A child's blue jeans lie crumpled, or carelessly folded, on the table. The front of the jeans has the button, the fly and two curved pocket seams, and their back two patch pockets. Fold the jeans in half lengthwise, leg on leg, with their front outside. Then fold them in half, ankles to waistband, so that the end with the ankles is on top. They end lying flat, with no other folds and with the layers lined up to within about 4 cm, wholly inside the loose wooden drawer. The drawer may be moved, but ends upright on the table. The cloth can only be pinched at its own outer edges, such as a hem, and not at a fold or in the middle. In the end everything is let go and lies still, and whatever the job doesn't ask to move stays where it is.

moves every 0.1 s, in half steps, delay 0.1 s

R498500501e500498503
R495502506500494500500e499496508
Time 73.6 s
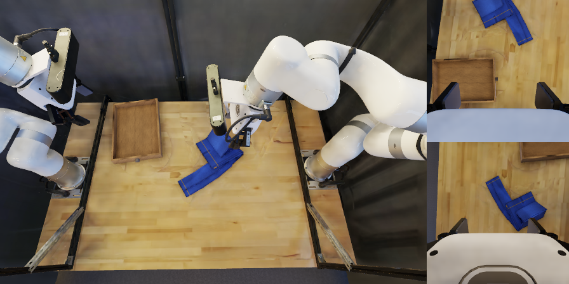C564 R515646325472596494508497400088e635609305 L419634337538592507488497599089e299621330

R491506514501486502500e495492516
R485512523501482502500e492488526
R480520527503476500500e488484534
R476526532503472500500e484482542
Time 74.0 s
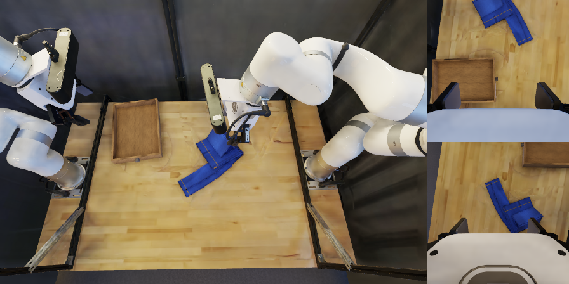C564 R512648329471595493523499403088e633607310 L419634337538592507488497599089e299621330

R473534535503468500500e477482547
R468544538503464500500e472482550
R466556538504460499500e465484553
R464568539506458498500e459486555
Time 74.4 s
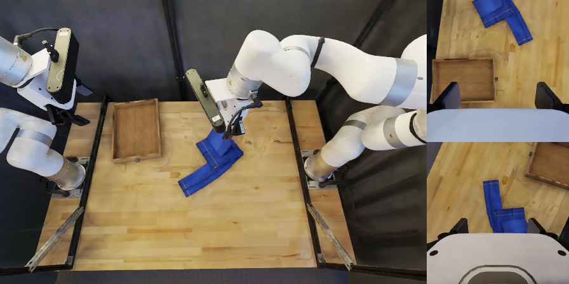C564 R505656337472595489551505414088e627604320 L419634337538592507488497599089e299621330

R463580537508456497500e453490554
R465592533508454497500e446494552
R467602529509452496500e443498547
R470610527511450495500e438502543
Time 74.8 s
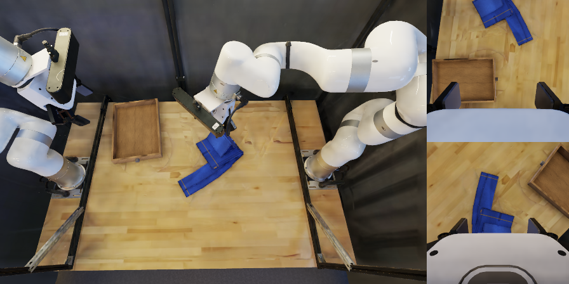C564 R497673344477597488579511439088e616603330 L419634337538592507488497599089e299621330

R475616521511448495500e434506539
R482622516512448493500e432510532
R487624512513448491500e430514526
R493624508510448490500e431518521
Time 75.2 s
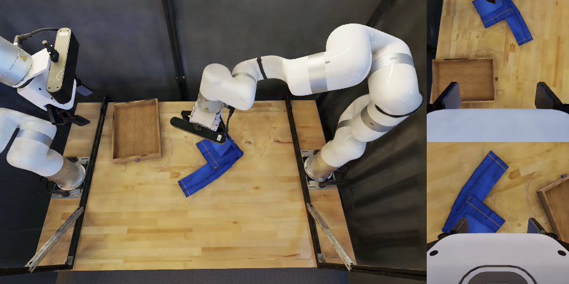C564 R492697348485598490597512479088e603604337 L419634337538592507488497599089e299621330

R499620508511450492500e433520514
R506614508513452491500e439522508
R511606502510454490500e442524505
R512596503508458491500e448524501
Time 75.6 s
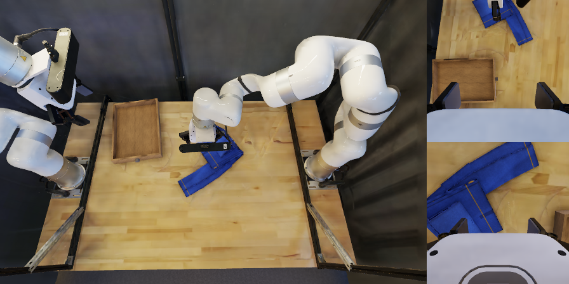C564 R491720348493600495598508519088e590609340 L419634337538592507488497599089e299621330

R515586504508464491500e454522499
R514572502508470491500e460520497
R513556501505474494500e469518495
R508540501504482495500e478512497
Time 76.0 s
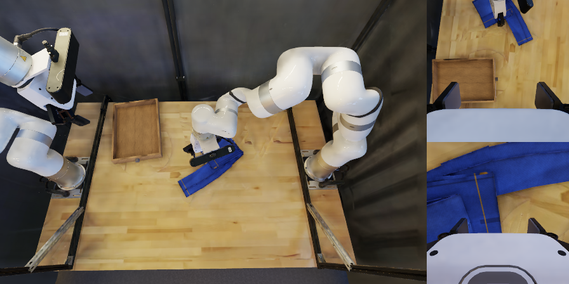C564 R493735349499600500590502544088e582612339 L419634337538592507488497599089e299621330

R508524504502492496500e487508499
R503510500e494502499
hold
hold
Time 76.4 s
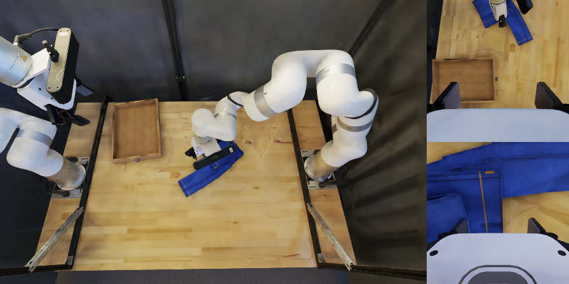C564 R494738349500600500588500547088e580614339 L419634337538592507488497599089e299621330

hold
hold
R500504500500500500460
R501510502500500500460
R503512500500500500461
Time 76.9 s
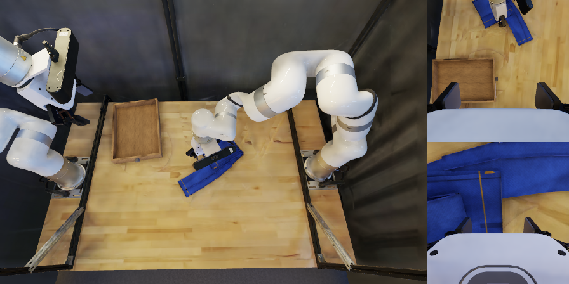C564 R494739349500600500588500547059e580614339 L419634337538592507488497599089e299621330

R503510500500500500481
R503508500500500500492
R503506500
R503506500
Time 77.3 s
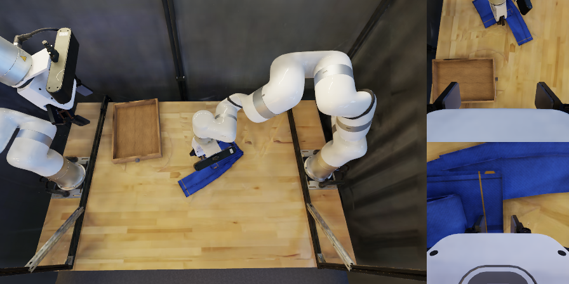C564 R495741349500600500588500547040e579614339 L419634337538592507488497599089e299621330

R500506500
R501508502
R501510502
R503510500
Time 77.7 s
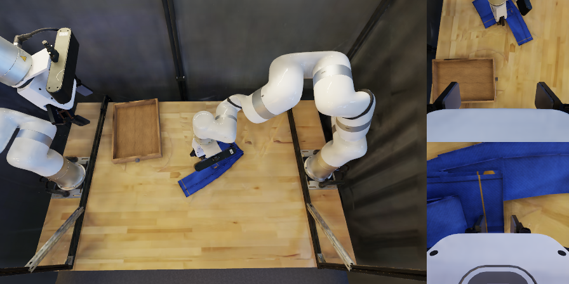C564 R494742349499600500588500547040e578615339 L419634337538592507488497599089e299621330

R504510499
R504512499
R506512501
R507512500
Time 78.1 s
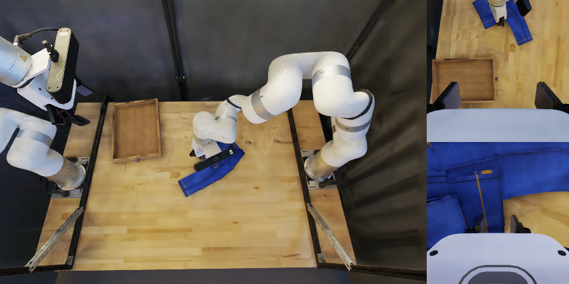C564 R494743349498600501588501547040e578615339 L419634337538592507488497599089e299621330

R509510498
R509510498
R509508498
R509508498
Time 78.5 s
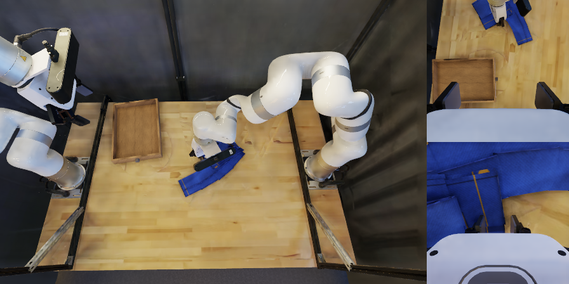C564 R494743349498600501588501547040e578615339 L419634337538592507488497599089e299621330

R509508498
R509508498
R500500500500500500500
hold
R502500499
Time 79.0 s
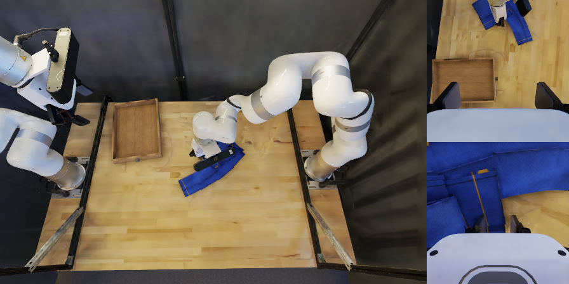C564 R494743349498600501588501547040e578615339 L419634337538592507488497599089e299621330

hold
hold
hold
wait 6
R503492500
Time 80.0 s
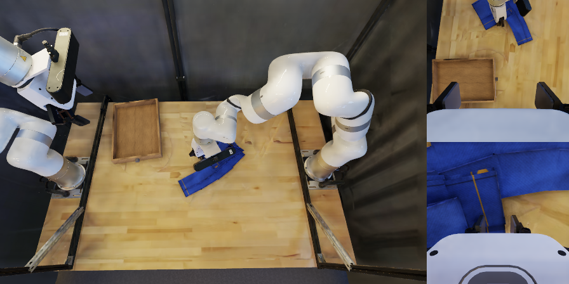C564 R494742349498600501588501547040e578615339 L419634337538592507488497599089e299621330

R503484500
R500488500500500500460
R497494500500500500460
R500498500500500500472
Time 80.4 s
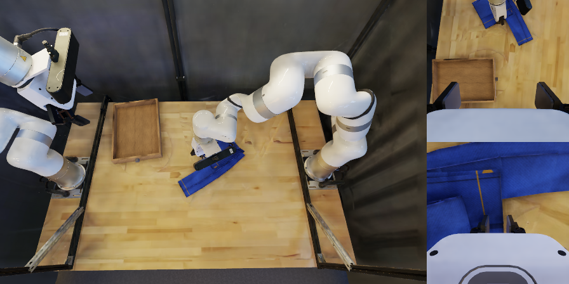C564 R494741349499600501588501547011e579614339 L419634337538592507488497599089e299621330

R500500500500500500489
R500500500500500500489
R500500500500500500489
hold
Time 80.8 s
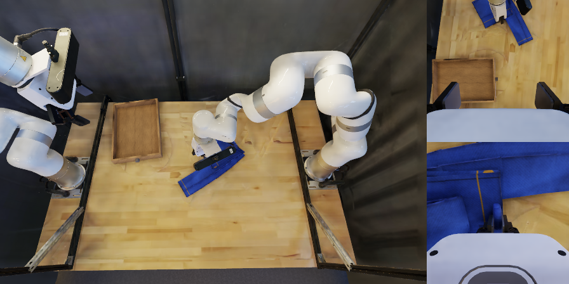C564 R494741349499600501588501547011e580614339 L419634337538592507488497599089e299621330

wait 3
R503482498501504502490
R508466494501506502490
R513432488504510502490
R518406484506516501490
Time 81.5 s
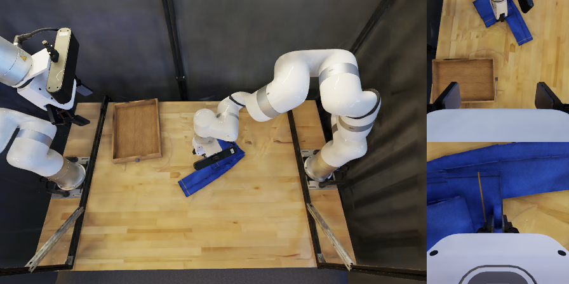C564 R497734348500600502591499541011e585611338 L419634337538592507488497599089e299621330

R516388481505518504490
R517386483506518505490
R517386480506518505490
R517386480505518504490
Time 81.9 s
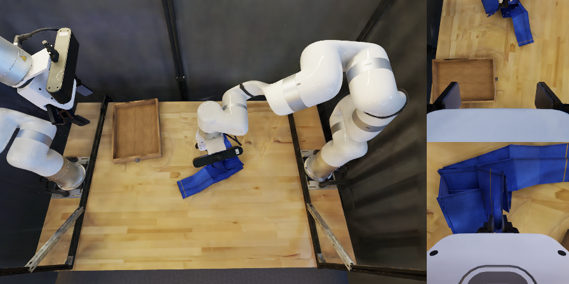C564 R502711344499600507596499527001e599605335 L419634337538592507488497599089e299621330

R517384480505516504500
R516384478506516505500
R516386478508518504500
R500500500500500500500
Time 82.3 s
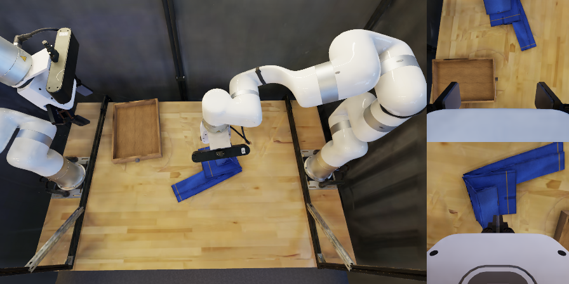C564 R507688340501599512599498512000e610603334 L419634337538592507488497599089e299621330

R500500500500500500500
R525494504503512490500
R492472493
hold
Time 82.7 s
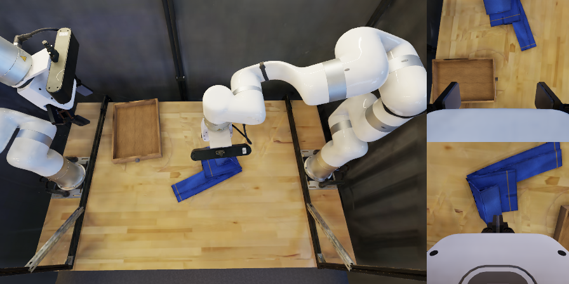C564 R507688341501599512599498512000e611603334 L419634337538592507488497599089e299621330

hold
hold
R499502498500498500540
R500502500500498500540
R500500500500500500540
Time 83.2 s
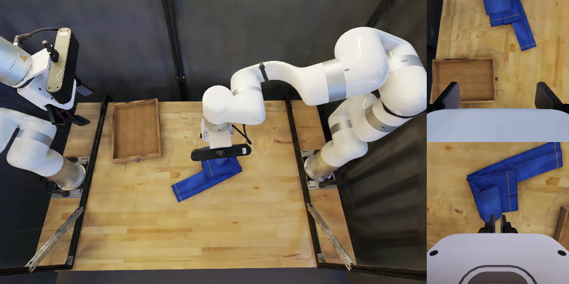C564 R507688340501599512599497512028e611603334 L419634337538592507488497599089e299621330

R500500500500500500526
R500500500500500500514
R500500500500500500506
hold
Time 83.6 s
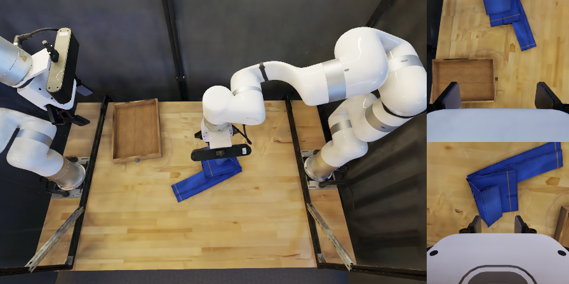C564 R507688340501599512599497512053e611603334 L419634337538592507488497599089e299621330

hold
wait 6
Re503500500
R498502501500504503500e500500500
R497504502500510503500e498500501
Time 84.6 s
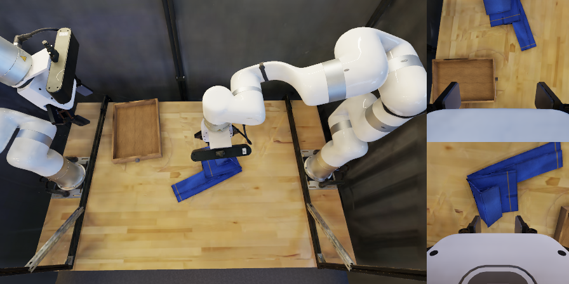C564 R506688340500599512599498511053e611603334 L419634337538592507488497599089e299621330

R497508502500514500500e493500500
R494510502498518501500e490502500
R492514503500520503500e490502500
R490516503500524503500e488502501
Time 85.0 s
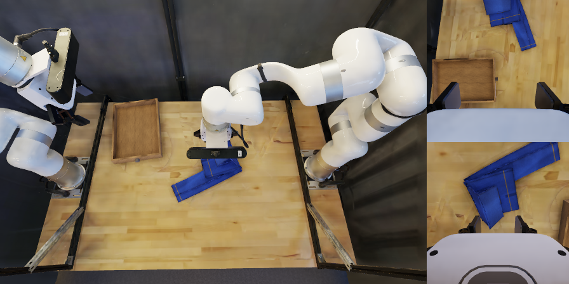C564 R505690341501599511600500498053e610603334 L419634337538592507488497599089e299621330

R490518503498528501500e486502501
R488518504498532504500e486502501
R486520505498536504500e486502501
R488524507498538504500e481504501
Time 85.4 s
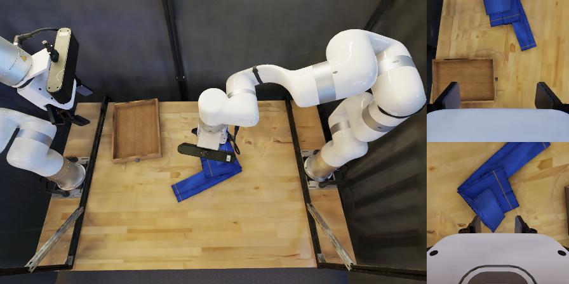C564 R503694341501599510596501473053e606603334 L419634337538592507488497599089e299621330

R486526508498540504500e481504501
R489528508500542503500e480504503
R486528508500544503500e478504501
R486528505498546504500e477506502
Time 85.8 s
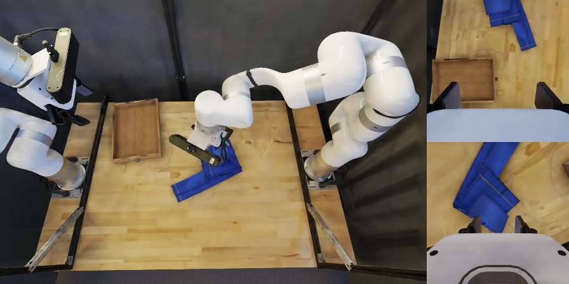C564 R500699343502600509582504443053e602604335 L419634337538592507488497599089e299621330

R486530508498548504500e478506504
R487532509497548502500e476506505
R486534505498550504500e475508503
R486534508498552504500e477508502
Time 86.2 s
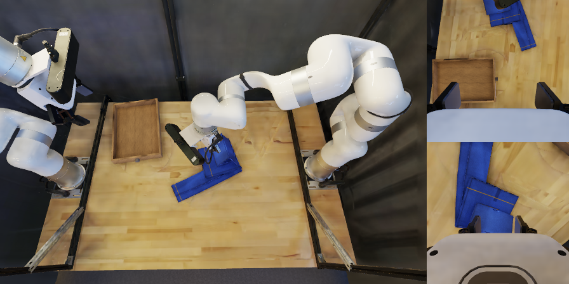C564 R497705344501600507554505416053e597606335 L419634337538592507488497599089e299621330

R489536508497550502500e475508503
R488536511498552501500e475510503
R488536511500554503500e475510503
R488536511498554504500e476510505
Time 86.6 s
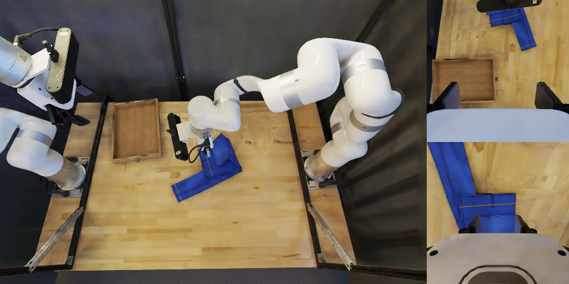C564 R494712346501600505516505401053e592607336 L419634337538592507488497599089e299621330

R491536512498552501500e476510505
R493536510498552501500e475512506
R490536510498552501500e478510507
R493536510498550501500e476512505
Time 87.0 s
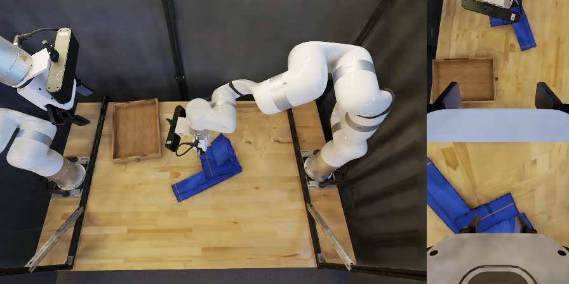C564 R492719348501600503474503403053e587610337 L419634337538592507488497599089e299621330

R492536509498550501500e479512505
R494534509498550501500e479510505
R494534509500546503500e481510504
R494532509498544501500e482510506
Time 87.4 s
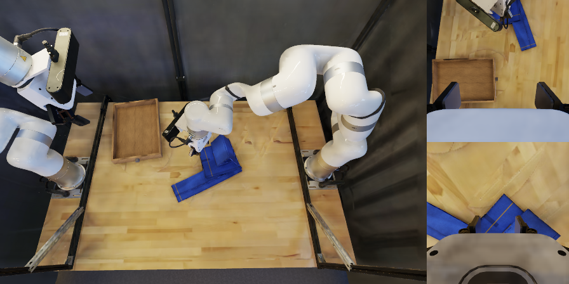C564 R490726350500600502440501420053e583612338 L419634337538592507488497599089e299621330

R498532511498544501500e482512506
R495530511498542501500e484510505
R498528507497538500500e484510505
R497526510500536500500e485510506
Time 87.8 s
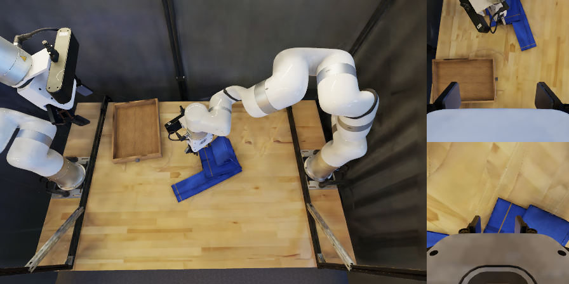C564 R489733351500600500418500443053e580614339 L419634337538592507488497599089e299621330

R497522510500534500500e486508505
R496522505498530501500e488508504
R498520507498526501500e490508503
R500516507500524500500e492506503
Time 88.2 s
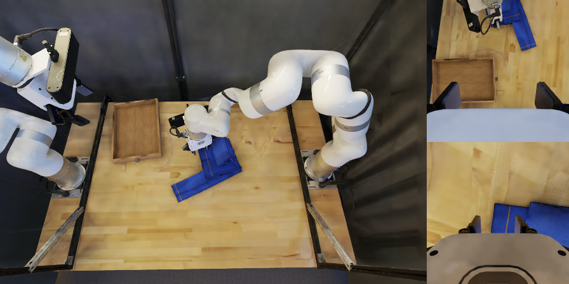C564 R489737353500600499407500464053e577616340 L419634337538592507488497599089e299621330

R499514506500520500500e492506503
R498510504500514500500e494504502
R498508504500512500500e497502502
R498504501501506502500e498502501
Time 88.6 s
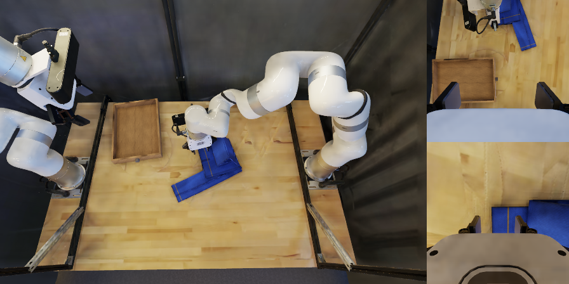C564 R489739354500600499403500475053e576617341 L419634337538592507488497599089e299621330

Re500500500
hold
hold
hold
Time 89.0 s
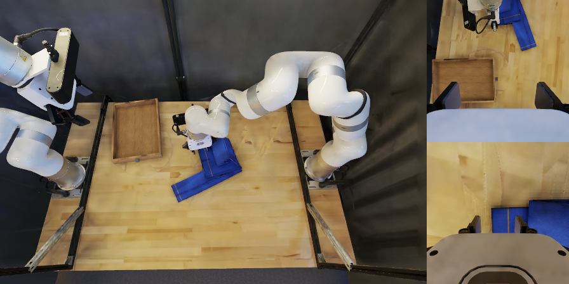C564 R489739354500600500403500476053e576617341 L419634337538592507488497599089e299621330

hold
R500502500500502500486
R500508500500502500486
R501512502500500500490
R503510500
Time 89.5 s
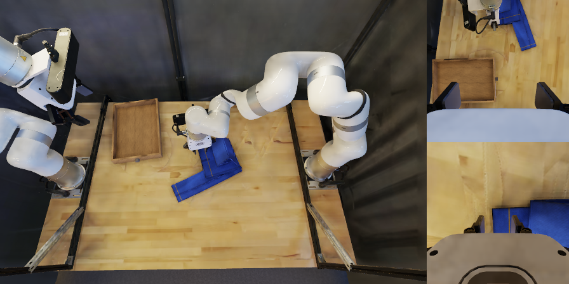C564 R488740354499600500403499476040e575617341 L419634337538592507488497599089e299621330

R503508500
R501506502
R503510500
R501512502
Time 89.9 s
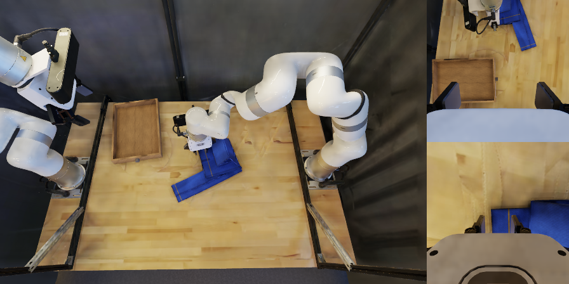C564 R489742354499600500403499476040e575618341 L419634337538592507488497599089e299621330

R503514500
R503512500
R503512500
R501512502
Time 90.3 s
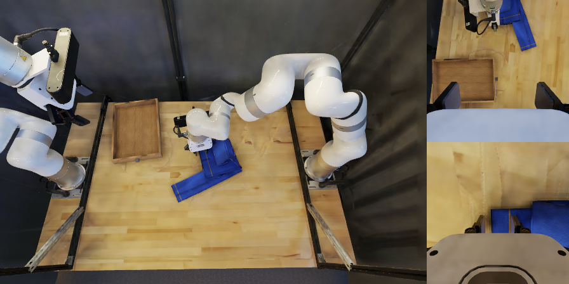C564 R489744354499600500403499476040e574618341 L419634337538592507488497599089e299621330

R501512502
R501508502
R503506500
R503506500
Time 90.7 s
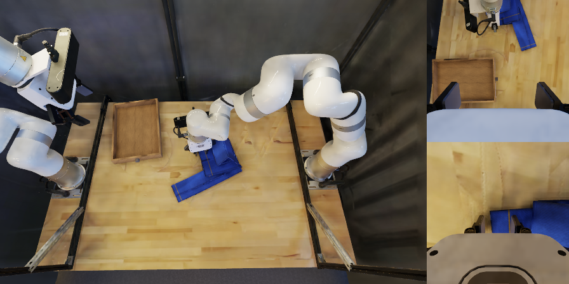C564 R489745354499600500403499476041e573619341 L419634337538592507488497599089e299621330

R503506500
R503506500
R500500500
hold
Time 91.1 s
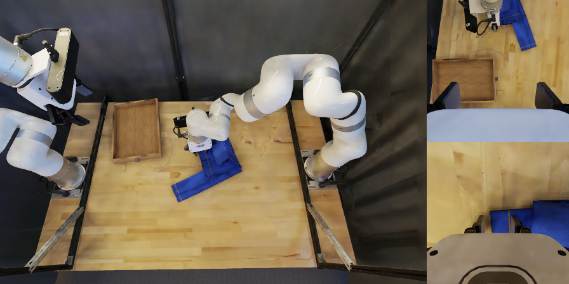C564 R488745354499600500403499476041e573619341 L419634337538592507488497599089e299621330

hold
hold
hold
hold
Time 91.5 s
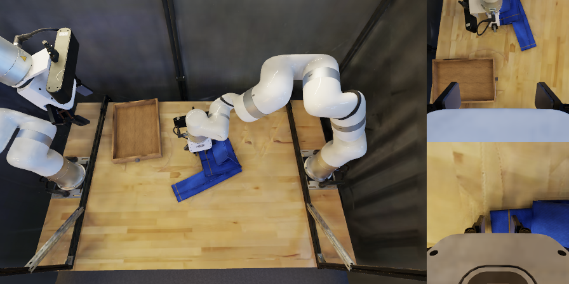C564 R488745354499600500403499477041e573619341 L419634337538592507488497599089e299621330

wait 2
R500502500500500500460
R500502500500500500460
R502498499500500503469
R506500498500500500488
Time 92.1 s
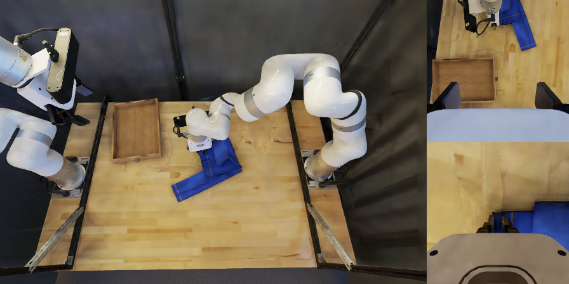C564 R489744354499600500403499476011e574619341 L419634337538592507488497599089e299621330

R506500501500500500489e496504501
R500500500500500500489
hold
hold
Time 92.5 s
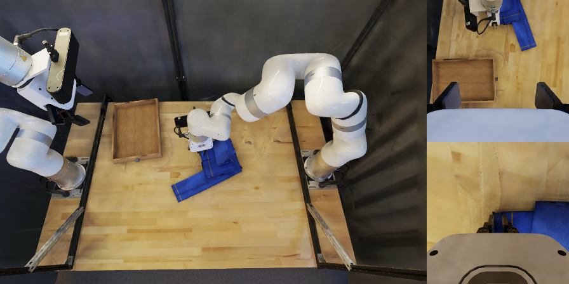C564 R489744354499600500403499476011e574618341 L419634337538592507488497599089e299621330

R500502503
R500506503
R500506500
R500500500
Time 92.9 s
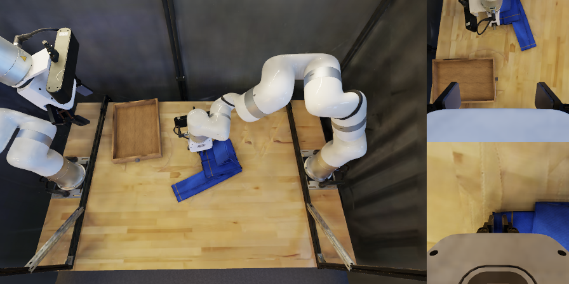C564 R489744354498600500403498476011e574618341 L419634337538592507488497599089e299621330

hold
hold
hold
hold
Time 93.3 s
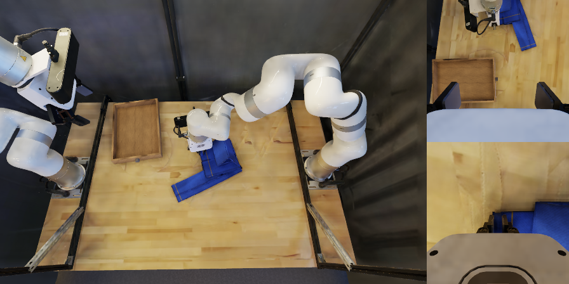C564 R489744354499600500403499476011e574618341 L419634337538592507488497599089e299621330

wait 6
R503486498
R507470492501502502490
R512434486504504502490
R519408481506504501490
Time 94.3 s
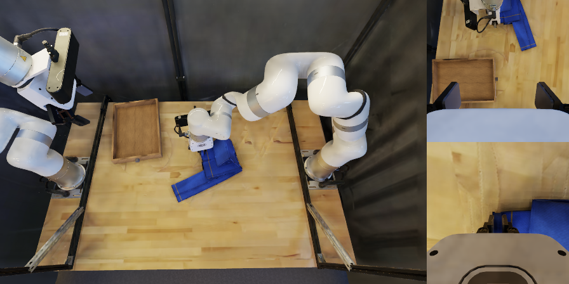C564 R492739352500600501402501479011e579615340 L419634337538592507488497599089e299621330

R516392481506506505490
R519392479506506505490
R521390477505504504490
R519388479505504504490
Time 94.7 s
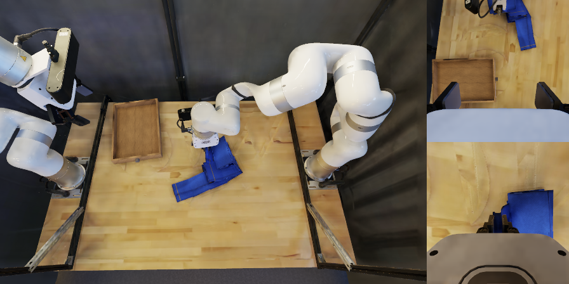C564 R497717348500600505401501483011e593608336 L419634337538592507488497599089e299621330

R519388479506506505490
R518390477506506505490
R518390477505504504490
R518388477505504504490
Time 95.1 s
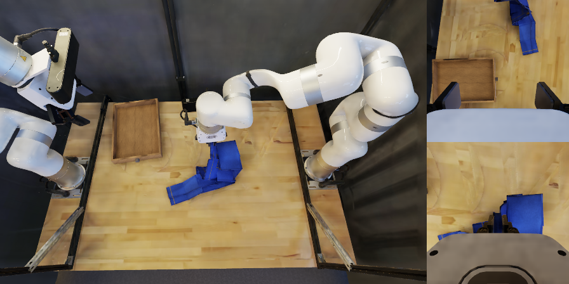C564 R503695344500600510401501488011e605604335 L419634337538592507488497599089e299621330

R517388475506504505490
R517390475506504505490
R519390476506506505490
R518388477505506504490
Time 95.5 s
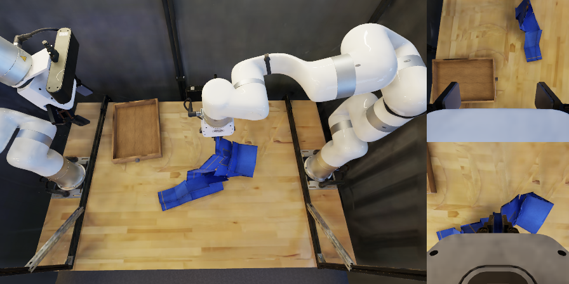C564 R508673339500599515400501494011e613602334 L419634337538592507488497599089e299621330

R517388475505504504490
R517390475506504505490
R518390474506504505490
R519390476505504504490
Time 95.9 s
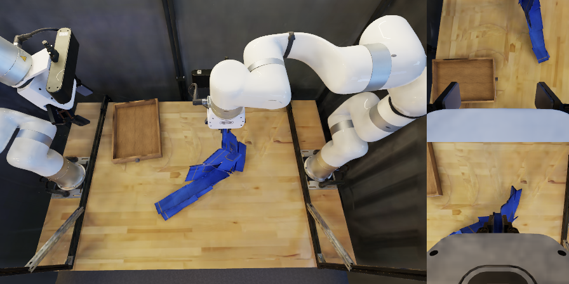C564 R513651335500598519400501498011e616602333 L419634337538592507488497599089e299621330

R519390476505504504490
R517392475505506504490
R515396474505504504490
R515400474505504504490
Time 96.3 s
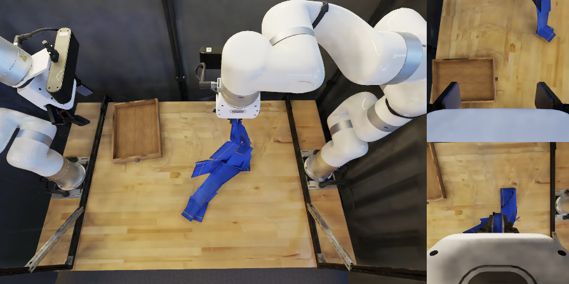C564 R519629331502597523400501503011e612603332 L419634337538592507488497599089e299621330

R510424480504502505490
R502450486501500504490
R502476493
R496492495
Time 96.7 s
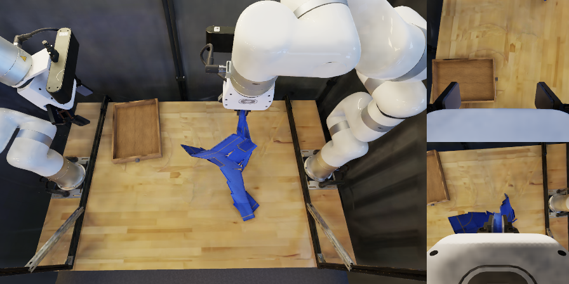C564 R521618328501597525400499505011e607603331 L419634337538592507488497599089e299621330

hold
hold
hold
hold
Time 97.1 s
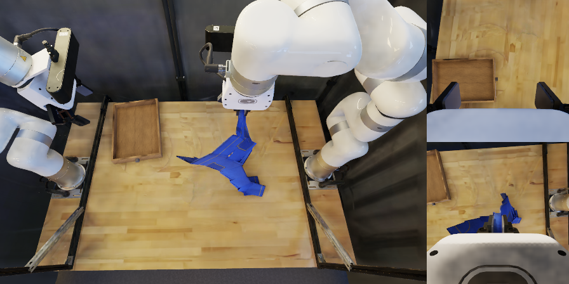C564 R521618328501597525400499505011e606603331 L419634337538592507488497599089e299621330

hold
hold
hold
hold
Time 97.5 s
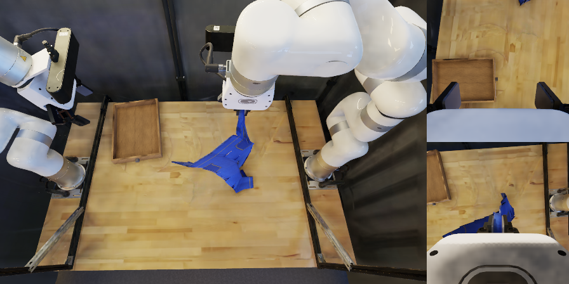C564 R521618328500597525400499505011e606603331 L419634337538592507488497599089e299621330

hold
hold
hold
hold
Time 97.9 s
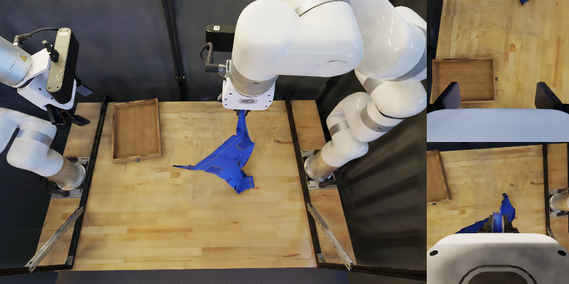C564 R521618328500597525400499505011e606603331 L419634337538592507488497599089e299621330

hold
hold
hold
hold
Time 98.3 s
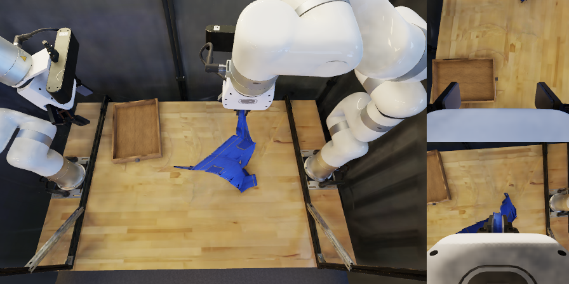C564 R521618328500597525400499505011e606603331 L419634337538592507488497599089e299621330

hold
hold
hold
hold
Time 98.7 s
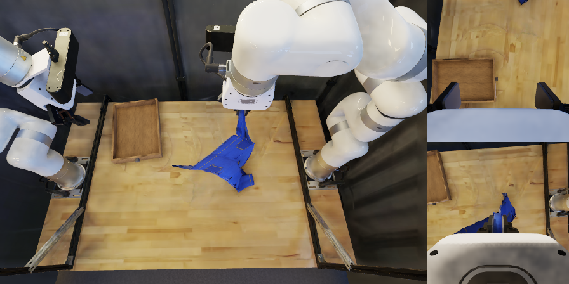C564 R521618328500597525400499505011e606603331 L419634337538592507488497599089e299621330

hold
hold
hold
hold
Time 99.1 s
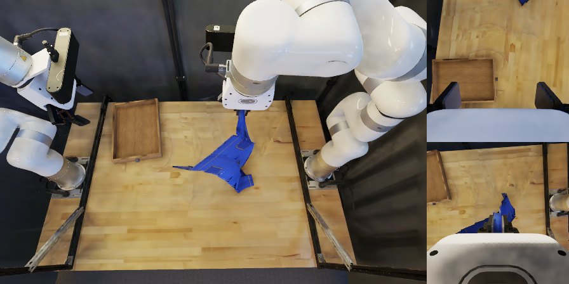C564 R521618328500597525400499505011e606603331 L419634337538592507488497599089e299621330

hold
hold
hold
hold
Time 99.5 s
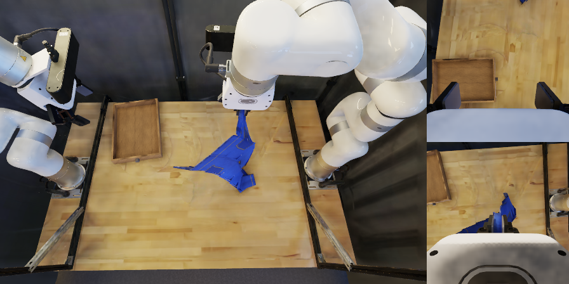C564 R521618328500597525400499505011e606603331 L419634337538592507488497599089e299621330

hold
hold
hold
hold
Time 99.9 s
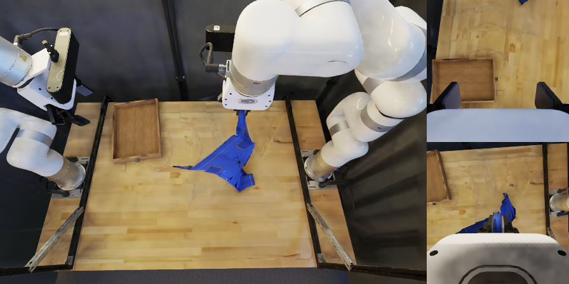C564 R521618328500597525400499505011e606603331 L419634337538592507488497599089e300620330

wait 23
L513500501502498499500e506494501
L546500498505494496500e522480503
L587504493510490493500e546462506
L623510482512488489500e570450504
L646520462512490486500e587444501
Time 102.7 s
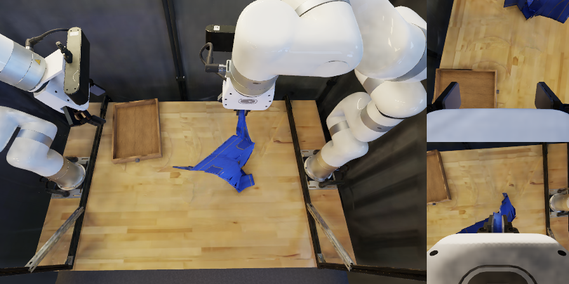C564 R521618328500597525400499505011e606603331 L437633336544588516479493598089e309614331

L659534440511496485500e602444497
L659548416510502483500e610450491
L647560397505506484500e611460486
L625568383501510487500e606470482
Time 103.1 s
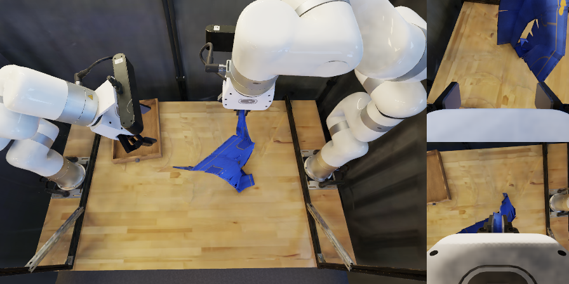C564 R521618328500597525400499505011e606603331 L470640320558579521476491597089e329604330

L597568389497512490500e592482480
L567558409497512492500e570490484
L536540444498508497500e542496489
L513518481e518498494
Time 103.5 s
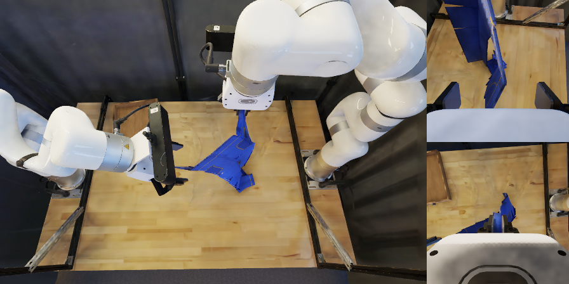C564 R521618328500597525400499505011e606603331 L486651301564575514483495598089e343601327

L503504498
hold
hold
hold
L504504502502500499472
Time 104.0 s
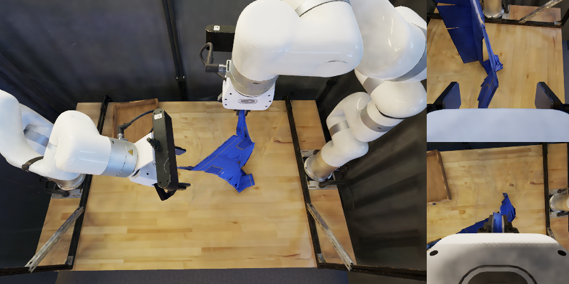C564 R521618328500597525400499505011e606603331 L486651300564575514484495599089e345601326

L508508501502498499472
L508512501501498502480
L508510501501500502495
L507508502
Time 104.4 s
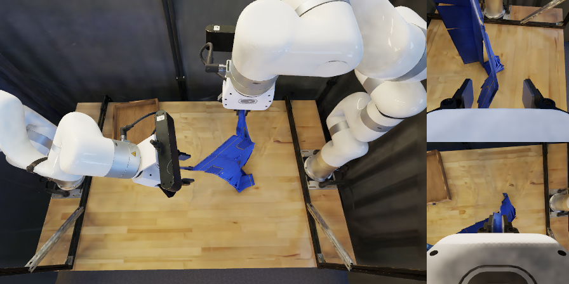C564 R521618328500597525400499505011e606603331 L488653301564575516483494598061e346601326

L507508502
L505508504
L504506502
L504506502
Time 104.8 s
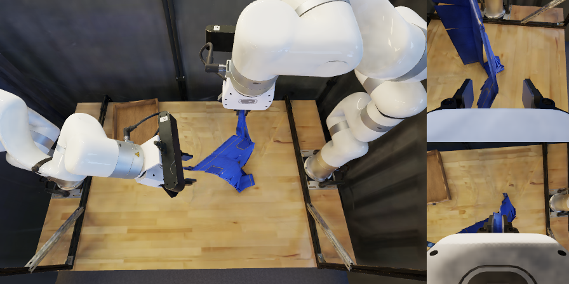C564 R521618328500597525400499505011e606603331 L489654301564575516483494598061e348601325

L504506502
L504506502
L504506502
L504506502
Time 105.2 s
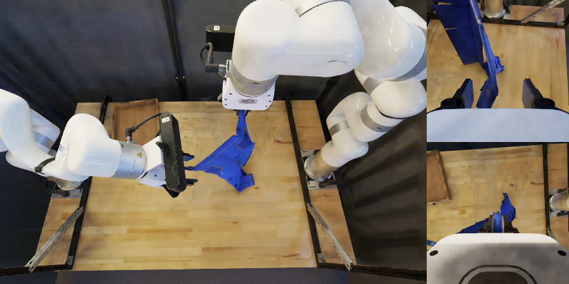C564 R521618328500597525400499505011e606603331 L490655301564575516483494598061e348601325

L504504502
L504504502500500500460
L504504502500500500460
L504506502500500500469
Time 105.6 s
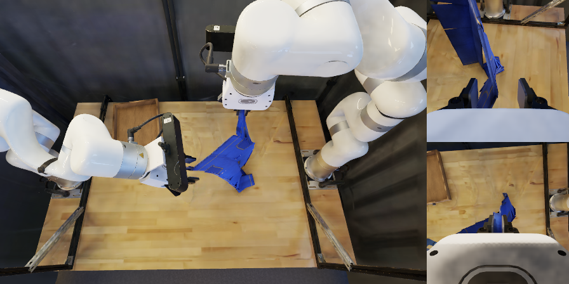C564 R521618328500597525400499505011e606603331 L490656301564575516483494598031e349601325

L504504502500500500488
L504506502
L504504502
L501502502500500500480
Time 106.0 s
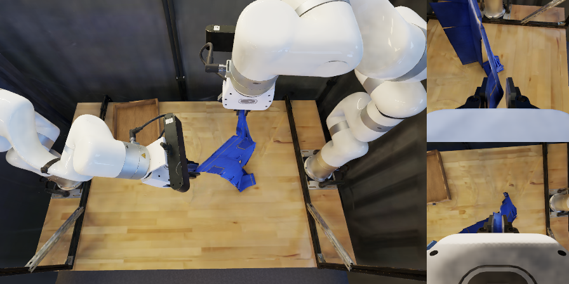C564 R521618328500597525400499505011e606603331 L491657301564575515483494598020e350601325

L501500502500500500480
L498500501500500500487
L498500501500500500487
L500500500500500500487
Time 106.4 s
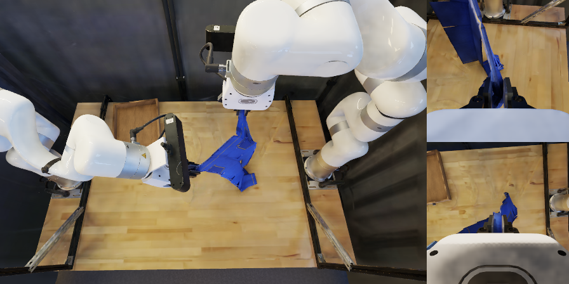C564 R521618328500597525400499505011e606603331 L491657301564575515483494598014e350601325

hold
hold
hold
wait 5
R500500500498506501490 L496492501498498504490
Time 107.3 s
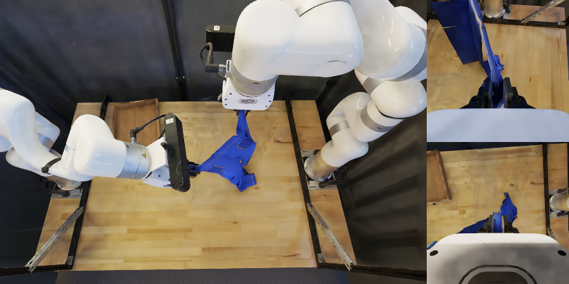C564 R521618328500597525400499505011e606603331 L491657301564575515483494598014e350601325

R500500500498512501490 L492484499497496510490
R501502502497514502490 L492474496495494511490
R498502501495516504490 L491472494494494509490
R501500504495518504490 L491470494494494509490
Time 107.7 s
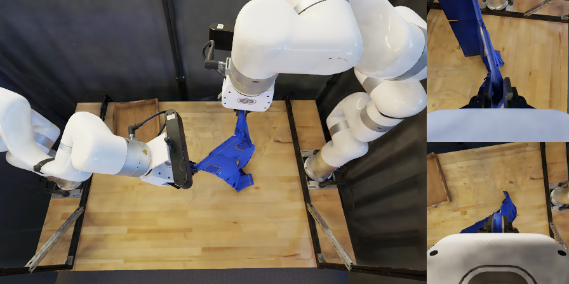C564 R521618327501597522401497515011e606603331 L489653301557581516479496598014e351601325

R500502503494516502490 L491474494494494512490
R500502503494516502490 L492472493494496512490
R500500503495518504490 L491472494495494511490
R501500502497518502490 L491470494494494509490
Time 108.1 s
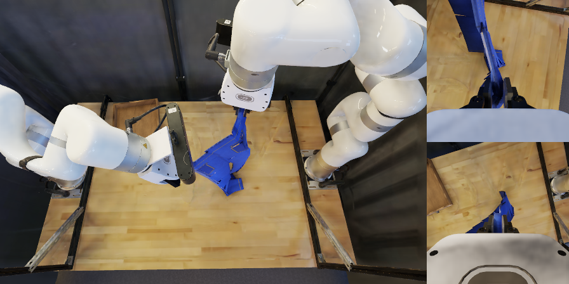C564 R521618327501598518404496528011e606603331 L486648301548586515475498597014e353601324

R501502502497516502490 L491472492493496510490
R498502501496510501490 L496480498496496508490
R500500503496510501490 L496480498498496507490
R498502501495516504490 L491478494495494511490
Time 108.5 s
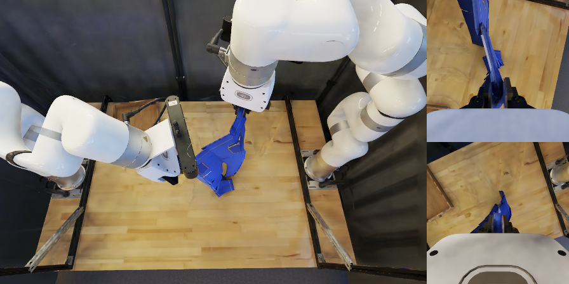C564 R521618327502599515408496538011e606603332 L484644300541590513471499596014e356601323

R500502503495518504490 L491472494494494512490
R502500503495518504490 L491472494493494510490
R501500502497510502490 L498480497496496505490
R501502502497510500490 L498480497498498507490
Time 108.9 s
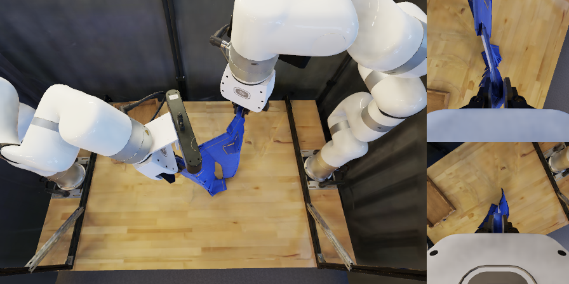C564 R521618327500599512413495548011e607603332 L482639299534594511467501595014e360602322

R498502501496516501490 L490480497494496512490
R498502501495516504490 L492472496493494510490
R500502503495518504490 L493472498495492511490
R502500503497510502490 L498482497498496507490
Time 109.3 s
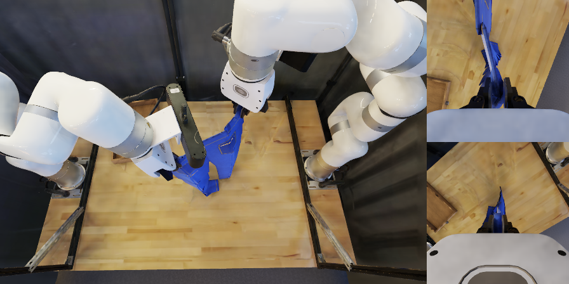C564 R521619327500600508420495559011e608603332 L479635299524597509463501593014e365602321

R500500503497510502490 L498482497495496506490
R500502500496516501490 L489478498494494512490
R500502503494518502490 L493472498495494511490
R500502503495518504490 L494472495494494509490
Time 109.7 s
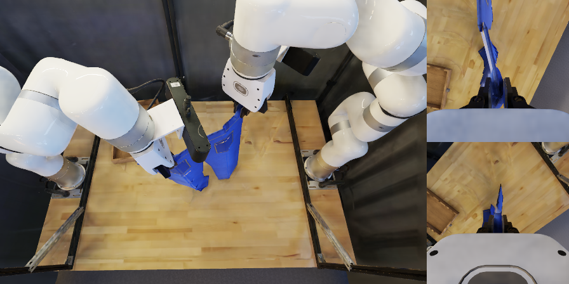C564 R520619327499600505426496567011e609603333 L476631298516599506460501592014e371604319

R502500503498510501490 L498482497495496506490
R503500500497510502490 L497482500496498505490
R499500498495516504490 L492478499495498511490
R501500502496516501490 L492472499494498512490
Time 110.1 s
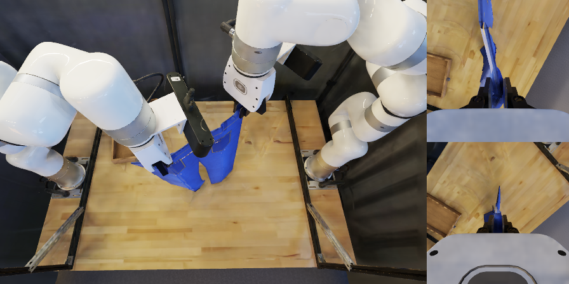C564 R521619327497600502434496575011e611603333 L474626297508600502458501591014e378607318

R500502500496512501490 L499480498496500508490
R499498496497510502490 L498484504497514502490
R502494489498512501490 L490482510497526502490
R501492484497510500490 L485482513498530501490
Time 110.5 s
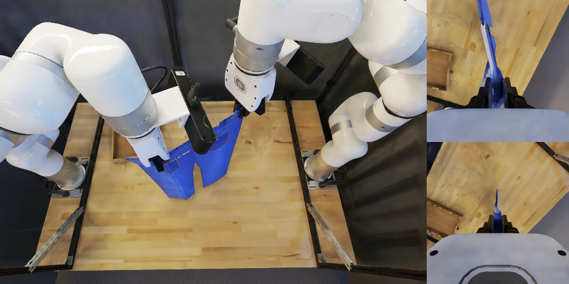C564 R521618326496600500442497581011e611603333 L472622299503600499467501594014e385610317

R500492483497506500490 L489488513500534500490
R500492483498506501490 L486490515500536500490
R499494481498504501490 L487492517499536498490
R499496481497504500490 L486494515499534498490
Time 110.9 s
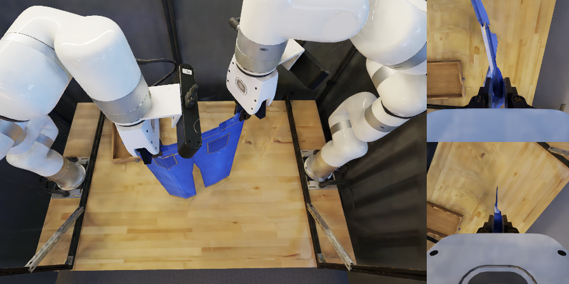C564 R521616322495600499446498584011e610603333 L470620302503600498495502600013e383609319

R496500481499506498490 L486498515502534499490
R494500482500506500490 L490500517502536499490
R493500480497506500490 L490500517500536500490
R494500482497506500490 L492500516500536500490
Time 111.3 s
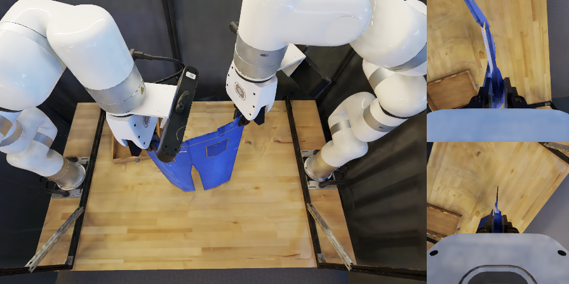C564 R520616318496600498450500587011e609603332 L467620305504600498523501597013e379607321

R493502483500506500490 L492500516499536498490
R491502482498506501490 L493500515499536498490
R490500480497504500490 L495500516502534499490
R490500483499506498490 L496500515502534499490
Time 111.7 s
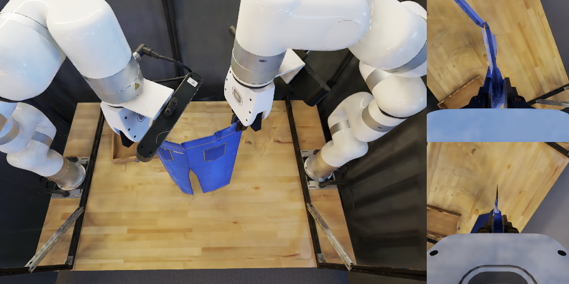C564 R518616315495600497455501589011e607603332 L466620309504600497550501586013e376606322

R487502482498506501490 L496500515499536498490
R487502482498506501490 L498500514499536498490
R488500484499506498490 L498502514500534497490
R485500483499504498490 L499502513500536497490
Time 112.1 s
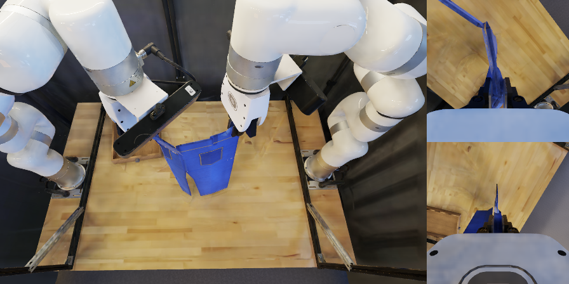C564 R516616311495600496459502591011e604604331 L466620312505600495573500569013e375605323

R482500486498506501490 L499500513502536499490
R482500486498506501490 L501500512500534497490
R483500487497506500490 L504502512500534497490
R483502487497506500490 L501502512500534497490
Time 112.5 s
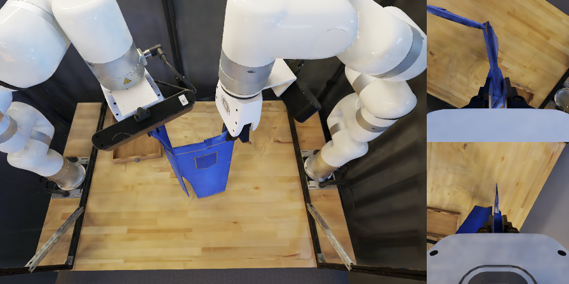C564 R512615308494600495464503593011e599605331 L466620315505600495589498545013e374605324

R482502489498506501490 L504502509500536497490
R481500487498506501490 L504500509500536497490
R480500490497506500490 L506500508500534497490
R478500491497506500490 L506502508500534497490
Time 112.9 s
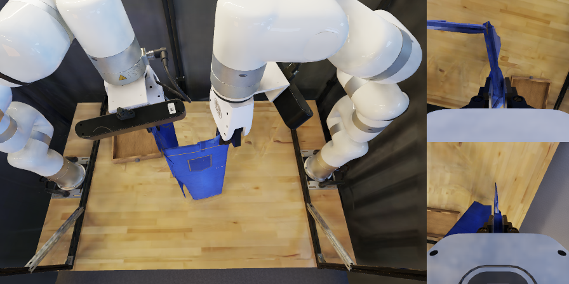C564 R509615306494600493469504595011e595607330 L467620317506600494598495518013e374605325

R478500491 L506502505500536497490
R480502493498506501490 L506502505502536496490
R480502493498508501490 L506502505502536496490
R482504496497506500490 L505504504500534497490
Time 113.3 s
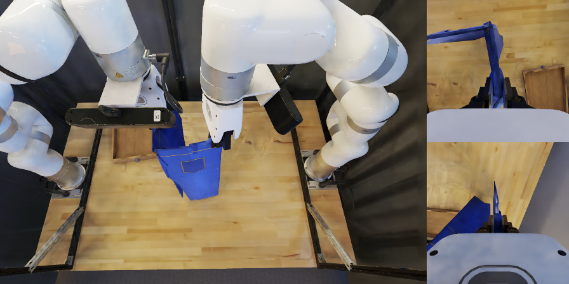C564 R505615305493599493474505596011e589609329 L468621319507600493599492489013e374605325

R480506497497506500490 L508506501500534497490
R482506499500506500490 L508506501502536496490
R482506499498506501490 L508508501502536496490
R481506494497506500490 L508508497501536494490
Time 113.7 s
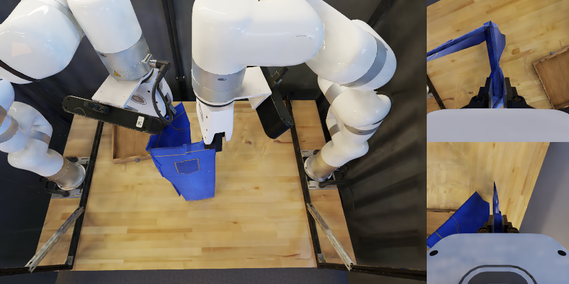C564 R501616304492599491478507597011e585611328 L470622319508599492592490461013e374605325

R482506493497508500490 L508506491499534496490
R486506481496504501490e492504496 L503504480498522497490
R496504478494502499490 L505504474496514498490
R497502475494502499490 L503504470496512498490
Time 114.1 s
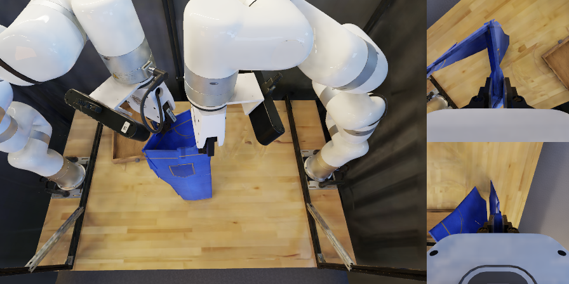C564 R499617300491599488482510598011e583612327 L471623316509599489582486445013e374605325

R495502476494502499490 L504504472496512498490
R495502474494502499490 L501504472496512498490
R497502480 L503502478498508497490
R499502478496500501490 L502502476498508497490
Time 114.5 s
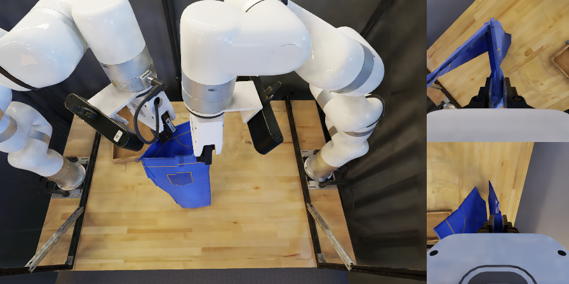C564 R498617296492599485483513598011e582613327 L473623311510598486578483439013e373605325

R498500477 L501502472496508498490
R501500477496502498490 L500504470496508498490
R497502472494502499490 L501502472496508498490
R498502474494500499490 L500502470496508498490
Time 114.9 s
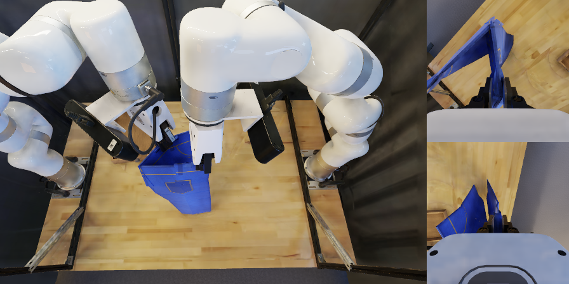C564 R497617291491598482485517597011e581613326 L473624305511598482574480435013e372604324

R501500474494500499490 L503502470496508498490
R498500474496502501490 L501504472497508500490
R498502474494500499490 L503504470496508498490
R501500484 L501502482
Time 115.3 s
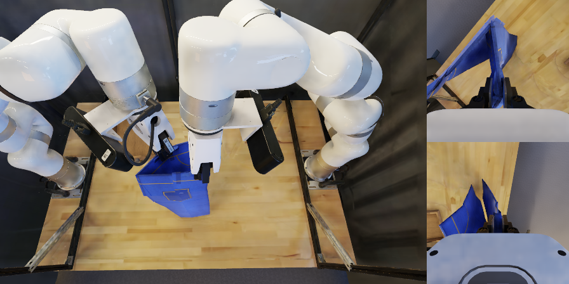C564 R497617285491597477485521597011e581613325 L474624299512597478569476432013e372604324

R499502486497502500490 L500502483497504500490
R499502478496502501490 L504502475496506498490
R501502474494500499490 L503502470496508498490
R501500474 L501504472496508498490
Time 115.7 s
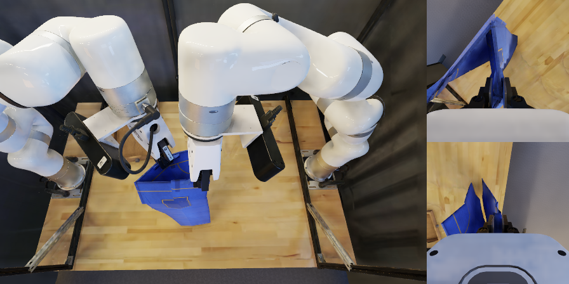C564 R497617281491596474487524596011e582613325 L474624294512596475566474430013e372604323

R498500474496500501490 L503504470496508498490
R497502472493500500490 L500504470496508498490
R502502476 L503502470496508498490
R499502476496502498490 L501502472497508500490
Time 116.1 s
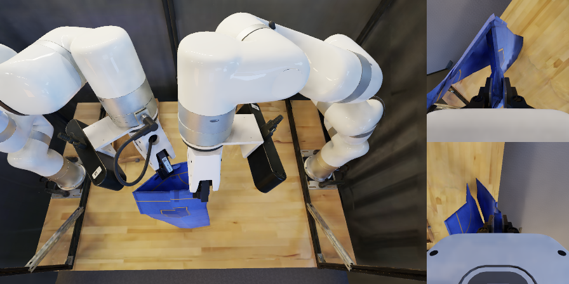C564 R497617276491595471487527595011e581613324 L475625288513595472562470427013e372604323

R498502484 L501502482
R498502487497500500490 L501502482496504498490
R498500477496502501490 L503500473495506496490
R500500473494502499490 L501502472496508498490
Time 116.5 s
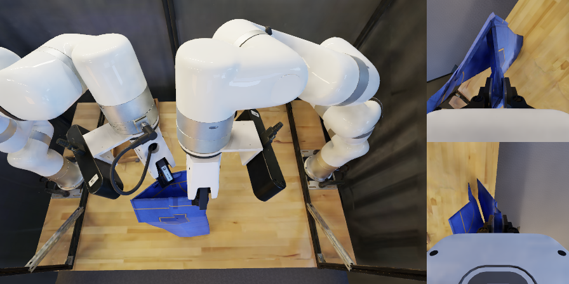C564 R496617271491594468489531595011e581614323 L476625284513594469558467425013e373605322

R501500474494500499490 L503504470496508498490
R498502474494500499490 L503504470496508498490
R501502474494500499490 L500502470496508498490
R499502476494500499490 L501502472496508498490
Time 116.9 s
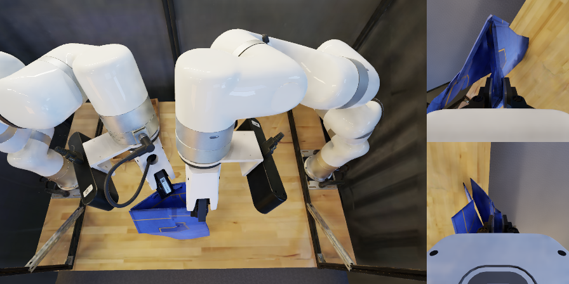C564 R496617266491593464489535593011e581614322 L476625278513593465553464423013e374605322

R501502474494502499490 L503504470496508498490
R500502483 L501504482
R502502486 L500502483496504498490
R500500480496500501490 L501500474495506496490
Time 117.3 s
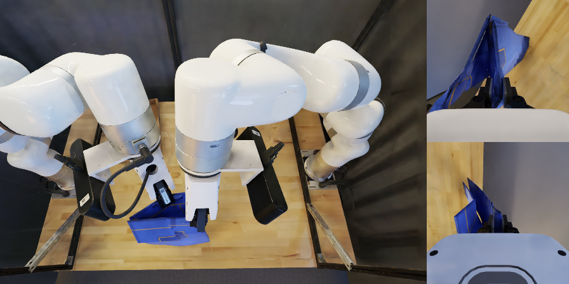C564 R496617262490592462490537592011e582613322 L477626273513591462549461422013e374605321

R498500474493500500490 L501502472496506498490
R502500479495502496490 L500502470495508496490
R499500476493502498490 L501502472495508496490
R498502474494500499490 L500500470496506498490
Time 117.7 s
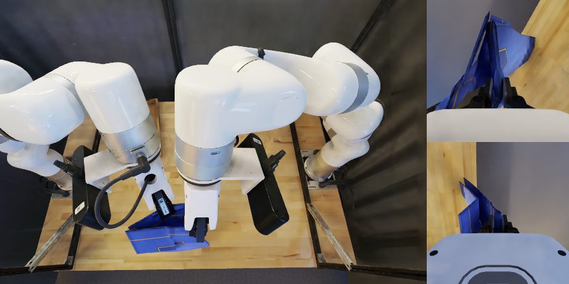C564 R496616257490590457491542590011e582614322 L477626267513590458544457421013e374605321

R502502476494500499490 L502500469495506496490
R499502476493500500490 L501500472496506495490
R502502479494502499490 L500502473496506495490
R502500479496502498490 L500502470495508496490
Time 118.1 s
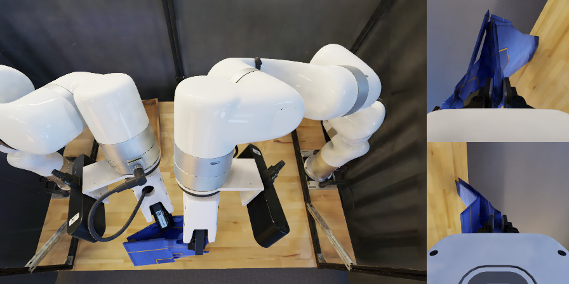C564 R495616252490588453492546588011e583613321 L478625261515588454539452421013e374605320

R502500476494500499490 L499502471495508496490
R498502474493500500490 L503500470495506496490
R501502477494502499490 L500502470495506496490
R501502477493502498490 L500502470495508496490
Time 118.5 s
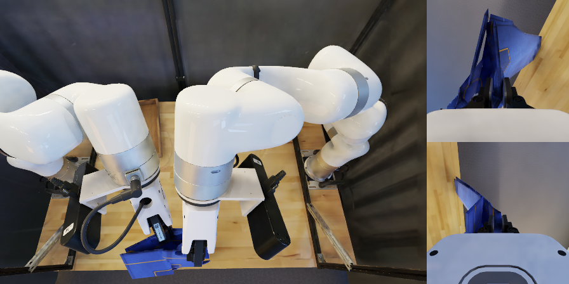C564 R495616247490586449493550586011e583613321 L479625255515585450533448421013e374605320

R502500476494500499490 L499502471496506498490
R501502477496500498490 L503500470495506496490
R501502474494500499490 L501500472495508496490
R498502477494500499490 L500502473495506496490
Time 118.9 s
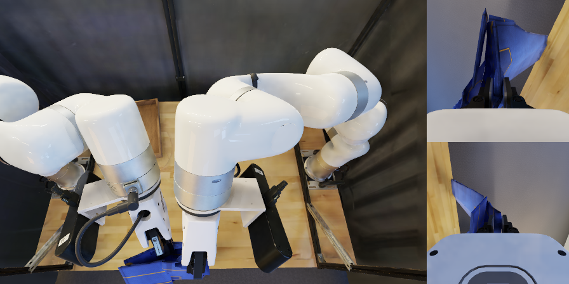C564 R495616241490583445494554584011e583613320 L479625249515583446528444422012e375606319

R502502479494500499490 L503502473496506495490
R499500478494502499490 L499502476498506497490
R503502483496502498490 L501500477496504498490
R501500484 L500500480496504498490
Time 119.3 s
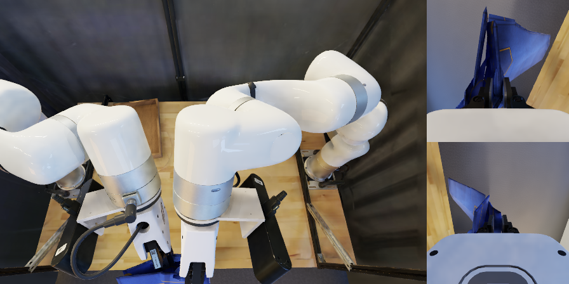C564 R495616237490581442495558582011e584613320 L480625244515581443523441423012e376606318

R502502486497500500490 L500502483496504498490
R499502486 L500502483498504497490
R502502489497500500490 L499502486
R499502488 L499500486497504500490
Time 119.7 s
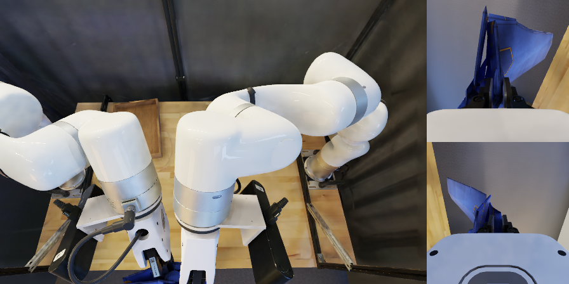C564 R495616234490580440495560580011e584613320 L480625241515580441520439423012e376606318

R501502492499500498490 L501500487
R498502491496500498490 L502500489499502498490
R499502496 L500500493
R500502497 L498500494
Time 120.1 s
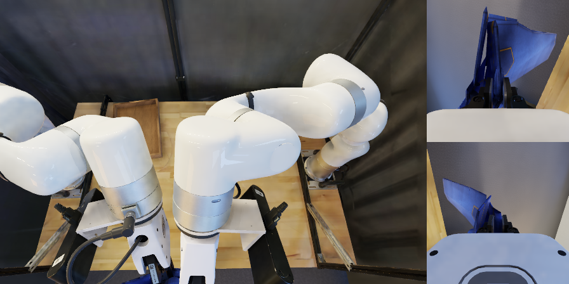C564 R495616233490578439496561579011e584613319 L480626239515579440518438424012e377606318

R499500496 L500498493499502498490
R500502493 L500498490
R500502493497500500490 L500500493497502500490
R499502496 L500500493
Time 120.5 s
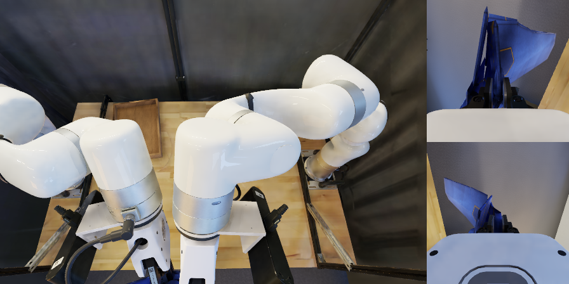C564 R495615231490578438496562578011e584613319 L480625237515578439517437424012e378607318

R499502498 L501500494
R499500496 L501500494499502498490
R501502494 L500500493
R501502494 L498502494
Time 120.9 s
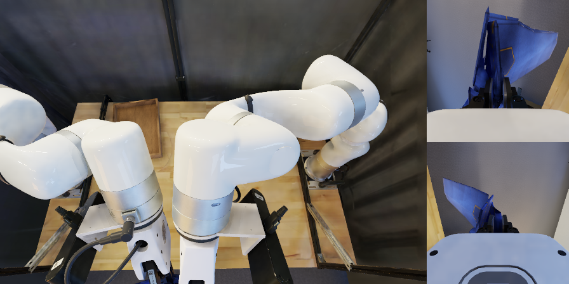C564 R495615231490578438496562578011e584613319 L480625236515577438516436424012e378607317

R499502496499502498490 L498500494
R499502496 L500500493499502498490
R500502497 L500500493
R499500496498500501490 L498502494
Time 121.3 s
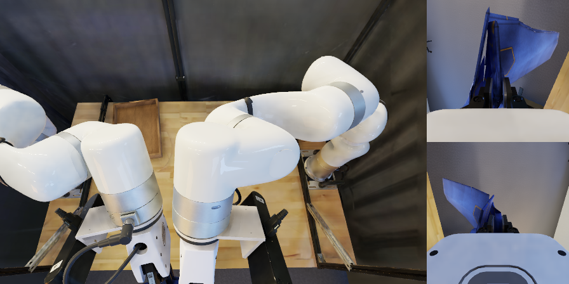C564 R495616230490577437497563578011e584613319 L481625235515577438515436425012e378607317

R499500496 L500500493
R502502496 L501500494
hold
hold
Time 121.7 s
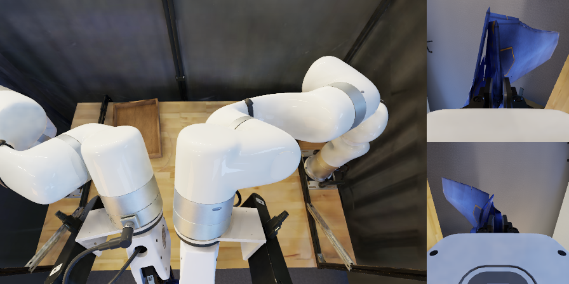C564 R495615229490577437497563577011e584613319 L481625234515577438515436425012e378607317

hold
hold
hold
hold
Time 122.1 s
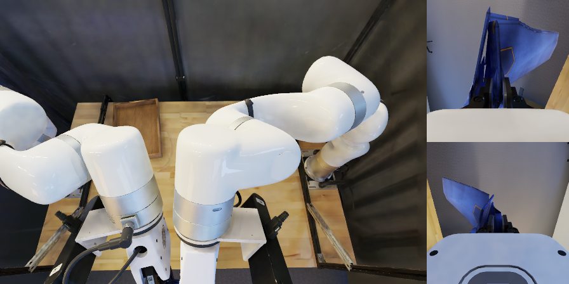C564 R495616229490577437497563577011e584613319 L481625234515577438515436425012e378607317

hold
hold
hold
hold
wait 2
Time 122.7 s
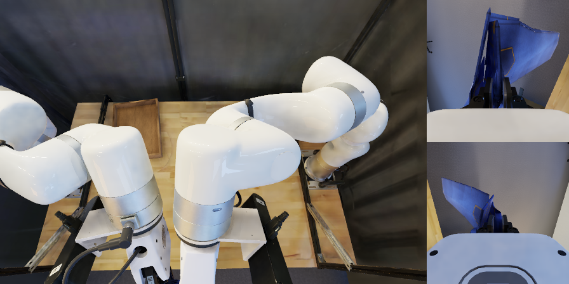C564 R495616229490577437497563577011e584613319 L481625234515577438515436425012e378607317

hold
hold
hold
hold
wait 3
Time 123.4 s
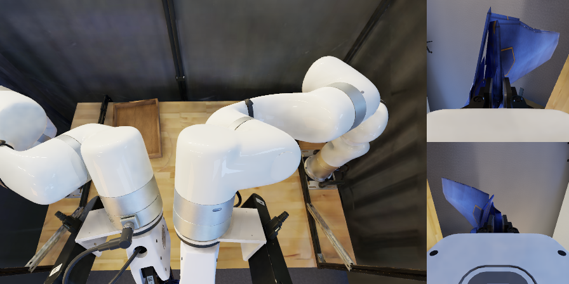C564 R495616229490577437497563577011e584613319 L481625234515577438515436425012e378607317

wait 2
R501512502 L498512501499504498490
R501524504 L500524503
R502528506 L499530506502502499490
R502526506502500499490 L498530504500504497490
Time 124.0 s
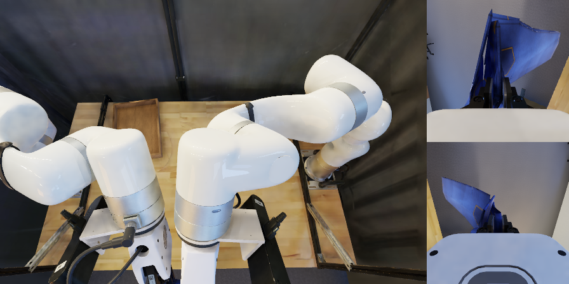C564 R495619229489577437497563577011e586611320 L480629234514576437512436424012e377606318

R502528506 L499528506
R502528506502500499490 L499530506502504499490
R503528508 L500528503
R502528506502500499490 L500528503499504498490
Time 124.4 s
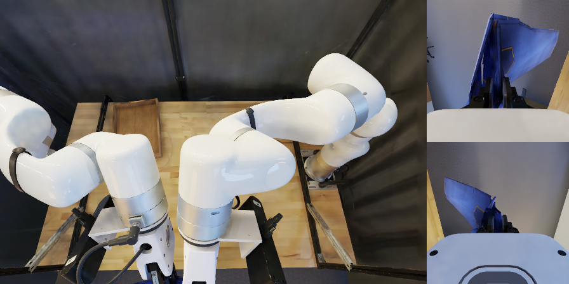C564 R496625230490577437496563578011e589610322 L481635235514576437509436424012e376606318

R500530507 L498530504
R500530507502500499490 L498530504502502499490
R500520507 L498520504
R500518510502500499490 L498518507499502498490
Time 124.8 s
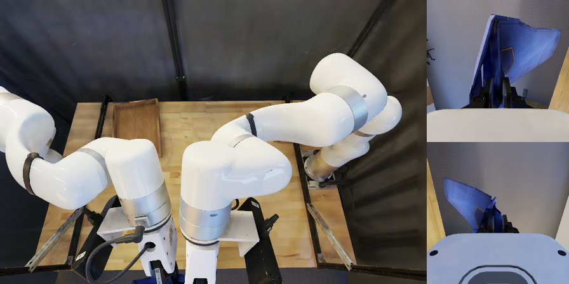C564 R496631231491578438497562579011e591609323 L481640236513576437506436424012e374605319

R499522513 L498522511
R499526516503500498490 L498528514500502500490
R500526517 L499526513
R499526516503500500490 L499526513
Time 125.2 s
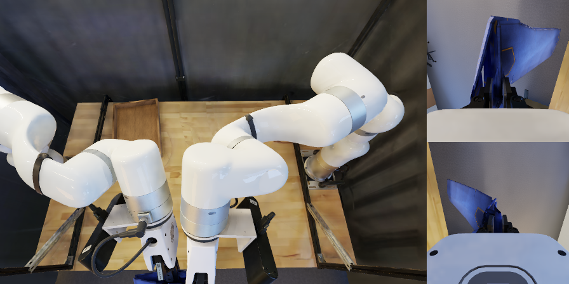C564 R496636233492579439496561579011e592608323 L480645238513575436504435424012e373605319

R499526516 L499526513500502500490
R499526516503500500490 L499526513
R499522516 L501522512
R499520518503500498490 L499522516
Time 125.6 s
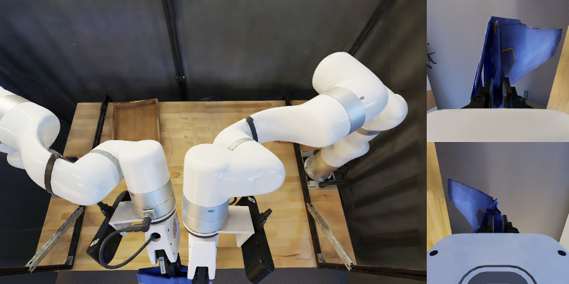C564 R496641236492580441496559580011e594607324 L480651240512575436503435424012e372605320

R498522521 L500522517
R495522521503500500490 L500522520
R498522521 L500522520
R500522520503502500490 L500522520
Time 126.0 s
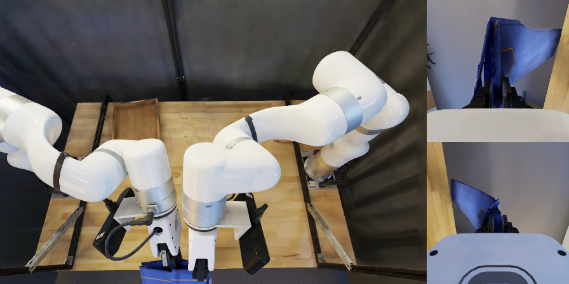C564 R496645239492581442495558581011e595607325 L480655244512575435502435424012e371604320

R498522521504502499490 L501524519
R500522520 L501524519
R498522521503500500490 L500524520
R498514514 L499514513
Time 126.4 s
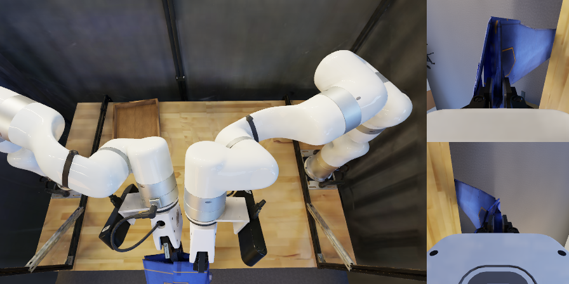C564 R496650243492583444496556583011e596606326 L480660247512575435502435424012e371604320

R498512514 L499514513
R499518518503500500490 L499518516
R498522521 L500524520499500498490
R497522520503500500490 L500522520
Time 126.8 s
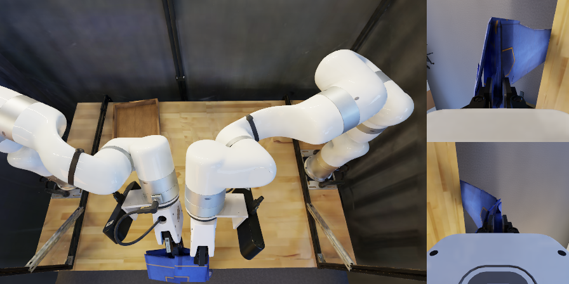C564 R496654246492583445495554584011e597606326 L480663250513575435501434425012e370604321

R498522521504500499490 L500524520
R498522521 L501524519
R498522521503500500490 L500524520
R499522523 L500522520
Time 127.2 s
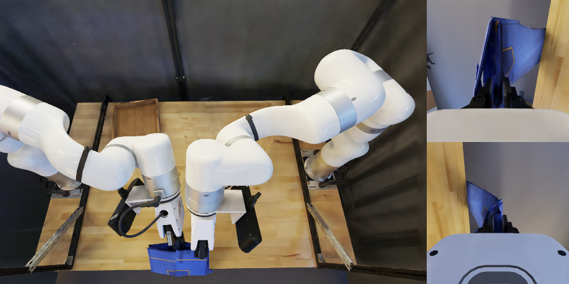C564 R496659250492585447495552585011e598606327 L480668254513575435501434425012e370604321

R499512513 L499514513
R499512516503502500490 L501512514
R497516520504500499490 L501516519
R498520524504500499490 L501520522
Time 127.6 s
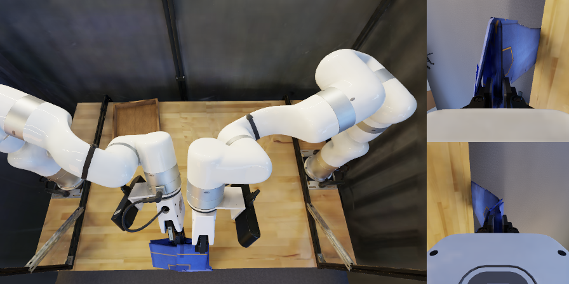C564 R496662253493586449495551586011e599605327 L480671257513575435501434425012e369604322

R498520524 L498522521498498501490
R499520523504500499490 L499522523
R498520524 L499520523
R498520524503500500490 L501520522
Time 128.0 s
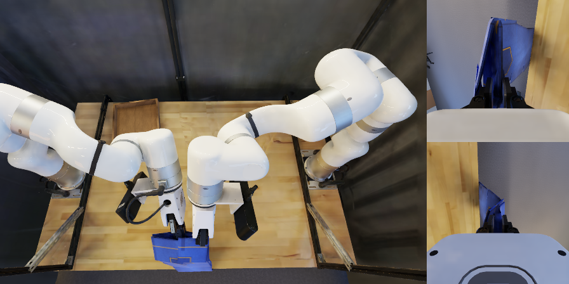C564 R496666257493587451494548587011e599605328 L480676261513574434502434425012e370603322

R498520524 L501520522
R498518524504500499490 L501520522
R499518526 L499520523
R499518526504500499490 L499520523
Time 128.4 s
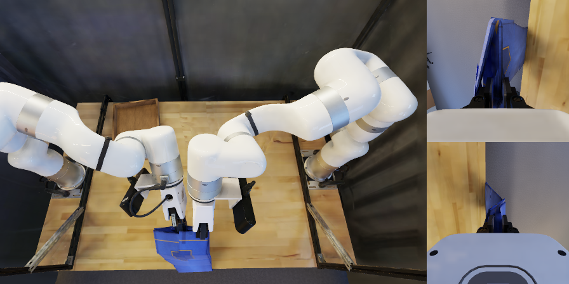C564 R495670262493588454494546589011e600605328 L480680265513574434502434425012e370604323

R499518526 L499520523
R498518524503500500490 L499520523
R497518527504500499490 L499520523
R499518526 L499518523498500501490
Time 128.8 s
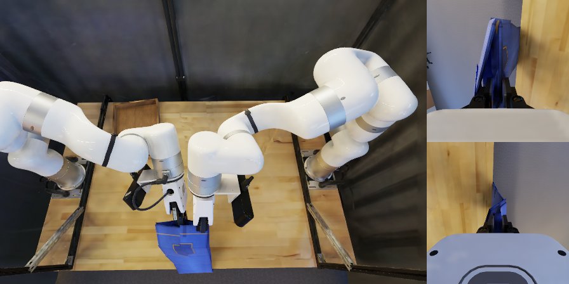C564 R495674266493590456493543590011e600605329 L480683270513574435502434425012e370604323

R498518524504500499490 L499518523
R499520526 L501520524
R498518524503500500490 L499520523
R499518526504502499490 L499520523
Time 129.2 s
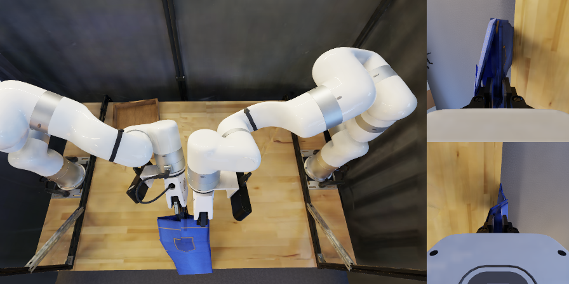C564 R495678271494591459493541591011e600605329 L480687274512574434502433425012e371604324

R499516526 L499520523
R499518526503500500490 L499520523
R497518527504500499490 L498520524498498501490
R499518526 L498520524
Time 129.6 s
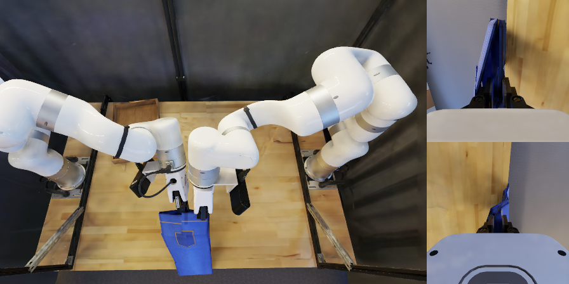C564 R495682276494592461493538592011e600605330 L479691279513574434502433426012e372604325

R499518526504500499490 L499520523
R499512516 L499512513
R498510514 L499512513
R498516521503500500490 L500516520
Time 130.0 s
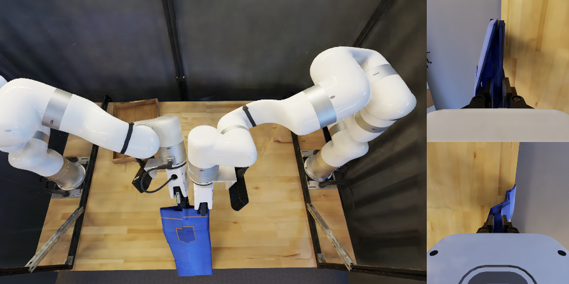C564 R495684279494593463492536593011e600605330 L479694282513574434502433426012e373605326

R499518526 L498520524
R499518526504500499490 L499520523
R499518526 L499520523497500500490
R499518526504500499490 L499520523
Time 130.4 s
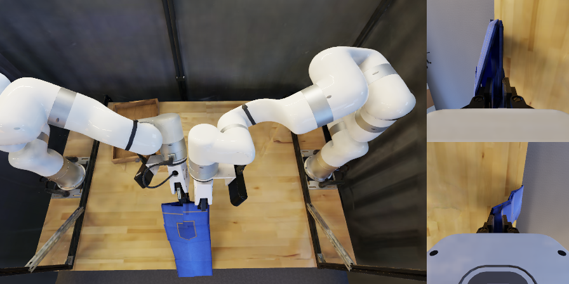C564 R495688284494594466492534594011e599605330 L479698286513573433501432427012e375605327

R499520526 L498520524
R498518524503500500490 L498520521
R499520526504502499490 L499520523
R499518526 L498518524
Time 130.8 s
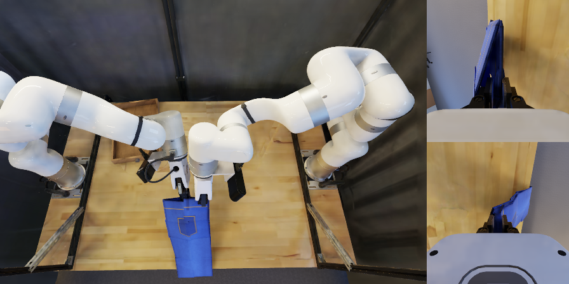C564 R494692289494595469492531595011e599605331 L479702291513573433501432427012e376606328

R499518526504500499490 L498518524
R500518527 L499520523
R501518524503500498490 L499520523
R500518527504500499490 L499518523
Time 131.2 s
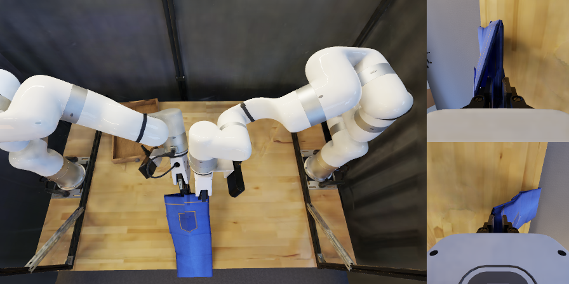C564 R494696294495596471491528596011e598605331 L479705296513573433501432427012e378606329

R499518526 L499518523
R499518526504502499490 L498518524
R499510518 L499512516
R499510516 L501510514
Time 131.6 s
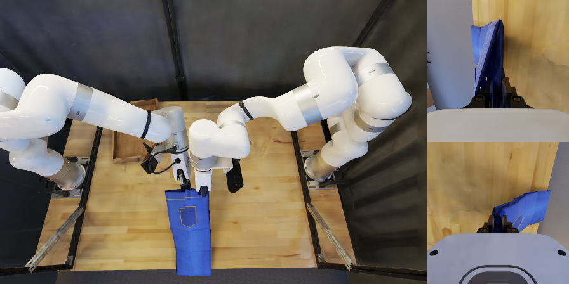C564 R494699298495596474492525596011e598605331 L479708300513573433502432427012e380607330

R499514523503500500490 L500514520498500501490
R500518527504500499490 L499518526
R499518526 L499518526
R497518527503500498490 L499516523
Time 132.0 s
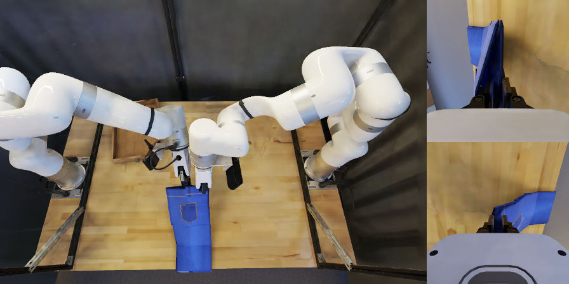C564 R494702302495597476490523597011e597606332 L479712304512572432502431427012e382608332

R500518527506502498490 L501516524
R499516526 L501516524
R500516527504500499490 L499518526
R499510518 L499510516
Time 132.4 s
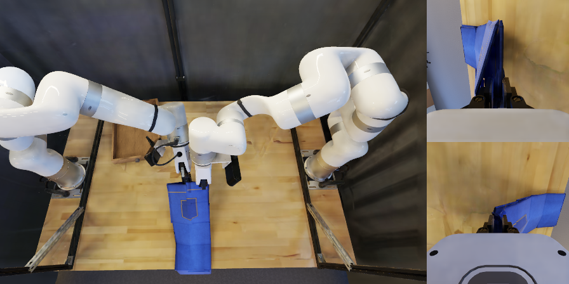C564 R494705307496598480491520598011e596606332 L479715309512572432502431427012e383609333

R499510516 L501510514497498500490
R499514523503500500490 L500514520
R501518529 L499518526
R502516526503502498490 L501516524
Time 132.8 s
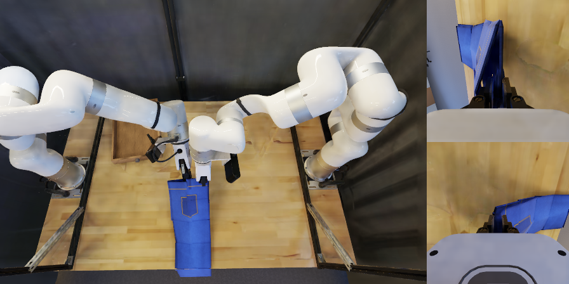C564 R494708311496598481490518598011e595606333 L479718312513572431502431428012e385610335

R500516527506502498490 L499516526
R497518527 L498518524
R499518526503500500490 L501518524
R500518527504502499490 L501516524
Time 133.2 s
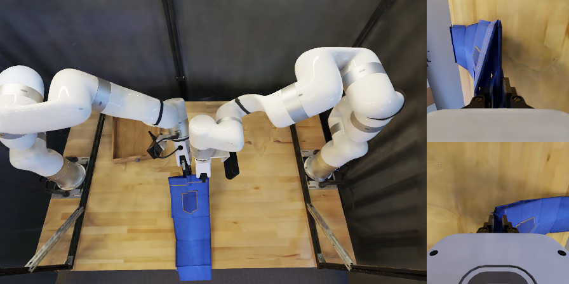C564 R493711316496599485490515598011e594607333 L478721317513572431502431428012e387612337

R500510517 L499508516
R500508520 L499508516
R499512526504500499490 L501512522
R500516530 L500516527
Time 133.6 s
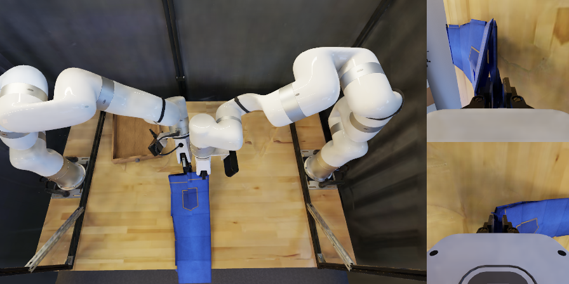C564 R493714320496599487491512599011e593607333 L478723321513572431502431428012e388613338

R500516527502500499490 L499516526
R500516530504502499490 L499516526
R500516530 L499516526498500501490
R500514527504500499490 L499514523
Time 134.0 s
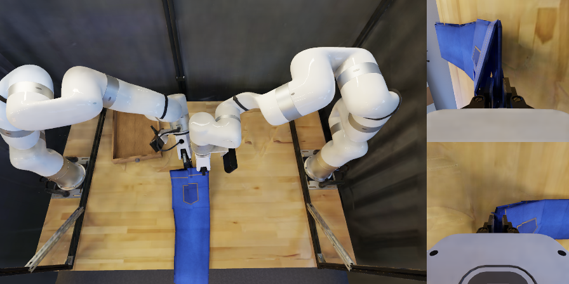C564 R493717325496599490490510599011e591608334 L478726326513571431502430428012e390615341

R500514527 L501514524
R500512527 L501512524
R499510533502502499490 L500510527
R499508533 L499508528
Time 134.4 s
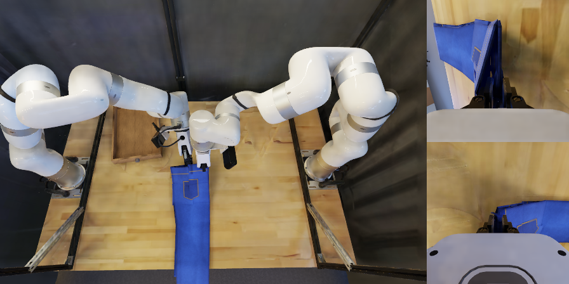C564 R493719330497600492490508599011e590608335 L478729331513571431502430428012e392617343

R499508533503502500490 L499508528
R499508533 L500508527
R501508532502500499490 L500508527
R499506533 L500506527
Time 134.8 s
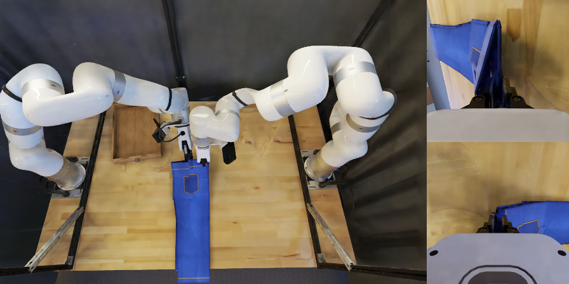C564 R493721336497600493490507599011e589609336 L478730337513571431502430428012e393618345

R498506531502502499490 L499506526
R498506531 L499506526
R499504533503502500490 L500506527
R500504534 L500504527
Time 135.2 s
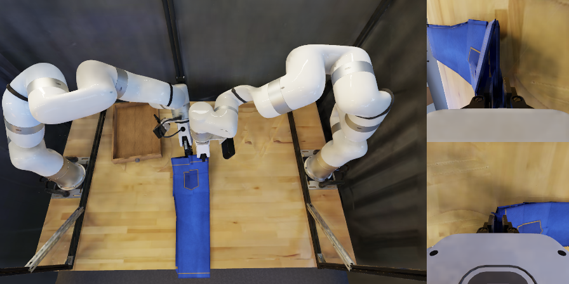C564 R493722342497600494490505599011e588609337 L478732343513571431502430429012e394620348

R499504533 L500504527497500500490
R499504533 L500504527
R500506534502502499490 L501506529
R499504533 L500504527
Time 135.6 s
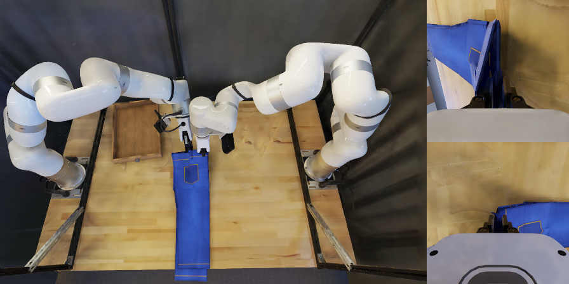C564 R492723347497600495490504599011e587610338 L478733348512570430502429429012e395622351

R499504533 L500504527
R499504533503502500490 L500504527
R499504533 L500504527
R500504534 L500504527
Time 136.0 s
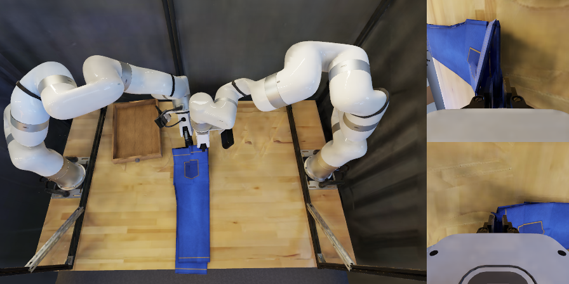C564 R492724353497600497490503599011e586610339 L477733354512570430502429429012e396624353

R499504536 L500504527
R499504536 L500504527
R500504534503502500490 L500504527
R500504534 L500504527
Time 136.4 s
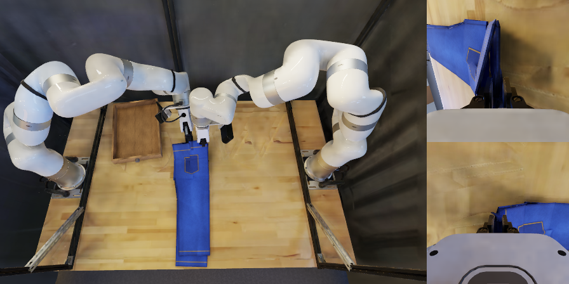C564 R492724359497600497490502600011e585611340 L477734360513570430502429429012e397626356

R499504533 L501506524
R499504533 L500506527
R500504534502500499490 L500504527
R499504536 L500504527
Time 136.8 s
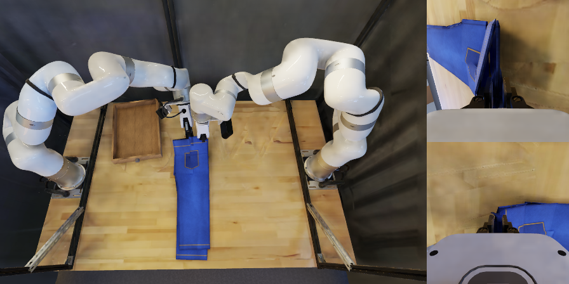C564 R492725365498600498490502599011e584612342 L477735366513570430502429429012e398629359

R499504536 L500504527
R500504534503502500490 L502504526
R500504534 L502504526
R499502528 L500504520
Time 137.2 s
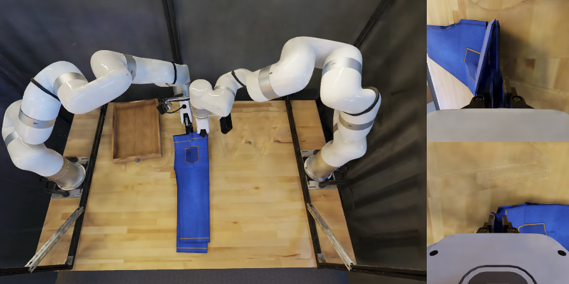C564 R492726371498600499489500599011e582613343 L477736372512570430502429429012e398632361

R499502528 L500504520
R500502527 L501504519
R500500520500502500514 L501502512500500500514
R500500510500502500508 L501500502500500500508
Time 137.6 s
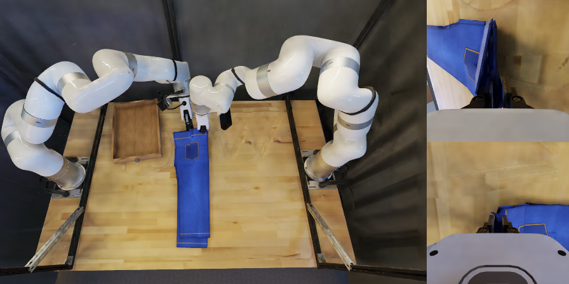C564 R492727375498600499490500599012e581613344 L477737375513570430502429429013e398634363

R500500507501502502505 L500500497499500498505
hold
hold
hold
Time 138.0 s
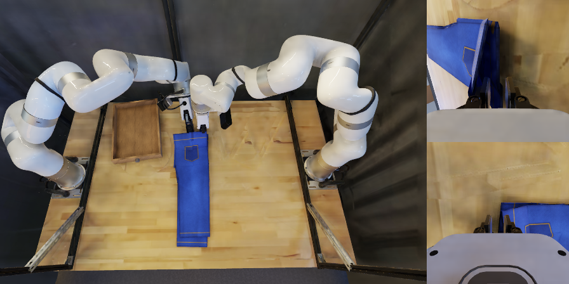C564 R492727376497600500491500600019e582613344 L477737375513570430502429430019e398633363

R501492502500502500505 L498494504503498500505
R504484502500502500505 L496486508503498500505
R510456507499504506500 L489456518509498496500
R518432514500506510500 L480434530517496493500
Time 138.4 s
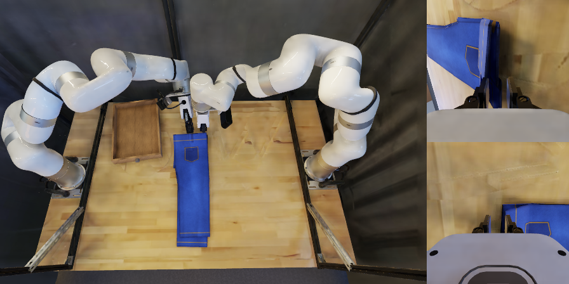C564 R493723376497600499492500600023e586611344 L476733377514572432503431427023e395629361

R532412514500506510508 L465412523524494495508
R545406504500506507508 L453406510528496497508
R555406497500504507517 L445404489529500499517
R561408492500502507513 L436408477530500500513
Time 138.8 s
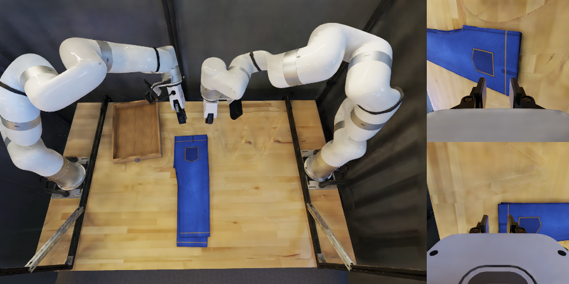C564 R502705377491600499496500600034e601605341 L466715380517584449504448415034e382614350

R565408490500500507520 L434408471530502500520
R563408488500500507514 L433408472530502500514
R562412489502502506520 L435412476529500499519
R560414491502500506513 L439414475527502500513
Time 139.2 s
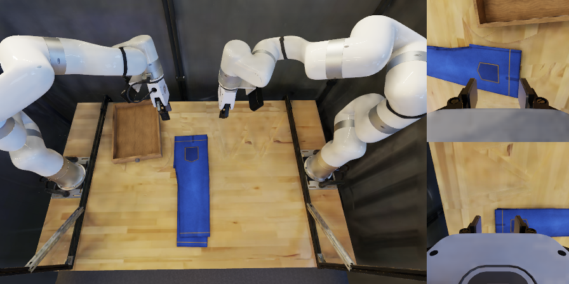C564 R516686374488599500496500600057e619602336 L452697375515594469504468405057e363603334

R542436494499500506512 L456436480520502500512
R528456497501502504506 L474456485513502498507
R513482498 L484482492
R502494499 L496494495
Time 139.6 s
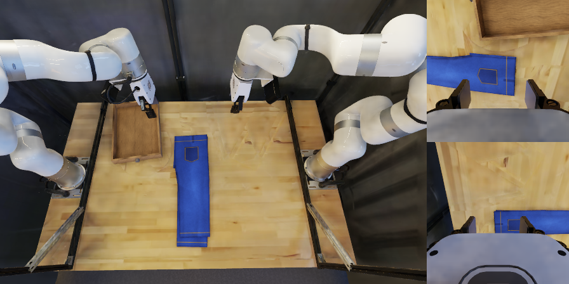C564 R522676373486599500497499600068e629603333 L446687373515597480503479402069e351601326

hold
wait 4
L503490488e496500498
L507458452502504506500e486500491
L509416414505508511500e469500485
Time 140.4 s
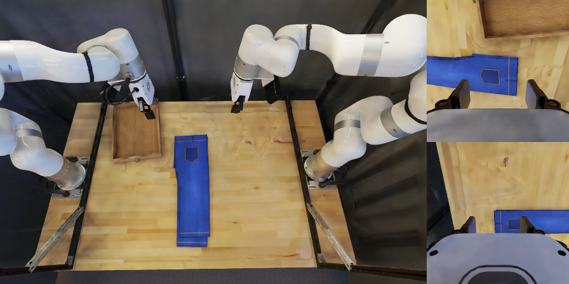C564 R522677373486599500497499600068e630603333 L445684368511597479503479402069e348601324

L505380385512510509500e453502483
L483360376516508508500e439506485
L460352378519506506500e435508493
L443358395520502503500e437510502
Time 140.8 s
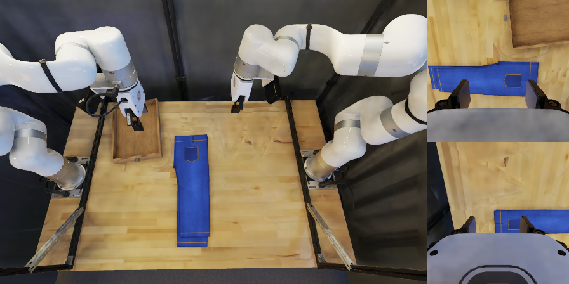C564 R522677373486599500497499600068e630603333 L440658341500599489501489401069e338602323

L434376417519498499500e443512510
L440404442515496497500e454510512
L462442468509498496500e474508509
L487478489e491502504
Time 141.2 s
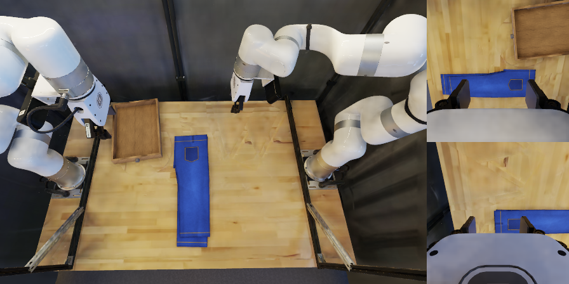C564 R522677373486599500497499600068e630603333 L428639328500600500503500400069e329604324

L498496497
hold
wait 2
R500500500500498500500e498500501
R498502501500496500500e496500501
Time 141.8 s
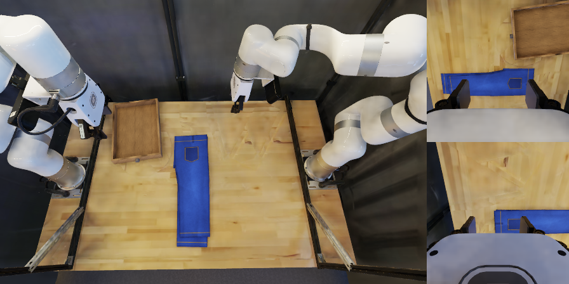C564 R523677373486599500496499600068e630603333 L428638328501600500503500400069e328604324

R494504502500492500500e492500503
R491504502502488499500e490498503
R490506503502484499500e487498502
R487508502504478499500e485498503
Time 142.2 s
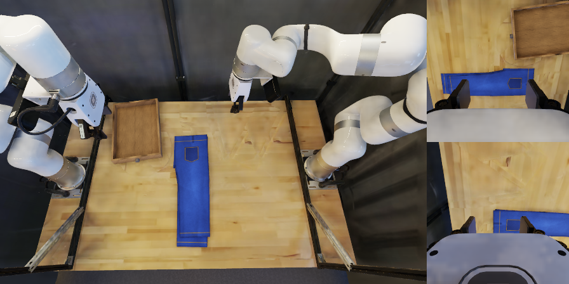C564 R521678374486599500487498599068e628603334 L428638328501600500503500400069e328604324

R485510503504476499500e482498506
R481512501503474498500e479498505
R480514503503470498500e475498506
R478516504504466499500e475498506
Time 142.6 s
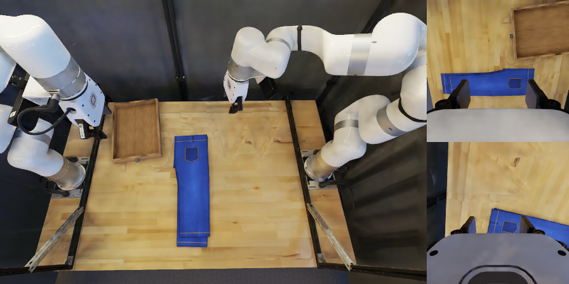C564 R517680374487599500467495594068e623602335 L428638328501600500503500400069e328604324

R478516504506466498500e472500506
R477518502505464496500e469500508
R472520503505460496500e466500508
R474524505505458496500e464502509
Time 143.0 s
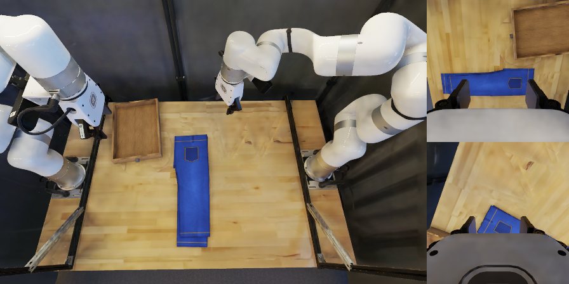C564 R512683375489599501441492581068e617602336 L428638328501600500503500400069e328604324

R472526503505456496500e464502509
R471528504505454496500e464504509
R470528502505452496500e462504508
R470530502505452496500e462506508
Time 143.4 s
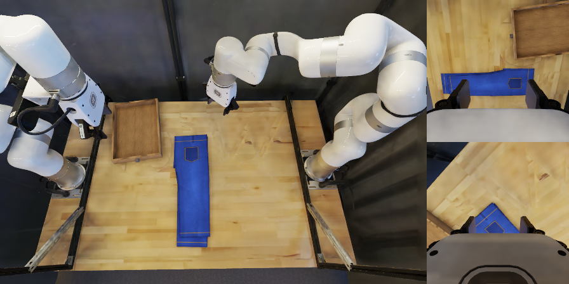C564 R506689376491600501417491554068e610603338 L428638328501600500503500400069e328604324

R470532502505452496500e462508508
R470536502505450496500e460508510
R470536500503448498500e460510510
R470538500502448496500e460512510
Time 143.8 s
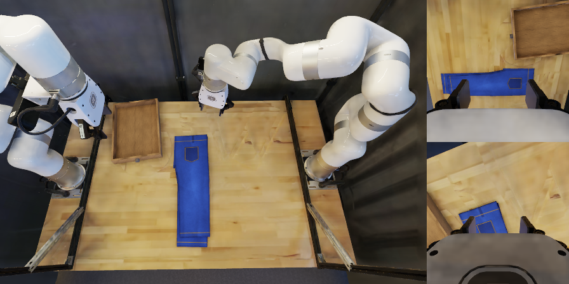C564 R500696377492600502402492518068e602605340 L428638328501600500503500400069e328604324

R470538500504448495500e458512511
R470540500504448495500e460514510
R472542499502448496500e460514510
R472544499502448496500e462516508
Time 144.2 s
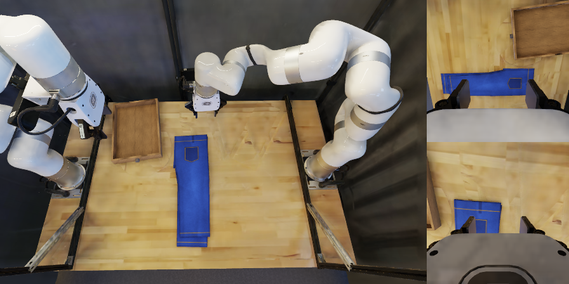C564 R494704377494600502403495477068e593608342 L428638328501600500503500400069e328604324

R473544497502448496500e462516508
R475542496502450496500e464518509
R476544495500450497500e466518508
R476544495500450497500e466520508
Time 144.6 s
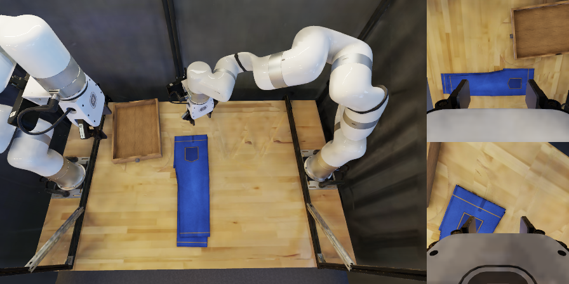C564 R488713376496600501420497440068e586611344 L428638328501600500503500400069e328604324

R478544497502454496500e466520508
R479542495500454497500e469520508
R482542496500454497500e470520507
R482542496500458497500e470520507
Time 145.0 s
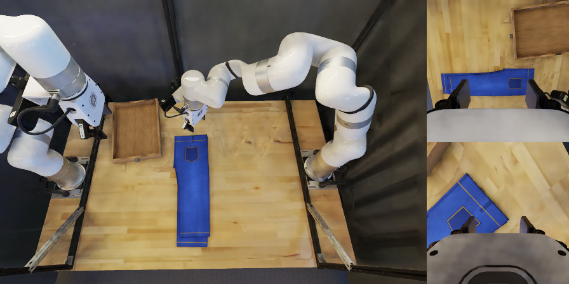C564 R484721375498600501446500416068e579615345 L428638328501600500503500400069e328604324

R484540495499460498500e473520507
R485538493499462498500e475520506
R486536495500464497500e476520505
R486534495500466497500e476520505
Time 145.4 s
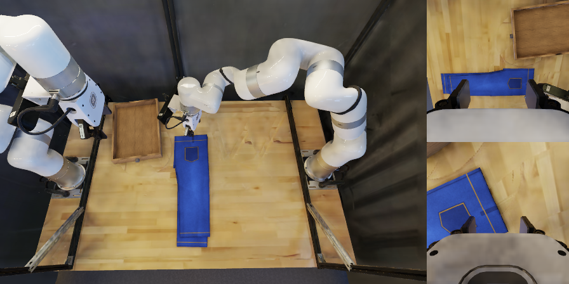C564 R481729375499600501474500404068e574619347 L428638328501600500503500400069e328604324

R488530494499468498500e481518504
R491528494499472498500e484516505
R492526496499476498500e485514503
R493522498499478498500e487512502
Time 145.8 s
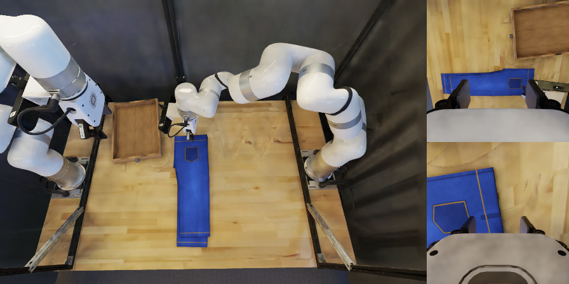C564 R479735373500600500495500400068e571622348 L428638328501600500503500400069e328604324

R495518496500482500500e490510503
R495514496500486500500e494508502
R498510497499490498500e494506502
R498506501e496504501
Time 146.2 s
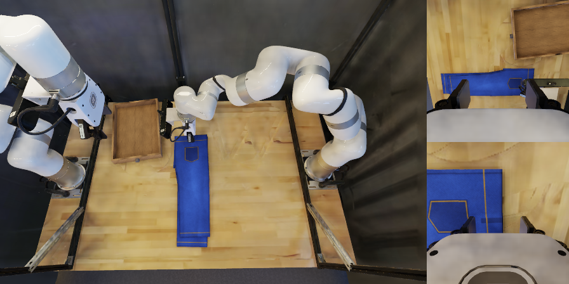C564 R478738373501600500506500400068e569624348 L428638328501600500503500400069e328604324

Re500500500
hold
hold
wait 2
R500504500500498500471
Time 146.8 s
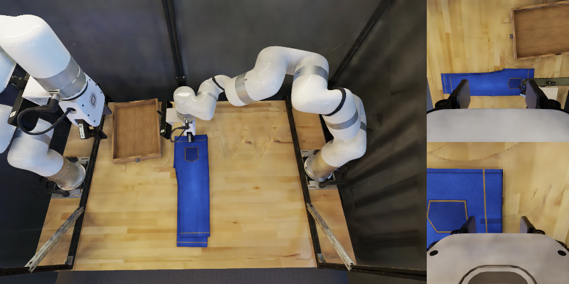C564 R478738373501600500506500400068e568625348 L428638328501600500503500400069e328604324

R502510499500498500471
R502514499500500500479
R502512499500500500495
R503508500
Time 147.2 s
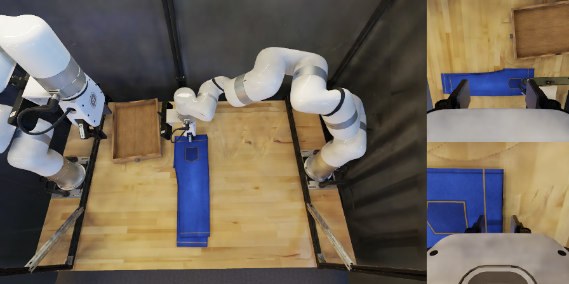C564 R478740373500600500507500400040e568625348 L428638328501600500503500400069e328604324

R503504500
R503508500
R501512502
R503514500
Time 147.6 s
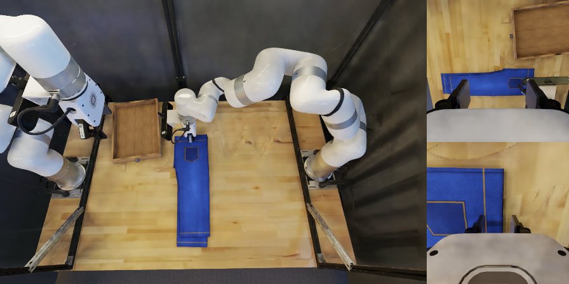C564 R478742373500600500507500400040e567626348 L428638328501600500503500400069e328604324

R503512500
R503512500
R501512502
R501512502
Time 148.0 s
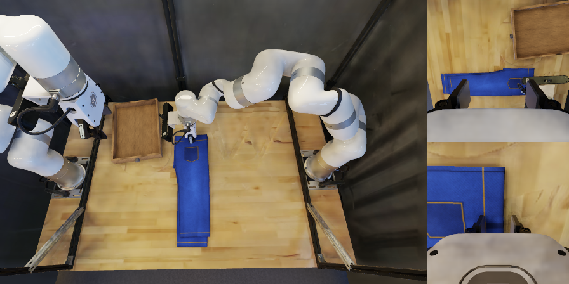C564 R478744373500600500507500400040e567626349 L428638328501600500503500400069e328604324

R504512502
R506512501
R507512500
R507510500
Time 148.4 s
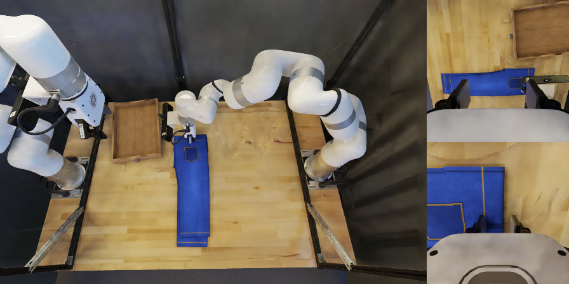C564 R477744373499600500507500400040e566627349 L428638328501600500503500400069e328604324

R507510500
R507510500
R507508500
R507508500
R500500500500500500500
hold
R503500500
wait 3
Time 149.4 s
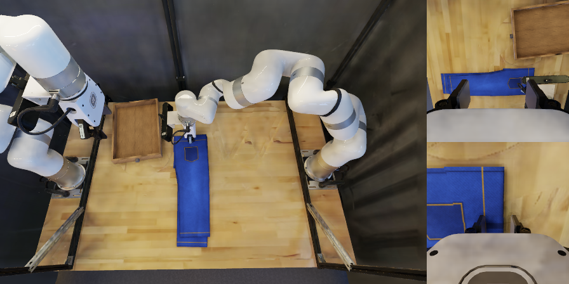C564 R477744373499600500507500400040e567626349 L428638328501600500503500400069e328604324

hold
hold
R500492500
R500484500
R498486501500500500460
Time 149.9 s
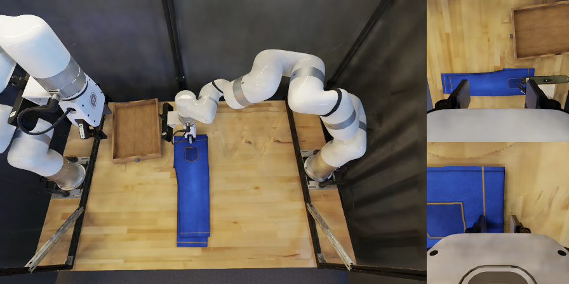C564 R478743373500600500507500400040e567626348 L428638328501600500503500400069e328604324

R497494500501500502460
R497498500501500502472
R500498500500500500489
R497498500500500500489
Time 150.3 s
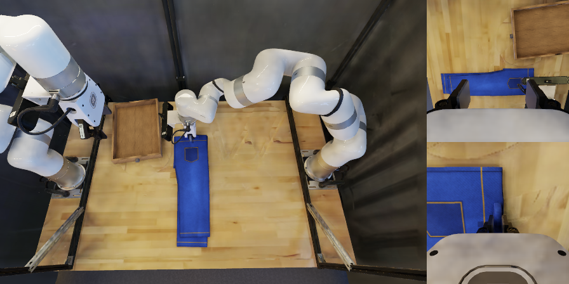C564 R478742373500600500507500400011e567626348 L428638328501600500503500400069e328604324

R497498500500500500489
hold
hold
hold
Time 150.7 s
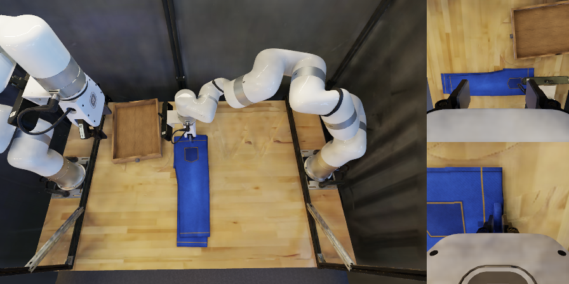C564 R477742373500600500507500400011e567626348 L428638328501600500503500400069e328604324

hold
hold
R506472491
R513444483
R510428480
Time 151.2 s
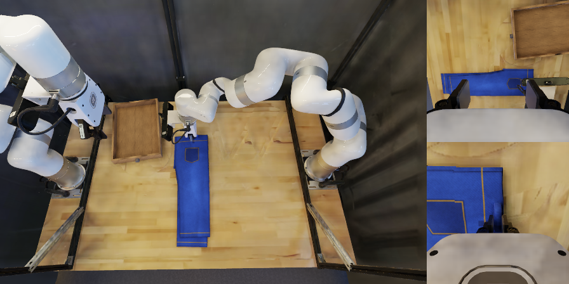C564 R479737371500600500506500400011e570623347 L428638328501600500503500400069e328604324

R512430479
R506460488
R499486496
hold
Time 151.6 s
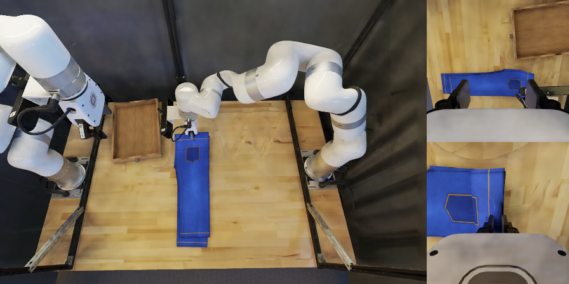C564 R480728369500600500507500400011e575618345 L428638328501600500503500400069e328604324

hold
hold
R505486494500494500490
R512470489499490498490
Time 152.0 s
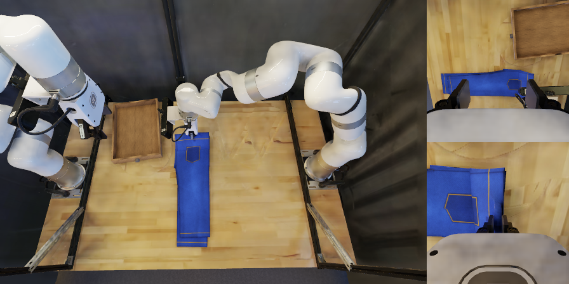C564 R481727368500600500509500400011e576617345 L428638328501600500503500400069e328604324

R519438479500482497490
R529414471502476496490
R528398464502474496490
R529396461501472494490
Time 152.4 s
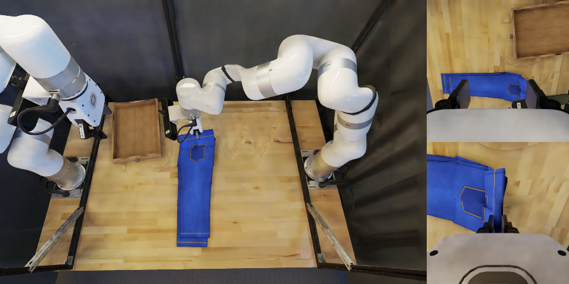C564 R488712363505600501525500403011e584612342 L428638328501600500503500400069e328604324

R529396461502470496490
R527396463503470498490
R530396463503472498490
R530396463503472498490
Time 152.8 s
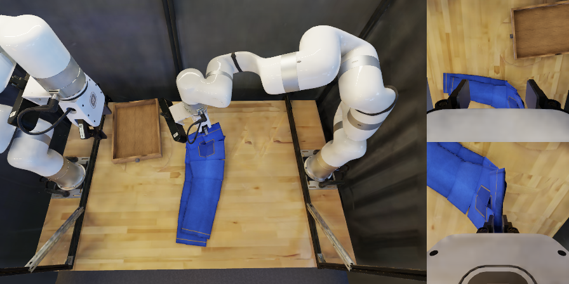C564 R495691355510599504546499411011e593607339 L428638328501600500503500400069e328604324

R530396463503470498490
R529396461503470498490
R529396461504472499490
R529396461504472499490
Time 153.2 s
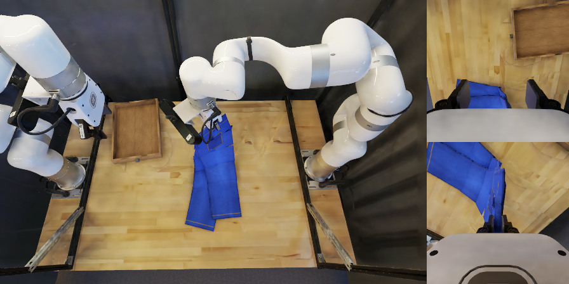C564 R503670347512599509565499424011e601605336 L428638328501600500503500400069e328604324

R529396461504470499490
R529398461504470499490
R530398460504470499490
R529398461504470499490
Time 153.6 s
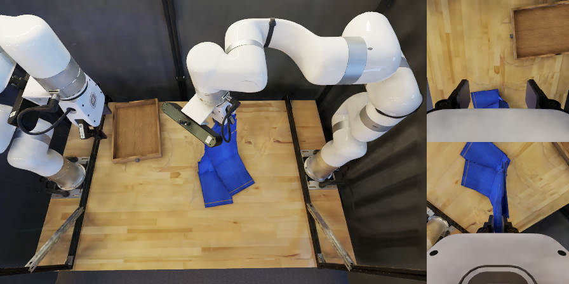C564 R511649339513598515580498441011e605604334 L428638328501600500503500400069e328604324

R529398461506472501490
R529398461506472501490
R529400461506470501490
R524406462506472501490
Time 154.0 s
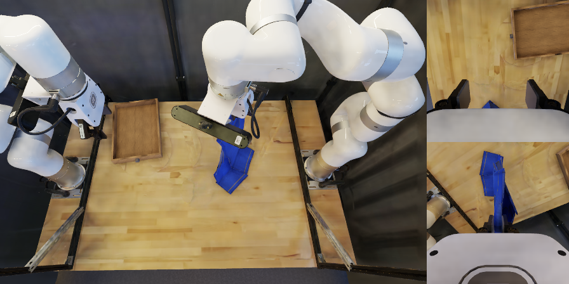C564 R518628332511597522592499460011e604604332 L428638328501600500503500400069e328604324

R518430470503480500490
R508456477501486502490
R503480490
R499494496
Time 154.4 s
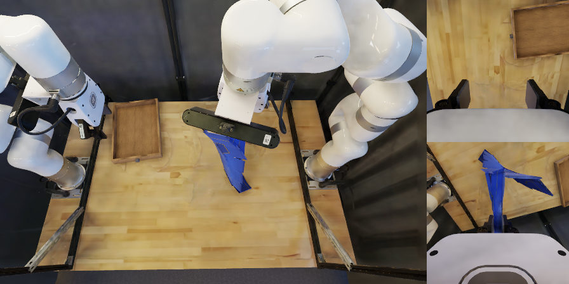C564 R521618328508596525595500470011e601605331 L428638328501600500503500400069e328604324

hold
hold
hold
hold
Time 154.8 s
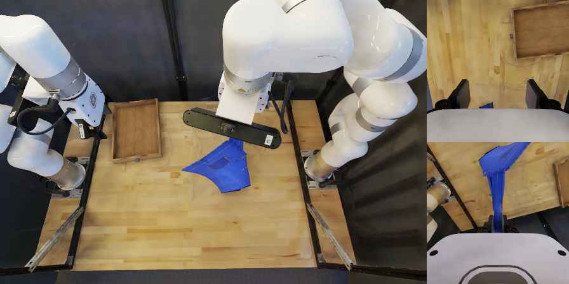C564 R521618328508596525595500470011e600605331 L428638328501600500503500400069e328604324

hold
hold
hold
hold
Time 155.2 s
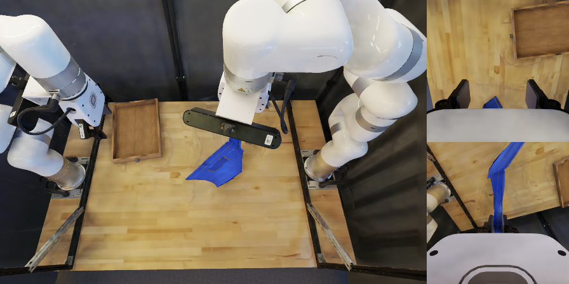C564 R521618328508596525595500470011e600605331 L428638328501600500503500400069e328604324

hold
hold
hold
hold
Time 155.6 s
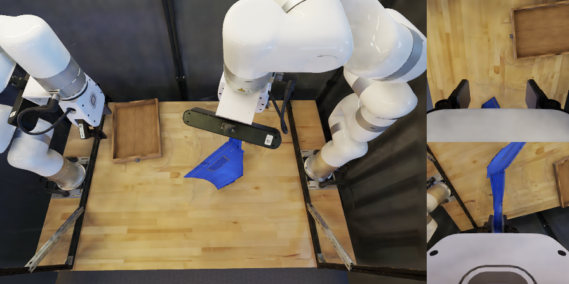C564 R521618328508596525595500470011e600605331 L428638328501600500503500400069e328604324

hold
hold
hold
hold
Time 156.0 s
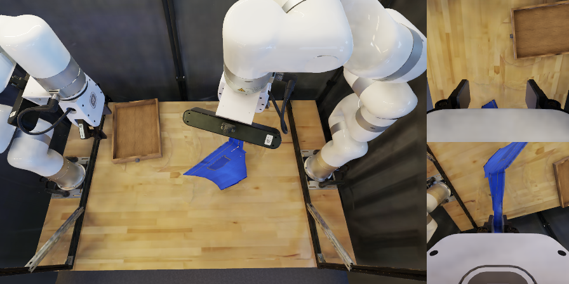C564 R521618328508596525595500470011e600605331 L428638328501600500503500400069e328604324

hold
hold
hold
hold
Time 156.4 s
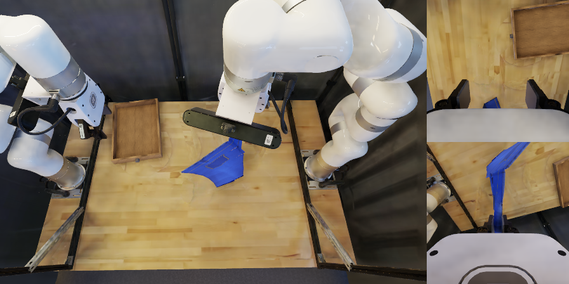C564 R521618328508596525595500470011e600605331 L428638328501600500503500400069e328604324

hold
hold
hold
hold
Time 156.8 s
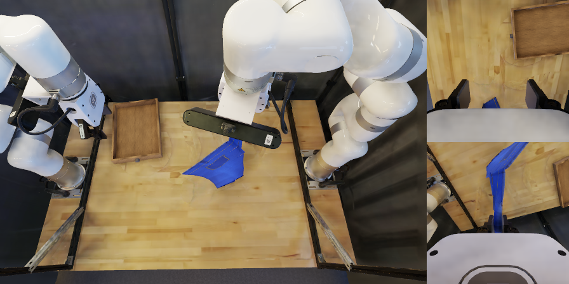C564 R521618328508596525595500470011e600605331 L428638328501600500503500400069e328604324

hold
hold
hold
hold
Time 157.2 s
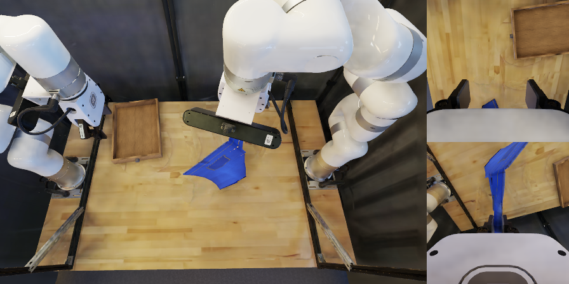C564 R521618328508596525595500470011e600605331 L428638328501600500503500400069e328604324

hold
hold
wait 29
L506500501500498500500e506498501
L523502501503492498500e515496504
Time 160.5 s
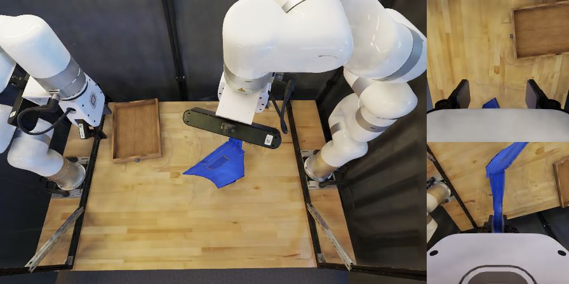C564 R521618328508596525595500470011e600605331 L428638328501600500504500400069e329604325

L548504497509486496500e528492507
L568506492514484492500e542490509
L585510484515480487500e549490509
L596512472513478483500e555490504
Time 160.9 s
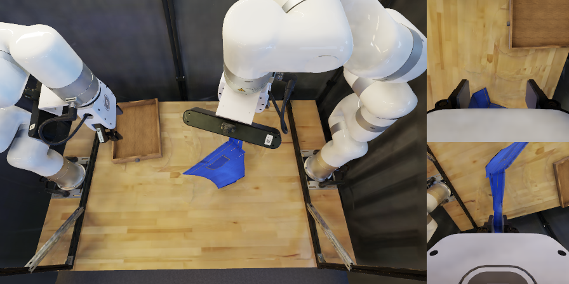C564 R521618328508596525595500470011e600605331 L442639327508599511519509402069e337602326

L603514461513478481500e564492500
L608514448513478478500e568494495
L604516436511480477500e569496489
L599516425507484475500e565500484
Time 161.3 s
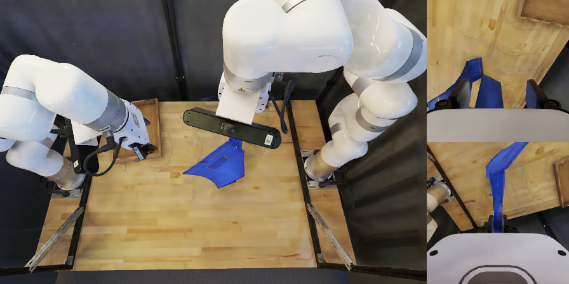C564 R521618328508596525595500470011e600605331 L465641316523595522539512409069e349601325

L590518419504488475500e559502482
L575518420502490479500e552504479
L560516429500492483500e543506481
L542512442499496486500e531504485
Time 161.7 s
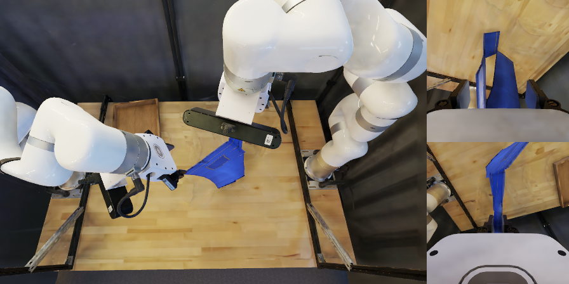C564 R521618328508596525595500470011e600605331 L482644300537589526549506413069e358601322

L523508463500500493500e517504490
L508502487e508502497
hold
hold
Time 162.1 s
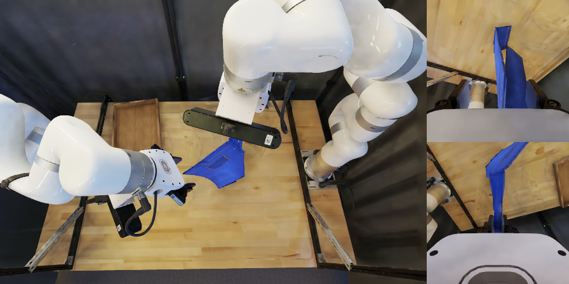C564 R521618328508596525595500470011e600605331 L484644295540588526549504413069e362602320

hold
hold
L503506500500500500488
L505512504500500500488
L505516504500500500491
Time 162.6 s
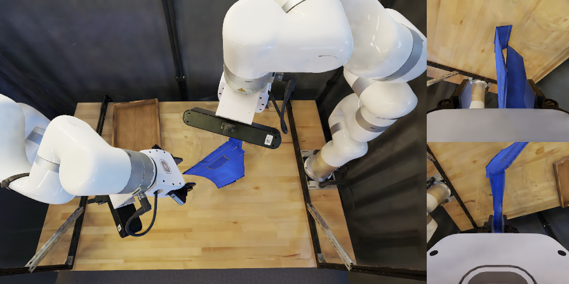C564 R521618328508596525595500470011e600605331 L485645295540588526549504413060e362602320

L504514505
L504510505
L504510505
L505510504
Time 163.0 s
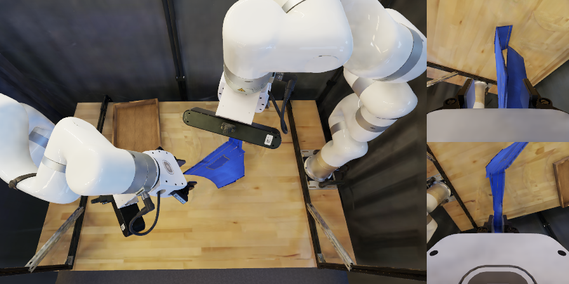C564 R521618328508596525595500470011e600605331 L486647296540588526549503413057e362602320

L504510505
L502508503
L502506503
L502506503
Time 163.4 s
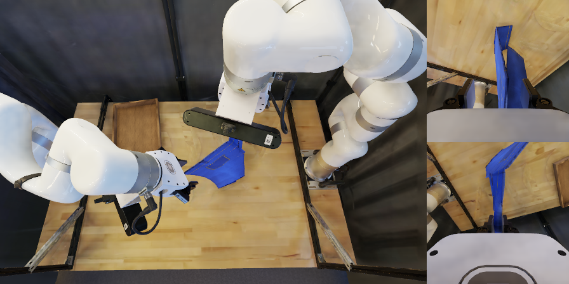C564 R521618328508596525595500470011e600605331 L486649296540588526549503413057e362602320

L502506503
L502506503
L502508503
L501506502
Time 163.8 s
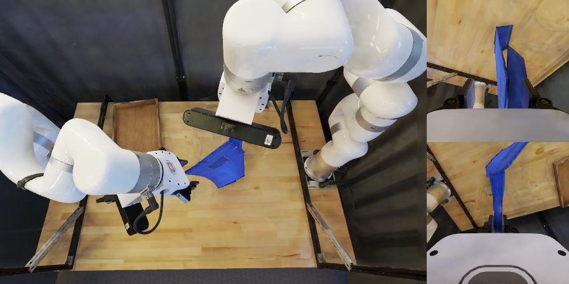C564 R521618328508596525595500470011e600605331 L487650297540588526549503413057e362602320

L501504502500498500462
L502504503500498500462
L504506502500500500473
L504506502500500500491
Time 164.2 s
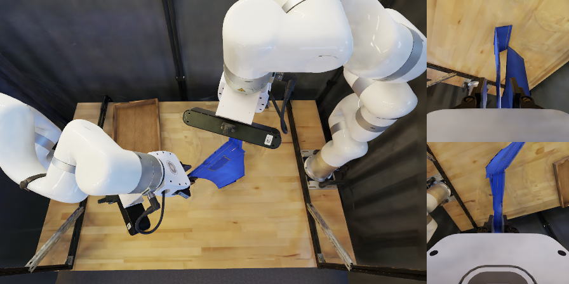C564 R521618328508596525595500470011e600605331 L487651297540588526549503413021e363602320

L502508503
L502506503
L500504503500500500480
L500502500500500500480
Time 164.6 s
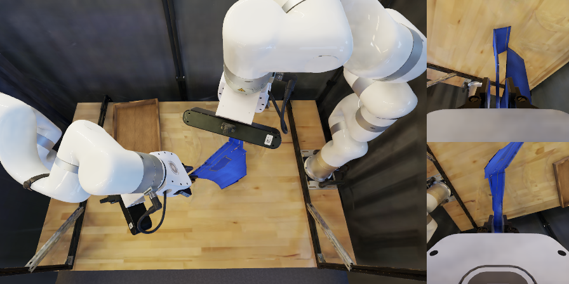C564 R521618328508596525595500470011e600605331 L488652297540588526549503413012e363602320

L501500502500500500488
L501500502500500500489
L498500501500500500488
hold
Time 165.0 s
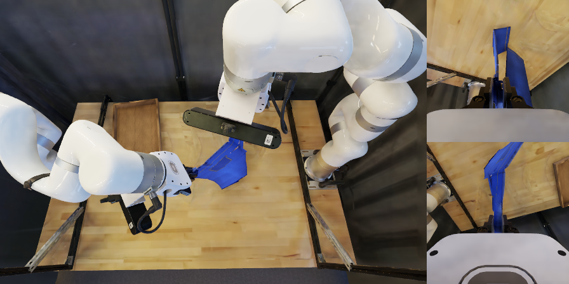C564 R521618328508596525595500470011e600605331 L488652297540588526549503413012e363602320

hold
hold
hold
hold
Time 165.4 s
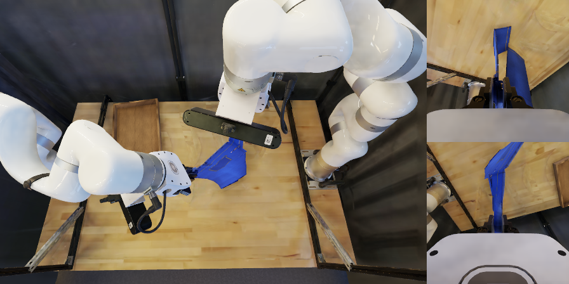C564 R521618328508596525595500470011e600605331 L487652297540588526549503413012e363602320

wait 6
R500500500498506501490 L497492500498498504490
R500500500497512502490 L493486500496498505490
R498502501495516504490 L494476499494498505490
R498502501494518505490 L491474502493496508490
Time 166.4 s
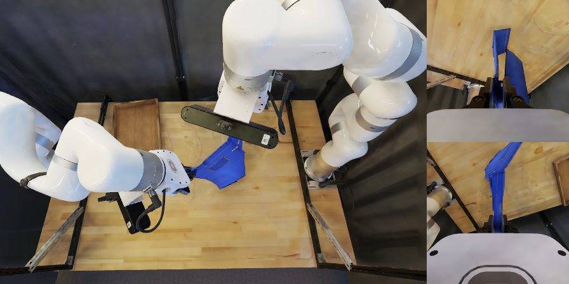C564 R521618327508597522593501462011e601605331 L486649297536590524550503413012e364602320

R501500502494518505490 L491472502493496508490
R501500502496514505490 L493480500495498506490
R500502503498514504490 L494478502494496505490
R501502502495518504490 L491476502493496508490
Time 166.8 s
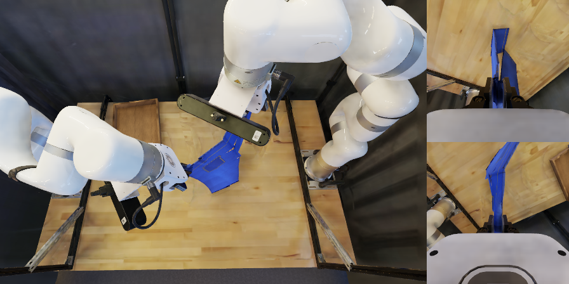C564 R521618327507598518587502451011e602604331 L483645297530593521552502415012e365603320

R500500500494520505490 L491472502493496508490
R501500502495516504490 L494476499492496506490
R501500502495516504490 L493476500493498508490
R501502502496518505490 L491474502493498508490
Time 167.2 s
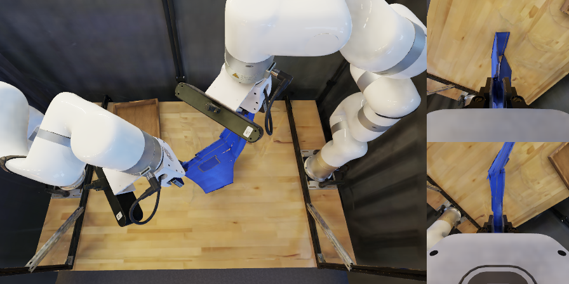C564 R521618327506599512580502439011e603604332 L481640298523596516554501416012e368603319

R500502503495518506490 L493470500492496506490
R501500502495516504490 L494476502495496506490
R502500503495516504490 L494476502495496506490
R500502500494518505490 L492476499493496508490
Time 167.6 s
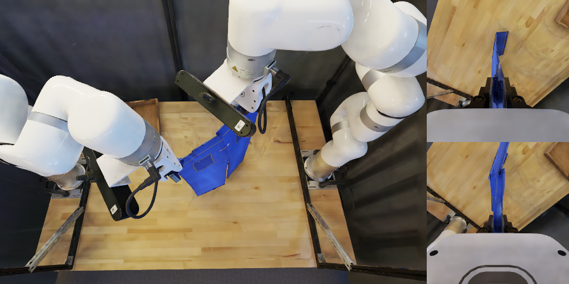C564 R521619327504600508571503430011e606603332 L478635298517598512556501417012e372604318

R502502503496520505490 L493472500492496506490
R501502502496516505490 L493476500494498505490
R503500500495516504490 L494476502495498506490
R501500502495518504490 L491474502492496509490
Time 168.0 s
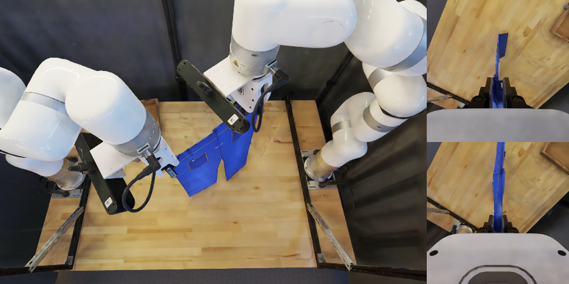C564 R521619327501600504560503420011e609603333 L475630298511599507558500418012e377606317

R498502501494518505490 L494474502492496509490
R501502502495516504490 L496476501495496506490
R503498500497520502490 L496478501495498504490
R501496494495528504490 L491476504495500504490
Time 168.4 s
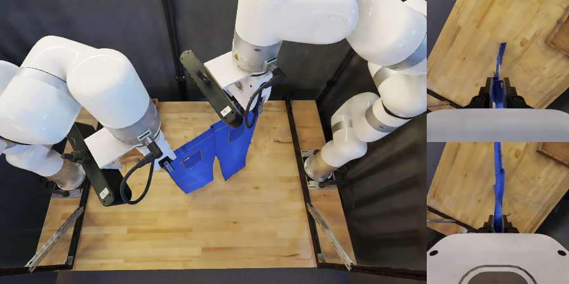C564 R521619327499600500548501412011e611603333 L473625298505600503560499420012e383609317

R499498496495522504490 L492480506495500504490
R501494492498524501490 L494486509496504501490
R501490487497534500490 L491488514
R499490481497536500490 L486486515499506498490
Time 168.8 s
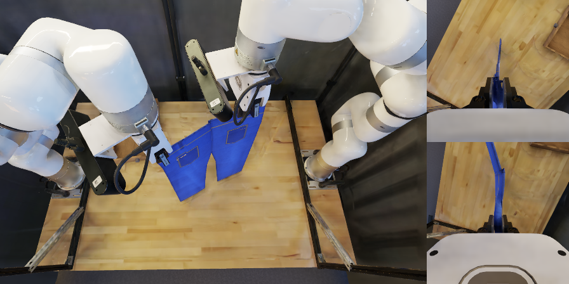C564 R521618325497600498526499404011e612603333 L471622300503600500558498419012e386611317

R499490481497536500490 L487486517500508500490
R497492480497534500490 L487490517500506500490
R496494481497534500490 L492494516499506498490
R495498479497534500490 L487496517497506500490
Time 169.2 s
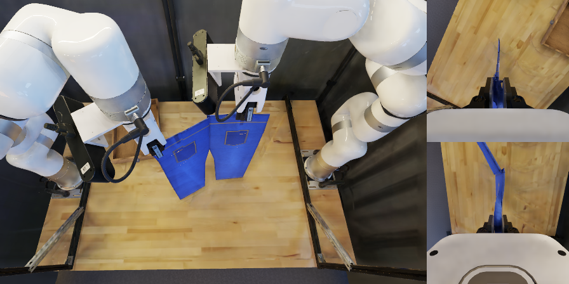C564 R520616321497600497497497400011e610603332 L469620304504600499553497415012e383609319

R495498479497534500490 L490498517497506500490
R493500480497534500490 L491500519500506500490
R493500480497536500490 L491500519500506500490
R493500480497536500490 L493500518500506500490
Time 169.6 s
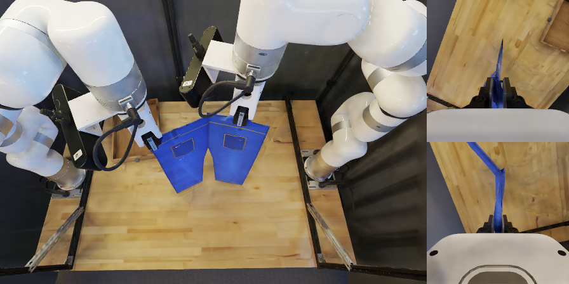C564 R519616317496600496468495405011e608603332 L467620307504600498548496413012e379607320

R490500480497534500490 L495500516499504498490
R489500481497534500490 L496500515497506500490
R487500482497534500490 L495500516498506501490
R487500482496534498490 L499502516500506500490
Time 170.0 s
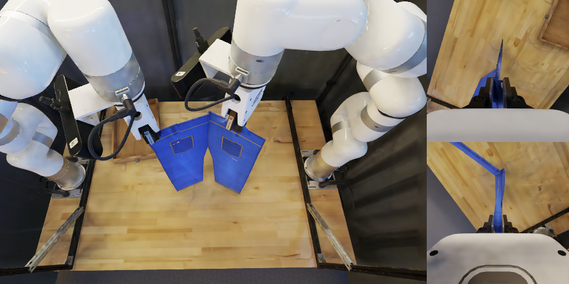C564 R517616314495600495442493419011e605604332 L466620311504600497544495411012e376606322

R487500482496536498490 L499500516499506498490
R485500483497536500490 L499500516499506498490
R485498483499534498490 L501500514499506498490
R484498485496534498490 L503502510499506498490
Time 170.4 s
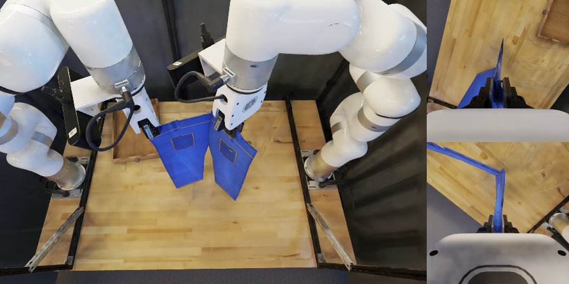C564 R514615311495600494421493439011e601604332 L467620314505600496539494408012e375605323

R481500484496534498490 L501502512500506500490
R482500489497536500490 L501500512500506500490
R481500487497534500490 L505500511499506498490
R483500490496534498490 L507500510499506498490
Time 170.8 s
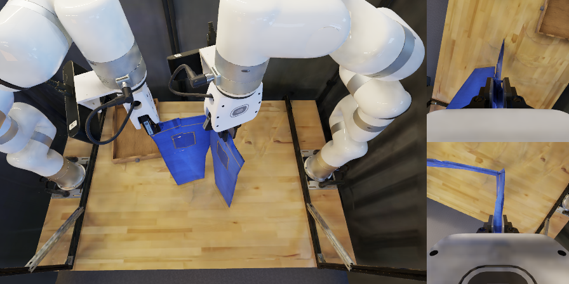C564 R510615308494600493407492464011e596606331 L467620316506600495534493406012e375605323

R480500490496536498490 L504502509499504498490
R480500493496536498490 L505502506499504498490
R478500491496534498490 L505500506499506498490
R480500493496536498490 L508500507499506498490
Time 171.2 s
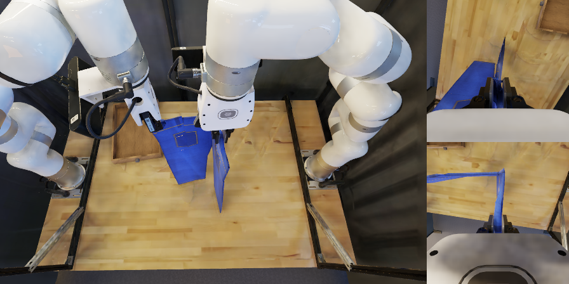C564 R506615306494599492401493492011e591608330 L468620318507600494530492405012e375605324

R477500492497536500490 L506502508499506498490
R479502495496534498490 L506504505499506498490
R482504496496534498490 L507504502499506498490
R482506499496536498490 L508506501499506498490
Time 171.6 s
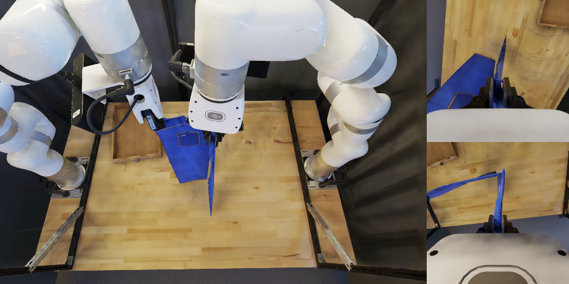C564 R502615305493599491402495521011e586611329 L470621319508599493525491404012e375605324

R482506499496534498490 L508508501500506500490
R483508500496534498490 L507508500500506500490
R483508497496536498490 L507508500499506498490
R488506511499528498490 L505506511502504499490
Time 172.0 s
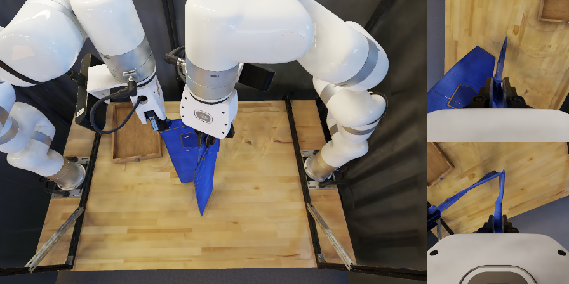C564 R499617305491599490412497548011e583612329 L472622319509599492520490403012e376605324

R489504523502520499490 L502502523503504500490
R491502529503520500490 L505500526504504499490
R493502518501512502490 L503500518
R500502520503506500490 L501500514
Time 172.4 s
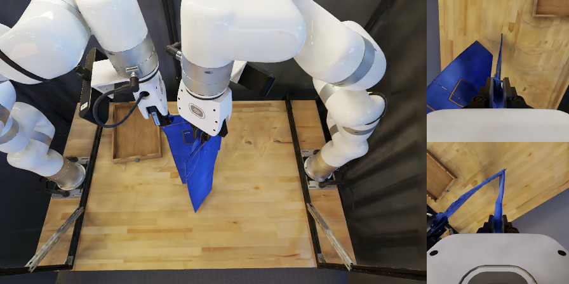C564 R497617310490599492419497559011e583612330 L472623323509599494518493402012e376606325

R497500527503506500490 L501498524503500500490
R497500530503508500490 L501498529506500501490
R497500530506506501490 L503498528504502499490
R499500528506506501490 L500498527504502499490
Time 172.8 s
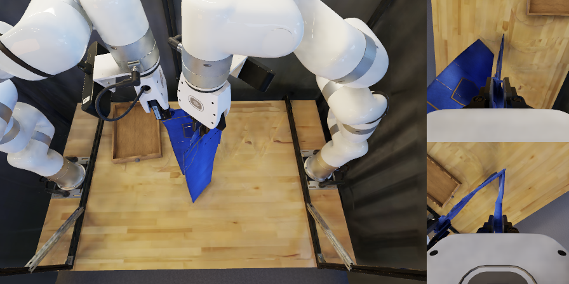C564 R496618315490599496422495562011e584611331 L473622328509600497516495401012e377606326

R499500528503508500490 L500498530506500501490
R497500530503506500490 L500498527506500501490
R496500525504506502490 L502498523
R498500524504506502490 L501498522504500499490
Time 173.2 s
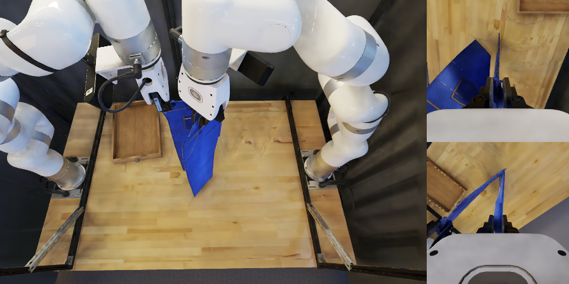C564 R495618321488599499425492565011e585611331 L472622334508600500516499401012e378606326

R500500527504506499490 L502498526
R498500531504506499490 L500498527504500499490
R494502529504506502490 L501498529506500501490
R497500530504506502490 L501498524506502501490
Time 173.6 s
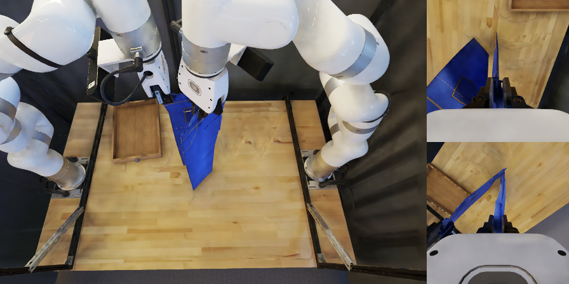C564 R495618327488599502428490568011e585610332 L473621340508600504516503401012e378606327

R501500529504506499490 L503498528
R500500530504506499490 L500498527504500499490
R497502530504506502490 L501498529507500500490
R497502520 L499498516
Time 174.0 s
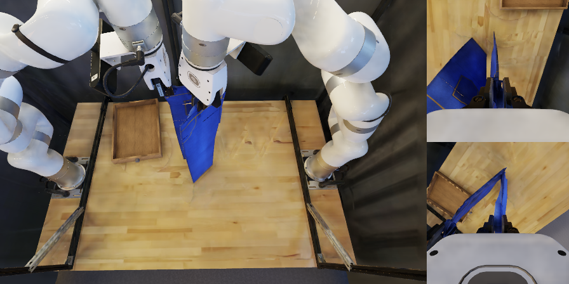C564 R494618333487599506430487571011e586610333 L473621346509599508515507401012e379607328

R501500519503504500490 L500498517
R499500526504504499490 L501498524503500500490
R497500530504506499490 L501498529506500501490
R497500530504506502490 L500498527506500501490
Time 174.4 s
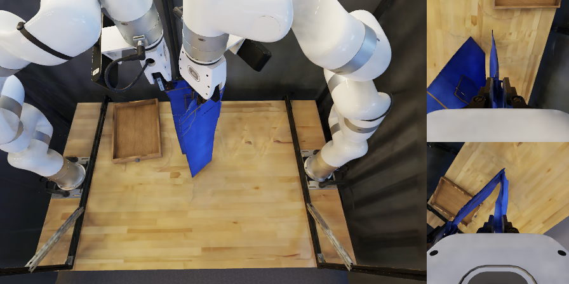C564 R494618337488599509433485572011e587610334 L473621350508599510514509401012e380607328

R497500530504506502490 L500498527504500499490
R500500530504506499490 L500498527504502499490
R499502528504506499490 L500498527504500499490
R497502530504506502490 L500498527504500499490
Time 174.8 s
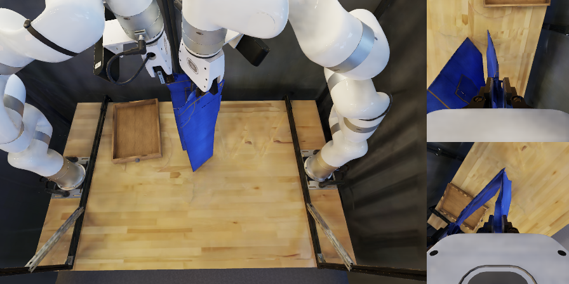C564 R494618343488598513436482575011e587610334 L473620356509599514514513402012e380607329

R499500518 L500500517
R501500519503504500490 L501500519503500500490
R499500526503506500490 L501498524506500501490
R498500531503506500490 L501498529506500501490
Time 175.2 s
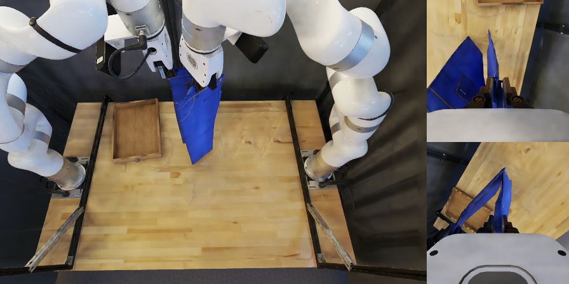C564 R493618348487598515439480576011e587610335 L473620361509598517513516402012e381608330

R498500531506506501490 L502498526504502499490
R497502530506506501490 L501498529504500499490
R497502527503506500490 L500498527506500501490
R497500530503506500490 L500498527506500501490
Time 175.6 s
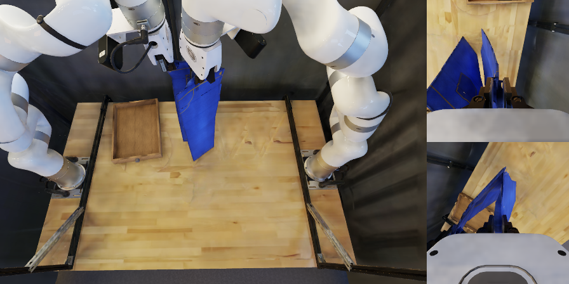C564 R493618354487597519442477578011e587610336 L473619367509597521512519403012e382608330

R498500531506506501490 L502498526504500499490
R500500520 L501498519
R500502517503504500490 L500500517503500500490
R499500526504506502490 L501500524506502501490
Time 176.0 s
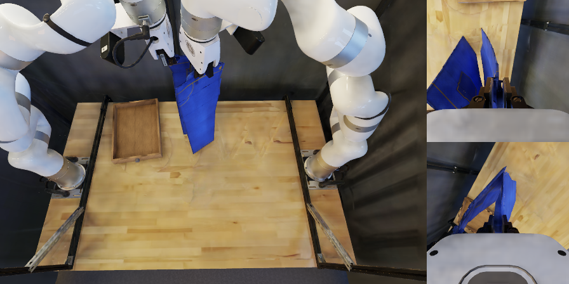C564 R492618359487597522445475579011e587610336 L473619371509597523511522403012e382609331

R500500530504506502490 L500498527506500501490
R500500530504506502490 L499498526504500499490
R499502528504506499490 L500500527506500498490
R499502528504506499490 L497500527506500501490
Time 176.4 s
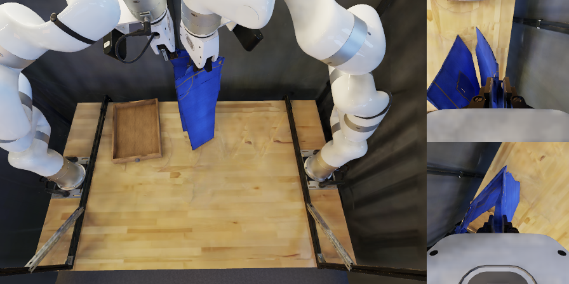C564 R492618365487596526448472581011e587610337 L474619377510596527511526404012e383609332

R495502531504506502490 L497500527504502502490
R498502531504506502490 L501498529506500501490
R501500519 L500498517
R500500517504504502490 L502500516503500500490
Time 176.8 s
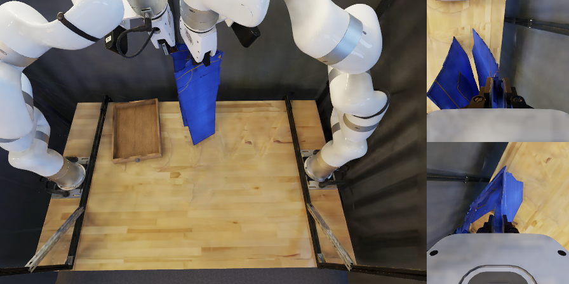C564 R492618370487595528452469582011e587610338 L473619382509595530510529405012e383609333

R499500526505504504490 L501500524506502501490
R501504529504504502490 L500500527507500500490
R500502530506506501490 L499500526506500501490
R500502530506506501490 L497500527506502501490
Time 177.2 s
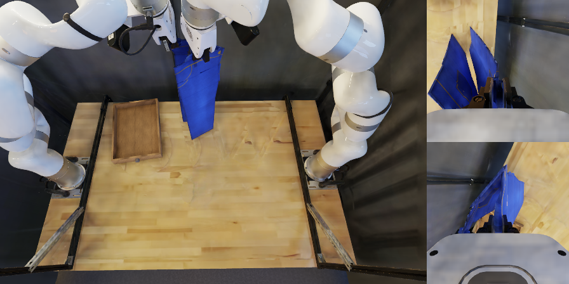C564 R491618376487593533455465582011e588609338 L473618387509593534509534406012e383609333

R499502528505506504490 L500502527506500501490
R500502530505506504490 L498502524506500501490
R501502529504504502490 L500500527507500500490
R501502519 L499500516
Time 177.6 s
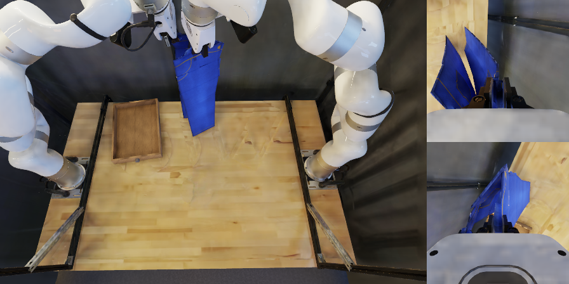C564 R491619382485592537459461582011e589609339 L474618393509592539509538408012e382609334

R501502519503504500490 L499500516503500500490
R499502526505504504490 L499500523506502501490
R500502530505506504490 L499502528
R501502529506506501490 L499502526506500501490
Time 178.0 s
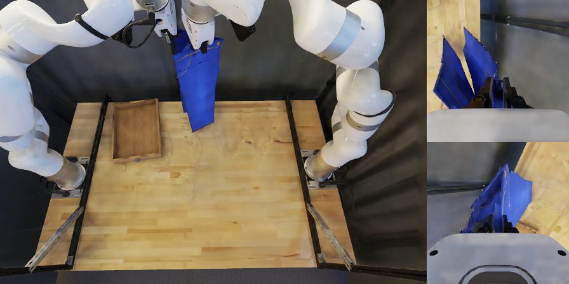C564 R491619387485590540462457582011e590608339 L473618397509591541508541409012e382609334

R499502528506504501490 L500500527507500500490
R499504528505504504490 L499502523506502501490
R500502530505506504490 L497500527506500501490
R502502530504506502490 L499500526506500501490
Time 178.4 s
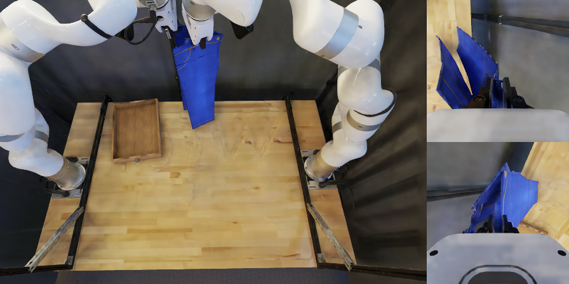C564 R490619393485588544466453582011e591608340 L474618403510588546507545411012e382609335

R499502518 L499502516
R501504519503504500490 L499502516503500500490
R499502526505504504490 L499500523506500501490
R500504530505506504490 L499500528506500501490
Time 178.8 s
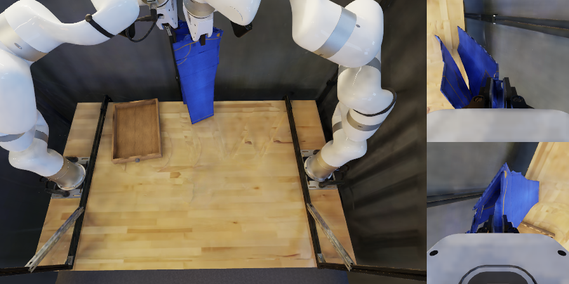C564 R489619397484587547469450581011e591608340 L473618407509587549507549413012e381609335

R501502529506506501490 L500502527506502501490
R500502530506504501490 L499502528507500500490
R499504528505504504490 L498502524506500501490
R500504530505506504490 L498502524506500501490
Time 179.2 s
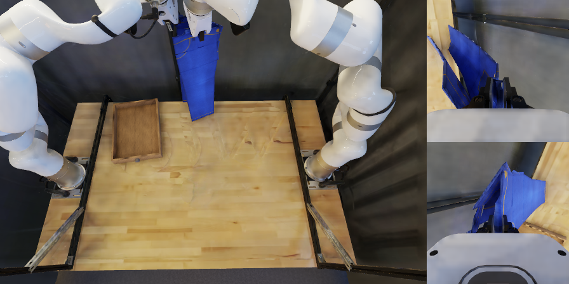C564 R489620404484584551473446580011e591608341 L473618413510584553505552415012e381609336

R501502529504506502490 L500500527506500501490
R501502519 L499502516
R500502520504504502490 L500500517504500499490
R499500526505504504490 L501498522507502500490
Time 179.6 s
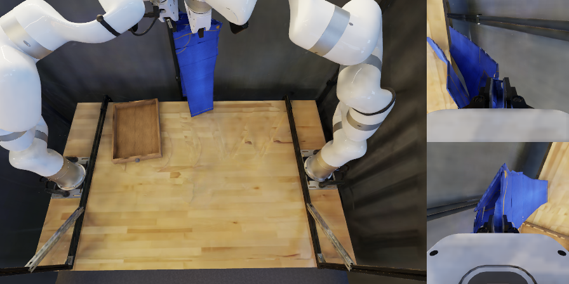C564 R489620408484582554477443579011e591608341 L474618417510582556505556417012e382609336

R502504526504504502490 L498502524
R501502524504504502490 L498502521503500500490
R499502523504504502490 L500500520506500501490
R501502522 L499500518
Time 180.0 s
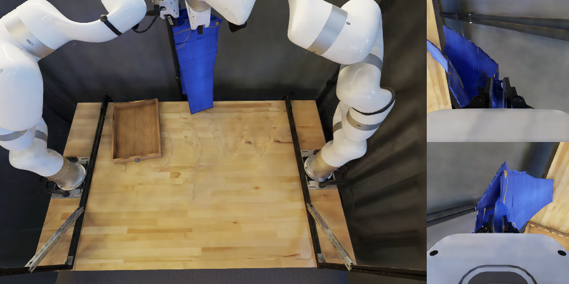C564 R489620413484580557480440578011e591608342 L474618422510580559504559419012e381609337

R500502517503504500490 L497502517503500500490
R500502517 L499500516504500499490
R498502514503502500490 L501500512
R501502514 L498500511503500500490
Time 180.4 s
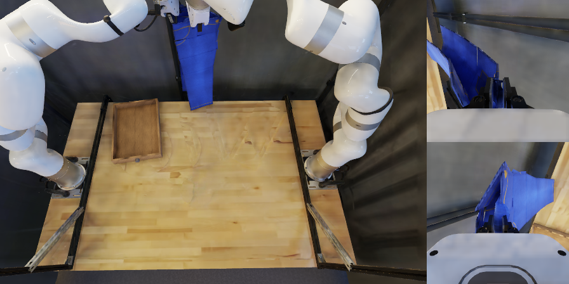C564 R489620417485579559482439577011e590609343 L473618425510579560504560420012e381609337

R499502513501502502490 L501500512
R501500512502502503490 L500502510503500500490
R499502506 L499500506
R501502504 L498500504
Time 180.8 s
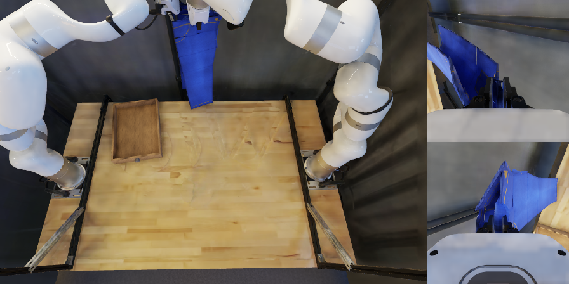C564 R489621419484578560484438576011e590609343 L473618427510578562504562422012e382609338

R500500507502502499490 L501498504
R502500509 L500500507
R499500508 L500500507503500500490
R500500507501502502490 L500500507
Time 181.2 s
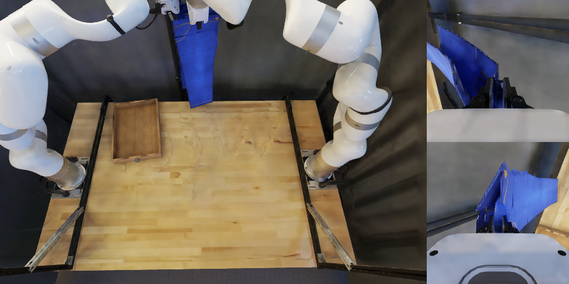C564 R488620420485578561484437576011e590609343 L473618429510577563504563422012e382609338

R500502507
R501502504 L501500504
R499500506 L499500506
R499500506501502502490 L499500506503500500490
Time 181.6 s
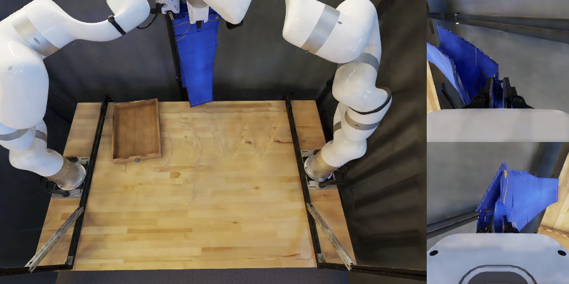C564 R488621421485577562485437576011e589609343 L473618429510577563503563422012e382609338

R500500507 L501498504
R502502506 L500500503
R499500506 L501500504
R499500506503500500490 L499500506
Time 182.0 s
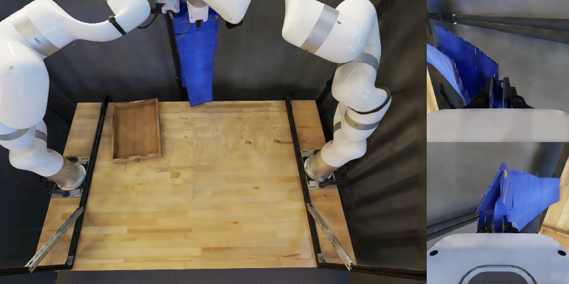C564 R488621422485577562486436576011e589609343 L473618430510576564503564423012e382609338

R499500506 L501500504502500499490
R502502503 L501498504
hold
hold
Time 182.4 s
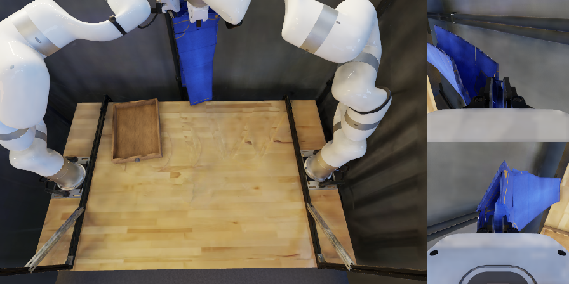C564 R488621423485576563486435575011e589609344 L473618431510576564503564424012e382609338

hold
hold
hold
hold
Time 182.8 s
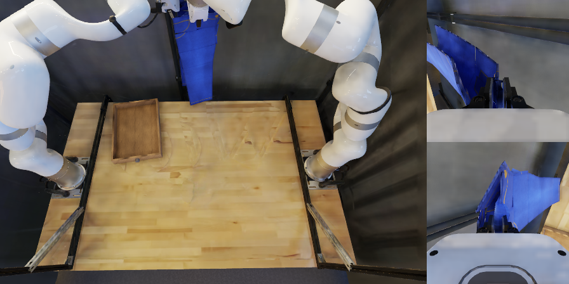C564 R488621423485576563486435575011e590609344 L473618431510576564504564424012e382609338

hold
hold
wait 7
R499498506 L500498507503500500490
R498496511503502500490 L501496512
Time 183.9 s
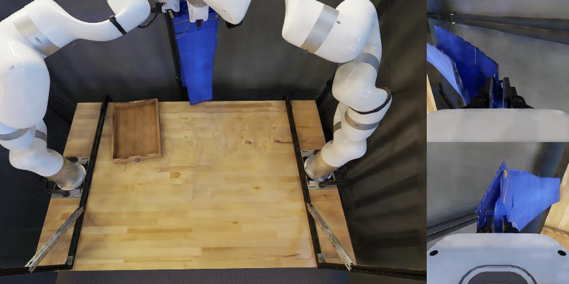C564 R488621424485576563486435575011e589609344 L473618432510575565504565424012e382610339

R499496513 L499496513
R498498511 L498494511503500500490
R499496513503500500490 L500494510
R500496510 L500496507
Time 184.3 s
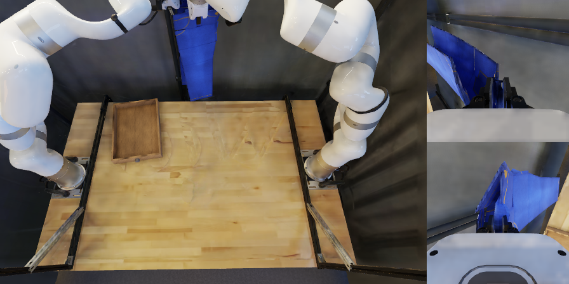C564 R488620426485575565487433573011e588610344 L473617434510574566503566425012e383610339

R499498506 L500498507
R500498507 L500498507503500500490
R500500507 L500498507
R500498507502500499490 L499498506
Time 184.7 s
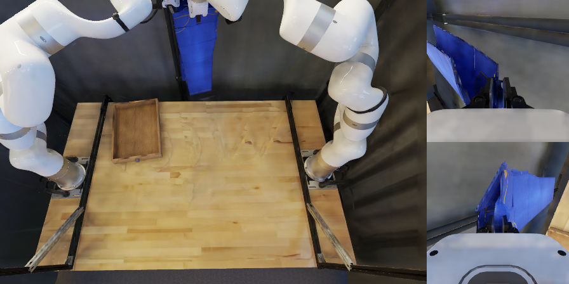C564 R488619428485574565487433573011e588610345 L473616436510574567503567426012e384611340

R499498506 L499496506
R499498506 L499498506
R499498506503500500490 L501498504
R499498506 L501498504502500499490
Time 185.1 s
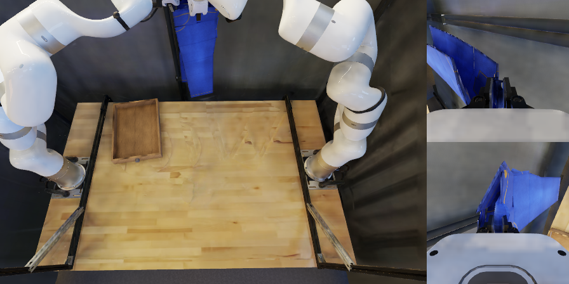C564 R488618429485573566487432572011e587610345 L473616437510574567503567426012e384611340

L499498506
R500498503 L499498506
R499500506 L499498506
R499500506 L501498504503500500490
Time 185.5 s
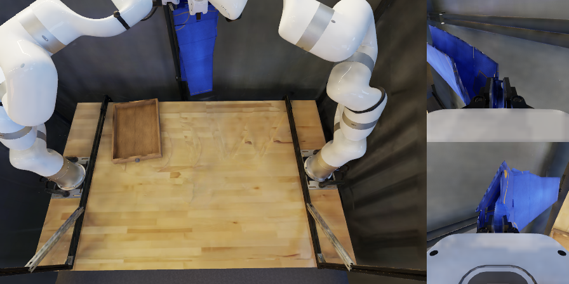C564 R488618430485573566487432572011e587610345 L473615438510573567503567426012e384611341

R501498504 L501498504
R501498504503500500490 L500498503
R499498506 L501498504
hold
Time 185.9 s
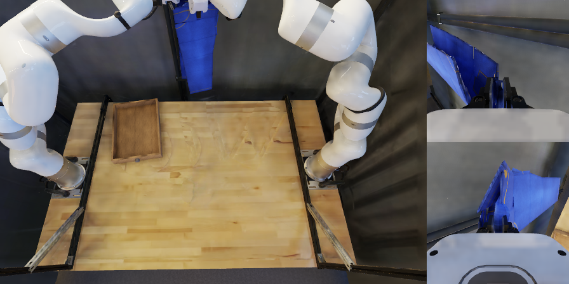C564 R488618431485572567487431571011e587611345 L473615439510572568503568427012e384611341

hold
hold
hold
hold
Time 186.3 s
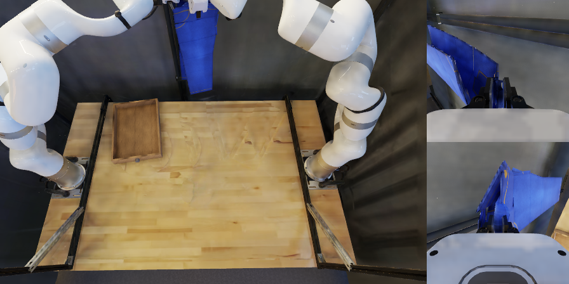C564 R488618431485572567487431571011e587611345 L473615439510572568503568427012e385611341

hold
hold
hold
hold
hold
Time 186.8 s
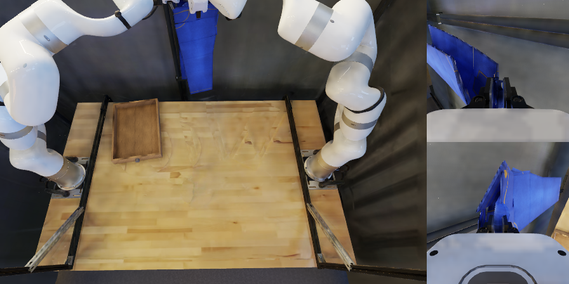C564 R488618431485572567487431571011e587611345 L473615439510572568503568427012e385611341

hold
hold
hold
hold
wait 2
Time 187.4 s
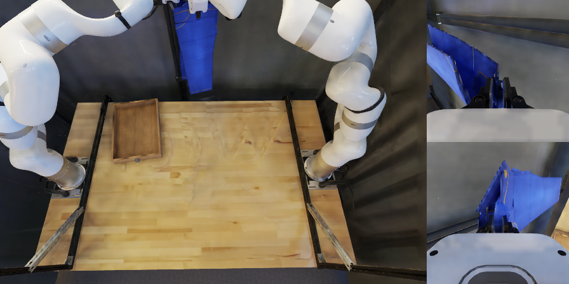C564 R488618431485572567487431571011e587611345 L473615439510572568503568427012e384611341

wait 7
R501512494498502501490 L499510496
R501524492 L498522491
R501526492497502500490 L500526490
R501526492496502501490 L498528491
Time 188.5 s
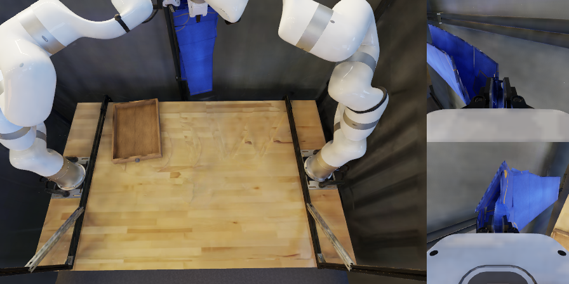C564 R488622430485573567488432572011e589610345 L473618438510572568503568427012e382610340

R501526492 L497528490498500501490
R503528490497502502490 L497528490
R502526489 L500528490497500500490
R500526490496502501490 L499530488
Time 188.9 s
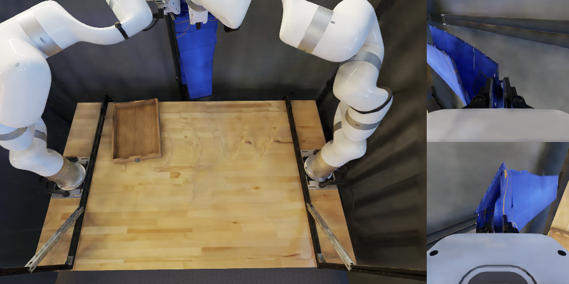C564 R488627428485574565491433574011e591609344 L473624436510573568504568426012e380608338

R500528490 L499528488
R501528492498502501490 L499528488498502501490
R501520492 L500520493
R501518492497502500490 L500520490
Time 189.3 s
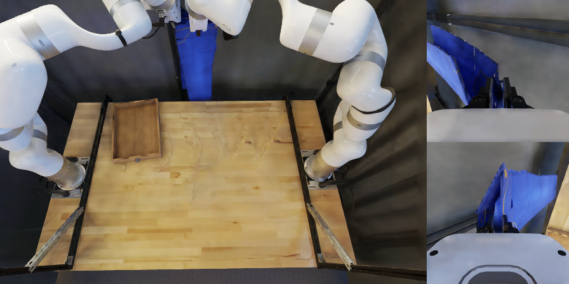C564 R488632426486576564492435575011e592608343 L473629434510574567503567426012e377607337

R500522490497502502490 L501524487
R501526487 L501528487497500500490
R503526488496502501490 L499528488
R501526487 L501526487
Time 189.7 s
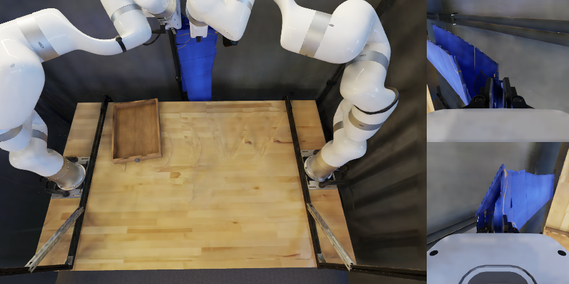C564 R488637424485577562495437577011e594607342 L473634432510574566504566425012e375606336

R500526490498502501490 L499528486
R501528487496500501490 L499528486498500501490
R502526489 L501526487
R502522489498502501490 L502524486
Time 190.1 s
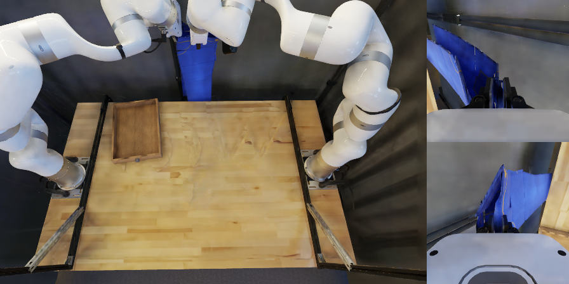C564 R488643422485578561496438579011e595607342 L473639429510575566504566425012e374605335

R501524484497502500490 L500524483
R500524483 L500524480
R500524483496500501490 L501524482
R501522482 L501524482
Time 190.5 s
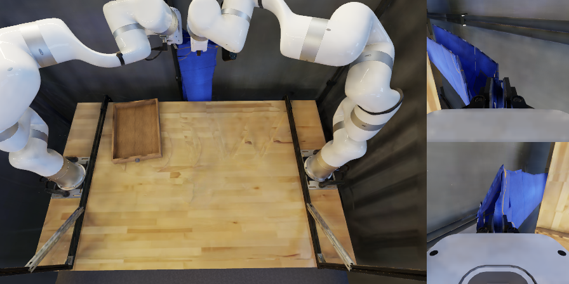C564 R489648419486580559497440580011e596606341 L473644426510575566504566425012e372605334

R503522483 L500524483
R501524482497500500490 L501524482
R501522484 L500522483
R500520483497500500490 L500522480
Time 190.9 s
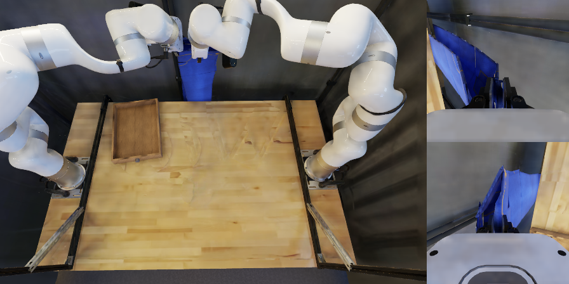C564 R489653415486581558497442581011e597606341 L473649423510575566504566425012e371604333

R500522483496498501490 L500522480
R500522483 L502524479
R503522483497500500490 L500524480
R500524480 L500522480
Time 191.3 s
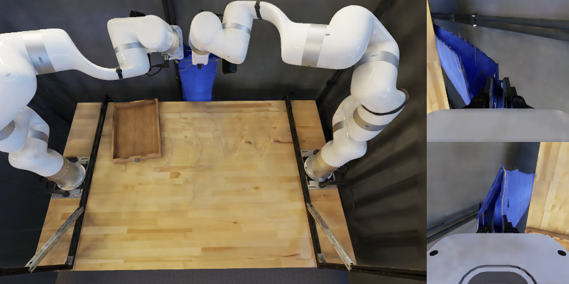C564 R489657412485582555497444583011e598605340 L473653419510575566504566425012e369604332

R500524480497500500490 L500522480
R500522480 L503522480
R500520483497500500490 L503522480
R501522482494500499490 L500522480501500502490
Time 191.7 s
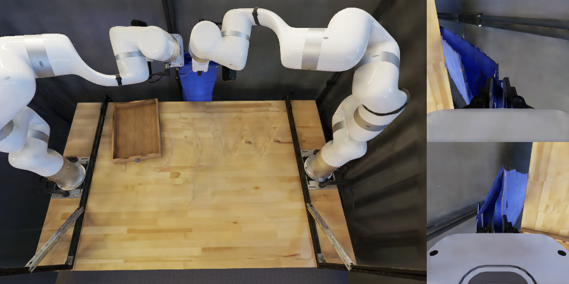C564 R489662408486583554497445584011e599605340 L473658415510575566504566425012e368603331

R501522482 L500522480
R500520480 L502524479
R500522480497498500490 L502522479
R501522482 L501522477
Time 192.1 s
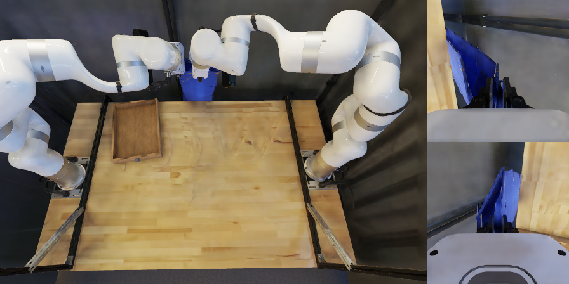C564 R489666404486584552497447585011e599605340 L473662411509574566504566425012e368603331

R501522482497500500490 L502522479
R500522480496500501490 L502522479500498500490
R501520482 L500522480
R501520482496500498490 L502522479
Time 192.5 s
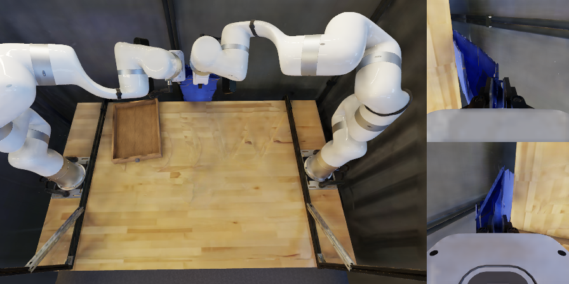C564 R489671401486585550498449586011e600605339 L473666407509574566505566425012e368603330

R499520478 L501520477
R499520478497498500490 L501518474
R501520477496498501490 L501520477
R502518479 L501520477
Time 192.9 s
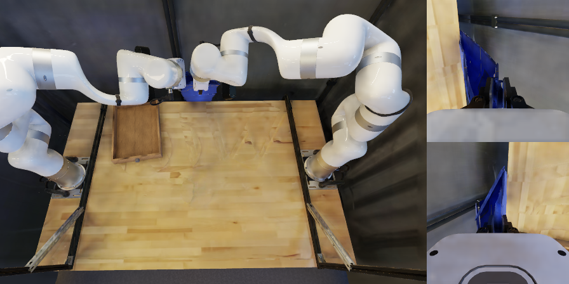C564 R489675396486587547497452588011e600605339 L474670403508574566505566425012e368603330

R502518479497500500490 L501520477
R501518477496500498490 L502518476
R500518480 L501518477503500500490
R501520477497500500490 L499518476
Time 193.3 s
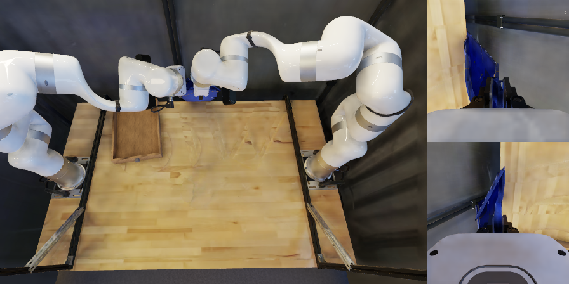C564 R489679392486588545497454589011e600605338 L474674398508574567506567426012e368603329

R501520477494498499490 L501520474
R501518477 L502518476
R502516479497500500490 L501520474
R501518477494500499490 L499520476
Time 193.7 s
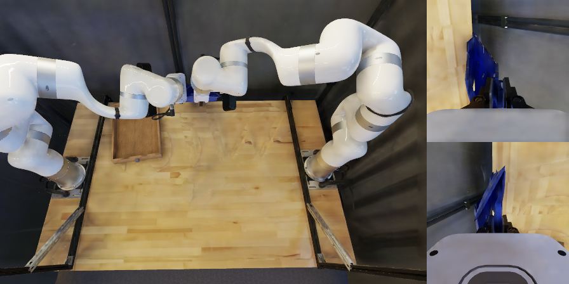C564 R490683387487589543496457590011e600605338 L474678393508573567506567426012e368603328

R502518479 L499520476
R502518479497500500490 L499520476
R502518479 L501518474
R500518480497500500490 L502518476
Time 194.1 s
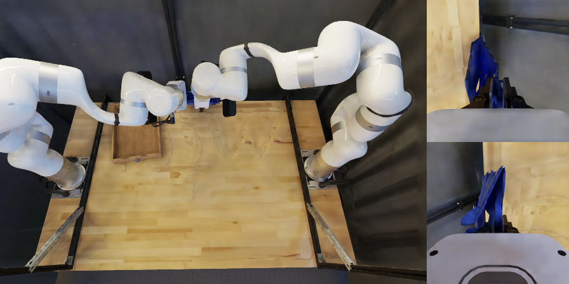C564 R490686383487591540497459591011e600605338 L474681389508573567506567426012e368603328

R501518477494500499490 L501520474501500502490
R501518477 L501520474
R502518479497500500490 L501520474
R502520479497498500490 L501520474
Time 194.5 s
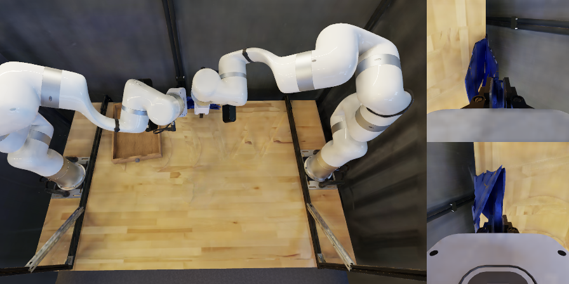C564 R490690378487592537497462592011e600605337 L474685384508573568506568426012e369603327

R500520480497498500490 L501520474
R502520479494500499490 L503518473
R502518479 L503518473500500500490
R503518480497500500490 L503518473
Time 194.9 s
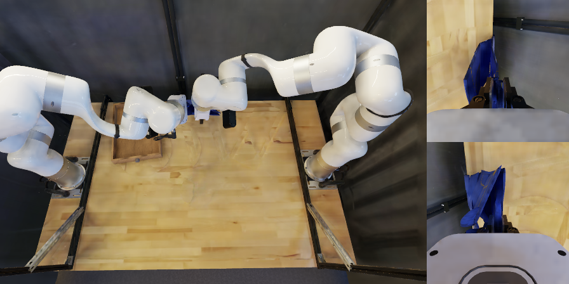C564 R490694374487593535497465593011e599605337 L474688380507573568507568427012e370604327

R502520479 L501518472
R503520480496500498490 L503518473
R503520480 L503518473501500502490
R501518482497500500490 L503518473
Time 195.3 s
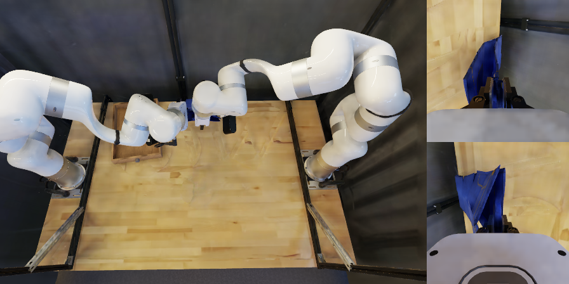C564 R490698369487594532496467594011e599605337 L474692375506573568507568427012e371604326

R502518479496500501490 L503520470
R500518480496500501490 L501518472
R501518482496500498490 L503518473
R503518480 L504518472
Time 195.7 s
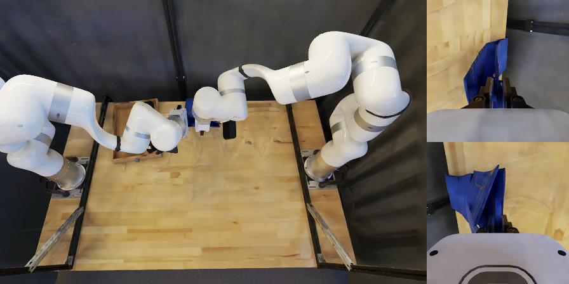C564 R490701365487595529496470595011e598605336 L474696370506573568507568427012e373605325

R502518479497500500490 L503518470
R502518479494500499490 L503518470503502500490
R501518482 L503516470
R501520482497500500490 L504518468
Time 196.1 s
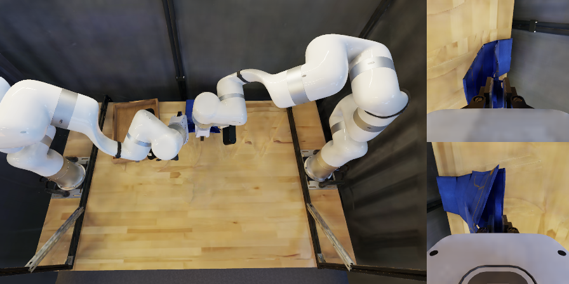C564 R490705360488596527496473596011e597606336 L474699366506572569507569428012e375605324

R503520480 L504518468
R503518480496500498490 L505516469
R503518480 L505516469
R503518483497500500490 L505516469
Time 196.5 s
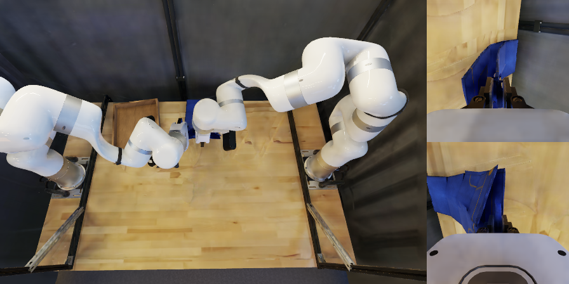C564 R491708355488596524496475597011e596606335 L474703361506572569507569428012e377606323

R503518480496500501490 L504516468
R503518480494502499490 L505514466
R503518480 L505514466
R501518482497500500490 L505514466
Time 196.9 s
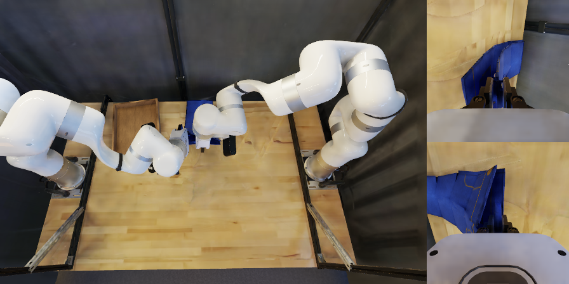C564 R491712350488597521497478598011e595606335 L474706356505572569507569428012e379607322

R503518480496500498490 L505514466
R504518482496500498490 L505514466
R503516483 L505514466502502499490
R503518483497500500490 L506514468
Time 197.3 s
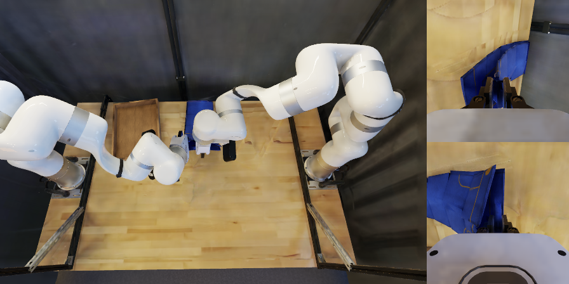C564 R491715345488598518496481598011e593607334 L474709351505571570508570429012e381608321

R503518480494500499490 L505516466
R503518480 L505514466
R501518482497502500490 L507514465
R503518480496500498490 L506514464
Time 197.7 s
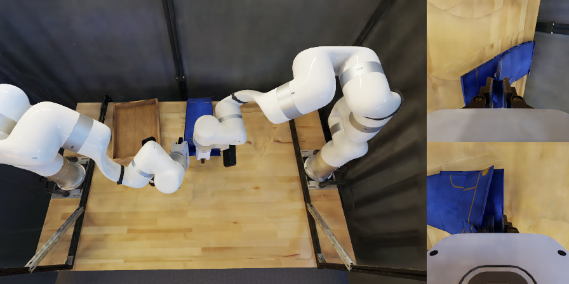C564 R491718340489598515496484599011e592607334 L475712346505571570507570429012e383609319

R503518480496500498490 L506514464
R501518482496502498490 L507514465
R503518483497500500490 L505514466
R501516482497500500490 L505512466
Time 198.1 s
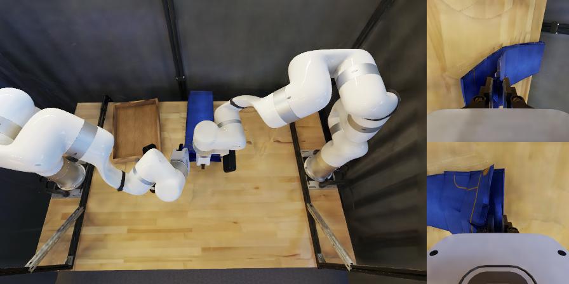C564 R491722335489599512496487599011e590608333 L475716341505571570507570429012e386610317

R503516480496500498490 L506512464500504500490
R501516482 L506512464
R501516482497502500490 L506512464
R501516482 L506512464
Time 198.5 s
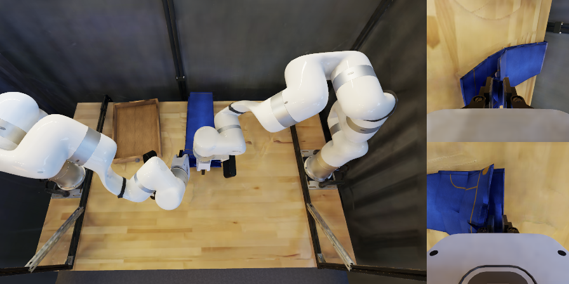C564 R492725330490599510496490599011e589609333 L475718336505571571507570429012e388612316

R501516482497500500490 L506512464
R503516480494500499490 L506512464502502499490
R503514483 L507510465
R503514483 L506510464
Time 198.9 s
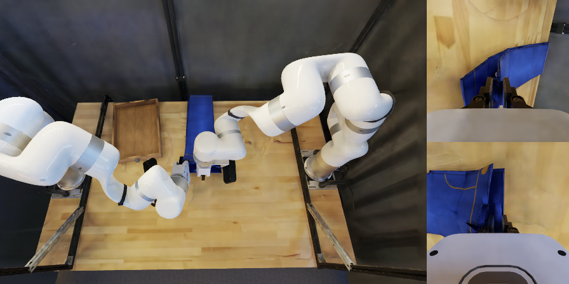C564 R492728325490599507496493600011e587610332 L475721331505570572507571430012e390614314

R501512482 L506508461
R502510479499500498490 L506506461
R502510479 L506506461
R500510480497500500490 L506506461
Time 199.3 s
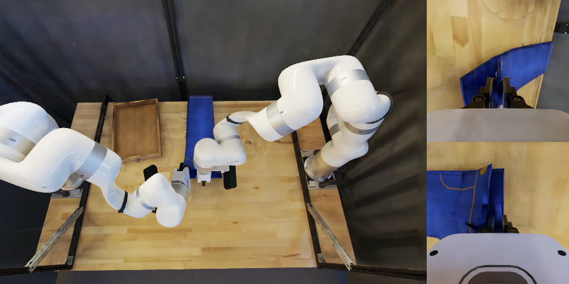C564 R492730320490599506496494600011e586610331 L475723326505570572507571430012e392615311

R500510480 L506506461
R501510482 L506506461
R501510482 L504506462
R501510482 L504506462
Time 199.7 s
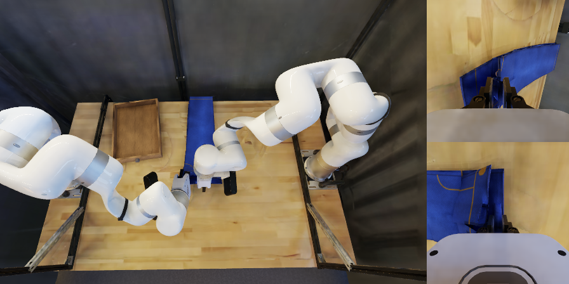C564 R492731314490599505496495600011e585611330 L476724320505570572507571430012e394617309

R500510480497502500490 L504506462
R500508480 L505506459
R500508480 L505504459
R502510479 L505506459
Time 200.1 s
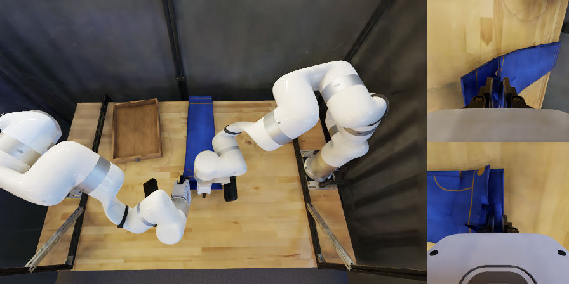C564 R493733309491599503496496600011e583612328 L476726314505570572507571430012e395619307

R500510480 L505506459
R500508480 L505506459
R501508482 L503504460
R500508483497500500490 L504504462
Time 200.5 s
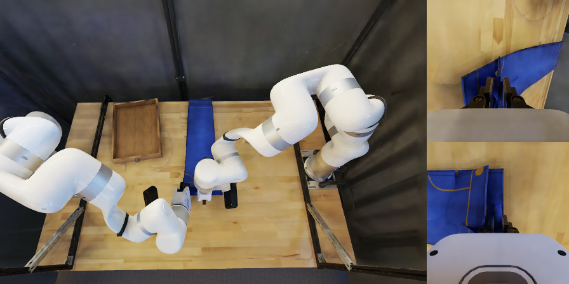C564 R493734303490599503496496600011e582613326 L476727309505569572507571430012e397621305

R500510483 L503506460
R501510482 L505506459
R500510480 L505504459
R499510481 L504504458
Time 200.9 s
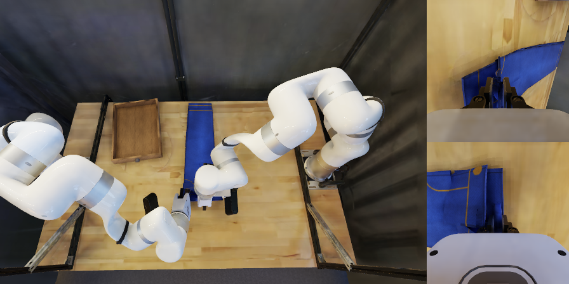C564 R493736297490600502496498600011e581614325 L476729303505569572507571430012e398623302

R500510483 L504504458
R501510482 L505504459
R501510484499502498490 L505504459
R501512484 L505504459
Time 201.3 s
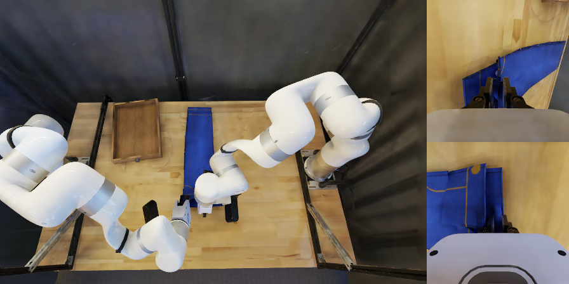C564 R493737292491600501496499600011e580615323 L476730297505569572507572431012e399626299

R501512484 L505506459
R500512483 L504504458
R500512483500500500490 L504504458
R501512484 L505504459
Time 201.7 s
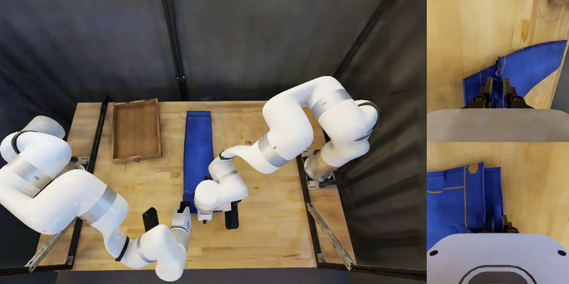C564 R493739286490600500495499600011e578616321 L477732291505569572507572431012e401629297

R501512487499502498490 L506504461
R500510493499502498505 L504502465499502498505
R499508498 L503500470
R499506506500502500514 L503498478497502500514
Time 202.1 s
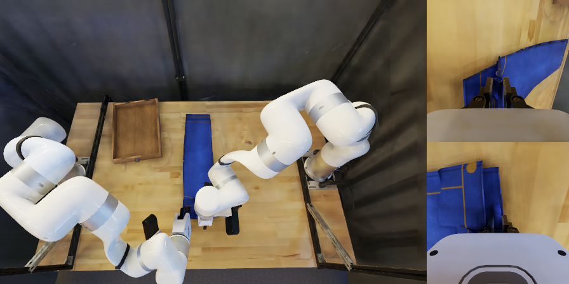C564 R494740282491600499495500600011e577617320 L477733287505569572507572431012e402631294

R499504508500502500509 L503498483497502500509
R499502508502502499505 L502498489
R500502500
R500500500
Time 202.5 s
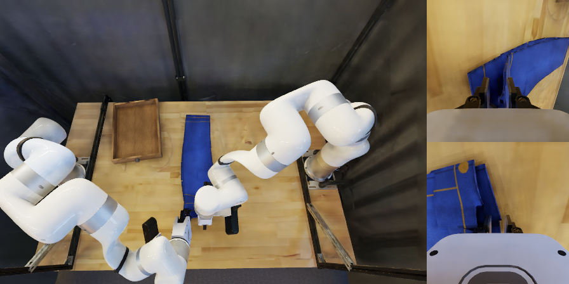C564 R493741283491600500496500600020e577617320 L477732285506570571507571430021e402631294

hold
R500490497 L496492498499502498500
R504482492500500503500 L495482496496504498500
R513452481499500508504 L488452491489510495500
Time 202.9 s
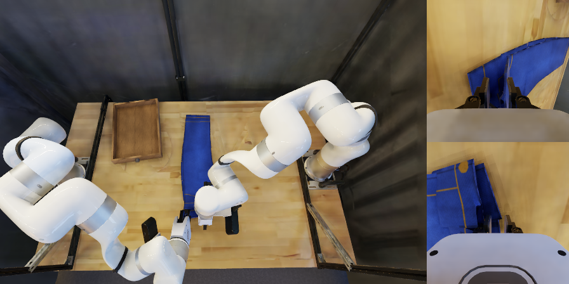C564 R494739282490600500496500600020e580616320 L477731284508571570506570429021e399628296

R524428472499500508500 L479426488482512493500
R536410481500500507510 L464408492477510492511
R545408494499498506508 L452406498474506495511
R553408508500498503517 L442406508472502499519
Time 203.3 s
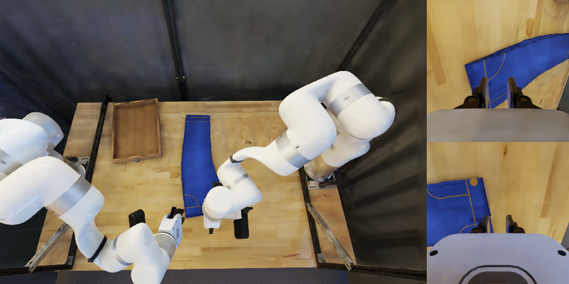C564 R501723279486599499496500600029e592609323 L470715282515581557503557418029e386614305

R560410521501500502514 L438408511472500499514
R561408522500500503520 L437408512472500499520
R564408523498500501514 L434410511472500499514
R559412523498500501519 L439412515472498499519
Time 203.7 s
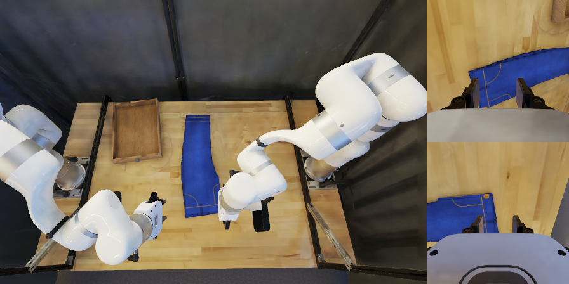C564 R515705284487599500496500600052e610603330 L456697284513592537502537407052e365604316

R555414521500500503513 L442416515472498499513
R541436515500500503512 L459436512480496497512
R524458509500500503506 L474456509489498498506
R514482505 L486482505
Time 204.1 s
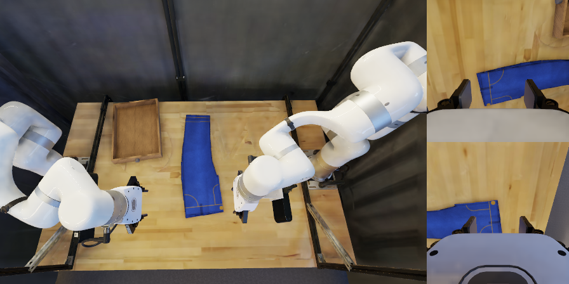C564 R524692288486599500497499600068e624602335 L446684286513597522503522403068e349601323

R503494500 L498494504
hold
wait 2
R499498508e503500500
R492492533e507500500
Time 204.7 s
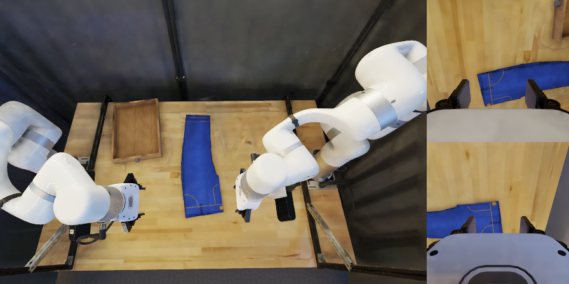C564 R524691289486599500496499600068e626602335 L446683286513597522503522402069e347601324

R485484568503500498500e513502501
R483476599505502496500e519502499
R485468625503504498500e525504497
R495464645502504496500e531504492
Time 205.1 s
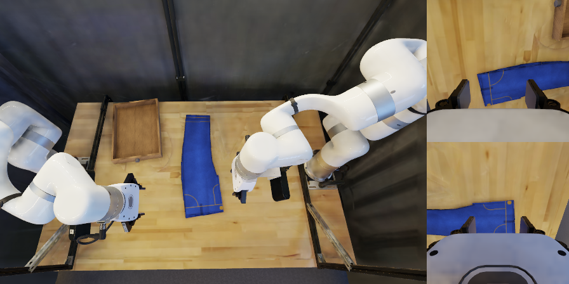C564 R522687308489599503495497600068e630603334 L446683286513597522503522402069e347601324

R507460658504506495500e532506486
R525458665504506495500e533506481
R543456664501504494500e535508474
R560456659499504496500e532510466
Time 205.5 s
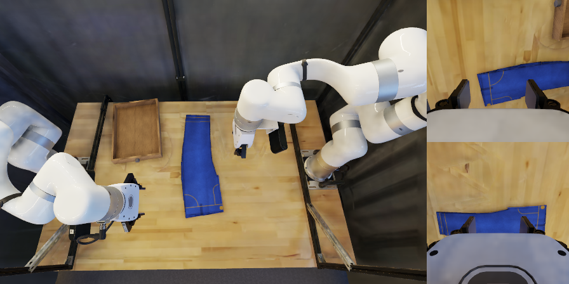C564 R527679343494600505495495600068e636604331 L446683286513597522503522402069e347601324

R573456647499504496500e529510461
R585458629498506497500e524510458
R589462608496504498500e517512455
R589466588498504497500e511510457
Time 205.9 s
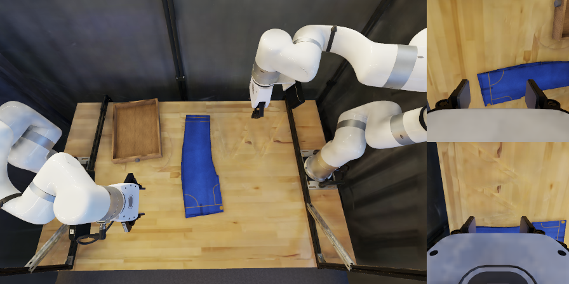C564 R545671371498600503495497600068e641606323 L446683286513597522503522402069e347601324

R581470570499504498500e506510461
R567476550497502500500e504508468
R552482534e499506476
R531490519e499504486
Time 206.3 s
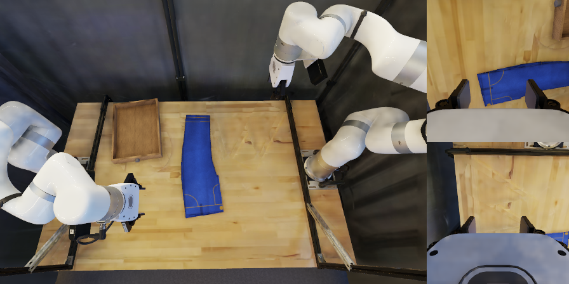C564 R560666382500600501496499600068e642608316 L446683286513597522503522402069e347601324

R510494507e501502494
hold
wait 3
L507502502e504500499
L524508512497500502500e518500494
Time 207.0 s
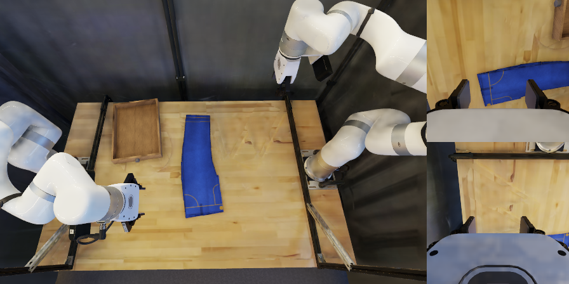C564 R561665383499600501496499600068e642608315 L447683286513597522503522402069e348601323

L549516529495500506500e539500489
L571528550494500509500e561502485
L590540568493500510500e579506486
L602550591491500512500e594512493
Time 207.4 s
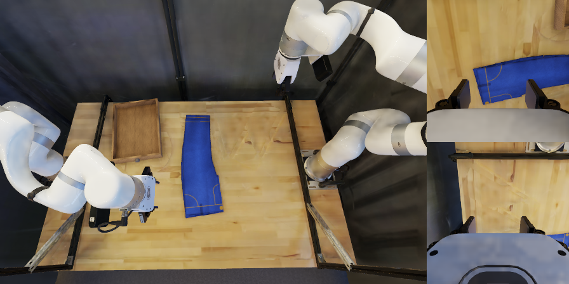C564 R561665383500600501496499600068e642608315 L461689295508598517499517401069e359602322

L610560623489498513500e604522503
L608572651490496510500e611530520
L600584660489498508500e610540536
L583594670488500507500e606550546
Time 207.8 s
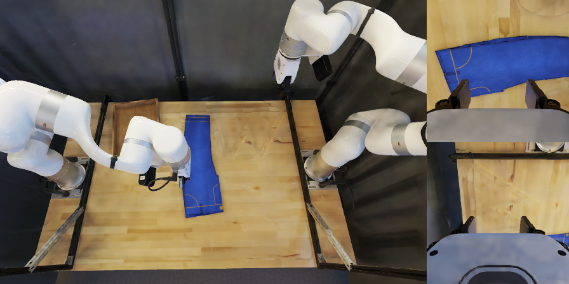C564 R561665383500600501496499600068e642608315 L483702325501600508497509400069e379608326

L565600700491496504500e595556562
L541602708492494503500e582562571
L518602697493496500500e567564575
L500598686e552564574
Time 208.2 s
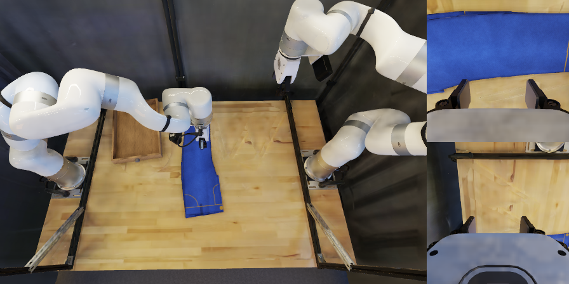C564 R561665383500600501496499600068e642608315 L493723368501600502498502400069e396619339

L485590665497498502500e538560569
L480576631e525552558
L479556597e515538544
L486532552e508522524
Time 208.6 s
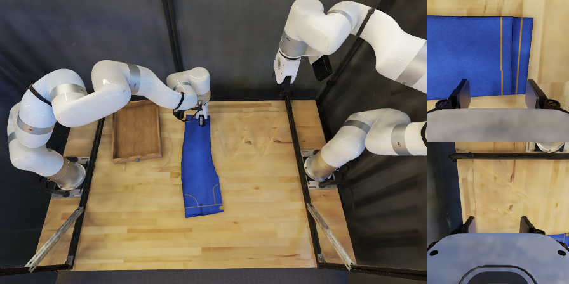C564 R561665383500600501496499600069e642608315 L489738398500600501499501400069e402629351

L496512518e503508508
hold
hold
hold
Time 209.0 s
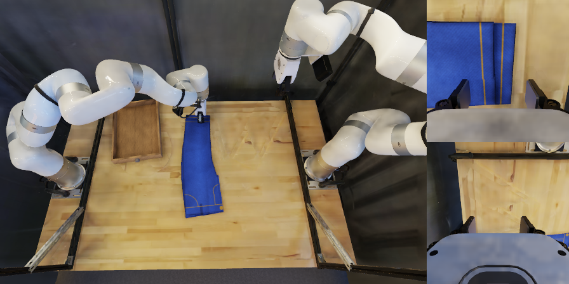C564 R561665383500600501496499600069e642608315 L488740400500600501499501400069e403631353

hold
L500504500499500498493
L500508500499500498493
L497514500500500500495
L499512498
L496510498
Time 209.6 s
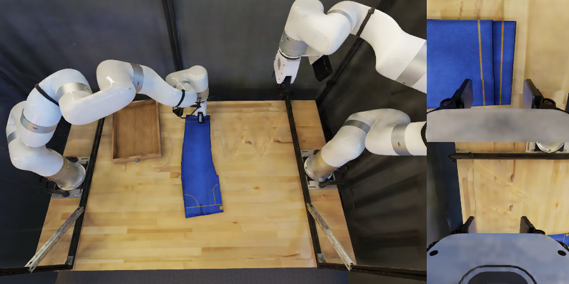C564 R561665383500600501496499600069e642608315 L489741400501600500499500400062e403632353

L499506498
L499510498
L499512498
L497514500
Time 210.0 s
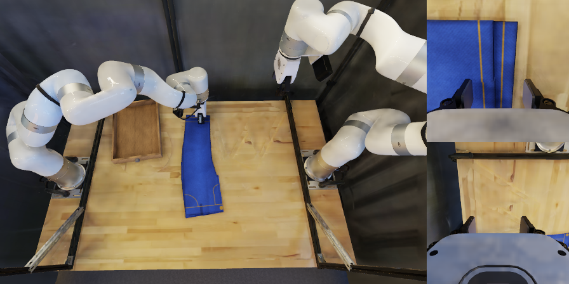C564 R561665383500600501496499600069e642608315 L489743400501600500499500400062e404632354

L497514500
L497514500
L497514500
L499512498
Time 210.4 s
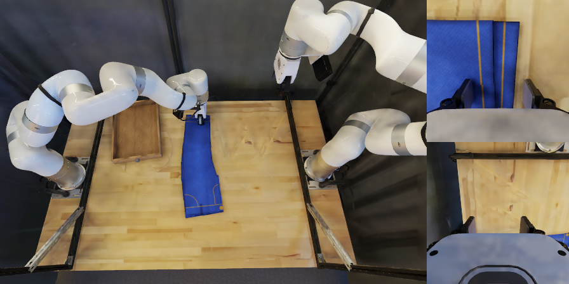C564 R561665383500600501496499600069e642608315 L489745400501600501499501400062e404633354

L496512498
L493510498
L493510498
L493510498
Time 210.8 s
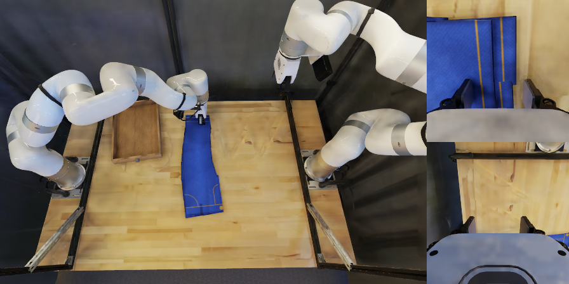C564 R561665383500600501496499600069e642608315 L489745400502600501499501400063e404633354

L493510498
L493510498
L500500500500500500500
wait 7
L497502500500500500460
L497502500500500500460
L497506500498500501460
L494510499500500503466
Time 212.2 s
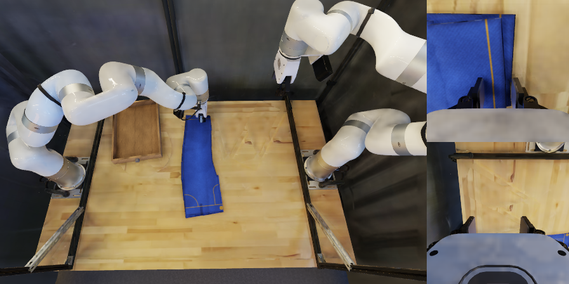C564 R561665383500600501496499600069e642608315 L490744401503600501499501400024e404633354

L494512495500500503476
L494510492498500501488
L494510492498500501488
L494510492498500504488
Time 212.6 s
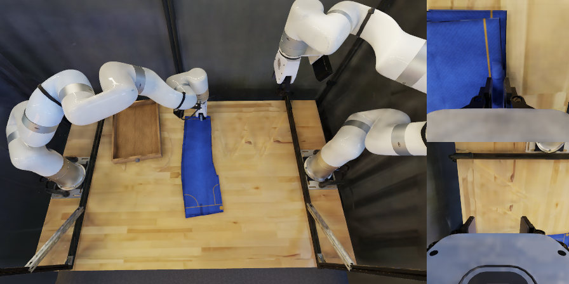C564 R561665383500600501496499600069e642608315 L490744401503600502499502400012e404633354

L495510494
L495510494
L495510494
L495510494
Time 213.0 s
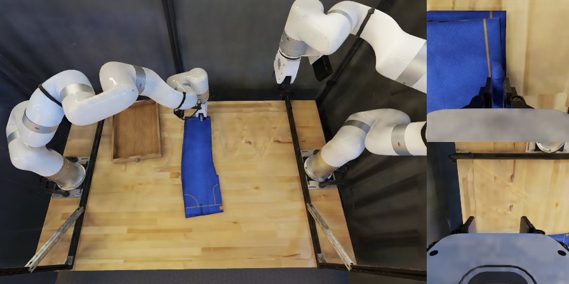C564 R561665383500600501496499600069e642608315 L490744401502600502499502400012e404633354

L500500500500500500490
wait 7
L499502498500500500515
L499502498500500500515
L499502498498500501512
hold
hold
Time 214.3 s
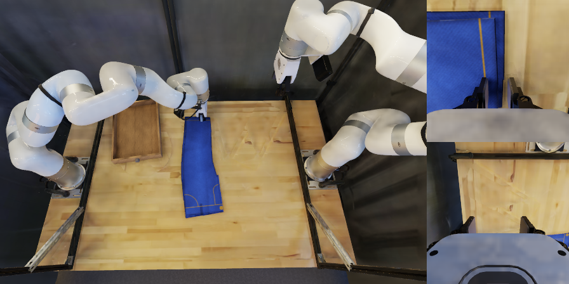C564 R561665383500600501496499600069e642608315 L490744401502600501499501400025e404633354

hold
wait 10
L499504498500500500475
L499504498500500500475
L496504501500500500485
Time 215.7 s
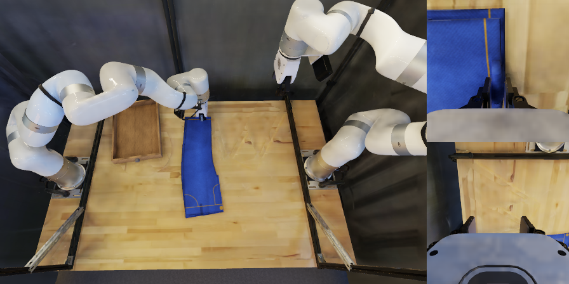C564 R561665383500600501496499600069e642608315 L490744401502600502499502400012e404633354

L497504500500500500489
L497504500500500503489
L497504500500500503489
hold
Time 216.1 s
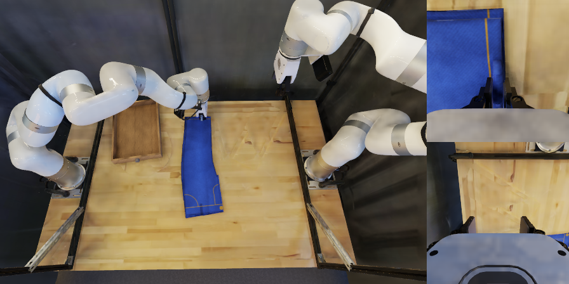C564 R561665383500600501496499600069e642608315 L490744401502600502499502400012e404633354

hold
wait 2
L500500500
hold
hold
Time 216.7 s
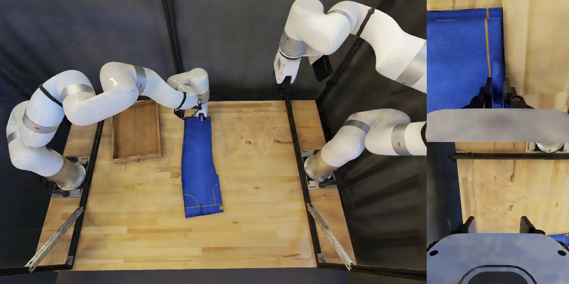C564 R561665383500600501496499600069e642608315 L490744401502600501499502400012e404633354

hold
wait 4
L501468487
L499434476
L508402470
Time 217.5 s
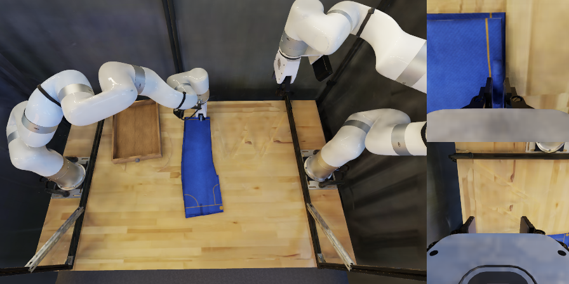C564 R561665383500600501496499600069e642608315 L489739398500600501499501400012e402630352

L506392468
L506400471
L505408474
L505448486
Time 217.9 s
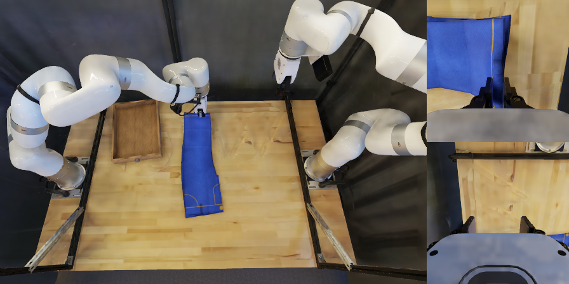C564 R561665383500600501496499600069e642608315 L489719391500600501499501400012e398623347

L506478498
hold
hold
hold
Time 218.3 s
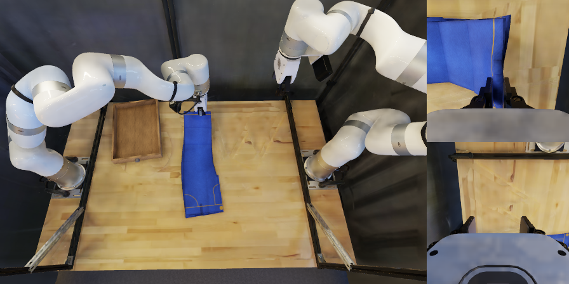C564 R561665383500600501496499600069e642608315 L490717391501600501499501400012e396621346

hold
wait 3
L498492504
L496482508
L492462516
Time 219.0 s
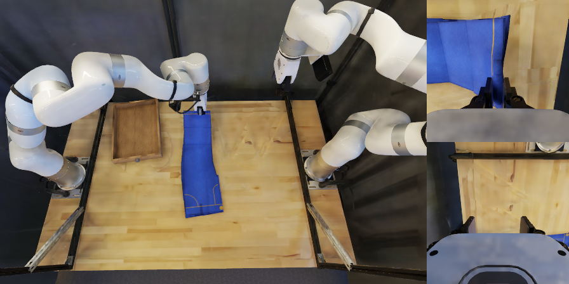C564 R561665383500600501496499600069e642608315 L490715392501600501499501400012e395620346

L487446522500498500490
L484424532500494497490
L481412539
L479402543502496499490
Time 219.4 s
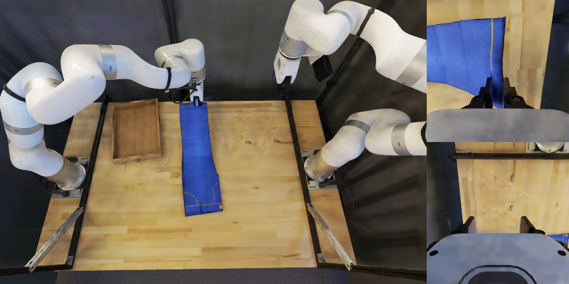C564 R561665383500600501496499600069e642608315 L485701398501600501501501400012e392618347

L479400543500494500490
L482400543
L482400546502496496490
L482400543502496493490
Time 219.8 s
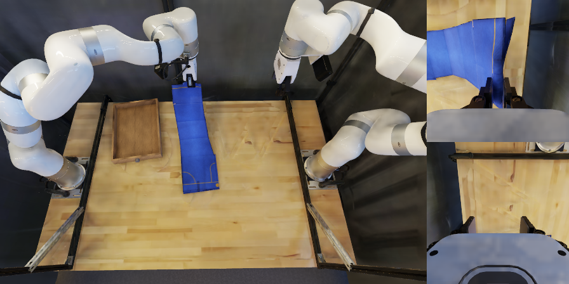C564 R561665383500600501496499600069e642608315 L479681406500600500504500400012e390617349

L479398543504496492490
L478398544507494492490
L480400544509496488490
L480400544511496485490
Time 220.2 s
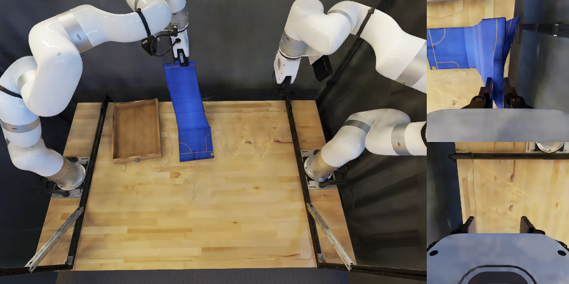C564 R561665383500600501496499600069e642608315 L474661415506600504507504400012e387616350

L476400542513494483490
L476400542516496481490
L476400542517496480490
L474400539517496480490
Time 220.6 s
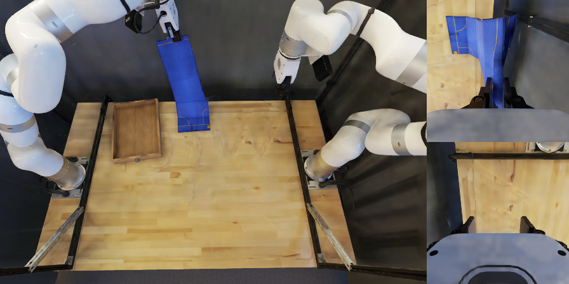C564 R561665383500600501496499600069e642608315 L469640425518597515512513402012e382613350

L475400541520496480490
L467410539519496481490
L460420534517496485490
L464452522510496493490
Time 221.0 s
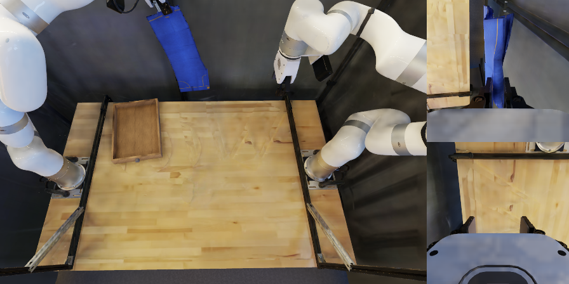C564 R561665383500600501496499600069e642608315 L462621433530591529517525405012e376609347

L473480510
L476494508503498500490
L473492507
L474490505
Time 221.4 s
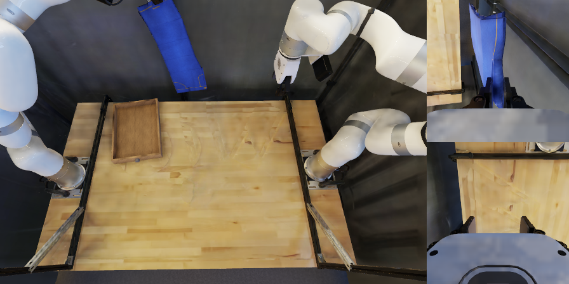C564 R561665383500600501496499600069e642608315 L457618435530590532518527406012e372607345

L478490507501498502490
L478498504
L477502502501500504490
L471504504
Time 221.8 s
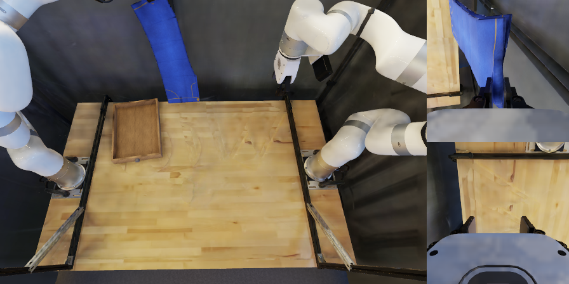C564 R561665383500600501496499600069e642608315 L451617436528590533519528406012e370606344

L474504505500500503490
L470504502498498504490
L473504500499498506490
L472504503
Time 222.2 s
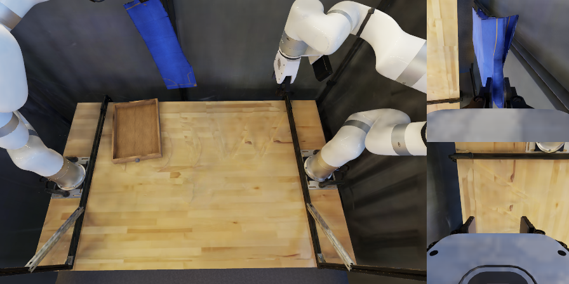C564 R561665383500600501496499600069e642608315 L445618437525591533519529406012e368605343

L481504501500500503490
L481504501498500504490
L478506501498500504490
L472506503498498504490
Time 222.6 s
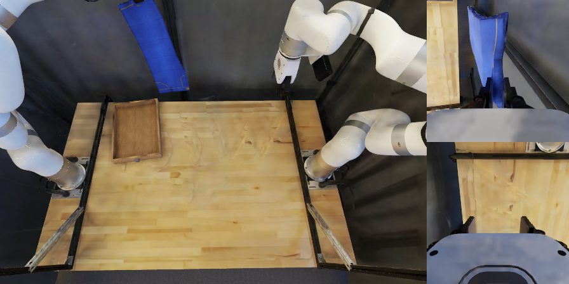C564 R561665383500600501496499600069e642608315 L441619438522592532518528406012e366605342

L471506501499500506490
L472506503499500506490
L474506502
L472506503498498504490
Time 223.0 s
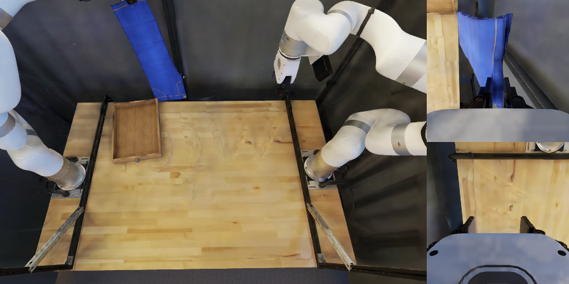C564 R561665383500600501496499600069e642608315 L435620438519593531517528406012e364604341

L474506502499498506490
L477506502
L476506501498500504490
L471506501498500507490
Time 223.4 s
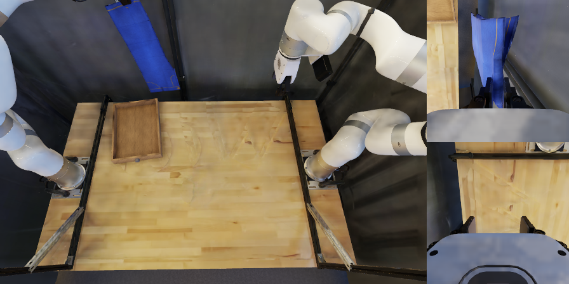C564 R561665383500600501496499600069e642608315 L429621438515594530517527405012e362603340

L474506505
L472508503498498504490
L471506501499498506490
L474506502499500506490
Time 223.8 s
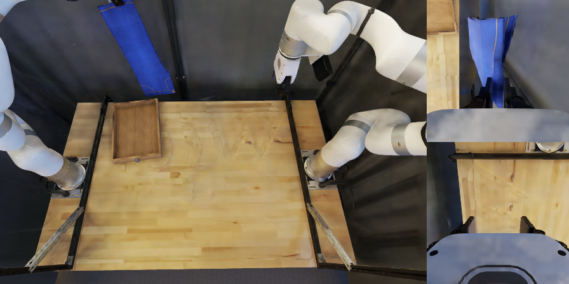C564 R561665383500600501496499600069e642608315 L423623439511595530516528405012e361603339

L477506502
L475506503500498503490
L474506502499498506490
L473506500499500506490
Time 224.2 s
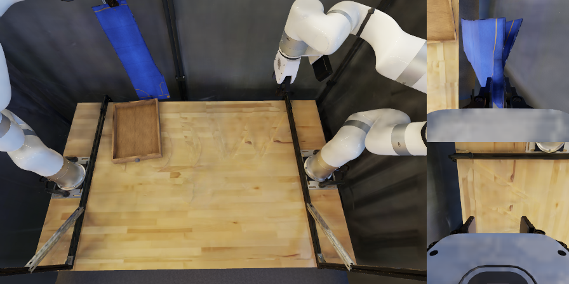C564 R561665383500600501496499600069e642608315 L418624440508595529516528405012e360603338

L474508502498500504490
L472506503498498504490
L474506502499498506490
L478506501
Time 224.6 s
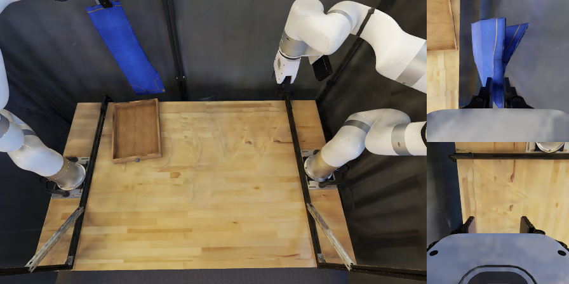C564 R561665383500600501496499600069e642608315 L412625440504596528516527405012e359602337

L481506501498500504490
L480504503
L484504502
L486504501500500503490
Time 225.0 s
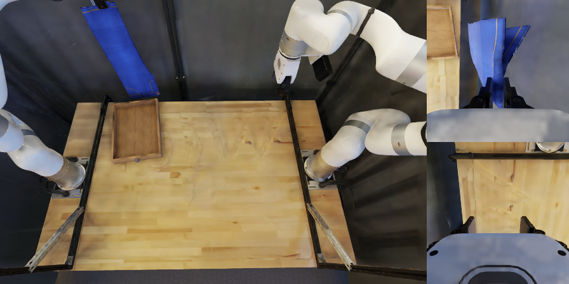C564 R561665383500600501496499600069e642608315 L408626440502596527515527405012e358602337

L486504501
L488504501
L488502501500500503490
L491502502
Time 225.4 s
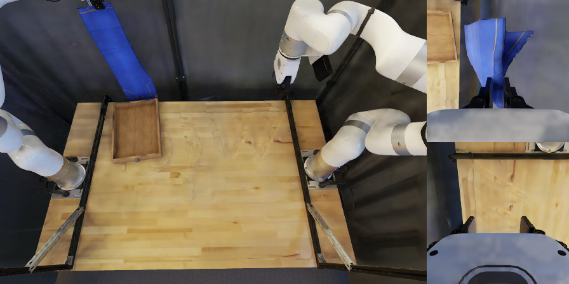C564 R561665383500600501496499600069e642608315 L405627440500596527514527405012e357602336

L493502500
L491502502
L493502500500498503490
L493504500
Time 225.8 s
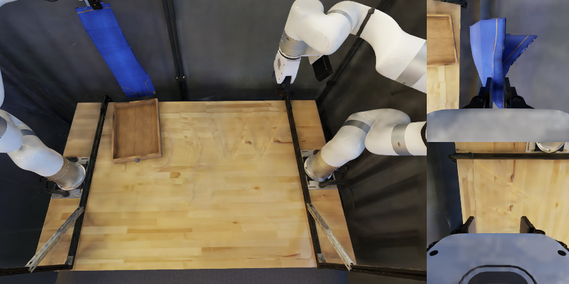C564 R561665383500600501496499600069e642608315 L403627441499596527515527405012e357602336

hold
L497502500
L496500501
L494500502
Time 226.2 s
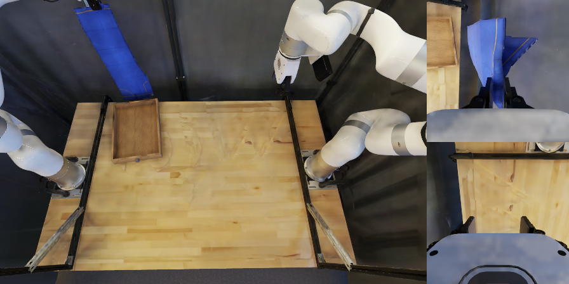C564 R561665383500600501496499600069e642608315 L402627441499596527515527405012e356602336

L496502501
L496502501498500501490
L494502499
L496502501
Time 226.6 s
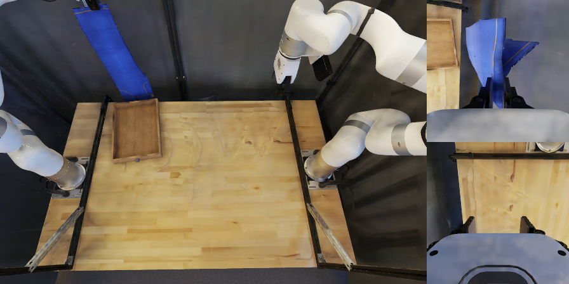C564 R561665383500600501496499600069e642608315 L401628441498597526515526405012e356602336

L496502501
L494502502501500502490
L496500501
hold
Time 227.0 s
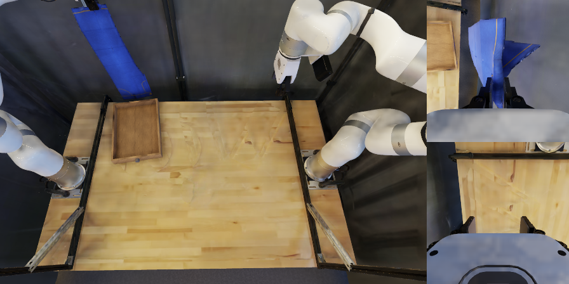C564 R561665383500600501496499600069e642608315 L400628441497596526515527405012e356602335

hold
hold
hold
hold
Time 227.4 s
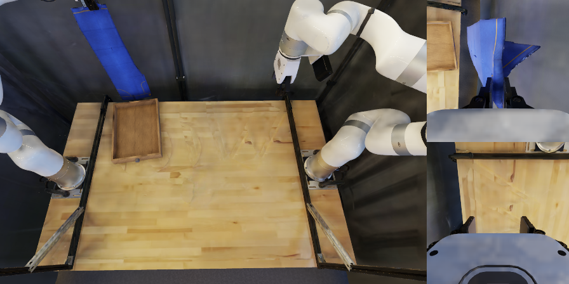C564 R561665383500600501496499600069e642608315 L400628441497596527515527405012e356602335

hold
hold
hold
hold
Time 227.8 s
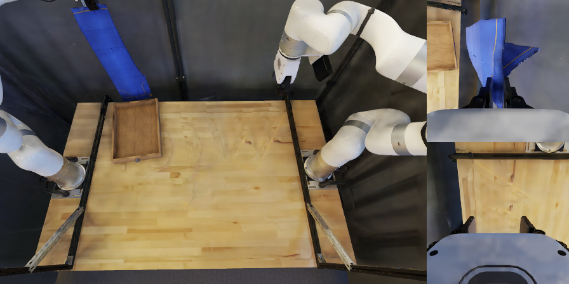C564 R561665383500600501496499600069e642608315 L400628441497596527514527405012e356602335

hold
hold
hold
hold
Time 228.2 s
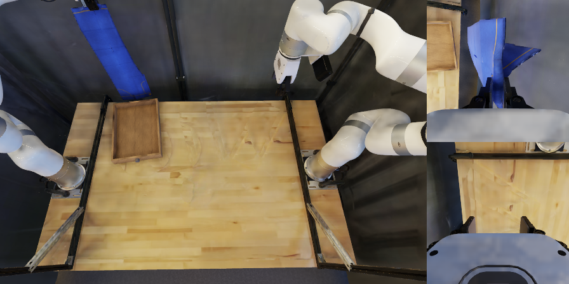C564 R561665383500600501496499600069e642608315 L400628441497596527514527405012e356602335

hold
hold
hold
hold
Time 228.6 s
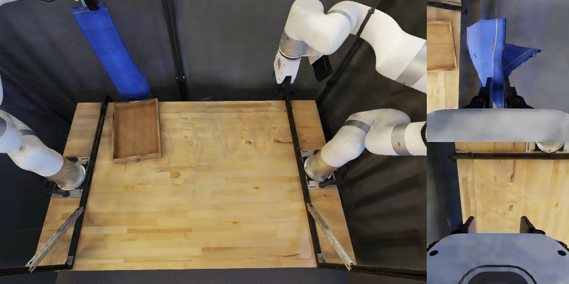C564 R561665383500600501496499600069e642608315 L400628441497596527514527405012e356602335

hold
hold
hold
hold
hold
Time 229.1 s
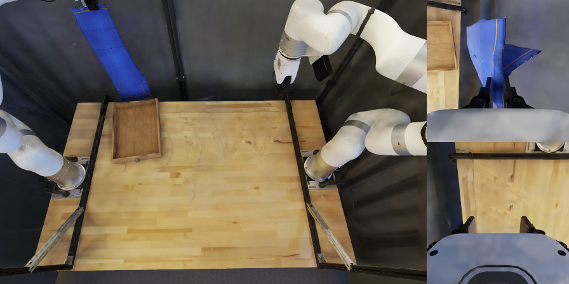C564 R561665383500600501496499600069e642608315 L400628441497596527514527405012e356602335

hold
hold
hold
hold
hold
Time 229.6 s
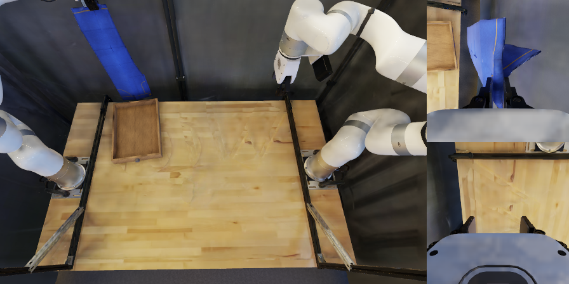C564 R561665383500600501496499600069e642608315 L400628441497596527514527405012e356602335

hold
hold
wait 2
L503506490497500500490e498500497
L512522462490500497490e487496482
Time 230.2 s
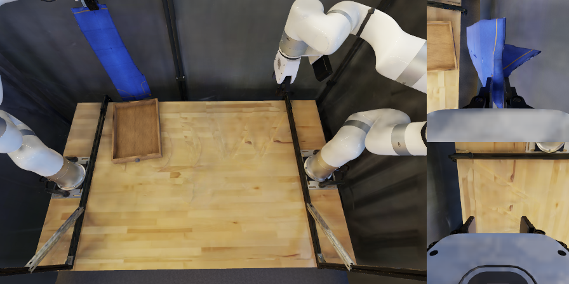C564 R561665383500600501496499600069e642608315 L400628440497597526515526405012e355602334

L519542424484502495490e476494463
L522556395479502495490e464494447
L525564372478502497490e459496438
L521568366479502498490e460500435
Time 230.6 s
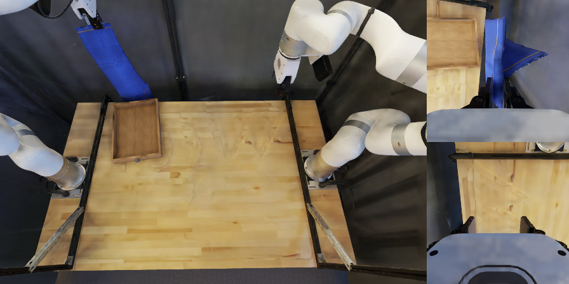C564 R561665383500600501496499600069e642608315 L405639420501599511515511402012e350601326

L510564376481502501490e464504437
L504552400485502503490e473506450
L499534438491500502490e485504469
L498514477e492502486
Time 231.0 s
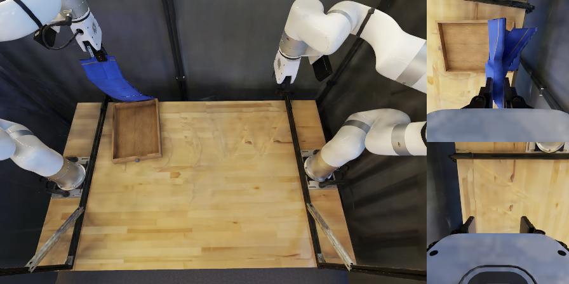C564 R561665383500600501496499600069e642608315 L407650399501600501515500401012e344602316

L498504497
hold
hold
hold
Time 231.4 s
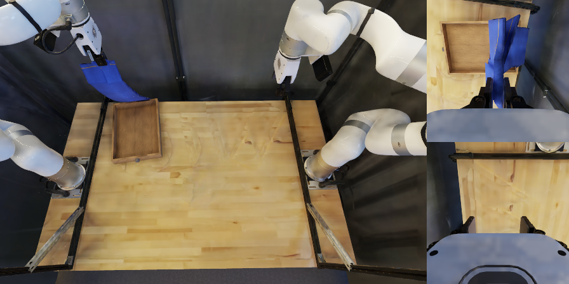C564 R561665383500600501496499600069e642608315 L407651399501600500515500401012e343602314

L507508482e492502493
L524528435e468508476
L534554381e437516465
L526574349e413526462
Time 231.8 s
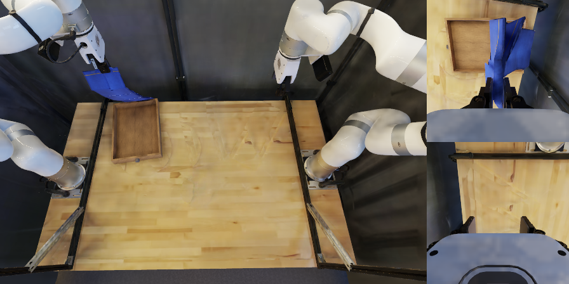C564 R561665383500600501496499600069e642608315 L412656385501600501516501401012e336604312

L508584348e404532474
L494578373e413532489
L486554421e443524500
L490524470e478510501
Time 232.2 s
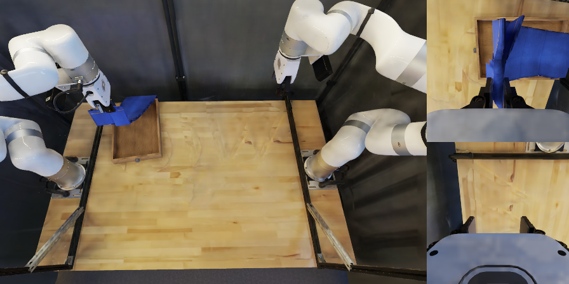C564 R561665383500600501496499600069e642608315 L413671360501600500515500401012e321609308

L496506495
hold
hold
hold
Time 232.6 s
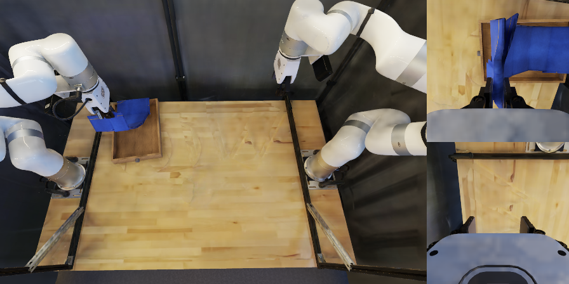C564 R561665383500600501496499600069e642608315 L412672359501600500515500401012e318610308

hold
L504504492e499498506
L515520469e492500516
L524540438e482502530
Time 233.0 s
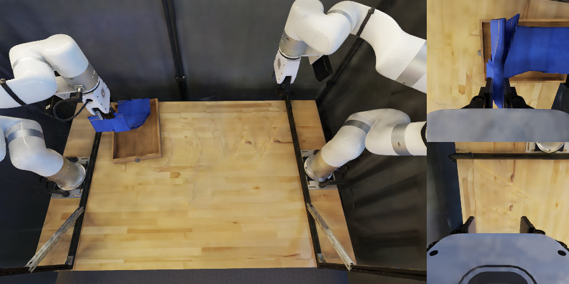C564 R561665383500600501496499600069e642608315 L414673356501600501516500401012e317610310

L523554413e478502541
L515562399e477504549
L504564398e480504554
L496560406e487504549
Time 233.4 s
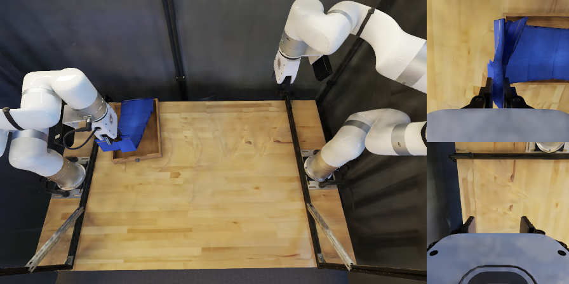C564 R561665383500600501496499600069e642608315 L418685336501600501516500401012e313611318

L491548427e492502540
L491530457e499500526
L495512484e502500509
L499502496
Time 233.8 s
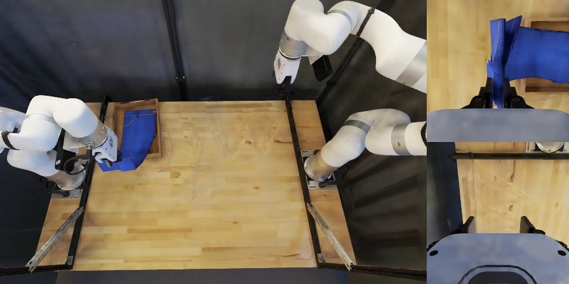C564 R561665383500600501496499600069e642608315 L417692326501600500515500401012e311612325

hold
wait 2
L503498510e506496495
L511494539e517490480
L520490575e532484462
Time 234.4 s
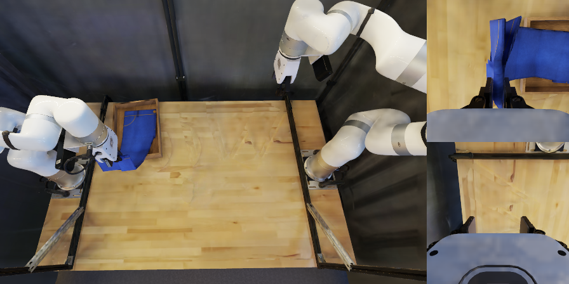C564 R561665383500600501496499600069e642608315 L418692329501600500514500401012e313611322

L520486605e546478454
L513486627e557478456
L503486639e564478463
L487488638e567480473
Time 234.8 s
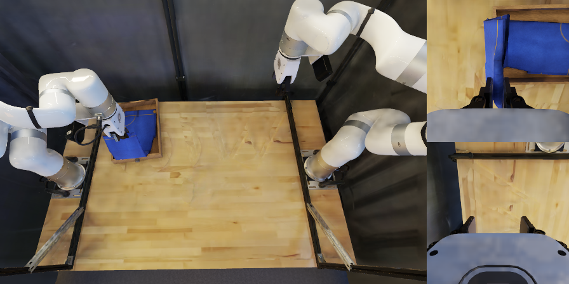C564 R561665383500600501496499600069e642608315 L421689355501600501514500401012e322607314

L478488625e561484485
L476492599e548488494
L484496559e530492500
L494498522e512496503
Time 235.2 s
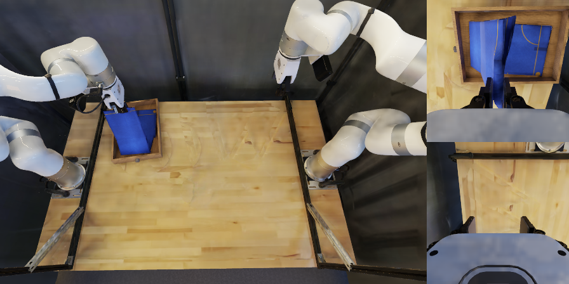C564 R561665383500600501496499600069e642608315 L416687376501600500515500401012e331604311

hold
hold
hold
hold
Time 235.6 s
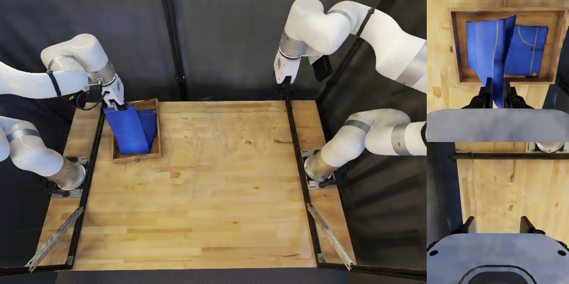C564 R561665383500600501496499600069e642608315 L416687377501600500515500401012e333604311

hold
L503510508e510496507
L511538532e535488521
L515574561e564482543
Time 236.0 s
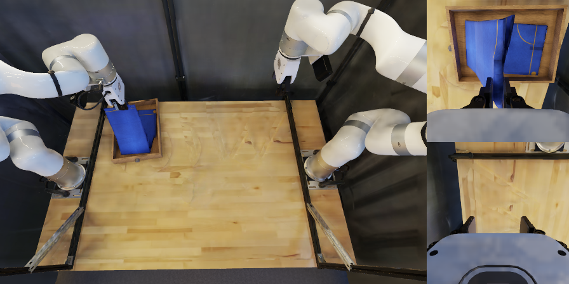C564 R561665383500600501496499600069e642608315 L418689380502600502515501401012e337603314

L510610577e586482563
L497636587e598488582
L482652583496500505490e595500596
L466652572495500506490e586510601
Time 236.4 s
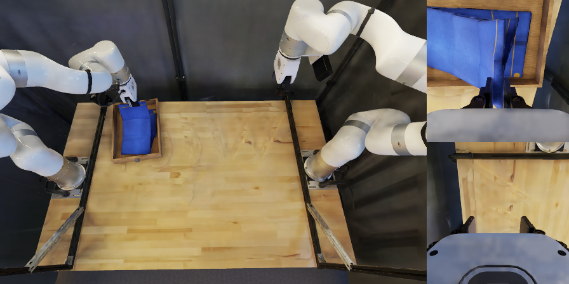C564 R561665383500600501496499600069e642608315 L419714399502600502513502401012e352602327

L455640558494498505490e572518591
L457610539497496502490e550520575
L472570516e527516547
L492530499e511506519
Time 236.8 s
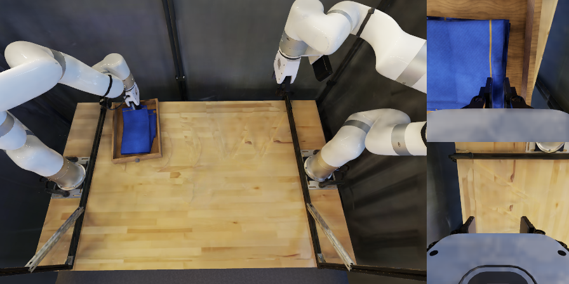C564 R561665383500600501496499600069e642608315 L411736409501600501515501401012e364604342

L498506497
hold
hold
hold
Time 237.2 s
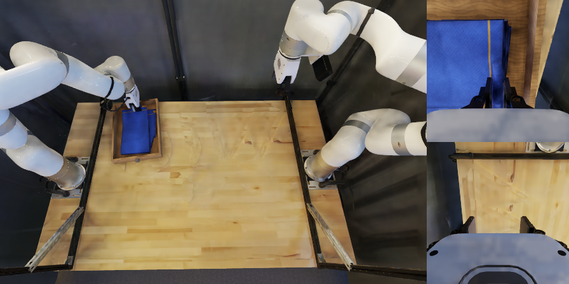C564 R561665383500600501496499600069e642608315 L411737409500600500515500401012e365605343

hold
L500500500500500500514
hold
L500500500500500500496
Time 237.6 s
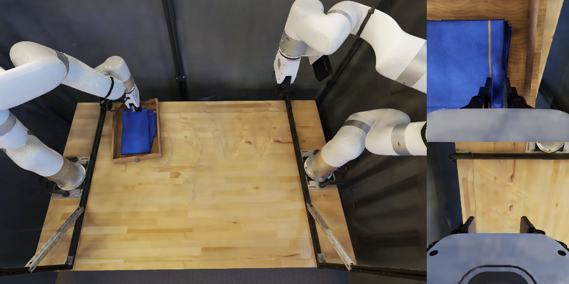C564 R561665383500600501496499600069e642608315 L411737409500600500515500401021e365605343

L500500500500500500490
L500500500500500500492
hold
hold
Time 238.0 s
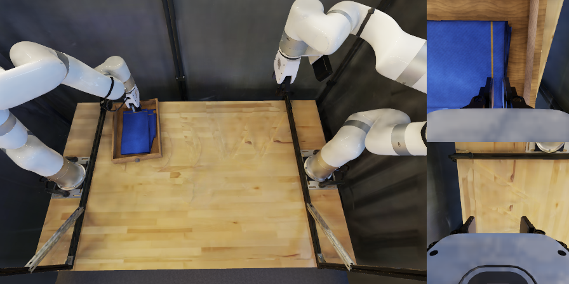C564 R561665383500600501496499600069e642608315 L411737409500600500515500401012e365605343

hold
hold
L500500500500500500512
L500500500500500500512
L500500500500500500508
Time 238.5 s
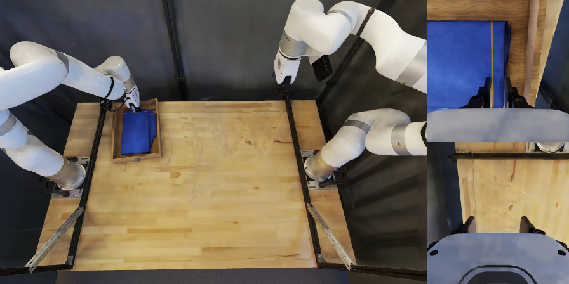C564 R561665383500600501496499600069e642608315 L411737409500600500515500401021e365605343

hold
hold
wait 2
L500484500
L500466500
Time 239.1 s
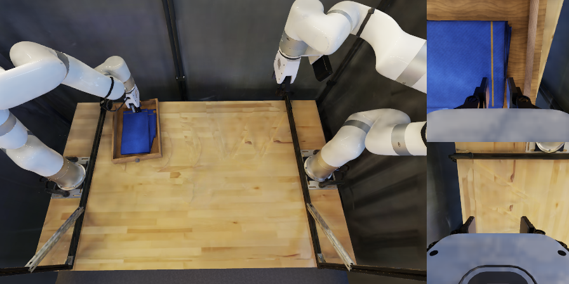C564 R561665383500600501496499600069e642608315 L411736408500600500515500401022e363604342

L504430505502500499506
L504404505502500499506
L507388510503500498520
L506388508503500498517
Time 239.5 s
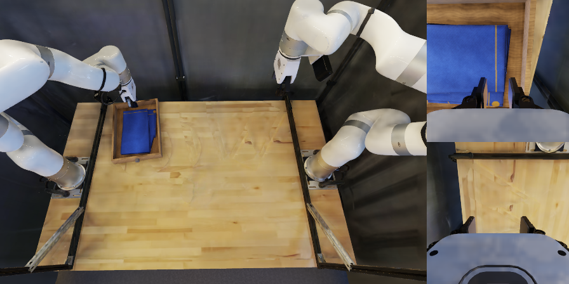C564 R561665383500600501496499600069e642608315 L411719408499600499514499401033e357602334

L506386508503500498529
L506386508503500498521
L504386509503500498530
L503386508503500498521
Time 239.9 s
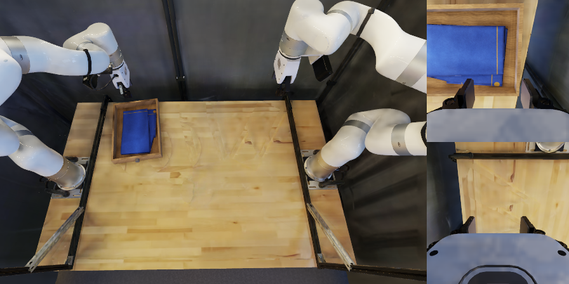C564 R561665383500600501496499600069e642608315 L411697408499600499514499401066e351601326

L506408508503500498522
L506430508504500499512
L501466504503500500507
L502488503
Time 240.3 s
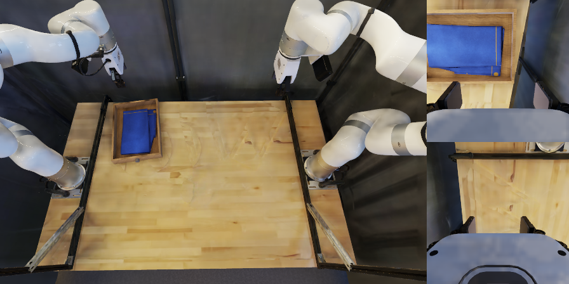C564 R561665383500600501496499600069e642608315 L412682409500600501514501401088e349601323

hold
hold
hold
hold
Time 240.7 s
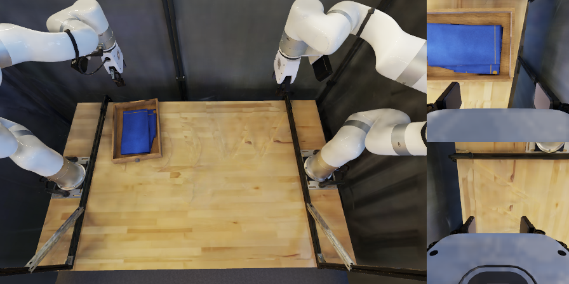C564 R561665383500600501496499600069e642608315 L412682409500600501514501401088e349601323

hold
hold
hold
hold
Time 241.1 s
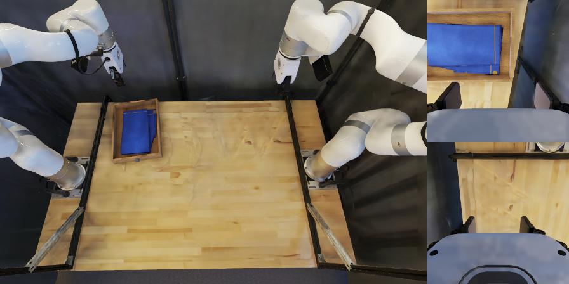C564 R561665383500600501496499600069e642608315 L411682409500600501514501401088e349601323

hold
hold
hold
hold
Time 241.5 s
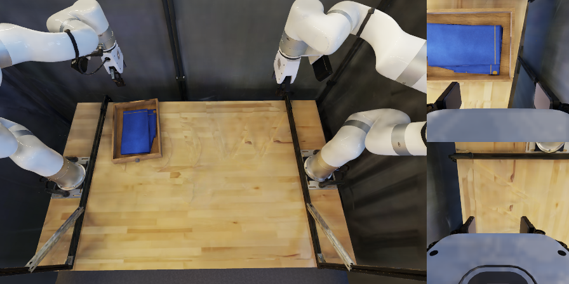C564 R561665383500600501496499600069e642608315 L411682409500600501514501401088e349601323

done
